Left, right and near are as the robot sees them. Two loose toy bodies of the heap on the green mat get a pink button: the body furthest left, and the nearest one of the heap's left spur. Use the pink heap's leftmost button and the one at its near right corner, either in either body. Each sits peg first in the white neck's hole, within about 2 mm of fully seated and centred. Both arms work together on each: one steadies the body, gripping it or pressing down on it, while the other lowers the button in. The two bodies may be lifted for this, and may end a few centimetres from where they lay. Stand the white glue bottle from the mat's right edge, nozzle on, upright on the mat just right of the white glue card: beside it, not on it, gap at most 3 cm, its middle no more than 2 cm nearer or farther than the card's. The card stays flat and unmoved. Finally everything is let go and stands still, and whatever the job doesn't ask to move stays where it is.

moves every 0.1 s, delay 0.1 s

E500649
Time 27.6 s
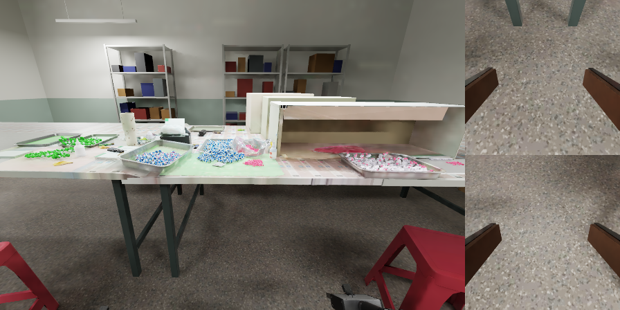C519 R613709396499569573600502500074e621669257 L383717380498567574600502500074e379671240 E500526

E500649
E500602
E500532
hold
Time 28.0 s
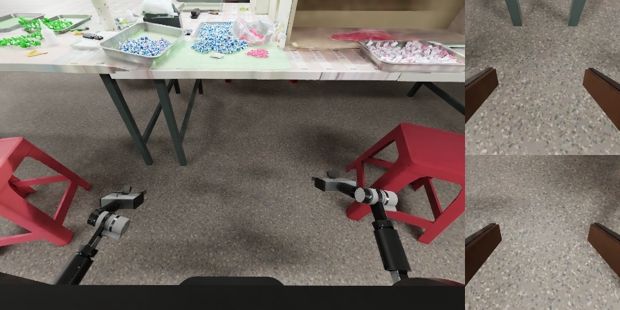C548 R607706393499569573600502500074e616666254 L377714376498567574600502501074e374668237 E500548

hold
R500493500e500493500 L500493500e500493500
R500486500e500486500 L500486500e500486500
R500482500e500482500 L500482500e500482500
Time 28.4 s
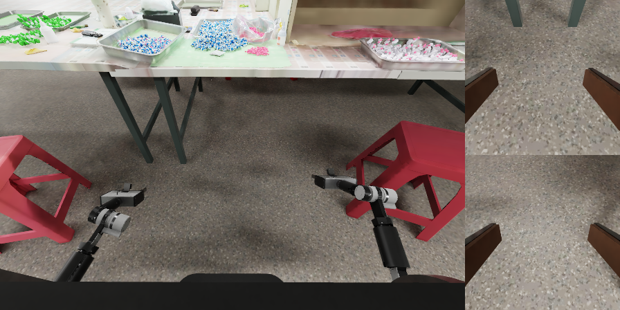C549 R614700391498569573600502501074e623659252 L384707373498567574600502501074e381662234 E500549

R500482500e500482500 L500482500e500482500
R500483500e500483500 L500483500e500483500
R500483500e500483500 L500483500e500483500
R500482500e500482500 L500482500e500482500
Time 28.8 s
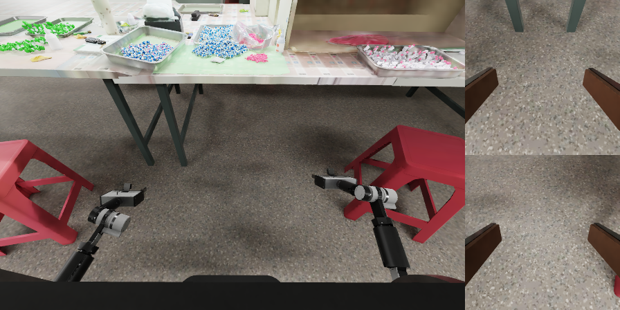C549 R611698391499569573600502501074e621658252 L382706374498567574600502501074e379660234 E500549

R500482500e500482500 L500482500e500482500
R500483500e500482500 L500482500e500482500
R500483500e500483500 L500483500e500483500
R500482500e500483500 L500483500e500483500
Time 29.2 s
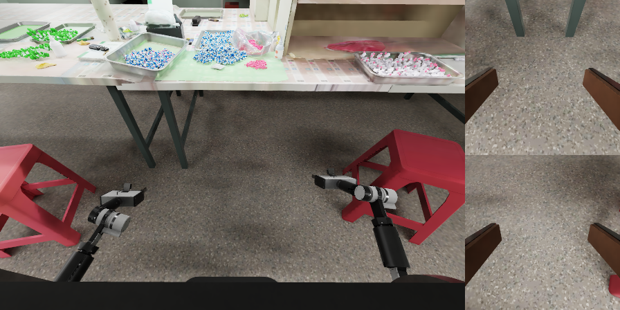C548 R611696396498569573600502501074e621655257 L381703378498567574600502501074e379658239 E500549

R500482500e500482500 L500482500e500482500
R500482500e500482500 L500482500e500482500
R500482500e500483500 L500483500e500483500
R500483500e500483500 L500483500e500483500
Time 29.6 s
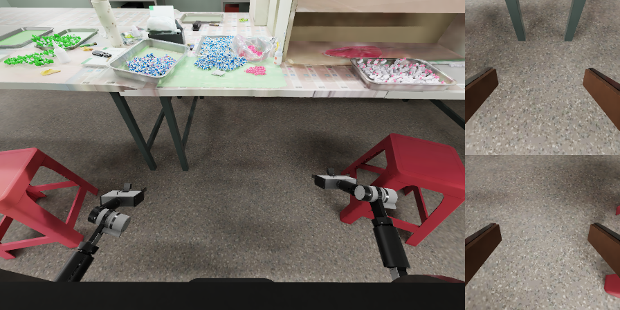C549 R612698392498569573600502501074e622658253 L383706374498567574600502501074e380660235 E500549

R500483500e500482500 L500482500e500482500
R500482500e500482500 L500482500e500482500
R500482500e500482500 L500482500e500482500
R500483500e500483500 L500483500e500482500
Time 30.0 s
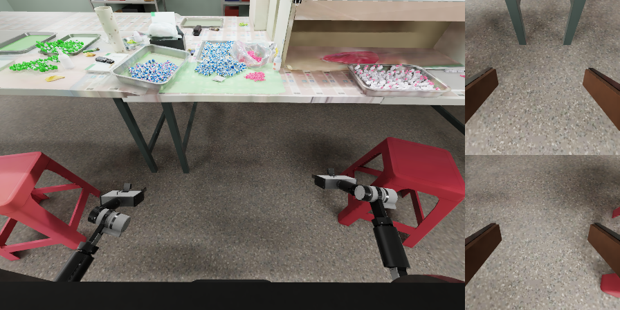C549 R613699394499569573600502501074e623658255 L384706377498567574600502501074e380661237 E500549

R500483500e500483500 L500483500e500483500
R500482500e500483500 L500482500e500483500
R500482500e500482500 L500482500e500482500
R500483500e500482500 L500482500e500482500
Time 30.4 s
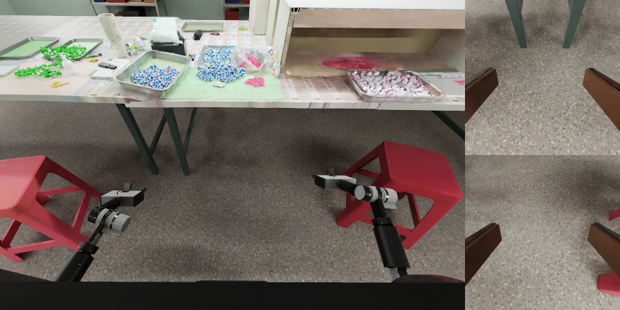C549 R608704392498569573600502501074e617663253 L379711375498567574600502501074e375666235 E500549

R500483500e500482500 L500483500e500482500
R500482500e500482500 L500483500e500482500
R500482500e500483500 L500482500e500483500
R500482500e500483500 L500482500e500483500
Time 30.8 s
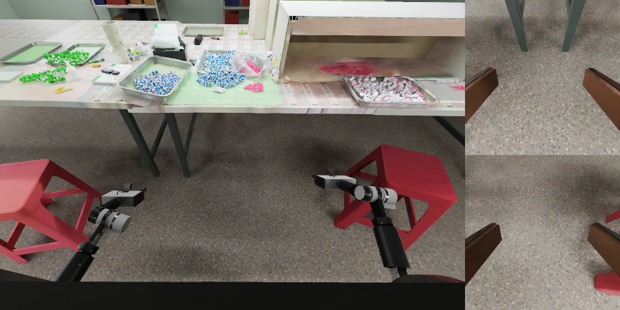C549 R614702391499569573600502501074e623661252 L384709374498567574600502501074e381664234 E500549

R500483500e500482500 L500483500e500482500
R500482500e500482500 L500482500e500482500
R500482500e500483500 L500482500e500483500
R500483500e500483500 L500483500e500483500
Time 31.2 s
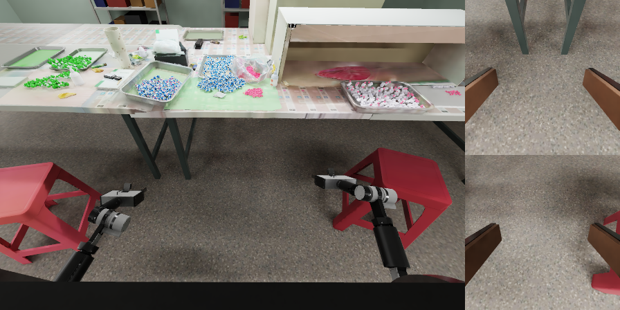C549 R611698391499569573600502500074e620658252 L381706374498567574600502500074e378660235 E500549

R500483500e500482500 L500483500e500482500
R500482500e500482500 L500482500e500482500
R500482500e500482500 L500482500e500482500
R500482500e500482500 L500482500e500482500
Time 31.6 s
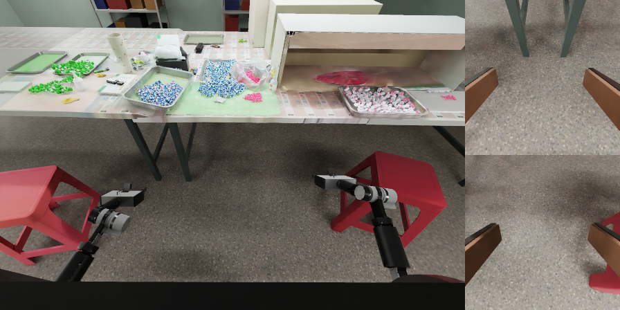C549 R611700390499569573600502499074e619660251 L381708376499567574600502500074e376662237 E500549

R500482500e500483500 L500482500e500483500
R500483500e500483500 L500483500e500483500
R500483500e500482500 L500483500e500482500
R500482500e500482500 L500482500e500482500
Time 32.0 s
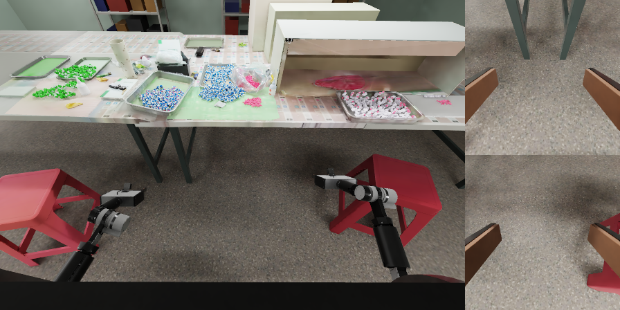C548 R609698398498569573600502501074e619658259 L380706380498567574600502501074e377660241 E500549

R500482500e500482500 L500482500e500482500
R500482500e500483500 L500483500e500483500
R500484500e500484500 L500484500e500484500
R500491500e500491500 L500491500e500491500
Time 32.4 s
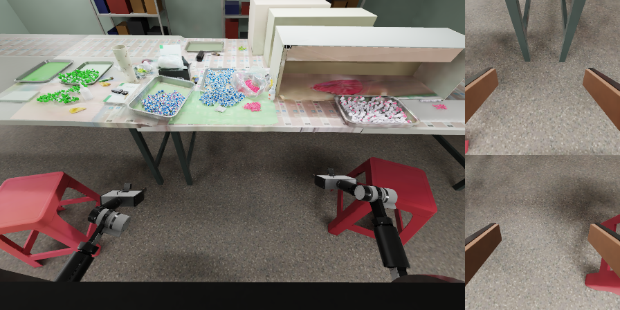C548 R613700394499569573600502500074e622660255 L384707378498567574600502500074e380662238 E500549

R500497500e500497500 L500497500e500497500
Re500499500 Le500499500
Re500499500 Le500499500
Re500499500 Le500499500
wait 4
R497495498500499500460 L504495499499501500460
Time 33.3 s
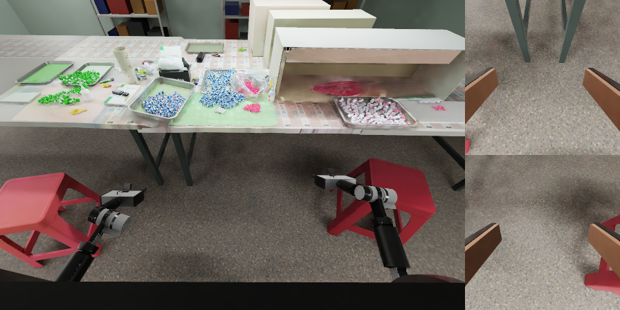C549 R617701390499569573600502500074e626660251 L388708374498567574600502500074e384663235 E500549

R494490496499497499460 L508491499499502500460
R489481492498495499479 L516483499498504501479
R483473489497493499492 L524476497496505502492
R477464486496490498500 L532467497495507502500
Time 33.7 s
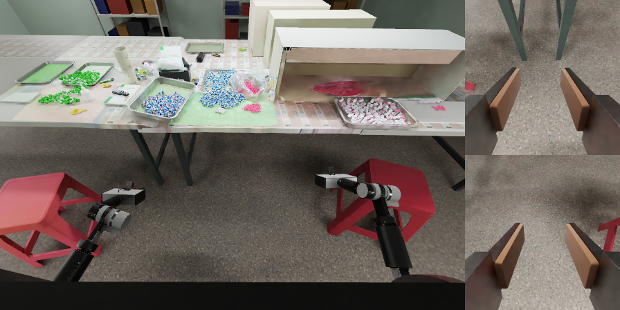C549 R612693386494571570600501508033e627660252 L395702373501570571600504495033e384662238 E500549

R473455483496488497500 L539461497494508501500
R471452482497487497500 L541458497494509501500
R470451482496486497500 L543456497494509502500
R470451482496487497500 L543455497495509502500
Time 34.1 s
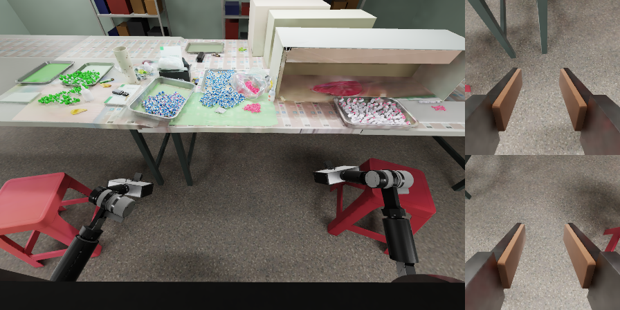C549 R599674377484577561596498528032e629658260 L412685370507578562598506481032e387661250 E500549

R470450482497487497500 L543455497495510502500
R469450482496486498500 L543456497494509502500
R469450483496487498500 L544455497494509501500
R469450483496487497500 L544455497494510501500
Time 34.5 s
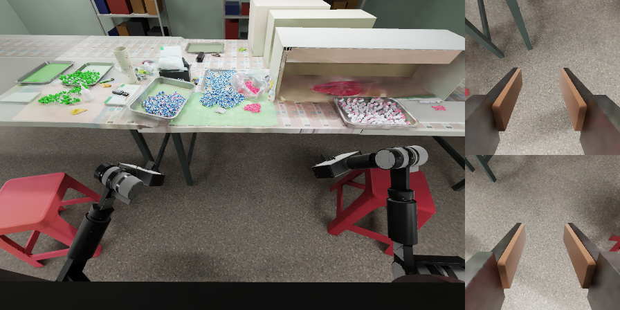C549 R587656369476582552589497545032e628653274 L429668367512584553595506469032e396658267 E500549

R469450482496486497500 L543455497494509502500
R469450483497487498500 L543455497494509502500
R470452483497488498500 L544455497494510502500e524468547
R475460486497490498500 L544455497494510502500e522464546
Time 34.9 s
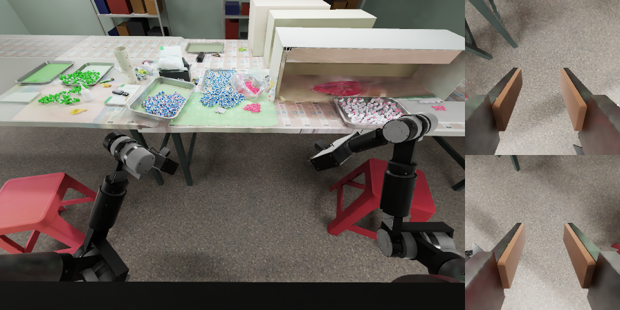C549 R572632358470587539577498564032e620641294 L450647364517590540588504452032e411645289 E500549

R480468489497491499500 L542456497494509502500
R486478493498494499500 L541457496494508501500
R492486496500497499500 L541458496495508501500e521458535
R496493498 L534465497496507501500e510462531
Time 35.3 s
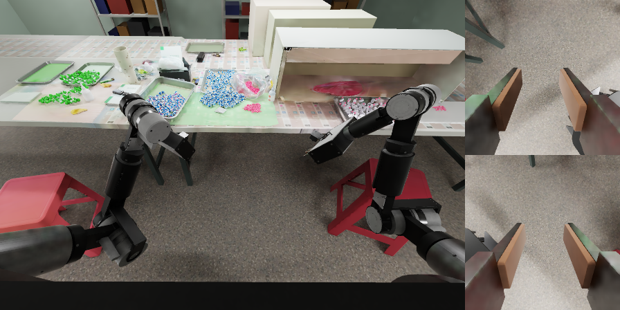C549 R566623355468588534571499571032e614633304 L466631362519594529581502442032e422631303 E500549

R499498500 L525471498496506502500
L518480498497504501500
L511488499e493483514
L505494499e488490512
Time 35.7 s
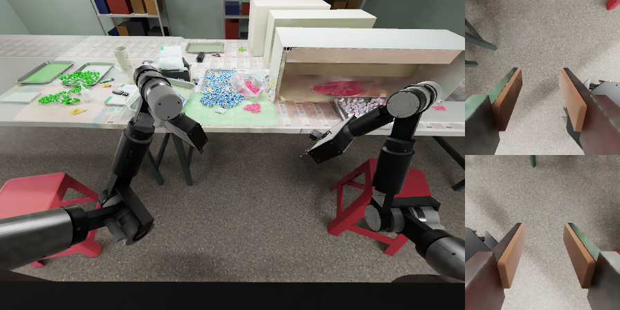C549 R565622355468588534570499571032e613632305 L477621361520595523577499436032e427619312 E500549

L499498501
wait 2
B505501500
B510502500
B515503500
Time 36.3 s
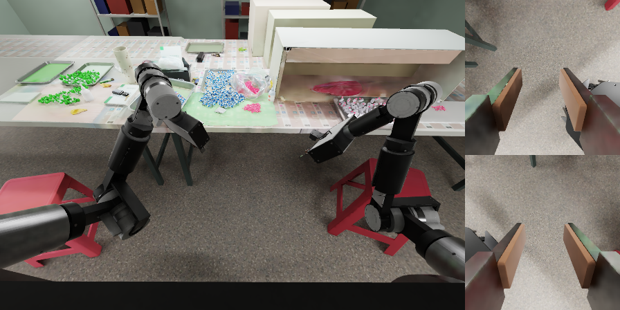C549 R565622355468588534570499571032e613632306 L477620362519595523577500436032e424617315 E500549

B518504500
B519504500
B519504500
B519504500
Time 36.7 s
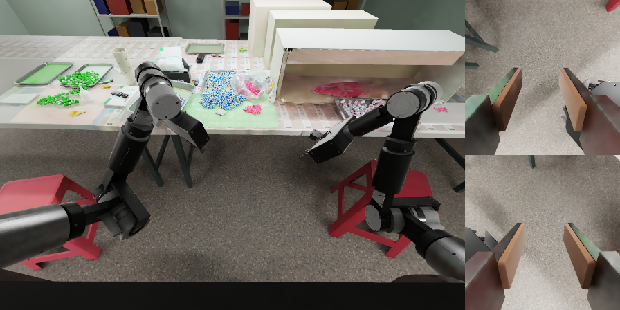C549 R561622356468588534571499571032e609632306 L473620363519595523576500436032e420617316 E500549

B520504500
B520504500
B520505500
B520505500
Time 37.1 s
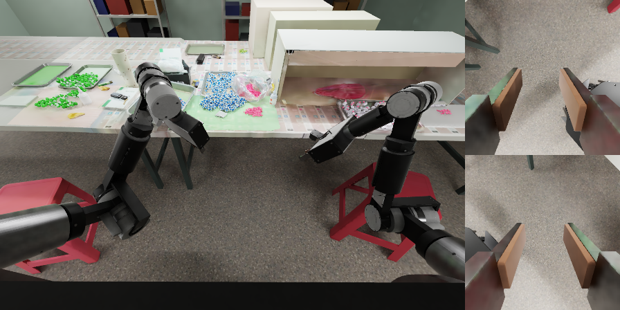C549 R563625358468588534571499571032e610635308 L475623366519595523576500435032e422620319 E500549

B519505500
B519504500
B519504500
B519504500
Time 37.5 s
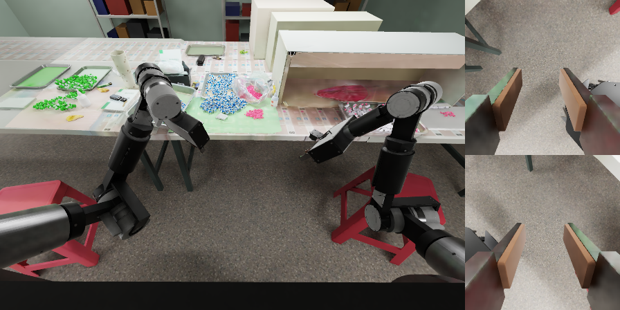C549 R564622358468588534570499571032e612632309 L476620365519595523577500436032e423617317 E500549

B520504500
B520505500
B520505500
B520505500
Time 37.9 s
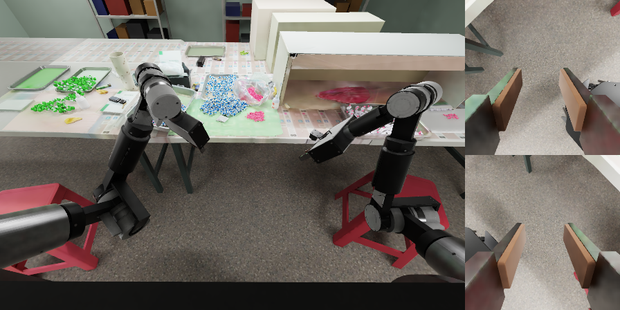C548 R562622358468588534570499571032e610632308 L473620364519595523577500436032e421617317 E500549

B520504500
B519504500
B519504500
B519504500
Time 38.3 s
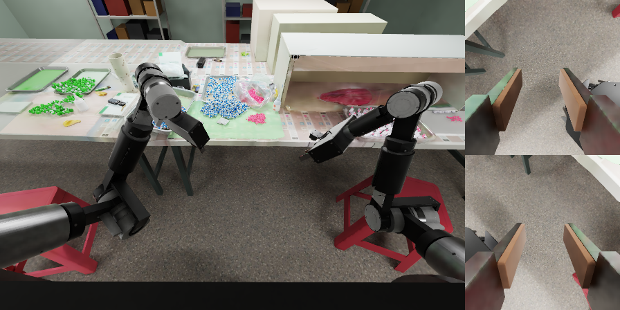C548 R560620359468588534570499571032e609630309 L472618365519595523577500436032e420615318 E500549

B520505500
B520505500
B520505500
B520505500
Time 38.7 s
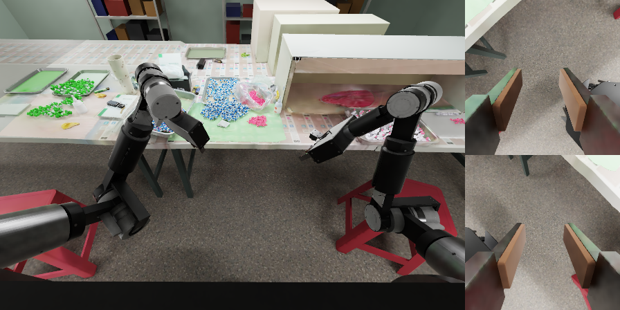C549 R560621359467588533570499572032e609631310 L472619365519595523577500437032e420616318 E500549

B519504500
B519504500
B519504500
B520504500
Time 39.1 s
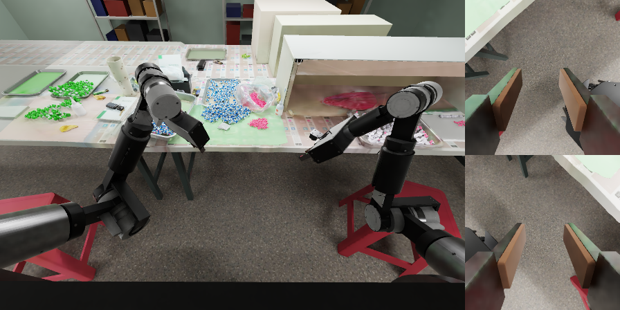C548 R558621358467588533569499572032e607630309 L470619364519595523578500437032e418615316 E500549

B520504500
B520505500
B520505500
B520505500
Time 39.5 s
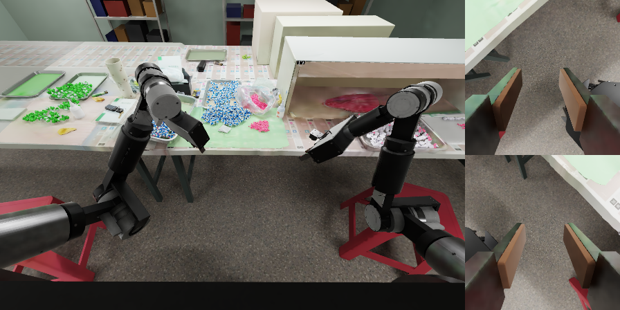C549 R559625354467588533570499572032e607634305 L471623360519595523577500436032e418620313 E500549

B519504500
B519504500
B519504500
B519505500
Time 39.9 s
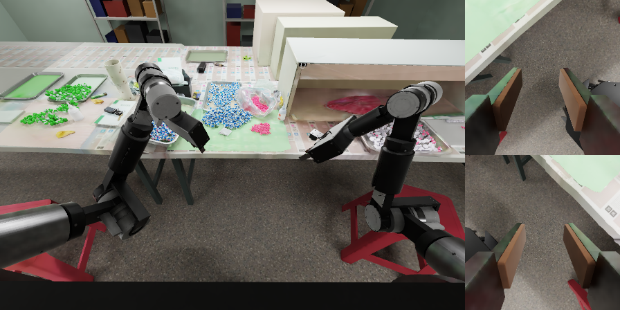C549 R560623358468588534570499571032e608632308 L471621364519595523577500436032e419618317 E500549

B520505500
B520505500
B520504500
B520504500
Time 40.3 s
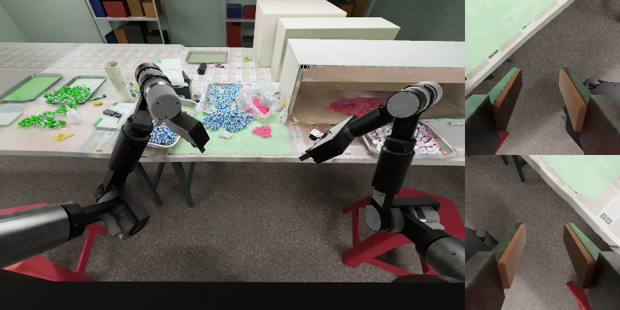C549 R559622361468588534570499571032e608631311 L471619367519595523577500436032e419616320 E500549

B520504500
B520504500
B519505500
B519505500
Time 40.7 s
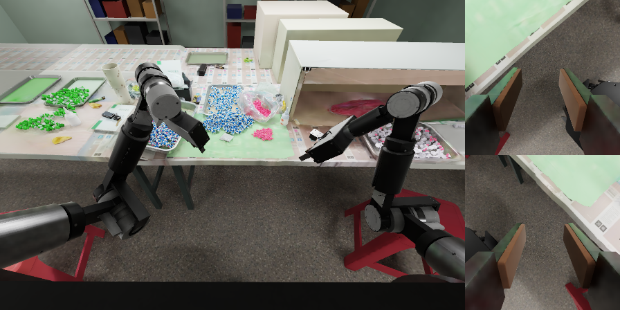C549 R557624357468588534570499571032e605633307 L469622364519595523577500436032e416619317 E500549

B519505500
B519504500
B520504500
B520504500
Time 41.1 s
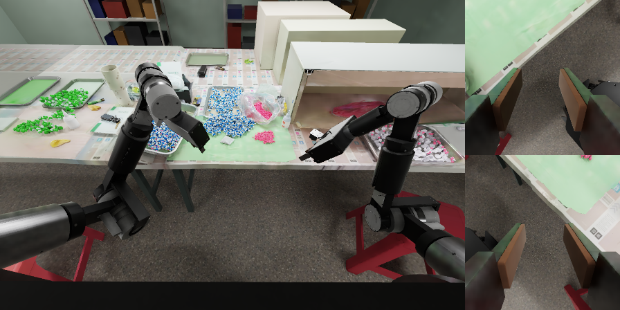C548 R555619361467588533570499572032e604629311 L467617367519595523577500437032e415614319 E500549

B520504500
B520505500
B520505500
B520505500
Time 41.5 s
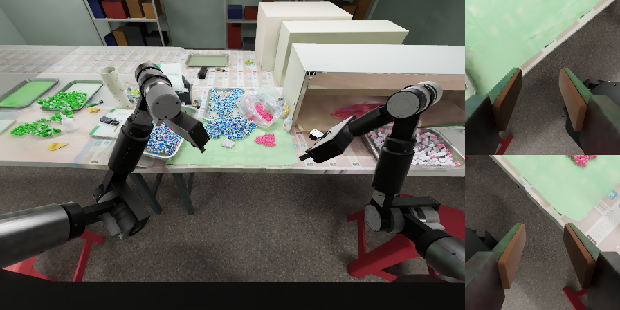C549 R559623357467588533569499572032e608633308 L471621363519595523578500437032e419618315 E500549

B519504500
B519504500
B519504500
B519505500
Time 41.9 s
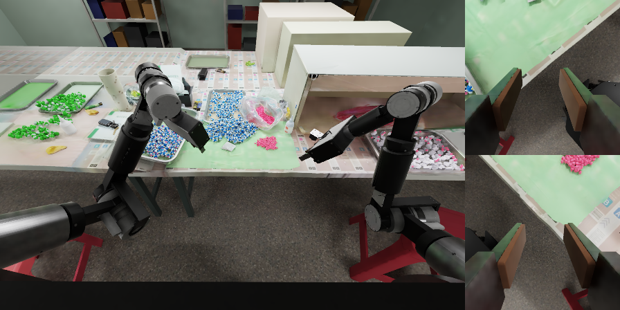C549 R559622356468588534570499571032e608632306 L471620362519595523577500436032e419617315 E500549

B520505500
B520505500
B520504500
B520504500
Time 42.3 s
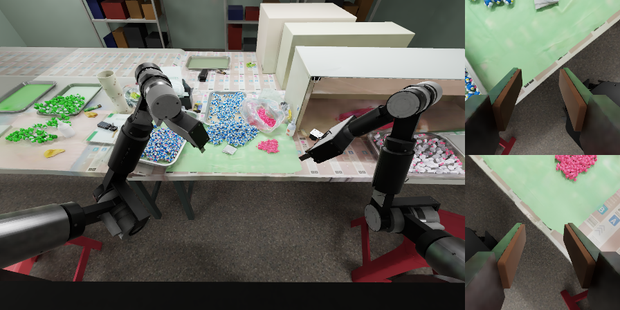C549 R559621356468588534570499571032e607631306 L471619363519595523577500436032e418616316 E500549

B520504500
B519504500
B519505500
B519505500
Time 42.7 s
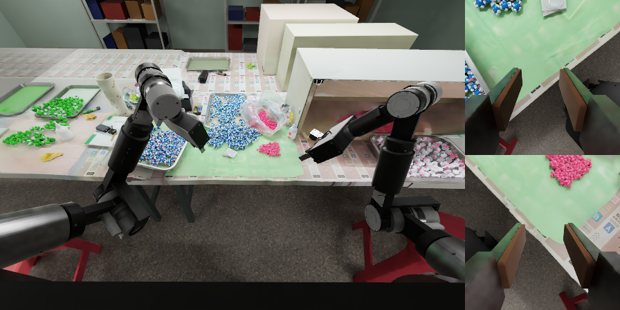C549 R559626359468588534570499571032e607636309 L471624366519595523577500436032e418621319 E500549

B520505500
B520504500
B520504500
B520504500
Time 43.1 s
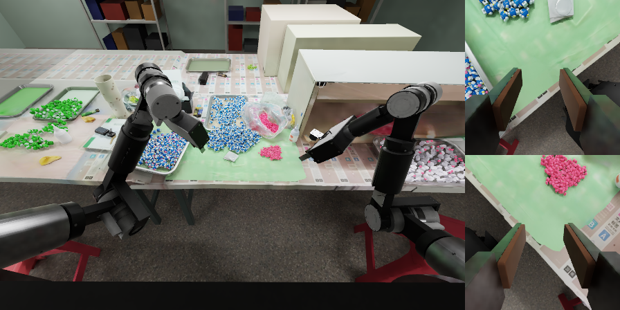C549 R559623356468588534570499571032e608633306 L471621362519595523577500436032e419618315 E500549

B520504500
B519505500
B519505500
B519505500
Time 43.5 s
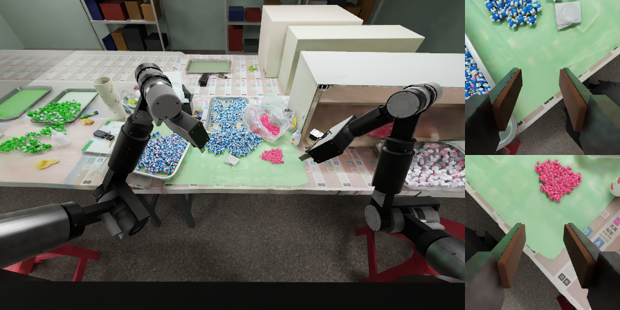C548 R557622360468588534570499571032e605631310 L469619366519595523577500436032e417616319 E500549

B520504500
B520504500
B520504500
B520504500
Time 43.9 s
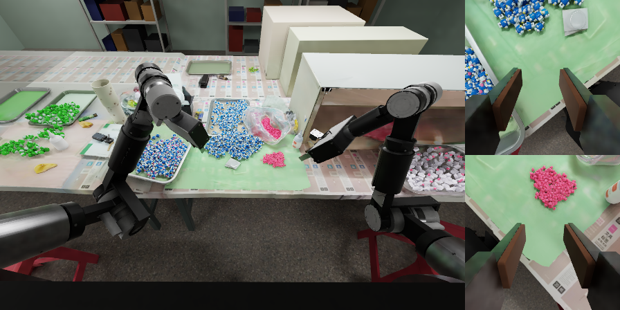C549 R558622358468588534570499572032e607631308 L470619364519595523577500436032e418616316 E500549

B519505500
B519505500
B519505500
B515504500
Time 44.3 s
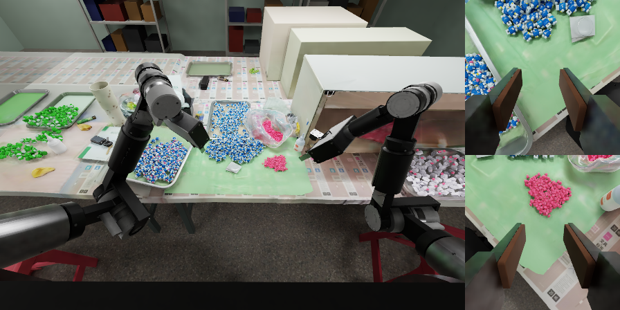C549 R560623358467588533569499572032e608633308 L472621363519595523578500437032e419618315 E500549

B510503500
B506502500
hold
hold
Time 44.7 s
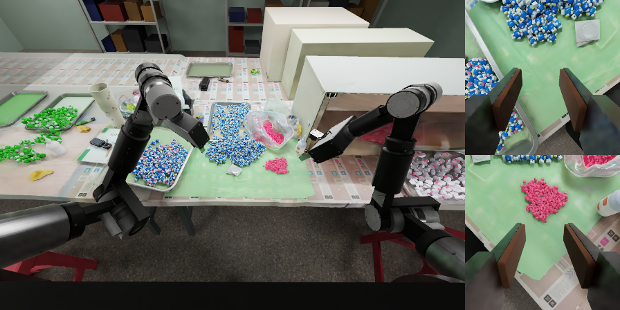C549 R555621361467588533570499572032e604631312 L467619367519595523577500437032e415616319 E500549

hold
hold
R497501501499497498481 L500502503499504502487
R495503502499493496481 L499505505499508503487
R489507504498487492493 L497511511499514505495e473487516
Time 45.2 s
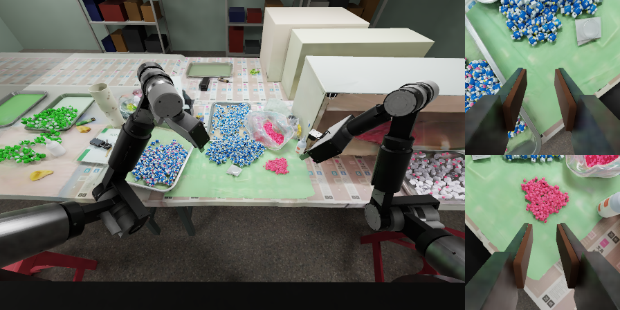C549 R554622361468590531566497575015e603629314 L467620368518596521573501432021e412614322 E500549

R485510506497482487500 L497517516498519508500e467480522
R481512508497477485500 L494521521498523510500
R479514509497473484500 L494524524497527510500
R478515509497472486500 L495524525496528510500
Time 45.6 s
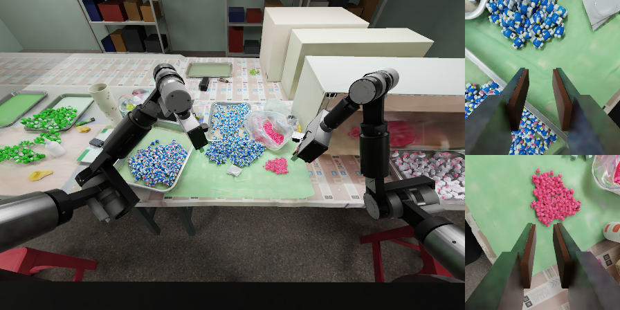C549 R546628364481597517533490594014e600622320 L466630377511599512542506410020e404605328 E500549

R478515509496471487500e479482511 L496523525495528509500e494466516
R478515509496470489500e476483509 L497523522495525508500e500469513
R476515508497470491500 L497523520496523507500
R477516509498469493500 L499521514497516504500
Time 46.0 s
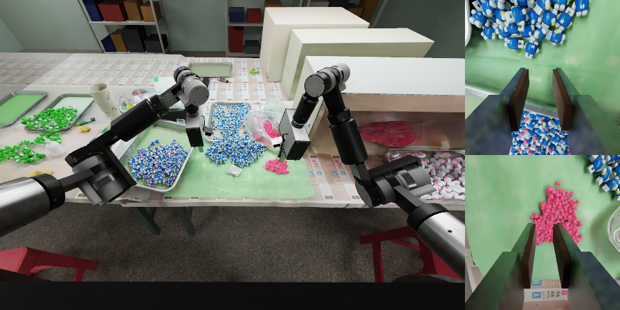C549 R537636368493600506484493599014e593614324 L465641387502600502501502400020e403595333 E500549

R477516509497469494500 L499517509498509502500
R481517508498473495500e479493500 L499512504499505501500
R483518507499477498500e480499496 L500507500
R487519503499484499500 L500504500
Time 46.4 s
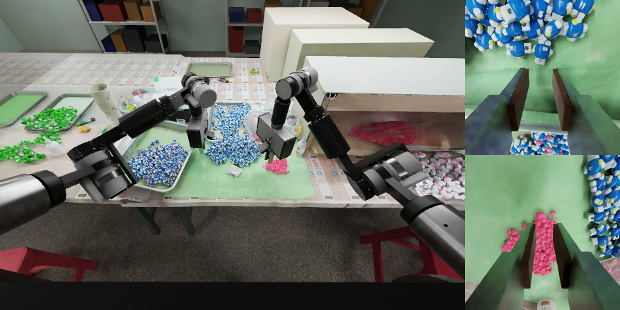C549 R528644371498600501444498582014e587610326 L465647389500600500493500400020e406592334 E500549

R493517502499491499500
R497512501499496499500
R500508499e493508493
R500504499e493508493
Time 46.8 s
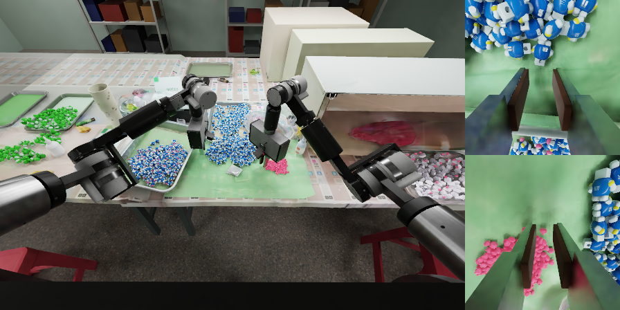C549 R527650372500600500437499578014e584611325 L465647390500600500493500400020e406593334 E500549

hold
hold
hold
R499499501505501504500 L500502499500501500500
R499499501509501507500 L500504499500502500500
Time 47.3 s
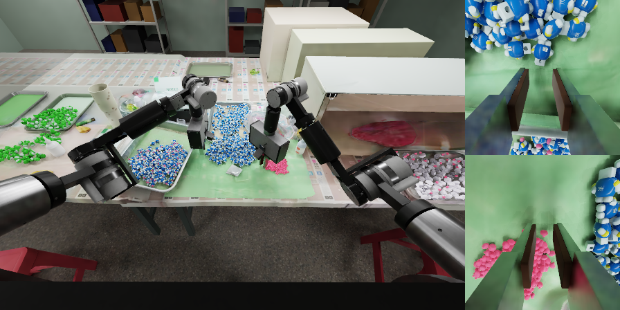C549 R526650372497600504438495578014e585616322 L464648389500600500493500400020e406593333 E500549

R500499501515502511500 L501507500500502500500
R500498501522503516500 L502510500
R501500500523503517500e528552458 L502507499
R501501500523503517500e527550451 L502503499
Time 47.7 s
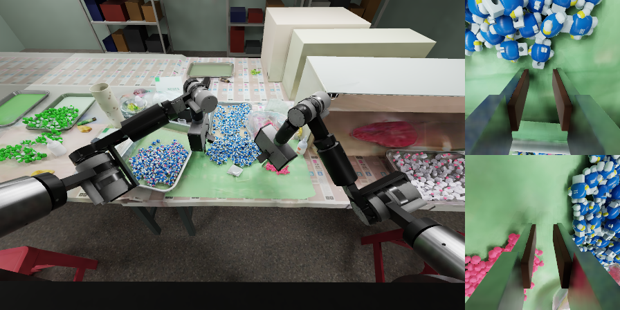C549 R525649374476591534446458573014e596631311 L465651389500600500491500400020e406594333 E500549

R501502498518503514500 L501501500500501500487
R503504497513503511500 L500500500500501500487
R501505499507501506500
R502507499
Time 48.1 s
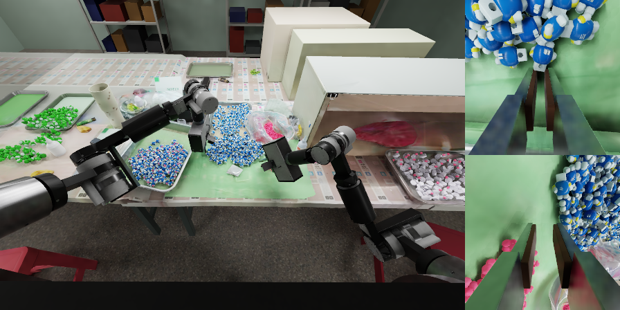C549 R525650373463576553457435563014e604644297 L466651389500600500490500401006e406595333 E500549

R498503502 L499499499
R496502504 L498499498e502504498
R495501505 L496498496e499506498
R494500506 L494497494
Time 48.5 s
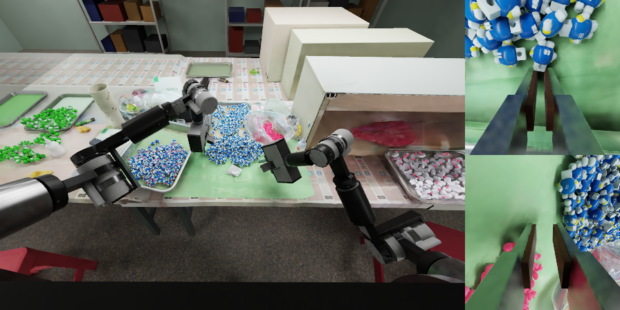C549 R524651375463576553457435562013e604645296 L465651388500600500490500401006e405596332 E500549

R495498506 L491498492
R496497505 L490500490
R498496502494500495500 L490501490
R500496500488500491500 L491501491
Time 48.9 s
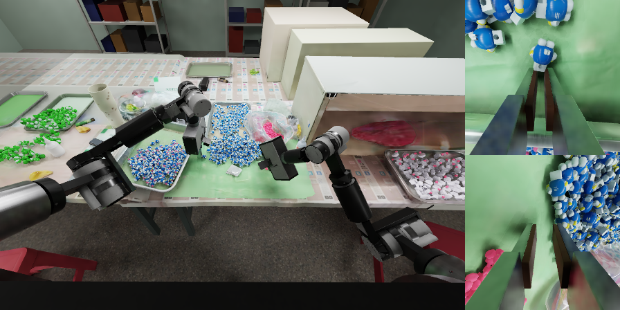C549 R523651376466580549454440566013e599640301 L460651384500600500490500401006e401600332 E500549

R499495501482500488500 L494501495
R500498500477500484500 L498501498
R500496501477500484500 L499501499500499500516
R500497500477500485500 L499500500500499500516
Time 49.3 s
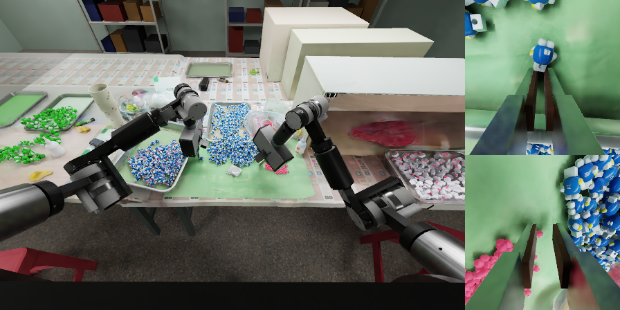C549 R524651375486597519445477580013e587624315 L459651383500600500490500400017e398602331 E500549

R499498500483500489500
R500498500489500492500
R500498500495500496500e485489502 L500496500
R499498501e492500496 L500493500
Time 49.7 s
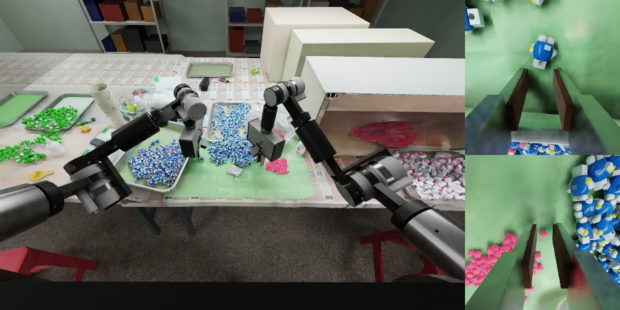C549 R524650375499600501443499582013e578611323 L459651383500600500490500400021e399602331 E500549

L505491499500502500500
L509491499
L513494499500503500500
L517498498500505500500
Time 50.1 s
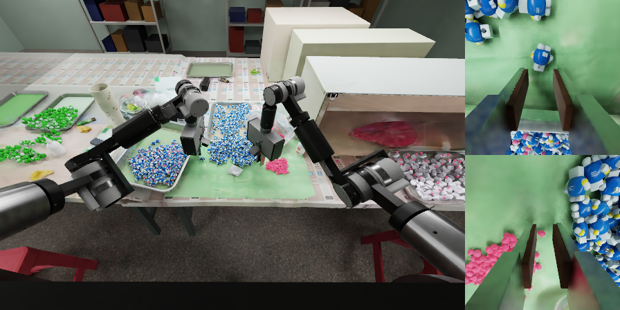C549 R524650375499600501443499582013e576611322 L462648383500600500487500401021e401600332 E500549

L513499498500504500500
L508498498500502500500
Re495502496 L504499499
Re495502496
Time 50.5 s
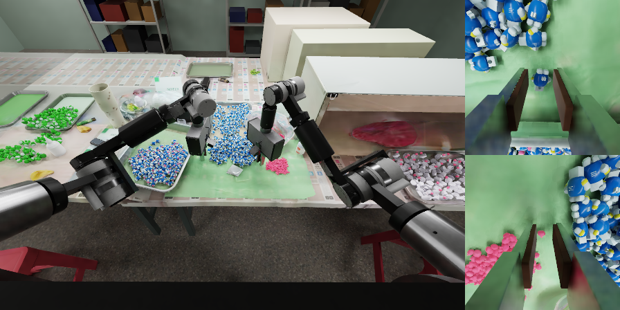C549 R524650375499600501443499582013e576611322 L467648382500600500484500401021e404598332 E500549

hold
hold
hold
hold
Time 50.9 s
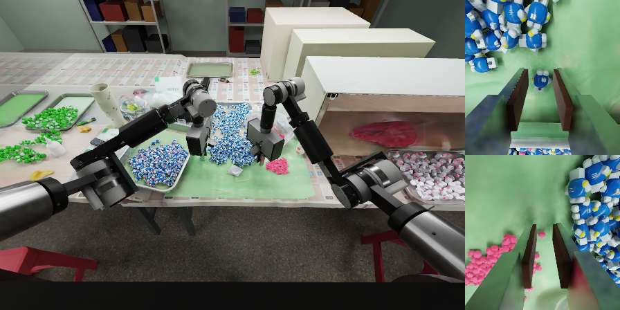C549 R524650375499600501443499582013e575612321 L467648382500600500483500401021e405598332 E500549

hold
hold
hold
R501502500 L500497500
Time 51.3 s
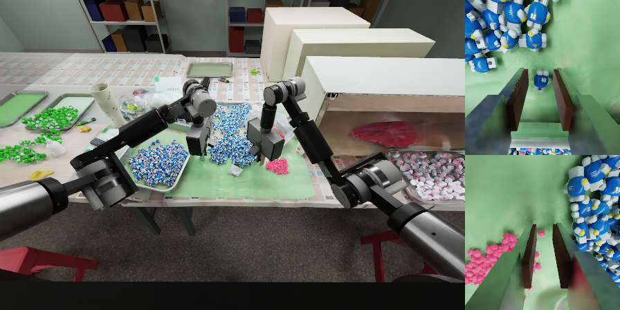C549 R524650375499600501443499582013e575612321 L467648382500600500483500401021e405598332 E500549

R503504499 L500495500
R503505500 L495493502500505500500
R501506500500501500500 L491490503500509500500
R501505500 L488493504500511500500
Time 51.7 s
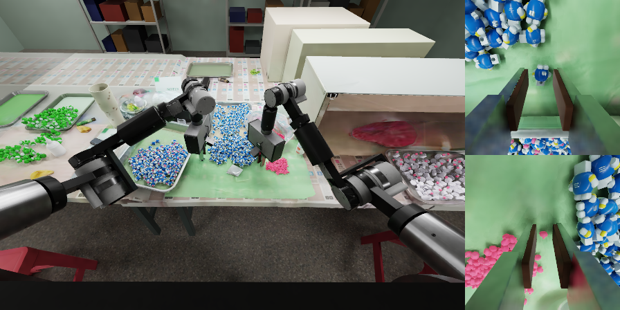C549 R524652375499600501444499583013e576613321 L465645382500600500478500403021e403597332 E500549

R501503500 L486497505500514500500
L489502504500510500500
L493506503500506500500
R500500500500500500493e495502496 L496507501500503500500e502508496
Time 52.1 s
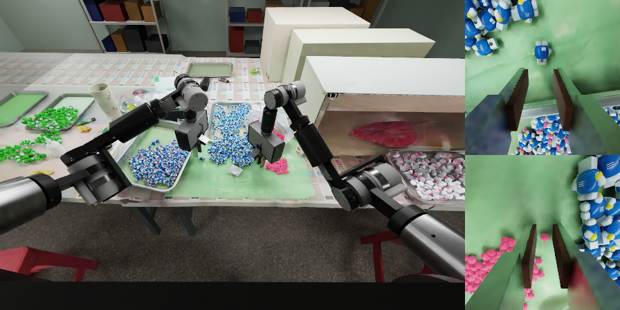C549 R525653375499600501444499583013e576614320 L460645384500600500460500408021e399596333 E500549

R500500500500500500493e494502496 L499506500e504509496
L501504499
hold
hold
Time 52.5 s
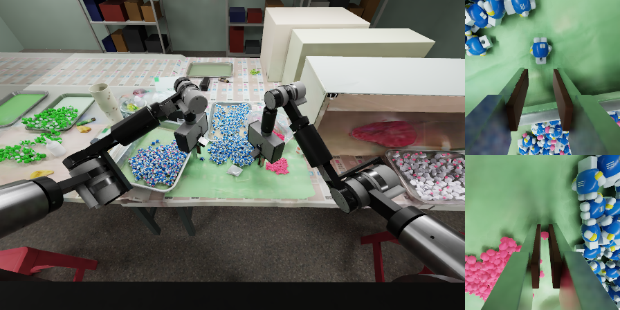C549 R524653375499600501444499583006e575614320 L460647384500600500460500408021e399598332 E500549

R500500500500500500506
R500496500
R500493500
R500492501
R500491501
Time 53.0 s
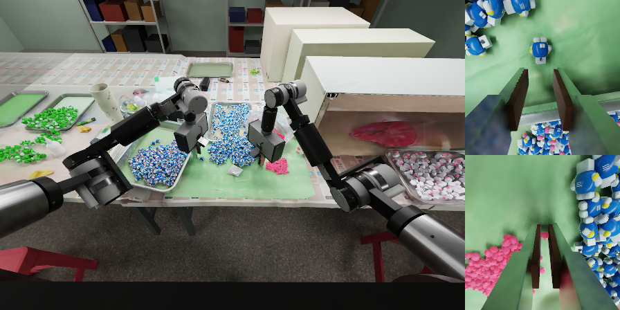C549 R525651375499600501444499583006e575613320 L460647384500600500460500408021e399599332 E500549

R500494501
R500498500
R501500500
hold
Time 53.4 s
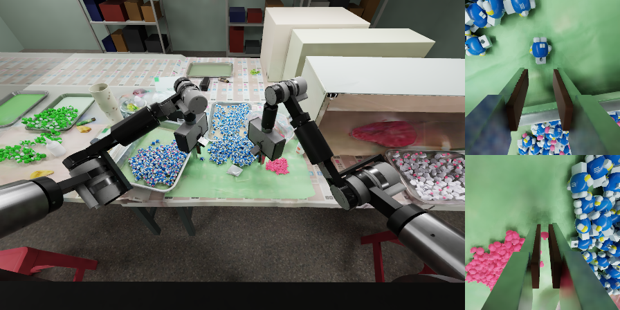C549 R525650375499600501444499583006e575612320 L460647384500600500460500408021e399599332 E500549

hold
hold
hold
hold
hold
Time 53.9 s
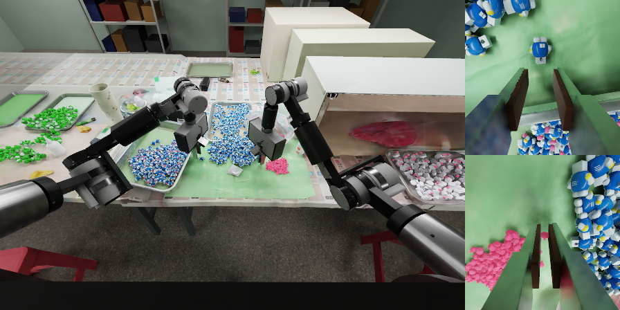C549 R525650375499600501444499583006e574613320 L460647384500600500460500408021e399599332 E500549

L501502500
L502504500
L502507499
L502510499
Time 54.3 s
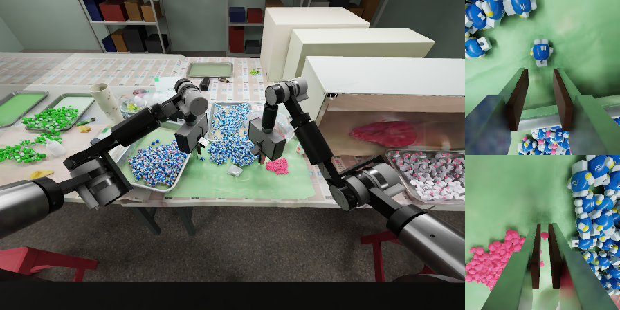C549 R525650375499600501444499583006e574613320 L460649384500600500460500408021e400599332 E500549

L502507499
L501503499
L500501500500499500486
L500500500500499500486
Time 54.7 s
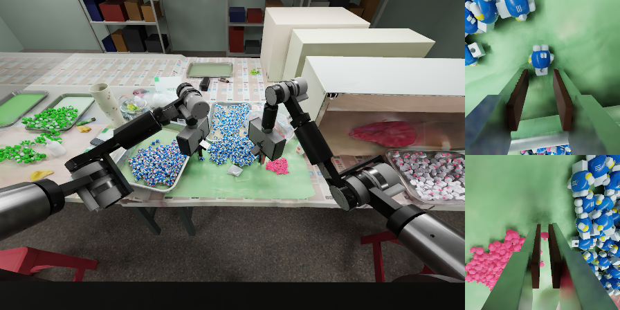C549 R525650375499600501444499583006e574613320 L461651384500600500461500408010e400600332 E500549

hold
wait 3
L499499501
L498498501
L496498503
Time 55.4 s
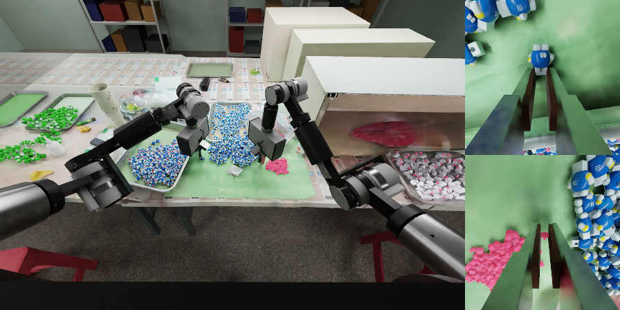C549 R525650375499600501444499583006e574613320 L460651384500600500461500408009e400600332 E500549

L495499506
L496500504
L498500501
L499500501500500500513
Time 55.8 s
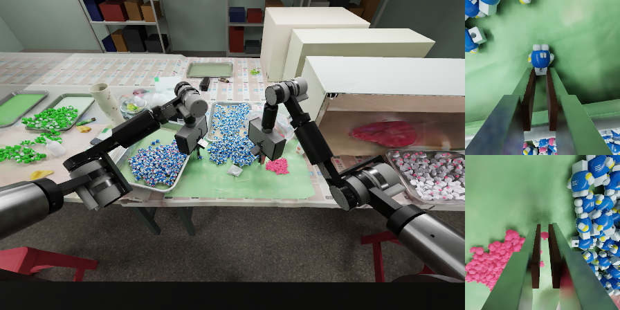C549 R525650375499600501444499583006e574613320 L459651385500600500461500408009e399600332 E500549

L500500501500500500513
L500500500500501500505
hold
hold
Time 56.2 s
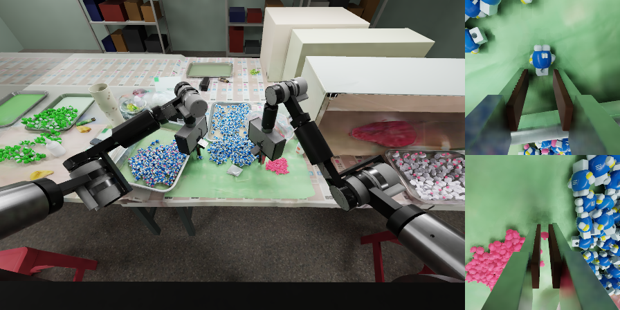C549 R525650375499600501444499583006e574613320 L459651386500600500461500408021e399600332 E500549

hold
L500496500
L500493500
L504492499
L508491497
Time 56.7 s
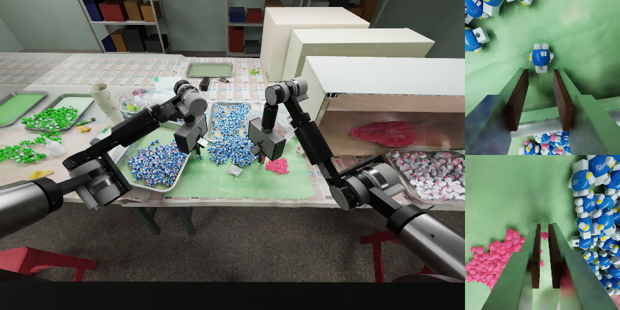C549 R525650375499600501444499583006e574613320 L459650385500600500461500408021e399599332 E500549

L513494495
L516498493
L512499495
L508499497
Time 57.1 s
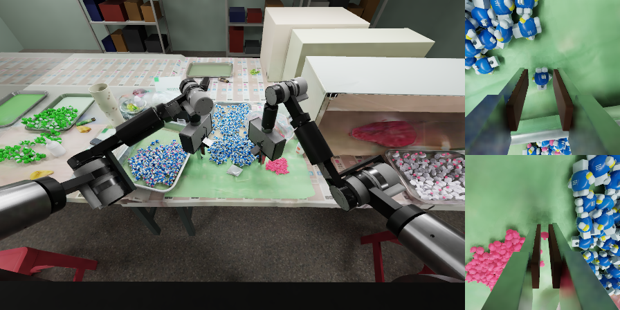C549 R525650375499600501444499583006e574613320 L465648383500600500460500408021e403598332 E500549

L504499498
hold
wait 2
L500502500
L499504500
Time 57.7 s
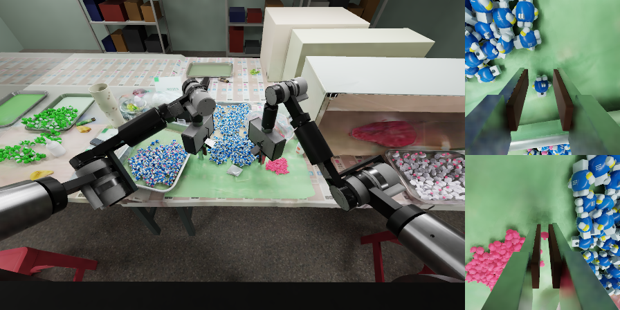C549 R525650375499600501444499583006e574613320 L466648383500600500460500408021e404598332 E500549

L498507500500501500500
L499510500
L499507500
L499504499
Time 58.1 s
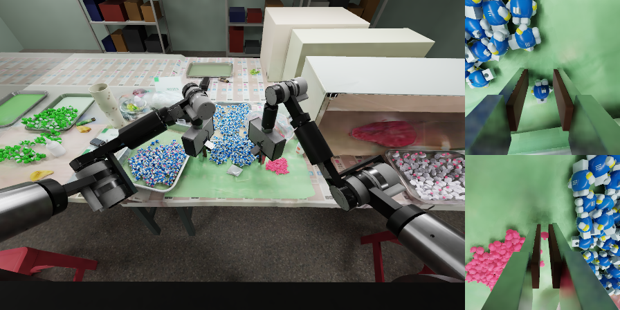C549 R525650375499600501444499583006e574613320 L465651383500600500460500408021e404600331 E500549

L500502500500501500487
L500501500500501500487
hold
hold
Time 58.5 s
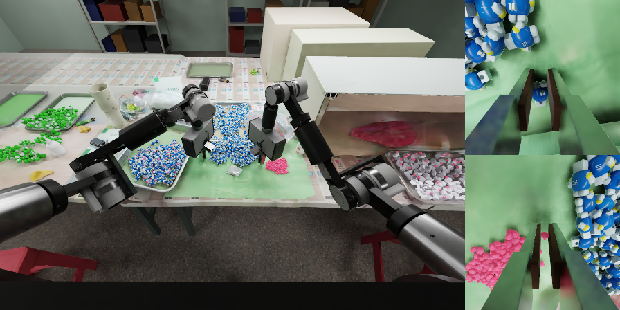C549 R525650375499600501444499583006e574613320 L465652383500600500459500409012e403600331 E500549

hold
L500496500500500500505
L500492500
L501491500
L501492500
L500495500
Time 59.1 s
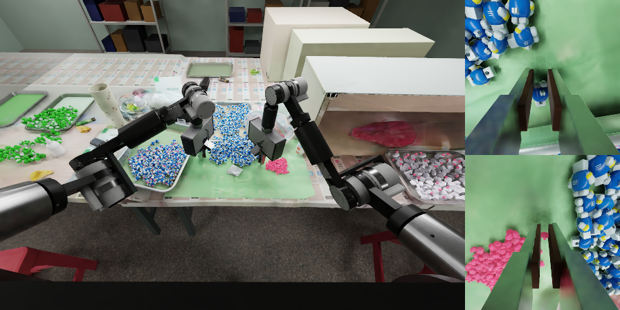C549 R525650375499600501444499583006e574613320 L465649382500600500459500409012e404599332 E500549

L500498500
hold
hold
R499497499502499501500 L501497500500498500500
R498496499503499501500 L501495500
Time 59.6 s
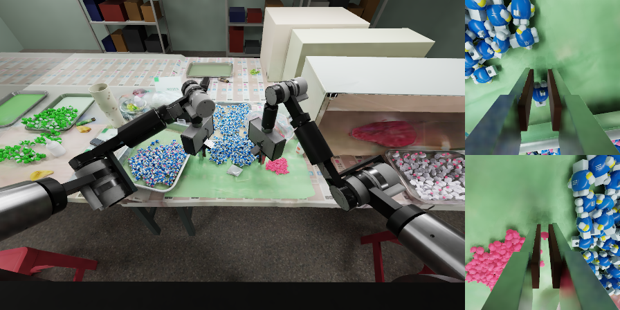C549 R524650375499600501444498583006e575613320 L465648382500600500460500408012e404598332 E500549

R498495498507496503500 L504494500499492500500
R496493497511494505500 L506493499499486500500
R495495495515492507500 L509494499499481500500
R493495494518490509500 L511497499498476501500
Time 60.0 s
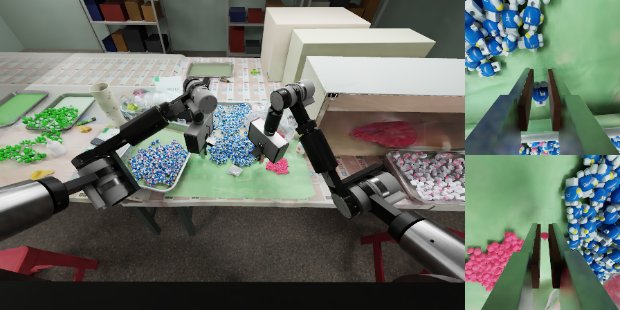C549 R522647374489598519437479575006e579622315 L468646382500600498480498402012e408597331 E500549

R493495493519491510500 L511498498497474500500
R493494493520491511500 L511498498497474499500
R493494493520493512500 L510498498498474500500
R492494492519495513500 L510498498498474500500e503493501
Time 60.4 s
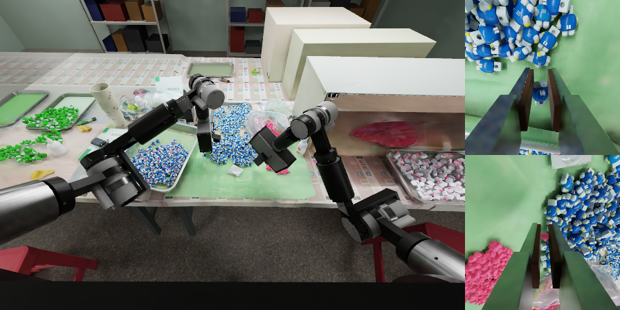C549 R518643372469583545435446554006e589637302 L472645381501600495522495403012e413596331 E500549

R492494492518498515500 L510499497498475499500e499494503
R492493492517501516500 L506498498498474499500
R492494492514503517500 L507499498498474498500
R492494492513505519500 L508499497498474498500
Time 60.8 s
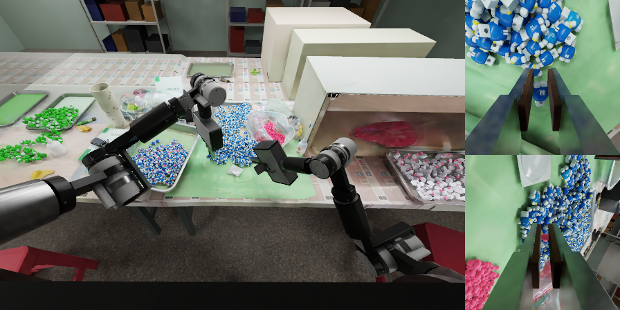C549 R514639370452561563450422537006e598650286 L476644380505600493556491417012e414595330 E500549

R492494493510507520500 L507499496498474498500e496503500
R492495493508508521500 L507499496498474498500e492503501
R492494493506509522500 L505499497499474499500
R491496492504509522500 L506500496499474498500
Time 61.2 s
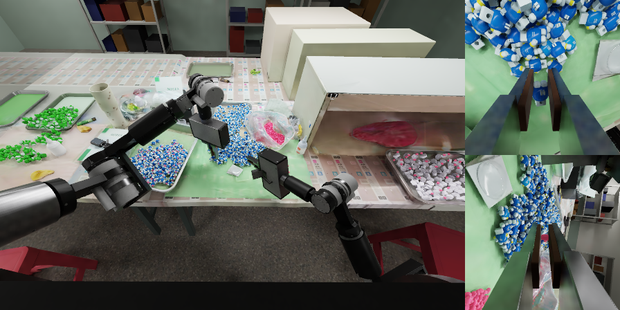C549 R509634368445528579488404525006e598659260 L479644379511599494587487452012e413599329 E500549

R491496493502510522500 L506500495499475497500
R492496493500510522500 L505499494499475498500e490510498
R491496494498509523500 L505499493500474498500e488508499
R491498494496509523500 L503499495501474498500
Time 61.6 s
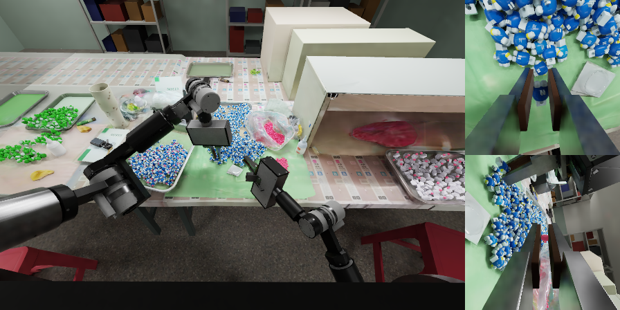C549 R505630365452508587526406523006e586660238 L482643376517599500598483492012e412605327 E500549

R492498494494508523500 L505500493500474497500
R491499494493507523500 L506500492500474497500
R491500495491506522500 L505500491500475498500e495509496
R491501494488504522500 L506499490501474498500e493507498
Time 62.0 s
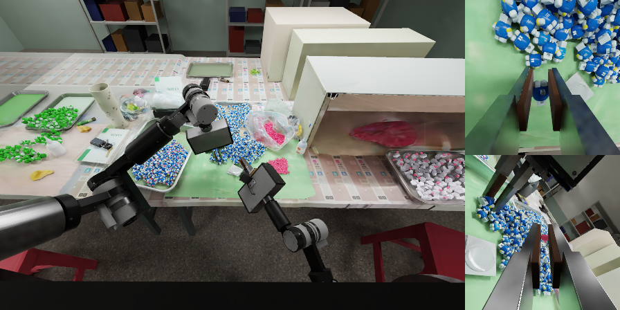C549 R502629364460501592556421526006e572655224 L484643374519598506594480528012e412611324 E500549

R492502494487502522500e479488487 L504499493501477498500
R492503495486500521500e487492493 L504500493501481498500
R492504496486498519500 L503500494501487499500
R492506495485497519500 L503500496500493499500e495497503
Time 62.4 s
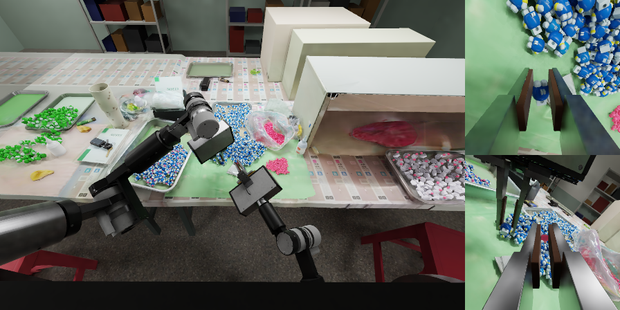C549 R498631361459509591579455540006e562650219 L486643370518597515578477558013e412614322 E500549

R493506496484496518500 L501500498500496500500e491492508
R493507496484494517500e510508516
R492507501487494514500e518513524
R491507505489495511500
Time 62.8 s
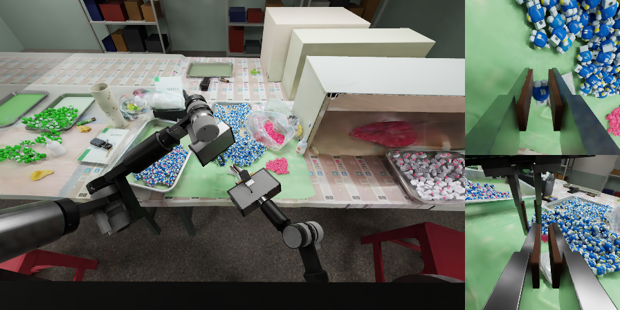C549 R494634360448518583583488554006e563651223 L486643370518597515576477561013e410613323 E500549

R490506509492497508500
R490504512496498505500e513508526 Le493494505
R491502511498499502500e517510526 Le493493506
R494501510
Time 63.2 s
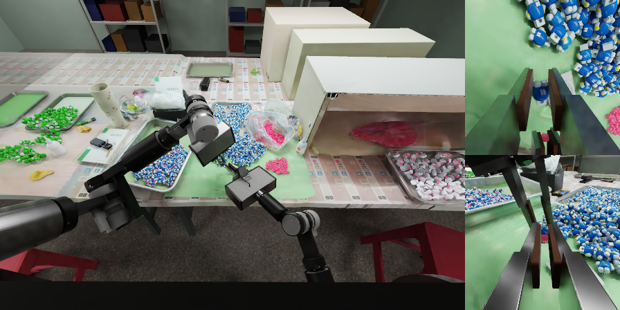C549 R490637364444521580582500558006e566654232 L486643370517597516576477561013e409612324 E500549

R496500506
R498500503e510504510
Re511504508
hold
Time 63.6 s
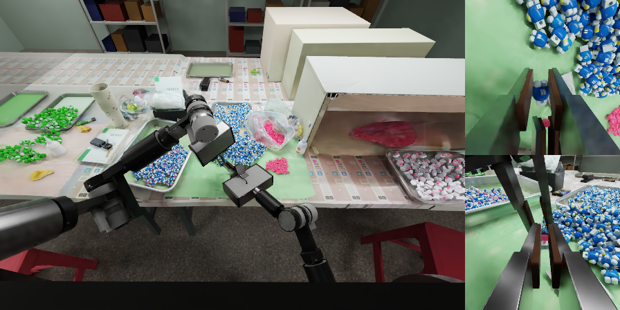C549 R489637365444521580582499558006e568655236 L486643370518597515576477561013e409612324 E500549

hold
hold
hold
hold
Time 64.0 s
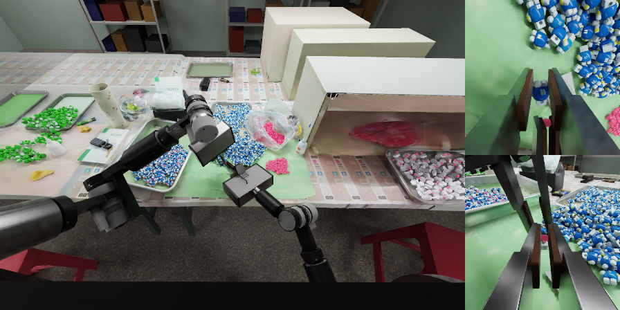C549 R489637365444521580582499558006e569655237 L486643370518597515576477561013e408612324 E500549

R499500501
R498501502
R497502503e510504510
R496503504e512504513
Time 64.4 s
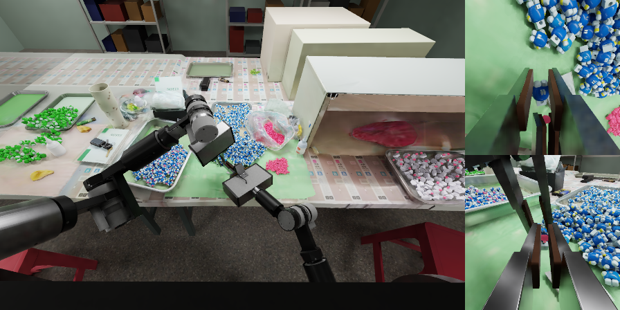C549 R488638366444521580582500558006e570656238 L486643370518597515576477561013e408612324 E500549

R498503504
R499502502
R499502501
Re511503508
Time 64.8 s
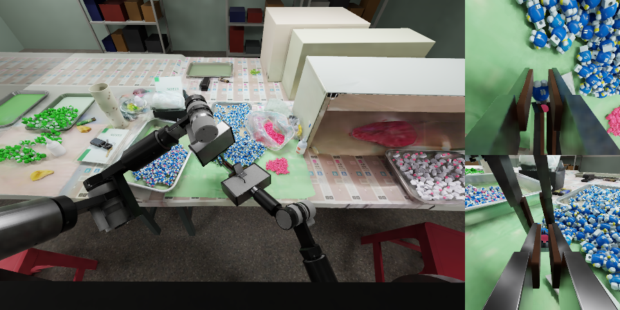C549 R487639367444521580582499558006e572657241 L486643370517597515576477561013e408612324 E500549

Re511503508
hold
hold
hold
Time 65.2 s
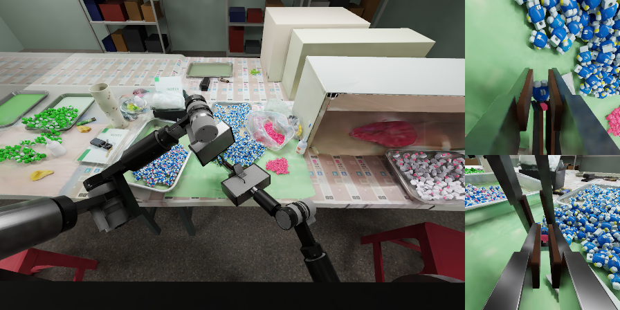C549 R487639367444521580582499558006e574657243 L486643370518597516576477561013e408612324 E500549

hold
hold
hold
hold
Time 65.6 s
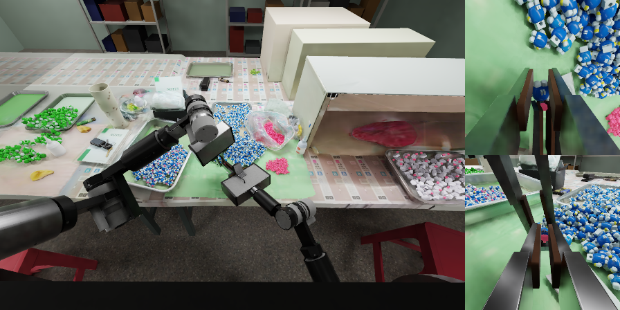C549 R487639367444521580582499558006e575657243 L486643370517597516576477561013e408612324 E500549

R500501500
Re510502507
R500501500e512503508
R500501500
hold
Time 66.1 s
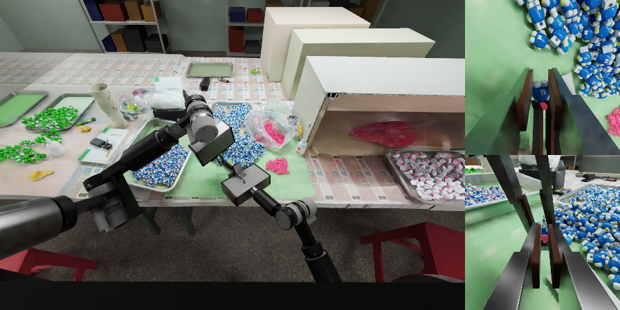C549 R487639367444521580582499558006e577658245 L486643370517597516576477561013e408612324 E500549

R500501500
hold
Re507501505
Re507501505
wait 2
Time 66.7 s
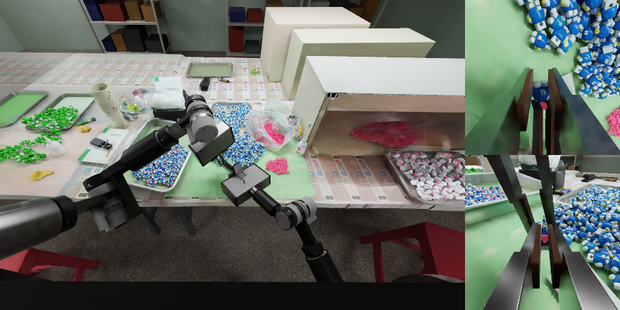C549 R487639367443520580582499558006e578658246 L486643370517597516576477561012e408612324 E500549

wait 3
R500499500
Re508501507
Re510502508
hold
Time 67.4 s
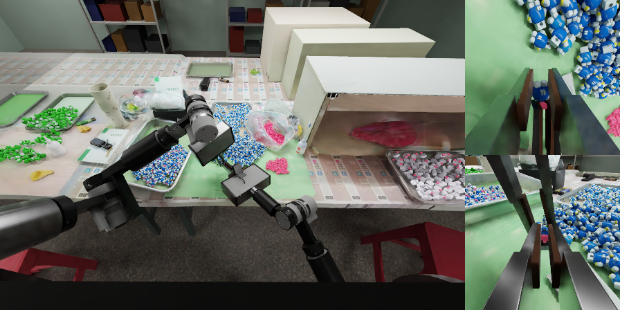C549 R487639367444521580582499558006e579659247 L486643370517597516576477561012e408612324 E500549

hold
R500500500
R500501500
Re508501506
Re508501507
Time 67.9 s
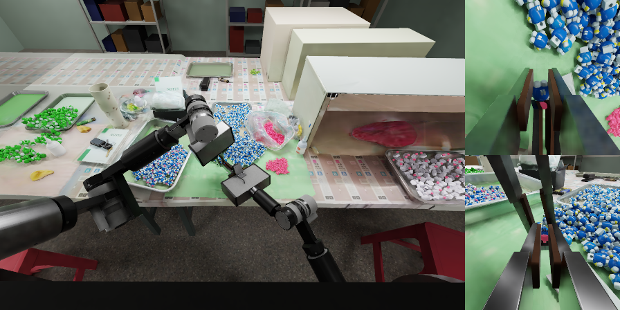C549 R487639367444520580582500558006e581659248 L486643370517597516576477561012e408612324 E500549

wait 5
R500501500
hold
R501501500
hold
hold
Re505500504
Re505500504
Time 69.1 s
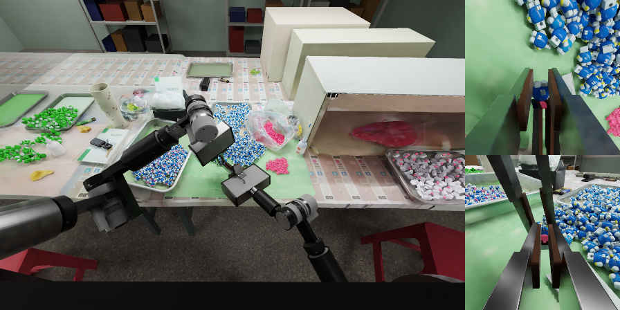C549 R487640367443520580582500558006e583659250 L486643370517597516576477561012e408612324 E500549

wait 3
R500501500
hold
hold
R500501500
R500501500500500500514
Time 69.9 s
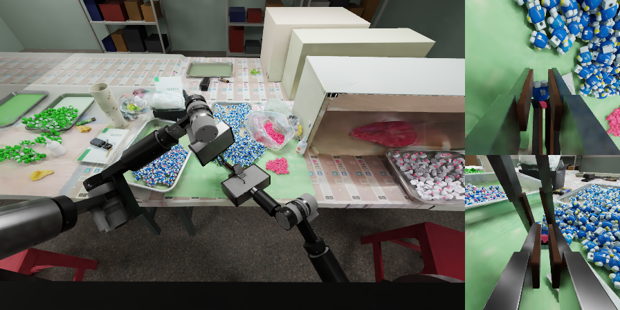C549 R487640367443520580582499558006e584659250 L486643370517597516576477561012e408612324 E500549

R500501500500500500510e505500504
Re505500504
hold
hold
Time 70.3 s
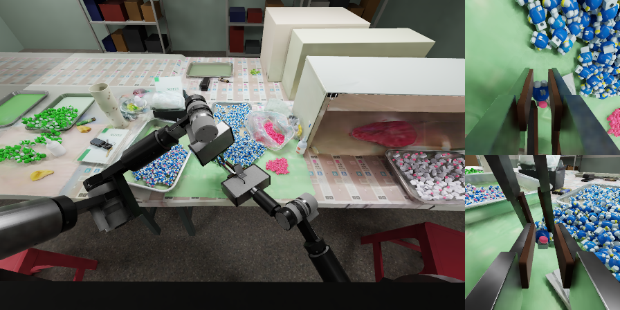C549 R487640367444520580582499558015e585659251 L486643370517597515576477561012e408612324 E500549

hold
R500500499
R501500499
R504498495 L498499503499500500500
R506496491 L494500506499500501500
R513496490496499500500 L487501512498501503500e493488508
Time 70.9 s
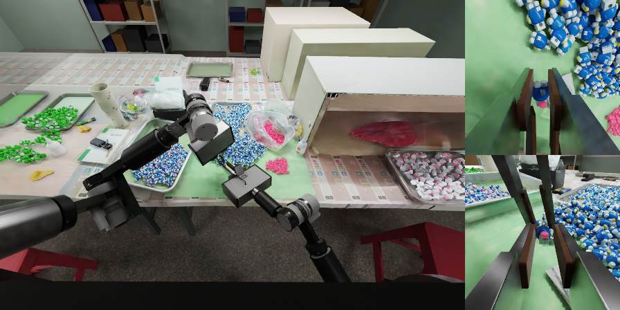C549 R488639366443521580582499558015e586660251 L486643370517597515576477561012e408611325 E500549

R519496489493498499500 L482501516496501504500e493483511
R527496493486497498500 L477501521496501505500
R533497496480496497500 L475501523496501506500
R537495501476496497500 L474501524495501506500
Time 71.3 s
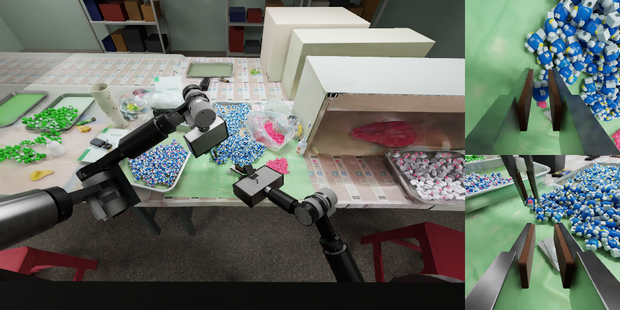C549 R500639361441540570578510561015e589658259 L476644379510599508579488560012e406603329 E500549

R541497504472495497500 L474502524495501506500
R542494507472497497500 L478503520496501506500
R542495508472499497500 L481505517497501505500
R541496508472500498500 L487509512498500503500
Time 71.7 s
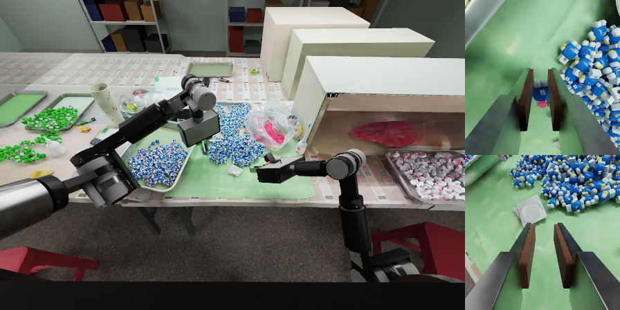C549 R516640362440567544576531557015e590652279 L467646387502600501581497559012e406596332 E500549

R542497508472502498500 L493511506
R543497508472505497500 L497510502
R543499508472506497500 L498509501
R537503507476506498500 L499506500
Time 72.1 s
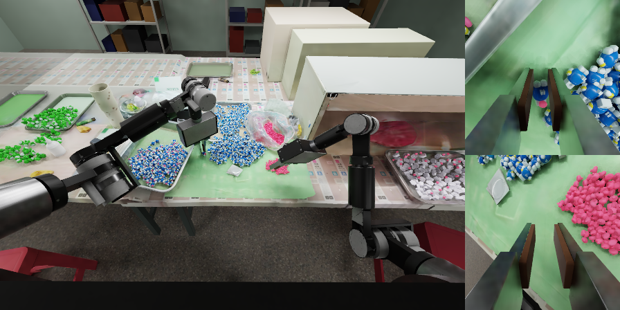C549 R537641364445583507580551531015e593640300 L465650390501600500581499559012e406595333 E500549

R532506507480506498500 L499503500
R521510505487504498500 L499501500500500500514
R512512503493502499500 L499500500500500500510
R506510501496501499500
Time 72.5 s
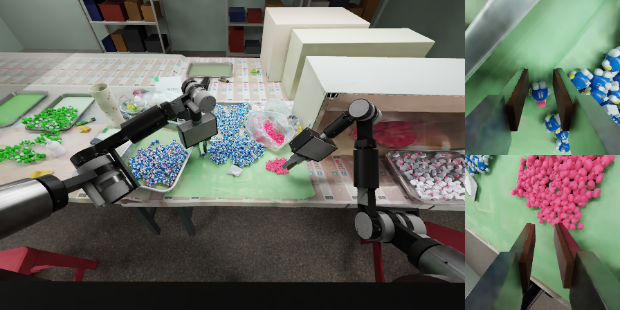C549 R546645366447584493583554516015e597635307 L465651390501600500581499559022e406596332 E500549

R502506500
R501503500 L499497500500500501506
L499494500500500501506
L501488500500501500500
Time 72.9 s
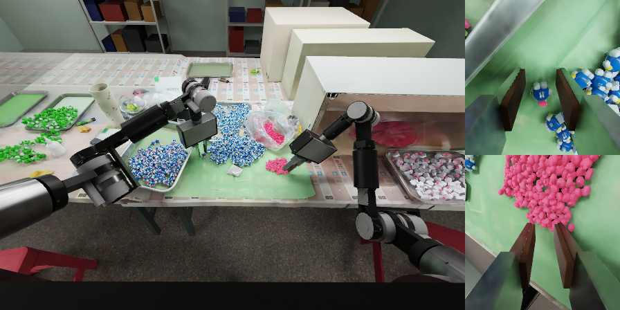C549 R547648366447584491583554515015e597635307 L464650390500600500581500559028e406595333 E500549

L502483499
L509483494500506500500
L515485489500511500500
L522490483500517500500
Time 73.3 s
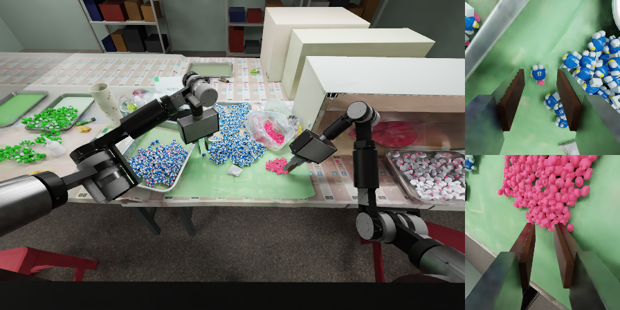C549 R547648366447584491583554515015e598635307 L468644387500600500586500551028e408592333 E500549

L529495479500521500500
L529500479500520500500
L526503479500520500500
L519507485500514500500
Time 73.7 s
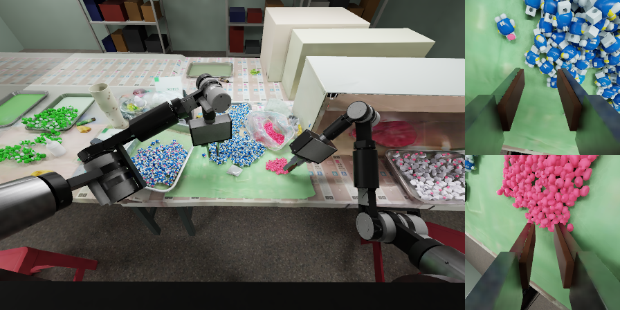C549 R547648366447584491583553514015e598635307 L479643379500600500597500525028e413592332 E500549

L512510491500508500500
L505509495500504500500e506510494
L501507499e504509495
L501503499
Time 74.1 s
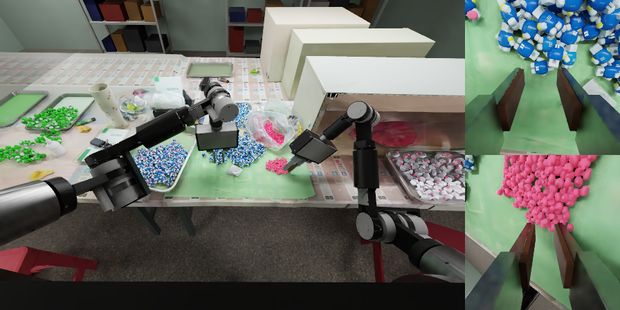C549 R547648366447585491583553514015e598635307 L483647375500600500599500514028e416595330 E500549

hold
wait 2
R500502500 L500501498500502500500
R500505499501501500500 L500501496
R500505499 L499503494500503500500
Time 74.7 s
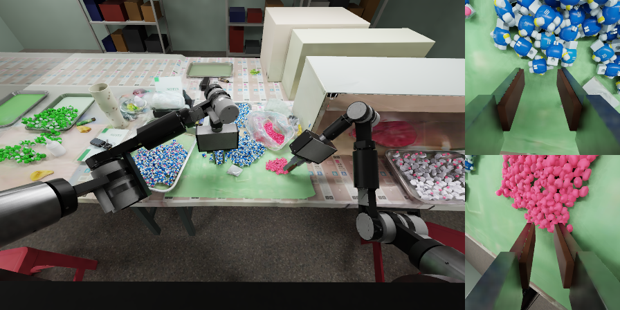C549 R547648366447585492583553514015e598635306 L483647374500600500599500512028e416596330 E500549

R501504500 L499505493500505500500
R502502500 L500507496
R503502500 L500508500
R505501501 L499506501
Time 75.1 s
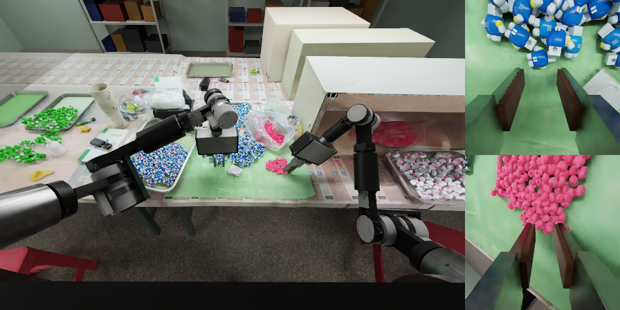C549 R547650366447584493583554514015e598636305 L483650372500600500600500508028e415598329 E500549

R507501501 L499505501
R507501501 L500503501
R507500501
R507500501 L500500501500500500487e503504497
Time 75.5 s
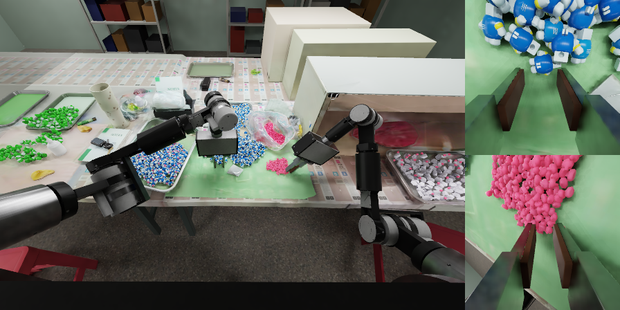C549 R550650366447584493583554514014e600636305 L483652373500600500600500508028e415599329 E500549

R507500501 L500500501500500500487e503504497
R505499501 L501500499500500500495
R504498501
R502495500
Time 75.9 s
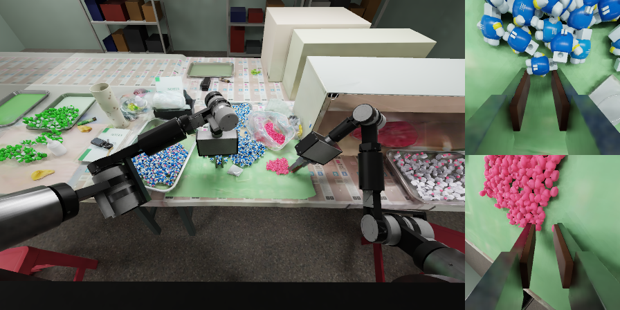C549 R553650367447585492584553514015e601636306 L483652373500600500600500508018e416600328 E500549

R499491500
R500494500503495498500 L500500499500500500507
R502499500505489495500
R504501500510480491500 L500499497
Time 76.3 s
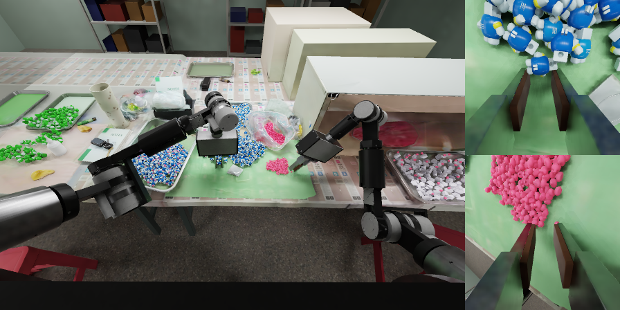C549 R553648366451587491584549523015e603634308 L483652373500600500600500508018e416600328 E500549

R505500501514473487500 L500499496
R505500501514472486500 L500500496
R505500501515471487500 L500499495
R505500502512469488500 L500499496
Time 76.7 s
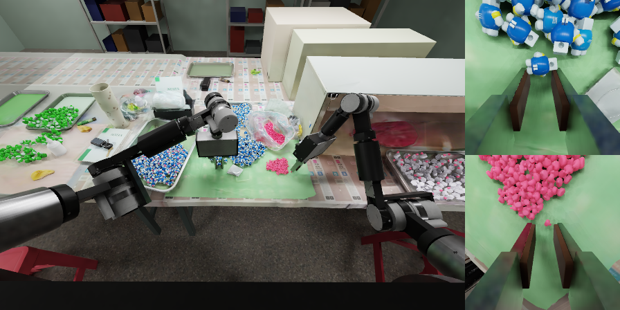C549 R555649366473596496570523567015e606629313 L483651371500600500600500508018e416601328 E500549

R505500502509468489500 L500500498
R505499502508467491500
R505499502507467491500
R504500502506466492500e501491507
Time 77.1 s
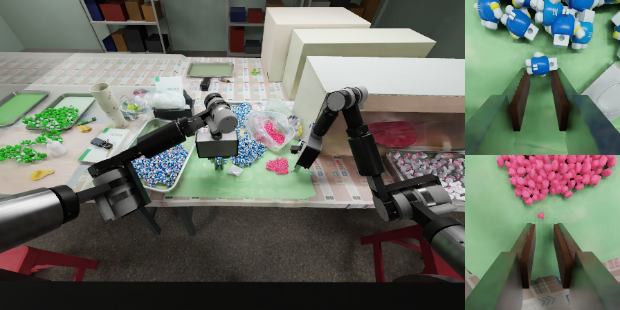C549 R558649366490599499528504596015e610624318 L483651370500600500600500508018e416601328 E500549

R504500503504465494500e500493505
R502500502502466496500
R502500502502467497500
R503499502501476497500
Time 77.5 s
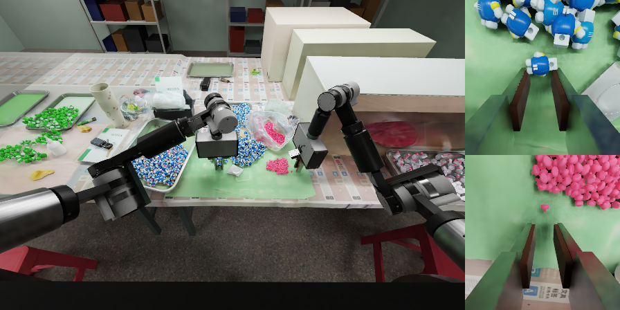C549 R559650367497600500480499598015e611621321 L483651370500600500600500508018e416601328 E500549

R502499501501484498500
R500500501501492499500e495503498
Re493504497
hold
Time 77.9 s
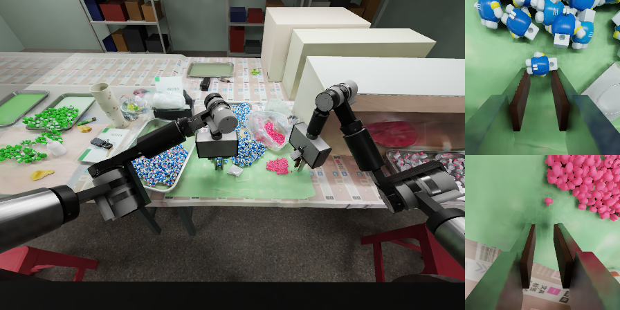C549 R560650368499600501461499592015e612620321 L483651370500600500600500508018e415601328 E500549

hold
hold
R498499499500504501500 L499499499500505500500
R496500498500508501500 L499499498500510500500
R493501498500513500500 L497499497500517500500
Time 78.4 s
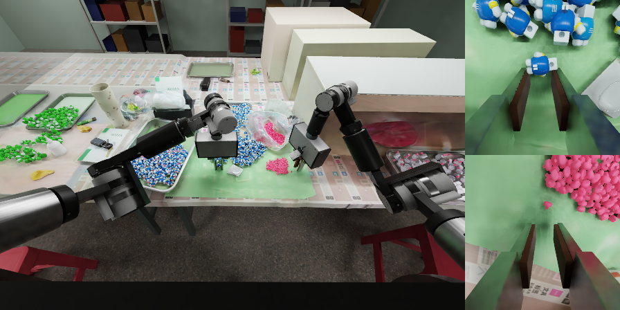C549 R559650367499600501467498594015e610621321 L483651370500600500600500500018e414601328 E500549

R491500498500516500500e480507494 L495499496500524500500
R492500497499513500500e480507494 L494499496500525500500
R492501497499510500500 L495499496500525500500e495505499
R496500499500504500500 L496499496500523500500e498507497
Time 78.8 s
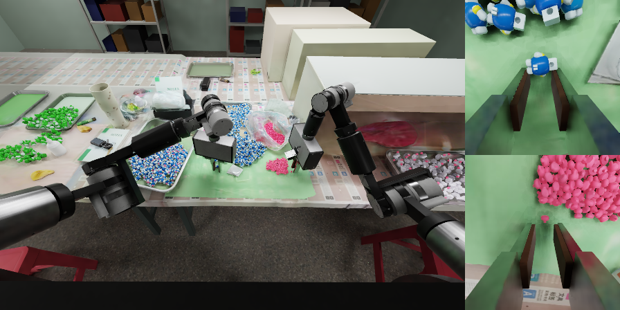C549 R555650366499600501488499599015e604623319 L480651368500600500592500462018e411601329 E500549

L497500496499521499500
L497501498500514500500
Re493504496 L498501500501506500500
Re493504496 L500500500500502500514e503505496
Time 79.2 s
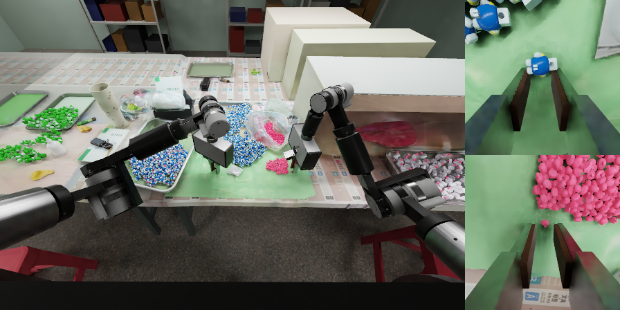C549 R555650366499600501488499599015e603623319 L479652367500600500582500443018e410603329 E500549

L500500500500500500510e505505496
hold
hold
hold
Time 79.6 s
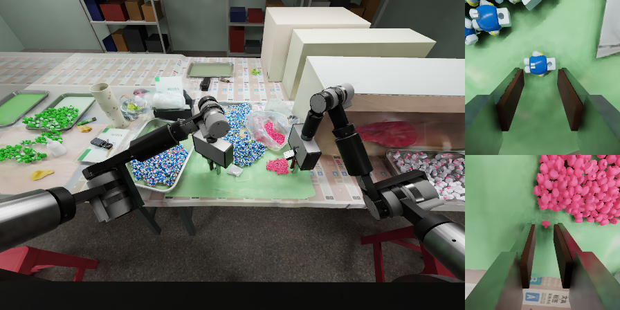C549 R555650366499600501488499599015e602624318 L479652367500600500582500443029e410604328 E500549

hold
L500496500
L500492500
L500491502500488500500
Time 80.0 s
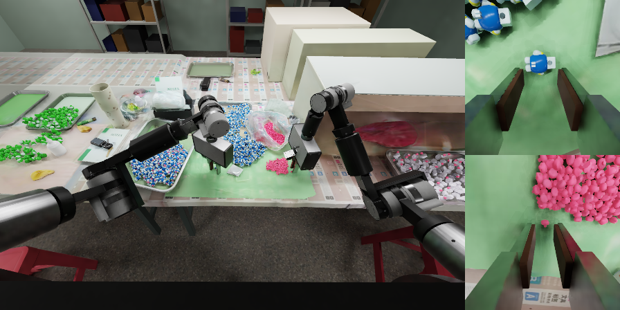C549 R555650366499600501488499599015e602624318 L479650367500600500582500442029e411604328 E500549

L500491504500477500500
L499495505500468500500
Re493503496 L498498506500460500500
Re492504496 L499499505499458499500
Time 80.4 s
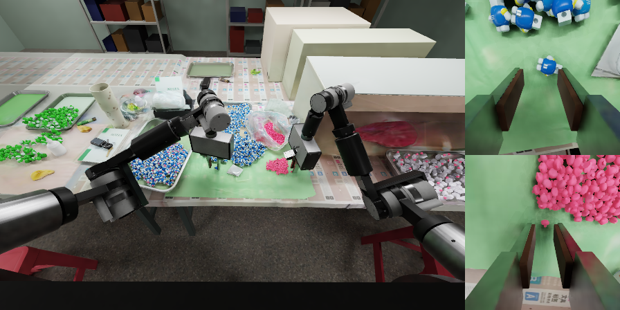C549 R555650366499600501488499599015e602624318 L479648369500600500598500481029e413604327 E500549

L499500504500458499500
L499500502500459500493
L499500501499458500493
L500500501500458500500e501500500
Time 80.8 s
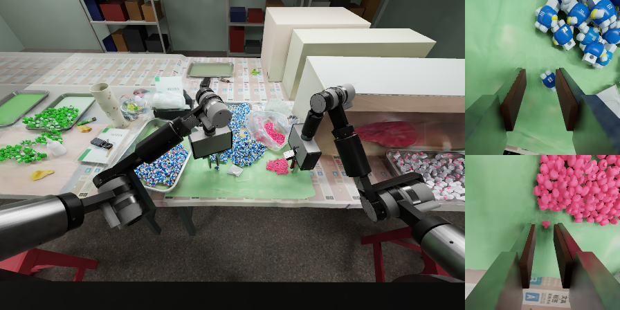C549 R555650366499600501488499599015e600625317 L478647371500600500584500554023e418608324 E500549

L500500500500459500500e497499502
Re492503496 L498499501500471500500
Re492504496 L501500500500482500500
L501500500500491500500
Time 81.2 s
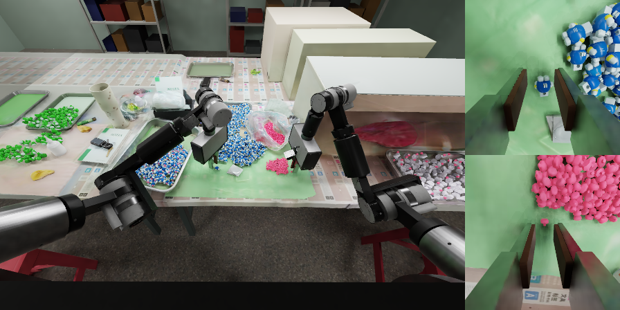C549 R555650366499600501488499599015e598625317 L478648371500600500552500585023e418608323 E500549

Le494497504
Le493496505
hold
hold
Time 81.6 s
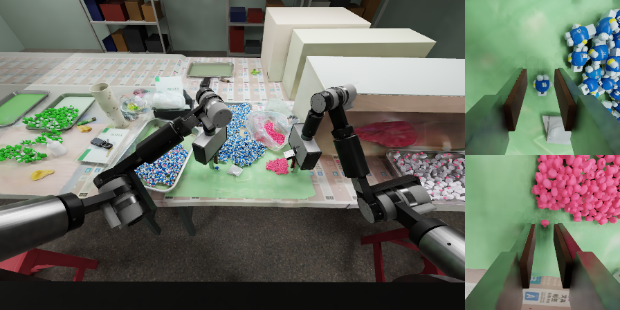C549 R555650366499600501488499599015e598626316 L478648371500600500548500587023e418607324 E500549

hold
hold
hold
R501503500 L500502500500502500500
R501505500 L501504501500504500500
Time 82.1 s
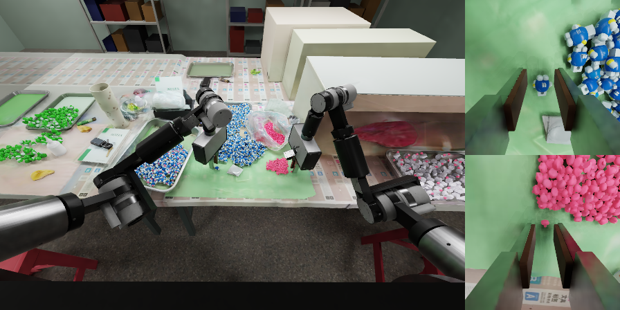C549 R555650366499600501488499599015e598626316 L478648371500600500549500587023e417607324 E500549

R501506500 L501507501500505500500e490494507
R500507501 L501509501500504500500e488493508
R500505500 L498506502
R501503500 L499503500
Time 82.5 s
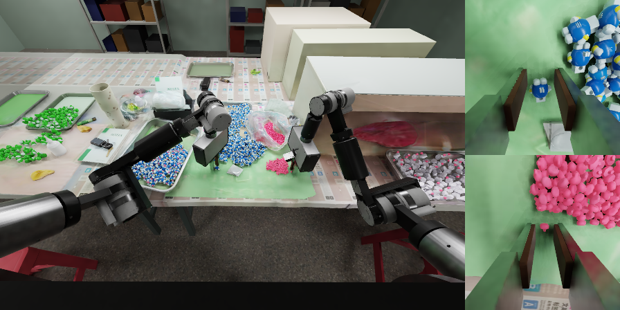C549 R555653366499600501488499599015e598627315 L479651372501600500554500584023e415606325 E500549

L500502500500500500485
R500501500e494503496 L500501500500500500485
R500500500500499500491e493503496 Le495495504
R499500499500500500491 Le495495504
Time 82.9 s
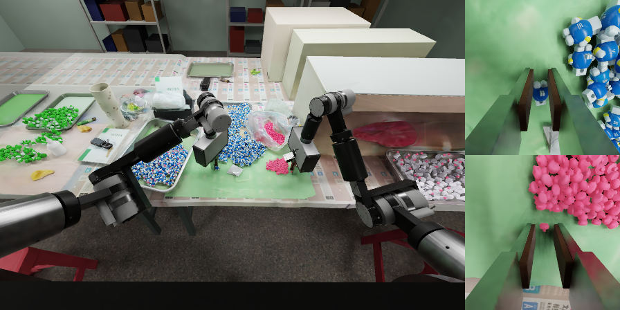C549 R555653367499600501487499599008e597628314 L479652372501600500554499584012e414606326 E500549

hold
L499499500500500500505
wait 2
R500500500500500500506 L500496500
L500493500
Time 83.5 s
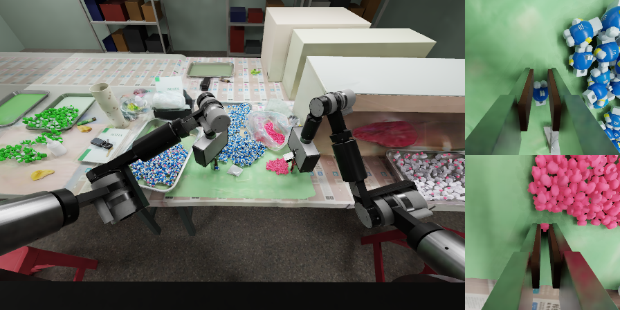C549 R555653367499600501488499599006e596628314 L479651372500600500554500584012e413605327 E500549

R501499500 L500491500
R502498500 L500491500
R506498500 L501495500
R509499501
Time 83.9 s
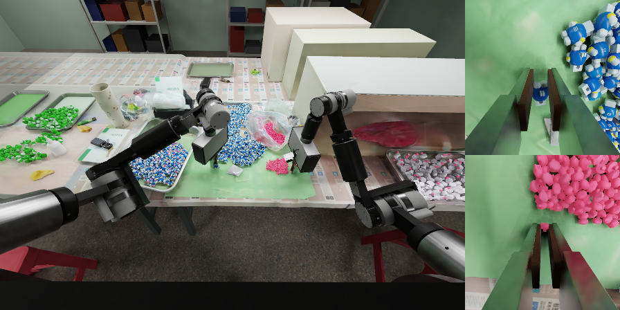C549 R557653366499600501487499599006e597628314 L479648372500600500554500584012e413604327 E500549

R506501501 Le496494504
R503501500 Le495493504
R501500500500500500514 L498499501
R500500500500500500509e495501498
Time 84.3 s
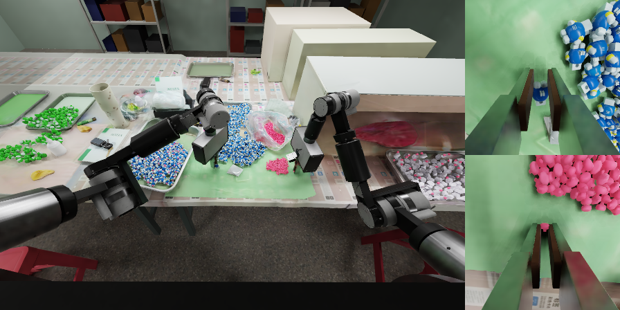C549 R558653367499600501487499599015e598629314 L479648372500600500554499584012e412603328 E500549

Re495501498
hold
hold
hold
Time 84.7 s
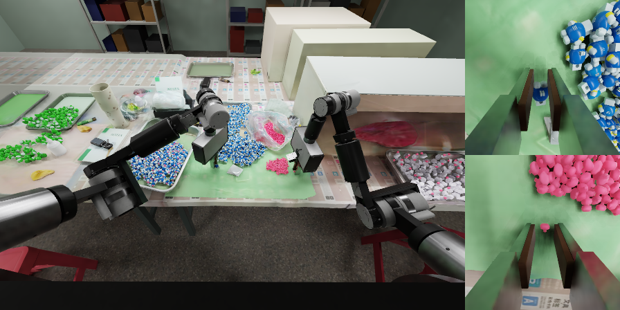C549 R558653367499600501487499599016e598629314 L479648372500600500554500584012e412603328 E500549

R500498500
R500497500
R499494500
R497492500
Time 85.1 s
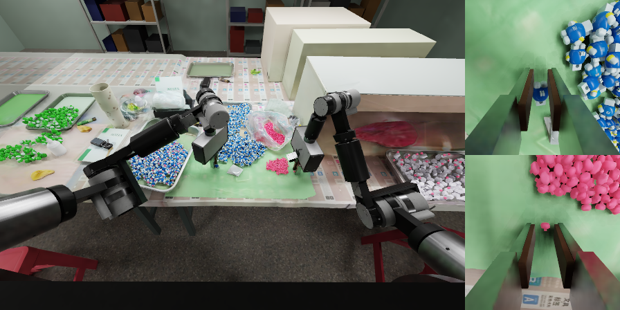C549 R558653366499600501487499599016e597628314 L479648372500600500554500584012e412602328 E500549

R494494500
R493496500
R496497500
Re494501498
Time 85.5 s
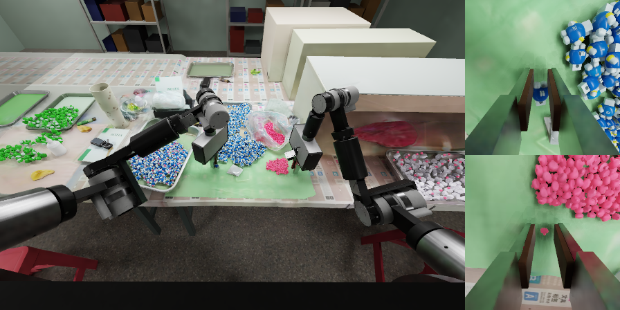C549 R556650366499600501487499599016e595627315 L479648372500600500554500584012e412602328 E500549

Re495501498
hold
hold
hold
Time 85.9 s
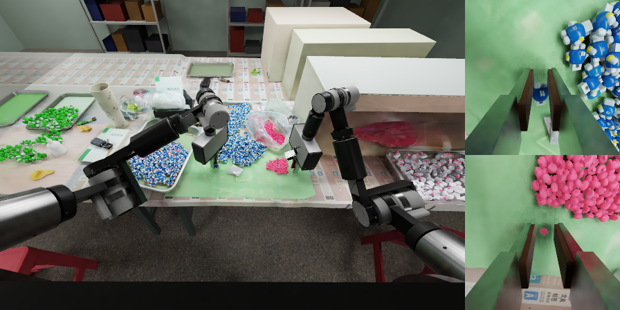C549 R556650367499600501488499599016e594628314 L479648372500600500554500584012e412602328 E500549

R500503500
R499505499
R499506499
R500506500
R500504500
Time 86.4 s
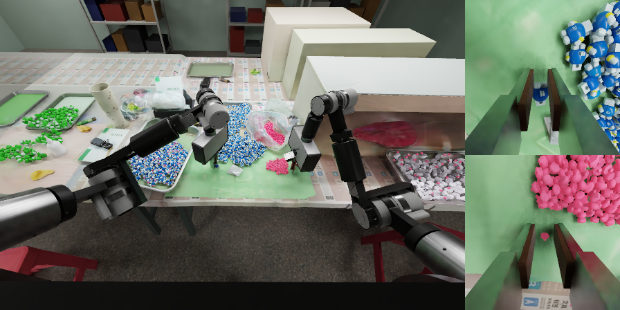C549 R556652366499600501487499599016e594628313 L479648372500600500554500584012e412602328 E500549

R500503500
hold
hold
R501500500500500500490
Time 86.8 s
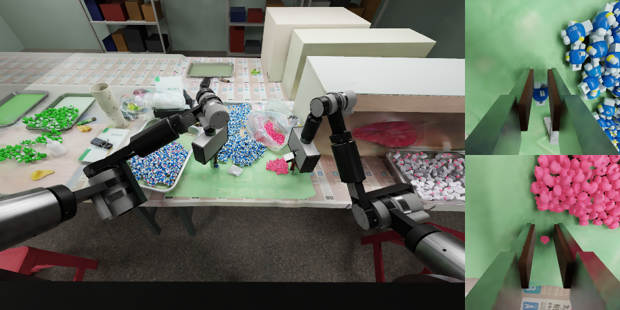C549 R555653366499600501487499599016e594629313 L479648372500600500554500584012e412602328 E500549

R501500500500500500490e495502497
Re495501497
hold
hold
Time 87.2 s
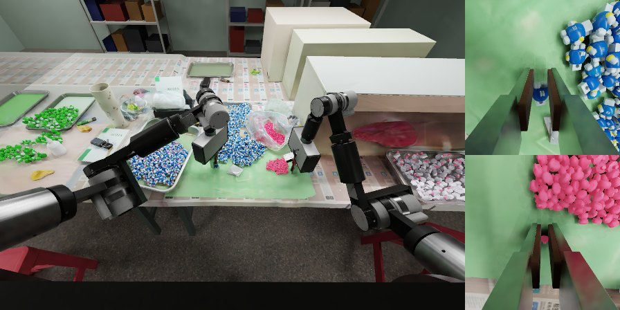C549 R556653366499600501488498599006e593629313 L479648372500600500554500584011e412602328 E500549

hold
R500497500500500500506
R499493500
R500491500 B500500495
R500491500 B500500494
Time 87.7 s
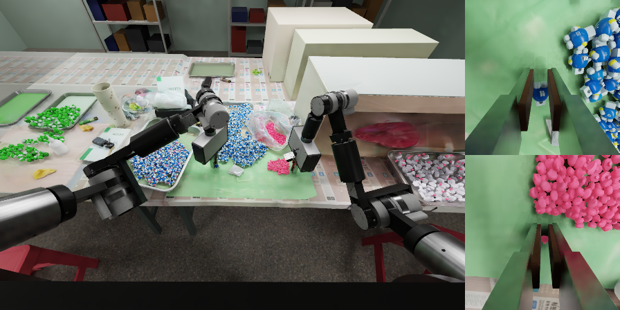C549 R556651366499600501487499599006e593628313 L479648372500600500554500584011e412602328 E500549

R500495501
hold
hold
hold
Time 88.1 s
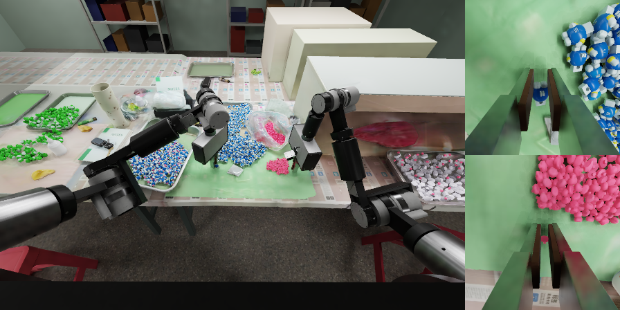C549 R556650366499600501487499599006e593628314 L479648372500600500554500584011e412602328 E500549

hold
hold
hold
R500499499500496500500 L501497500500502500500
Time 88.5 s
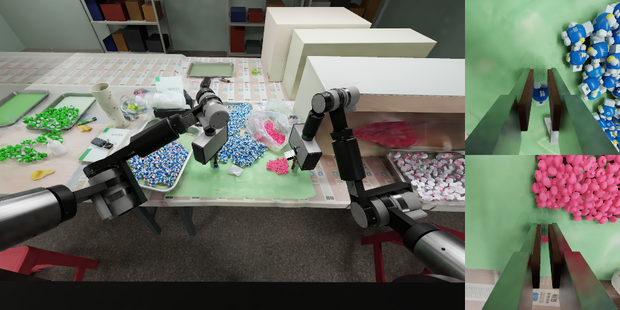C549 R556650366499600501487499599006e593628314 L479648372500600500554500584011e412602328 E500549

R500499499500491500500 L502494499501503499500
R501498499500482500500 L506492498503509496500
R502497498500474500500 L510491496505515493500
R501496497501468501500 L511493495505517492500
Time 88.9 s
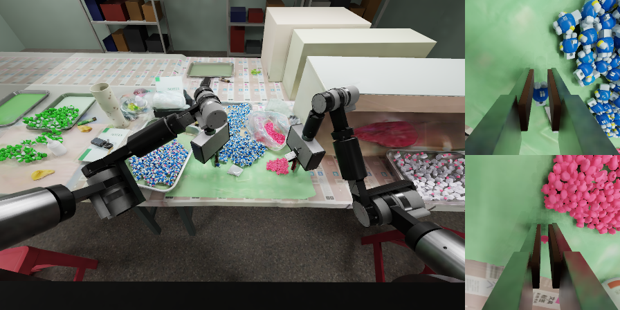C549 R556650365499600501460499592006e596627314 L482645371507600505565492576011e409603328 E500549

R500495496503464502500 L512495495505519491500
R497495493507472505500 L509497496504514494500
R493495490509480508500 L504499497502508496500
R488495487512489513500e508525475 L502499498501504498500
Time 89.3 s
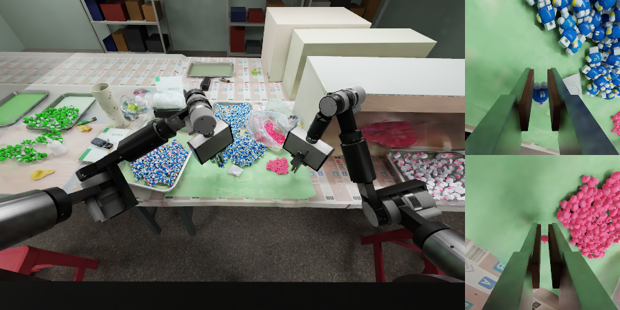C549 R554647362489599508424486564006e603631311 L486643369519598508578480559011e405606328 E500549

R484494487515496518500e506533465 Le503504497
R481495488515499519500 Le504504497
R481495490514502519500
R480494491513504520500
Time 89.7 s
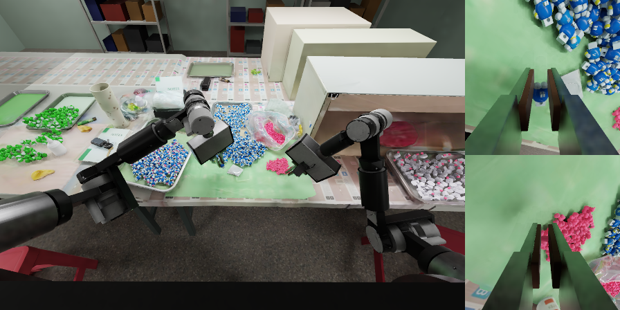C549 R545644358461587531433450554006e605644295 L485643369519598508578480559011e405608327 E500549

R480494492513505521500
R480494493511506521500
R480494493509508521500
R480494495508509521500
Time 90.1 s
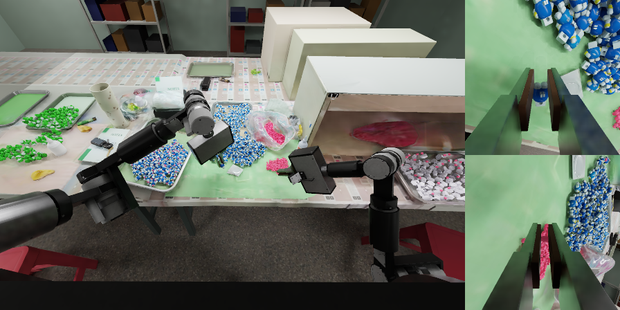C549 R536640357441565548456424548006e605655274 L485643369519598508578480559011e405608327 E500549

R480495495506510521500e489514438
R479495495504511521500e483509440
R479496496502511522500
R479496497500511522500
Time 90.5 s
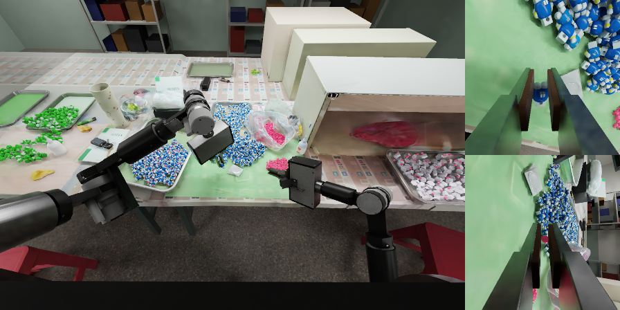C549 R526636356433534566497410544006e596661244 L486643369519598508578480559011e405608327 E500549

R479496497498511522500
R478496497496511522500
R478497498494511522500
R478498499492510522500
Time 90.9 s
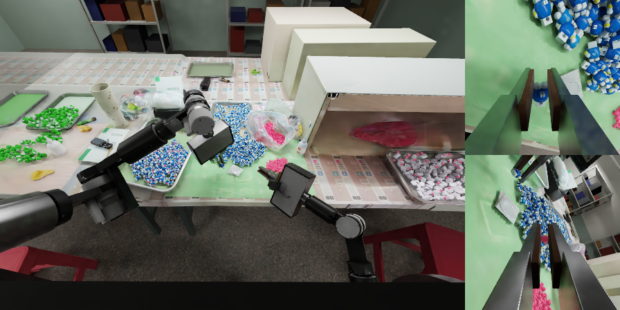C549 R516633356438515577536418544006e582658225 L486643369519598508578480559011e405608327 E500549

R478499499491509522500e480490479
R478499500490507522500e485492487
R478500499489505521500
R479501500487504521500
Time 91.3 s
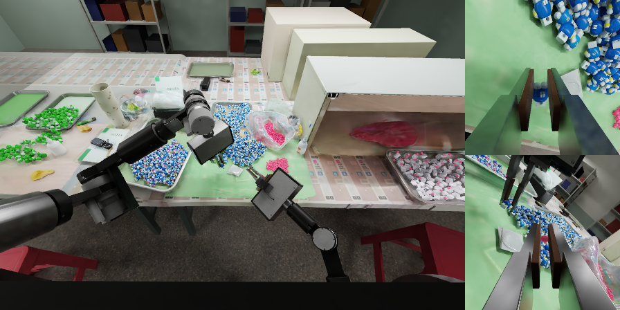C549 R507632356444507582566443549006e571653217 L486643369519598508578480559011e405608327 E500549

R478503501486503521500e481491497
R479504502486502521500e489495502
R479505501486500520500
R480505505487500517500
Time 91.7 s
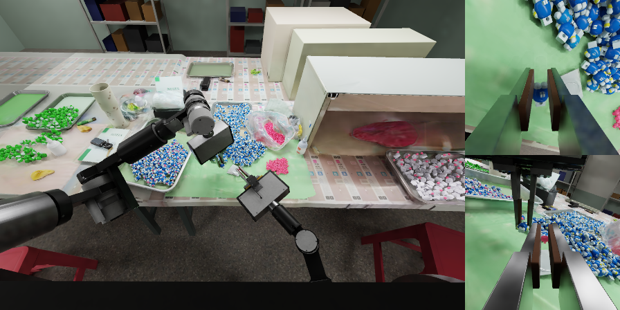C549 R498634357444507582580480556006e563650216 L486643369519598508578480559011e405608327 E500549

R481505508489500514500e496501513
R483504511493500509500e509509520
R485504513497499504500
R489502511499500503500
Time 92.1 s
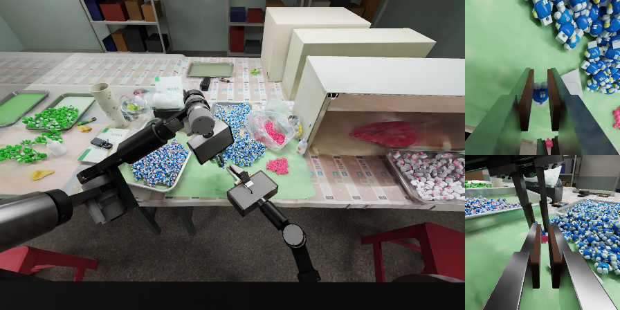C549 R490636361442508581581499558006e560650221 L486643369519598508578480559011e405608327 E500549

R493501510
R496501506e512508514
R498500503e516509512
hold
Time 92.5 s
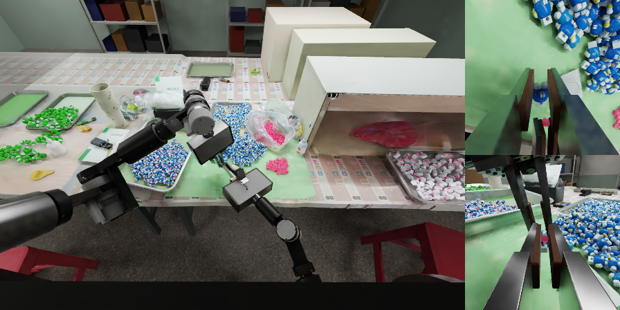C549 R488637364442508581582500558006e562651226 L486643369519598508578480559011e405608327 E500549

hold
hold
hold
R499501501
R498502502
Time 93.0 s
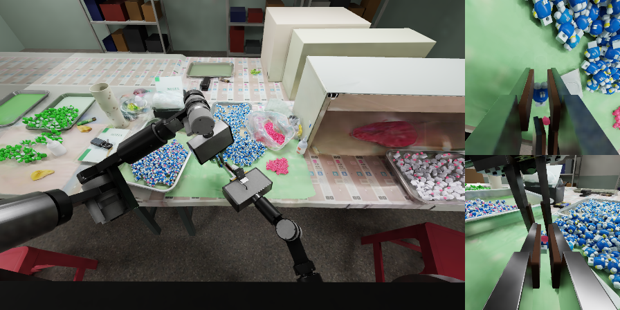C549 R488637364442508581582500558006e563652227 L486643369519598508578480559011e405608327 E500549

R497502503
R497503503e510505510
R498502501e513507510
R500501500
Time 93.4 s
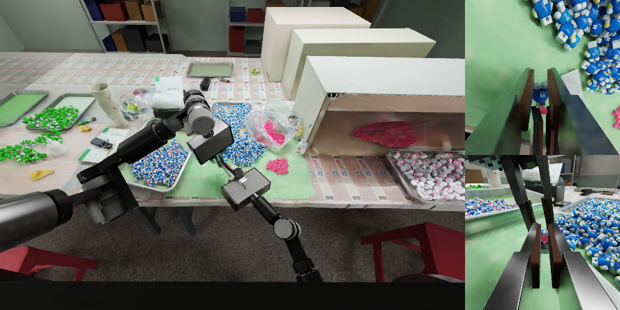C549 R487638365443508581582500558006e565653229 L486643369519598508578480559011e405608327 E500549

hold
hold
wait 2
R499500500
hold
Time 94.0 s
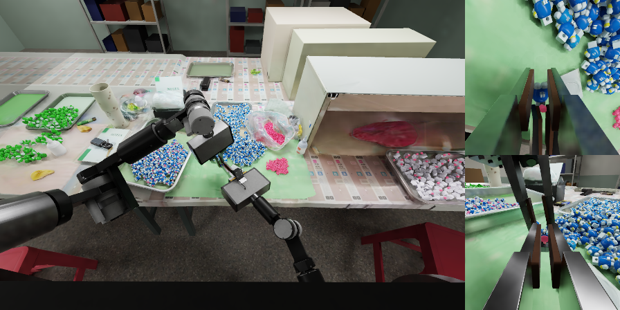C549 R487639365443508581582500558006e567654230 L486643369519598508578480559011e405608327 E500549

R500500500
R500501500
Re509504507
R500501500e511505508
R500501501
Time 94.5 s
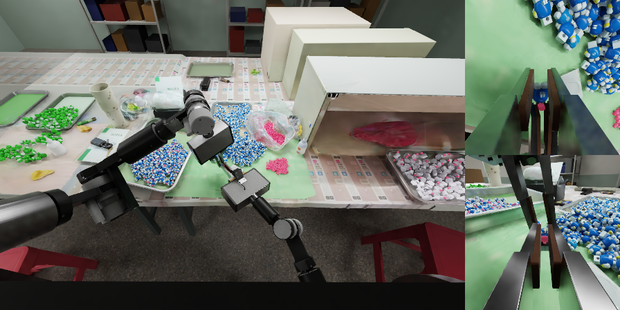C549 R487639365442508581582500558006e569655231 L486643369519598508578480559011e405608327 E500549

hold
hold
hold
hold
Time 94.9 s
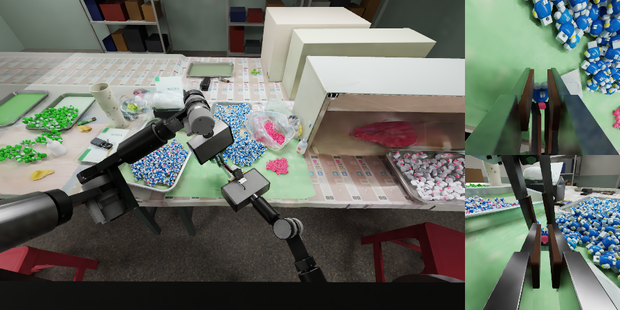C549 R487639365442508581582500558006e570655232 L485643369519598508578480559011e405608327 E500549

hold
hold
hold
R500500500
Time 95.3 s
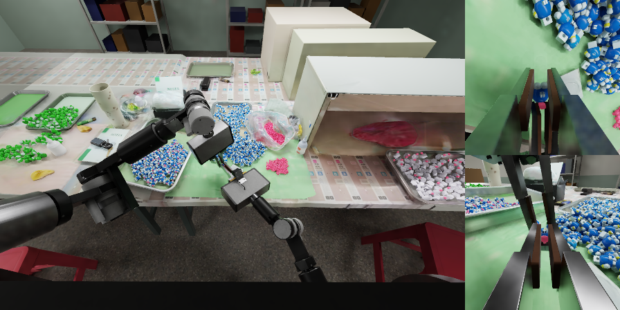C549 R487639365442507581582500558006e570655232 L485643369519598508578480559011e405608327 E500549

R500501500
R500501500499500500514
R500500500499500500510
Re504501502
Re505501502
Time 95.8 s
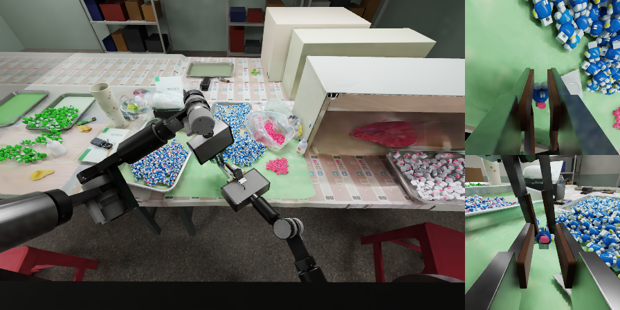C549 R487640365442508581582500558017e570655232 L485643369519598508578480559011e405608327 E500549

hold
hold
R501499499
R501498498
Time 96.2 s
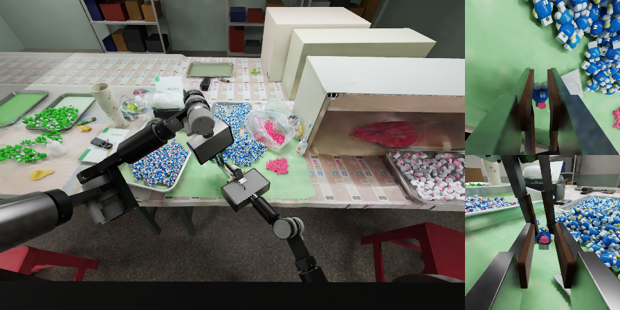C549 R487639365442508581582500558016e571656232 L485643369519598508578480559011e405608327 E500549

R504497494
R507496491
R516496492498502499500e501498487 L499500501499500501500
R524496493495504498500e493495482 L498500503499500503500
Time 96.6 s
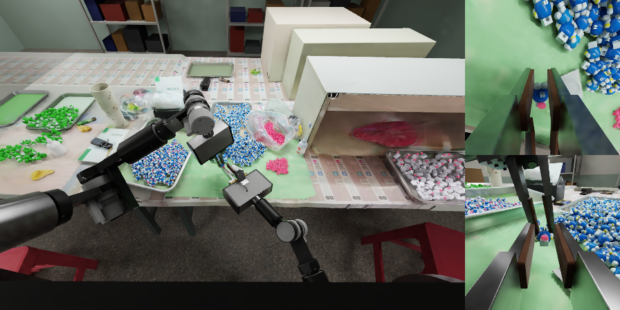C549 R491638362443510582582500557016e568654228 L485643369518598507579481559011e406606328 E500549

R536496499491508498536 L496501505498500507500
R546497505487512497536 L493503507496500509500
R551497510484515496514 L494505507496501509500
R555497514483516496500e480491519 L494508507496501509500
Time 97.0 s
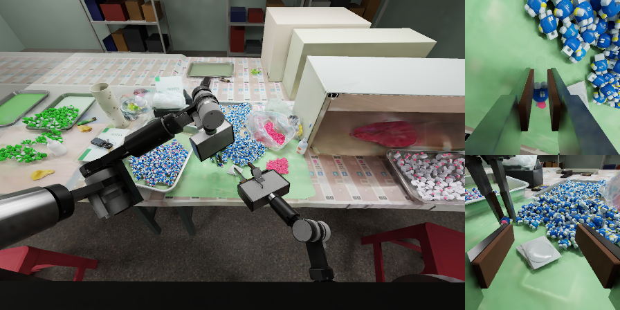C549 R510638364459529586591505542052e558648224 L483645371506600502580494559011e410602329 E500549

R556496515483516496500e502506539 L496510505498500506500
R557494516485516495500 L498511502499500503500
R556493516485516495500 L499510500
R556494516484516496500e506500564 L500508500
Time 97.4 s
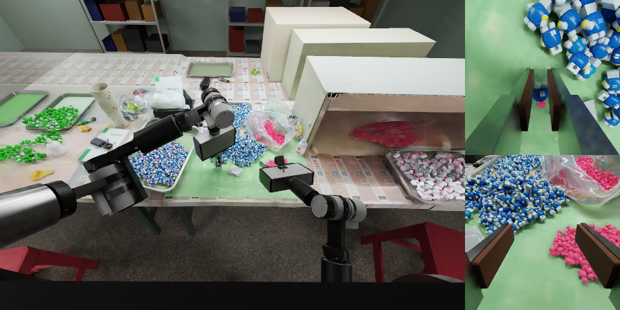C549 R534639370483555581598506517052e553646241 L482650373500600500581500559011e414599329 E500549

R555493517485516496500e507496566 L499505500
R555494517485516495500 L499503500e503505497
R547497519489512496500 L500501500500500500514e504504497
R539499520492509498500e527498549 L500500499500500500511
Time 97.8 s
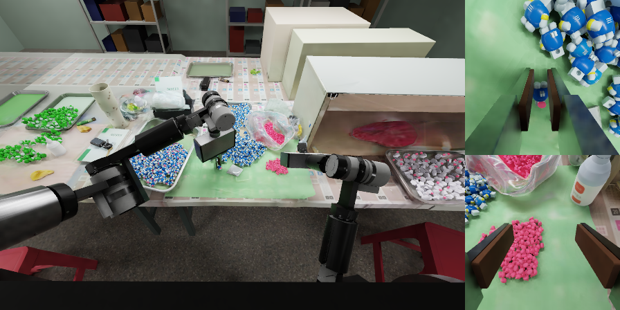C549 R555639376502572569600501496052e555644263 L482651373500600500581500559016e414600329 E500549

R530503518495506499500e538506540
R524503519499502498500
R515504512 L500496500
R508502507e526506512 L500493500
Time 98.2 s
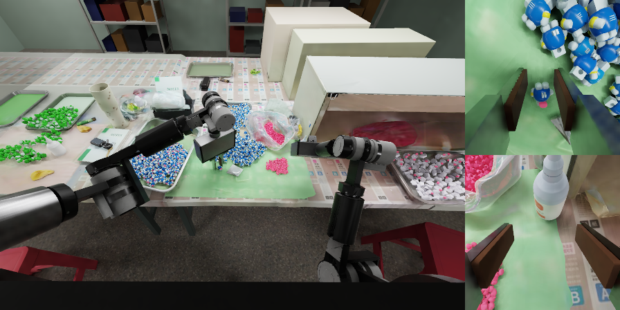C549 R567641384507577564600499490052e566645278 L482651373500600500581500559023e414600329 E500549

R505500503e531508512 L500487500501500501500
R505499502 L500481500503500502500
R502499501 L500480501508500506500
R502499500e518503507 L499481502513500509500
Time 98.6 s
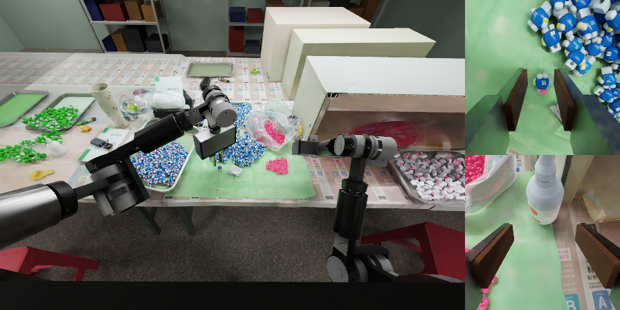C549 R567641385507577564600499490052e573646281 L482644373495600507581500559023e416598329 E500549

R502499500e523504509 L500482501514500510500
R503498501 L500483501515500511500e518502493
L501487501511500508500e516507491
L502494499506500504500
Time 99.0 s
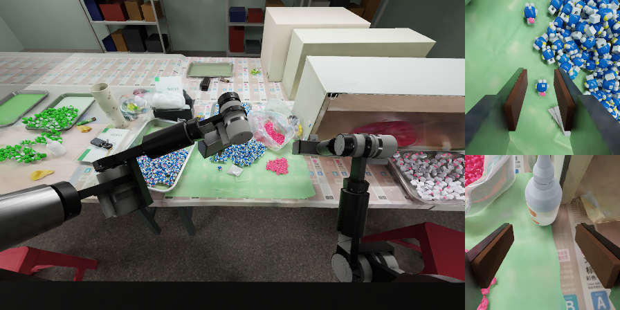C549 R568641385508576564599499490052e577647283 L482637373480594526580500559023e421597328 E500549

Re518502507 L500497499503501502500
Re516502506
hold
hold
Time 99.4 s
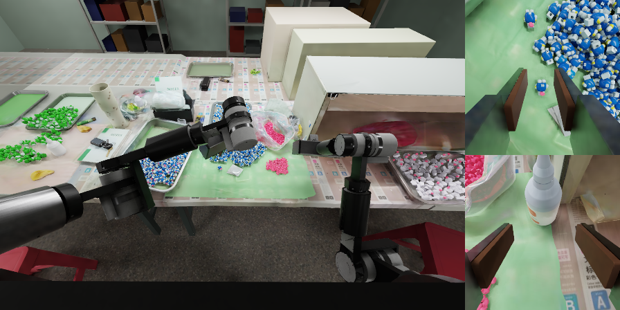C549 R568641385508576564599499490052e580647284 L482636373479593529581500559023e423597327 E500549

hold
R500502503
R500503505
R501505510
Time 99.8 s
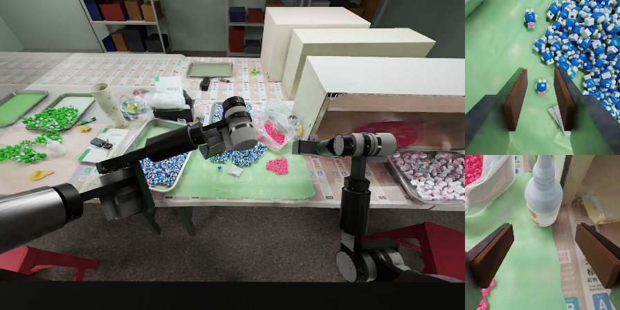C549 R568641386508576564599499490052e581647285 L482636373479593529581500559023e423597327 E500549

R501507514500501501500e513499508
R502506514e515499509
R503505514
R502505513
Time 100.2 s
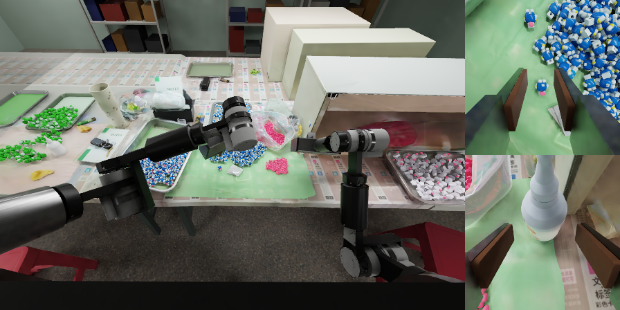C549 R568644392508577564599499489052e584647287 L482636373479593529581500559023e423597327 E500549

R502505512
R501503509
R501501505
R500500502500500500474e508500503
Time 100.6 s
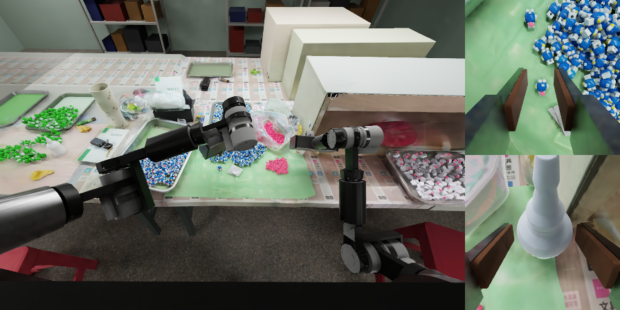C549 R569646396508577564599499489052e585646289 L482636373479593529581500559023e423597327 E500549

R500500501500500500474e508500503
R501500501501500499491
R501500500500500500491
R501500500500500500491
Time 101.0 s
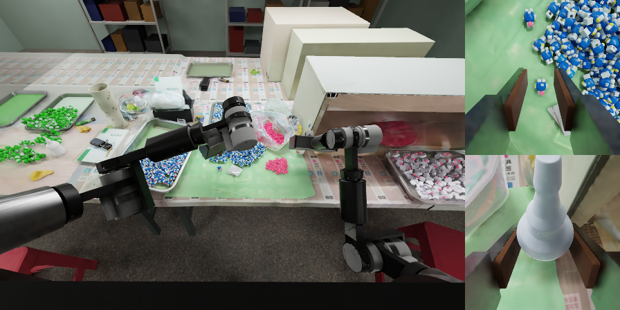C549 R568646397507576564599500489036e586646290 L482636373479593529581500559023e423597327 E500549

R501495499
R501491498
R500490498
R500491498
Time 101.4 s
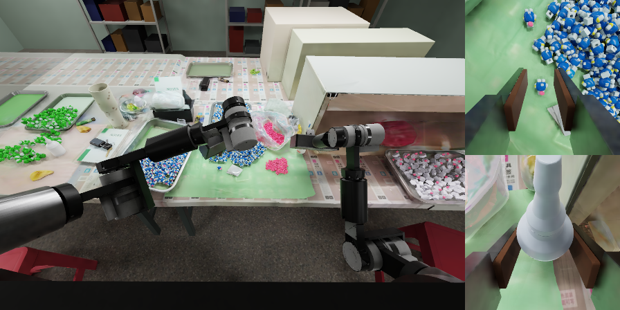C549 R569643396508576564599499489036e586645291 L482636373479593529581500559023e423597327 E500549

R500495499
hold
hold
hold
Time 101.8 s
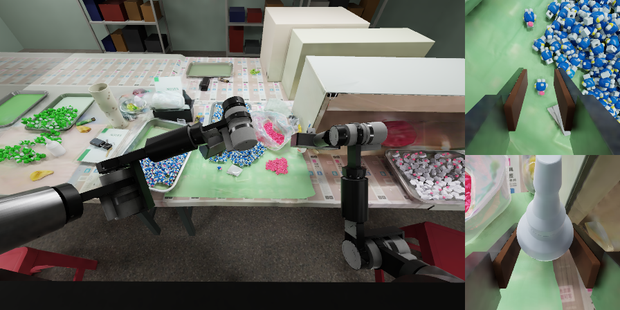C549 R569642396508576564599499489036e586645291 L482636373479593529581500559023e423597327 E500549

R496497498
R491496496
R482495492500499500490
R474494489500497500490
R468496487500495500490e495499499
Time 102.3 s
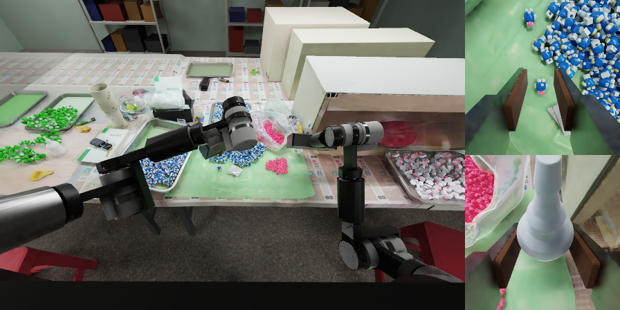C549 R561640392507576564600499491036e583644291 L482636373479593529581500559023e423597327 E500549

R466498485500495500490e497500498
R466499485500494500490
R464500484500493500490
R465501483500494500490
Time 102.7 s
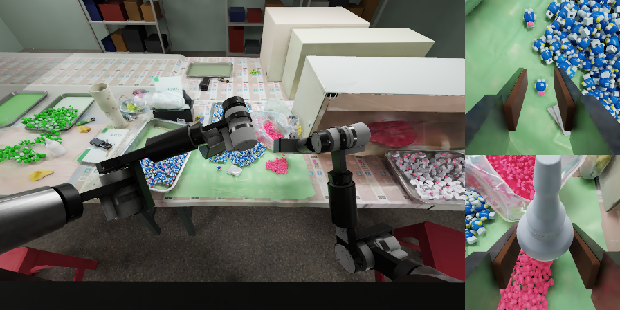C549 R548640386501576565600499499036e580644290 L482636373479593529581500559023e423597327 E500549

R465501484500494500490e497500499
R465501484500493500490e500499503
R466500485500493500490
R466500485500494500490
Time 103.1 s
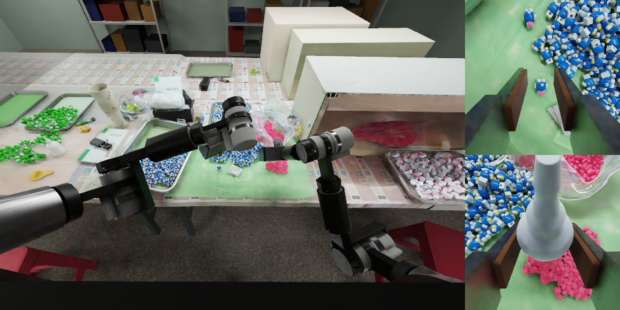C549 R532640379495576565600499509036e577644288 L482636373479593529581500559023e423597327 E500549

R467501485500495500490
R471504486500496500490e501498504
R476507488500497500490e506498507
R484508493
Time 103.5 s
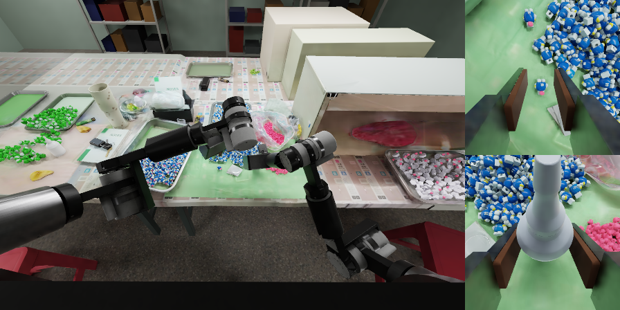C549 R517642372490576564599499517036e574644287 L482636373479593529581500559023e423597327 E500549

R488509495
R494508497
R498506498e511499508
R499504499e513497512
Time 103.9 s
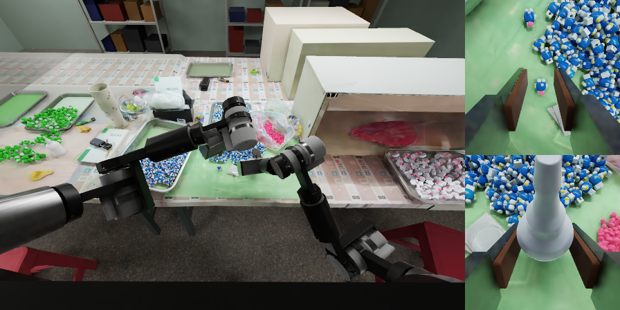C549 R514645371489576564599499517035e574645287 L482636373479593529581500559023e423597327 E500549

R501502501
R500501500500500500518
R500500500500500500518
R501500500499500500506
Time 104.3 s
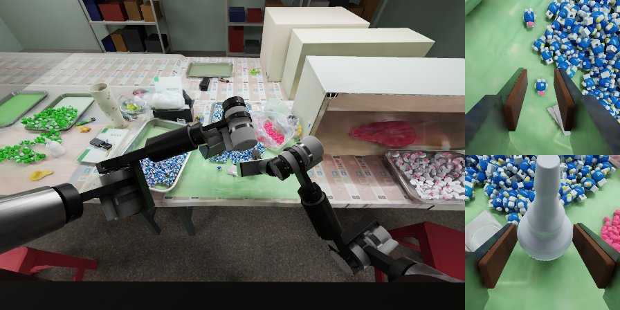C549 R514646371490576564599499517053e577644289 L482636373479593529581500559023e423597327 E500549

hold
hold
hold
R500498497
R501496494
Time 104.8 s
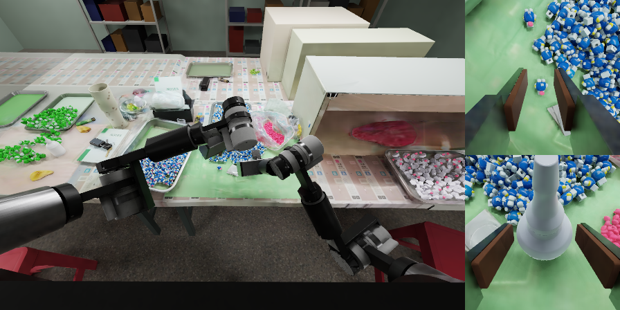C549 R514646370490576564599499517053e577644289 L482636373479593529581500559023e423597327 E500549

R502491488e507498507
R503488483e507497509
R504487484
R503487483
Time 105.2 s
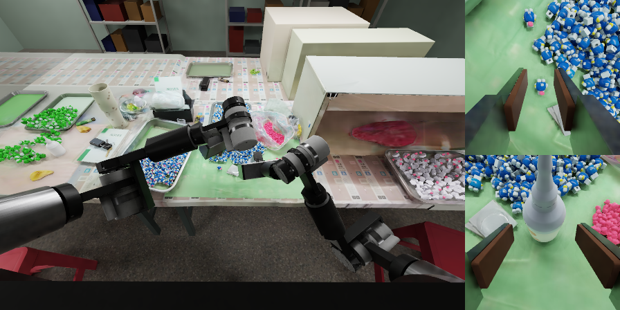C549 R515642365490577563599499517053e578643291 L482636373479593529581500559023e423597327 E500549

R501490487
R501494492e505497507
R501497496e506497508
hold
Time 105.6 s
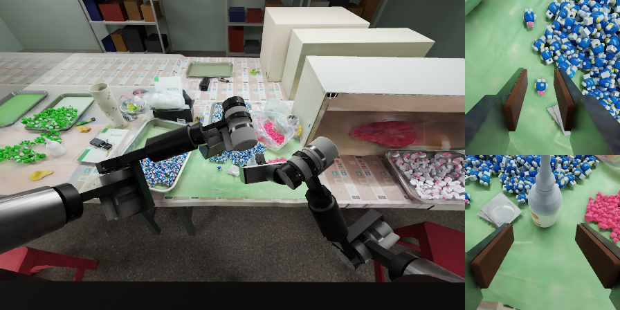C549 R516639360490577563599499517053e578643292 L482636373479593529581500559023e423597327 E500549

hold
hold
hold
hold
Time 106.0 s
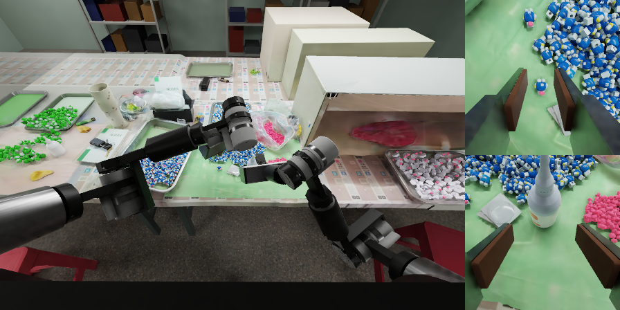C549 R516638360490577564599499517053e579643293 L482636373479593529581500559023e423597327 E500549

hold
hold
hold
hold
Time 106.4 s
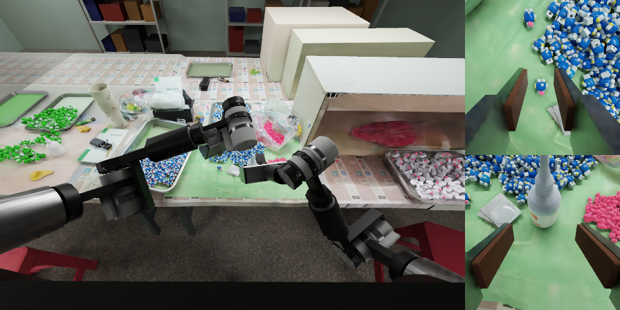C549 R516638360490577564599499517053e579643293 L482636373479593529581500559023e423597327 E500549

hold
hold
hold
hold
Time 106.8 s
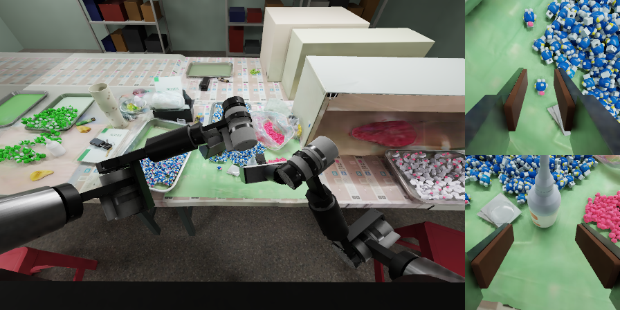C549 R516638360490577564599499517053e579643293 L482636373479593529581500559023e423597327 E500549

done
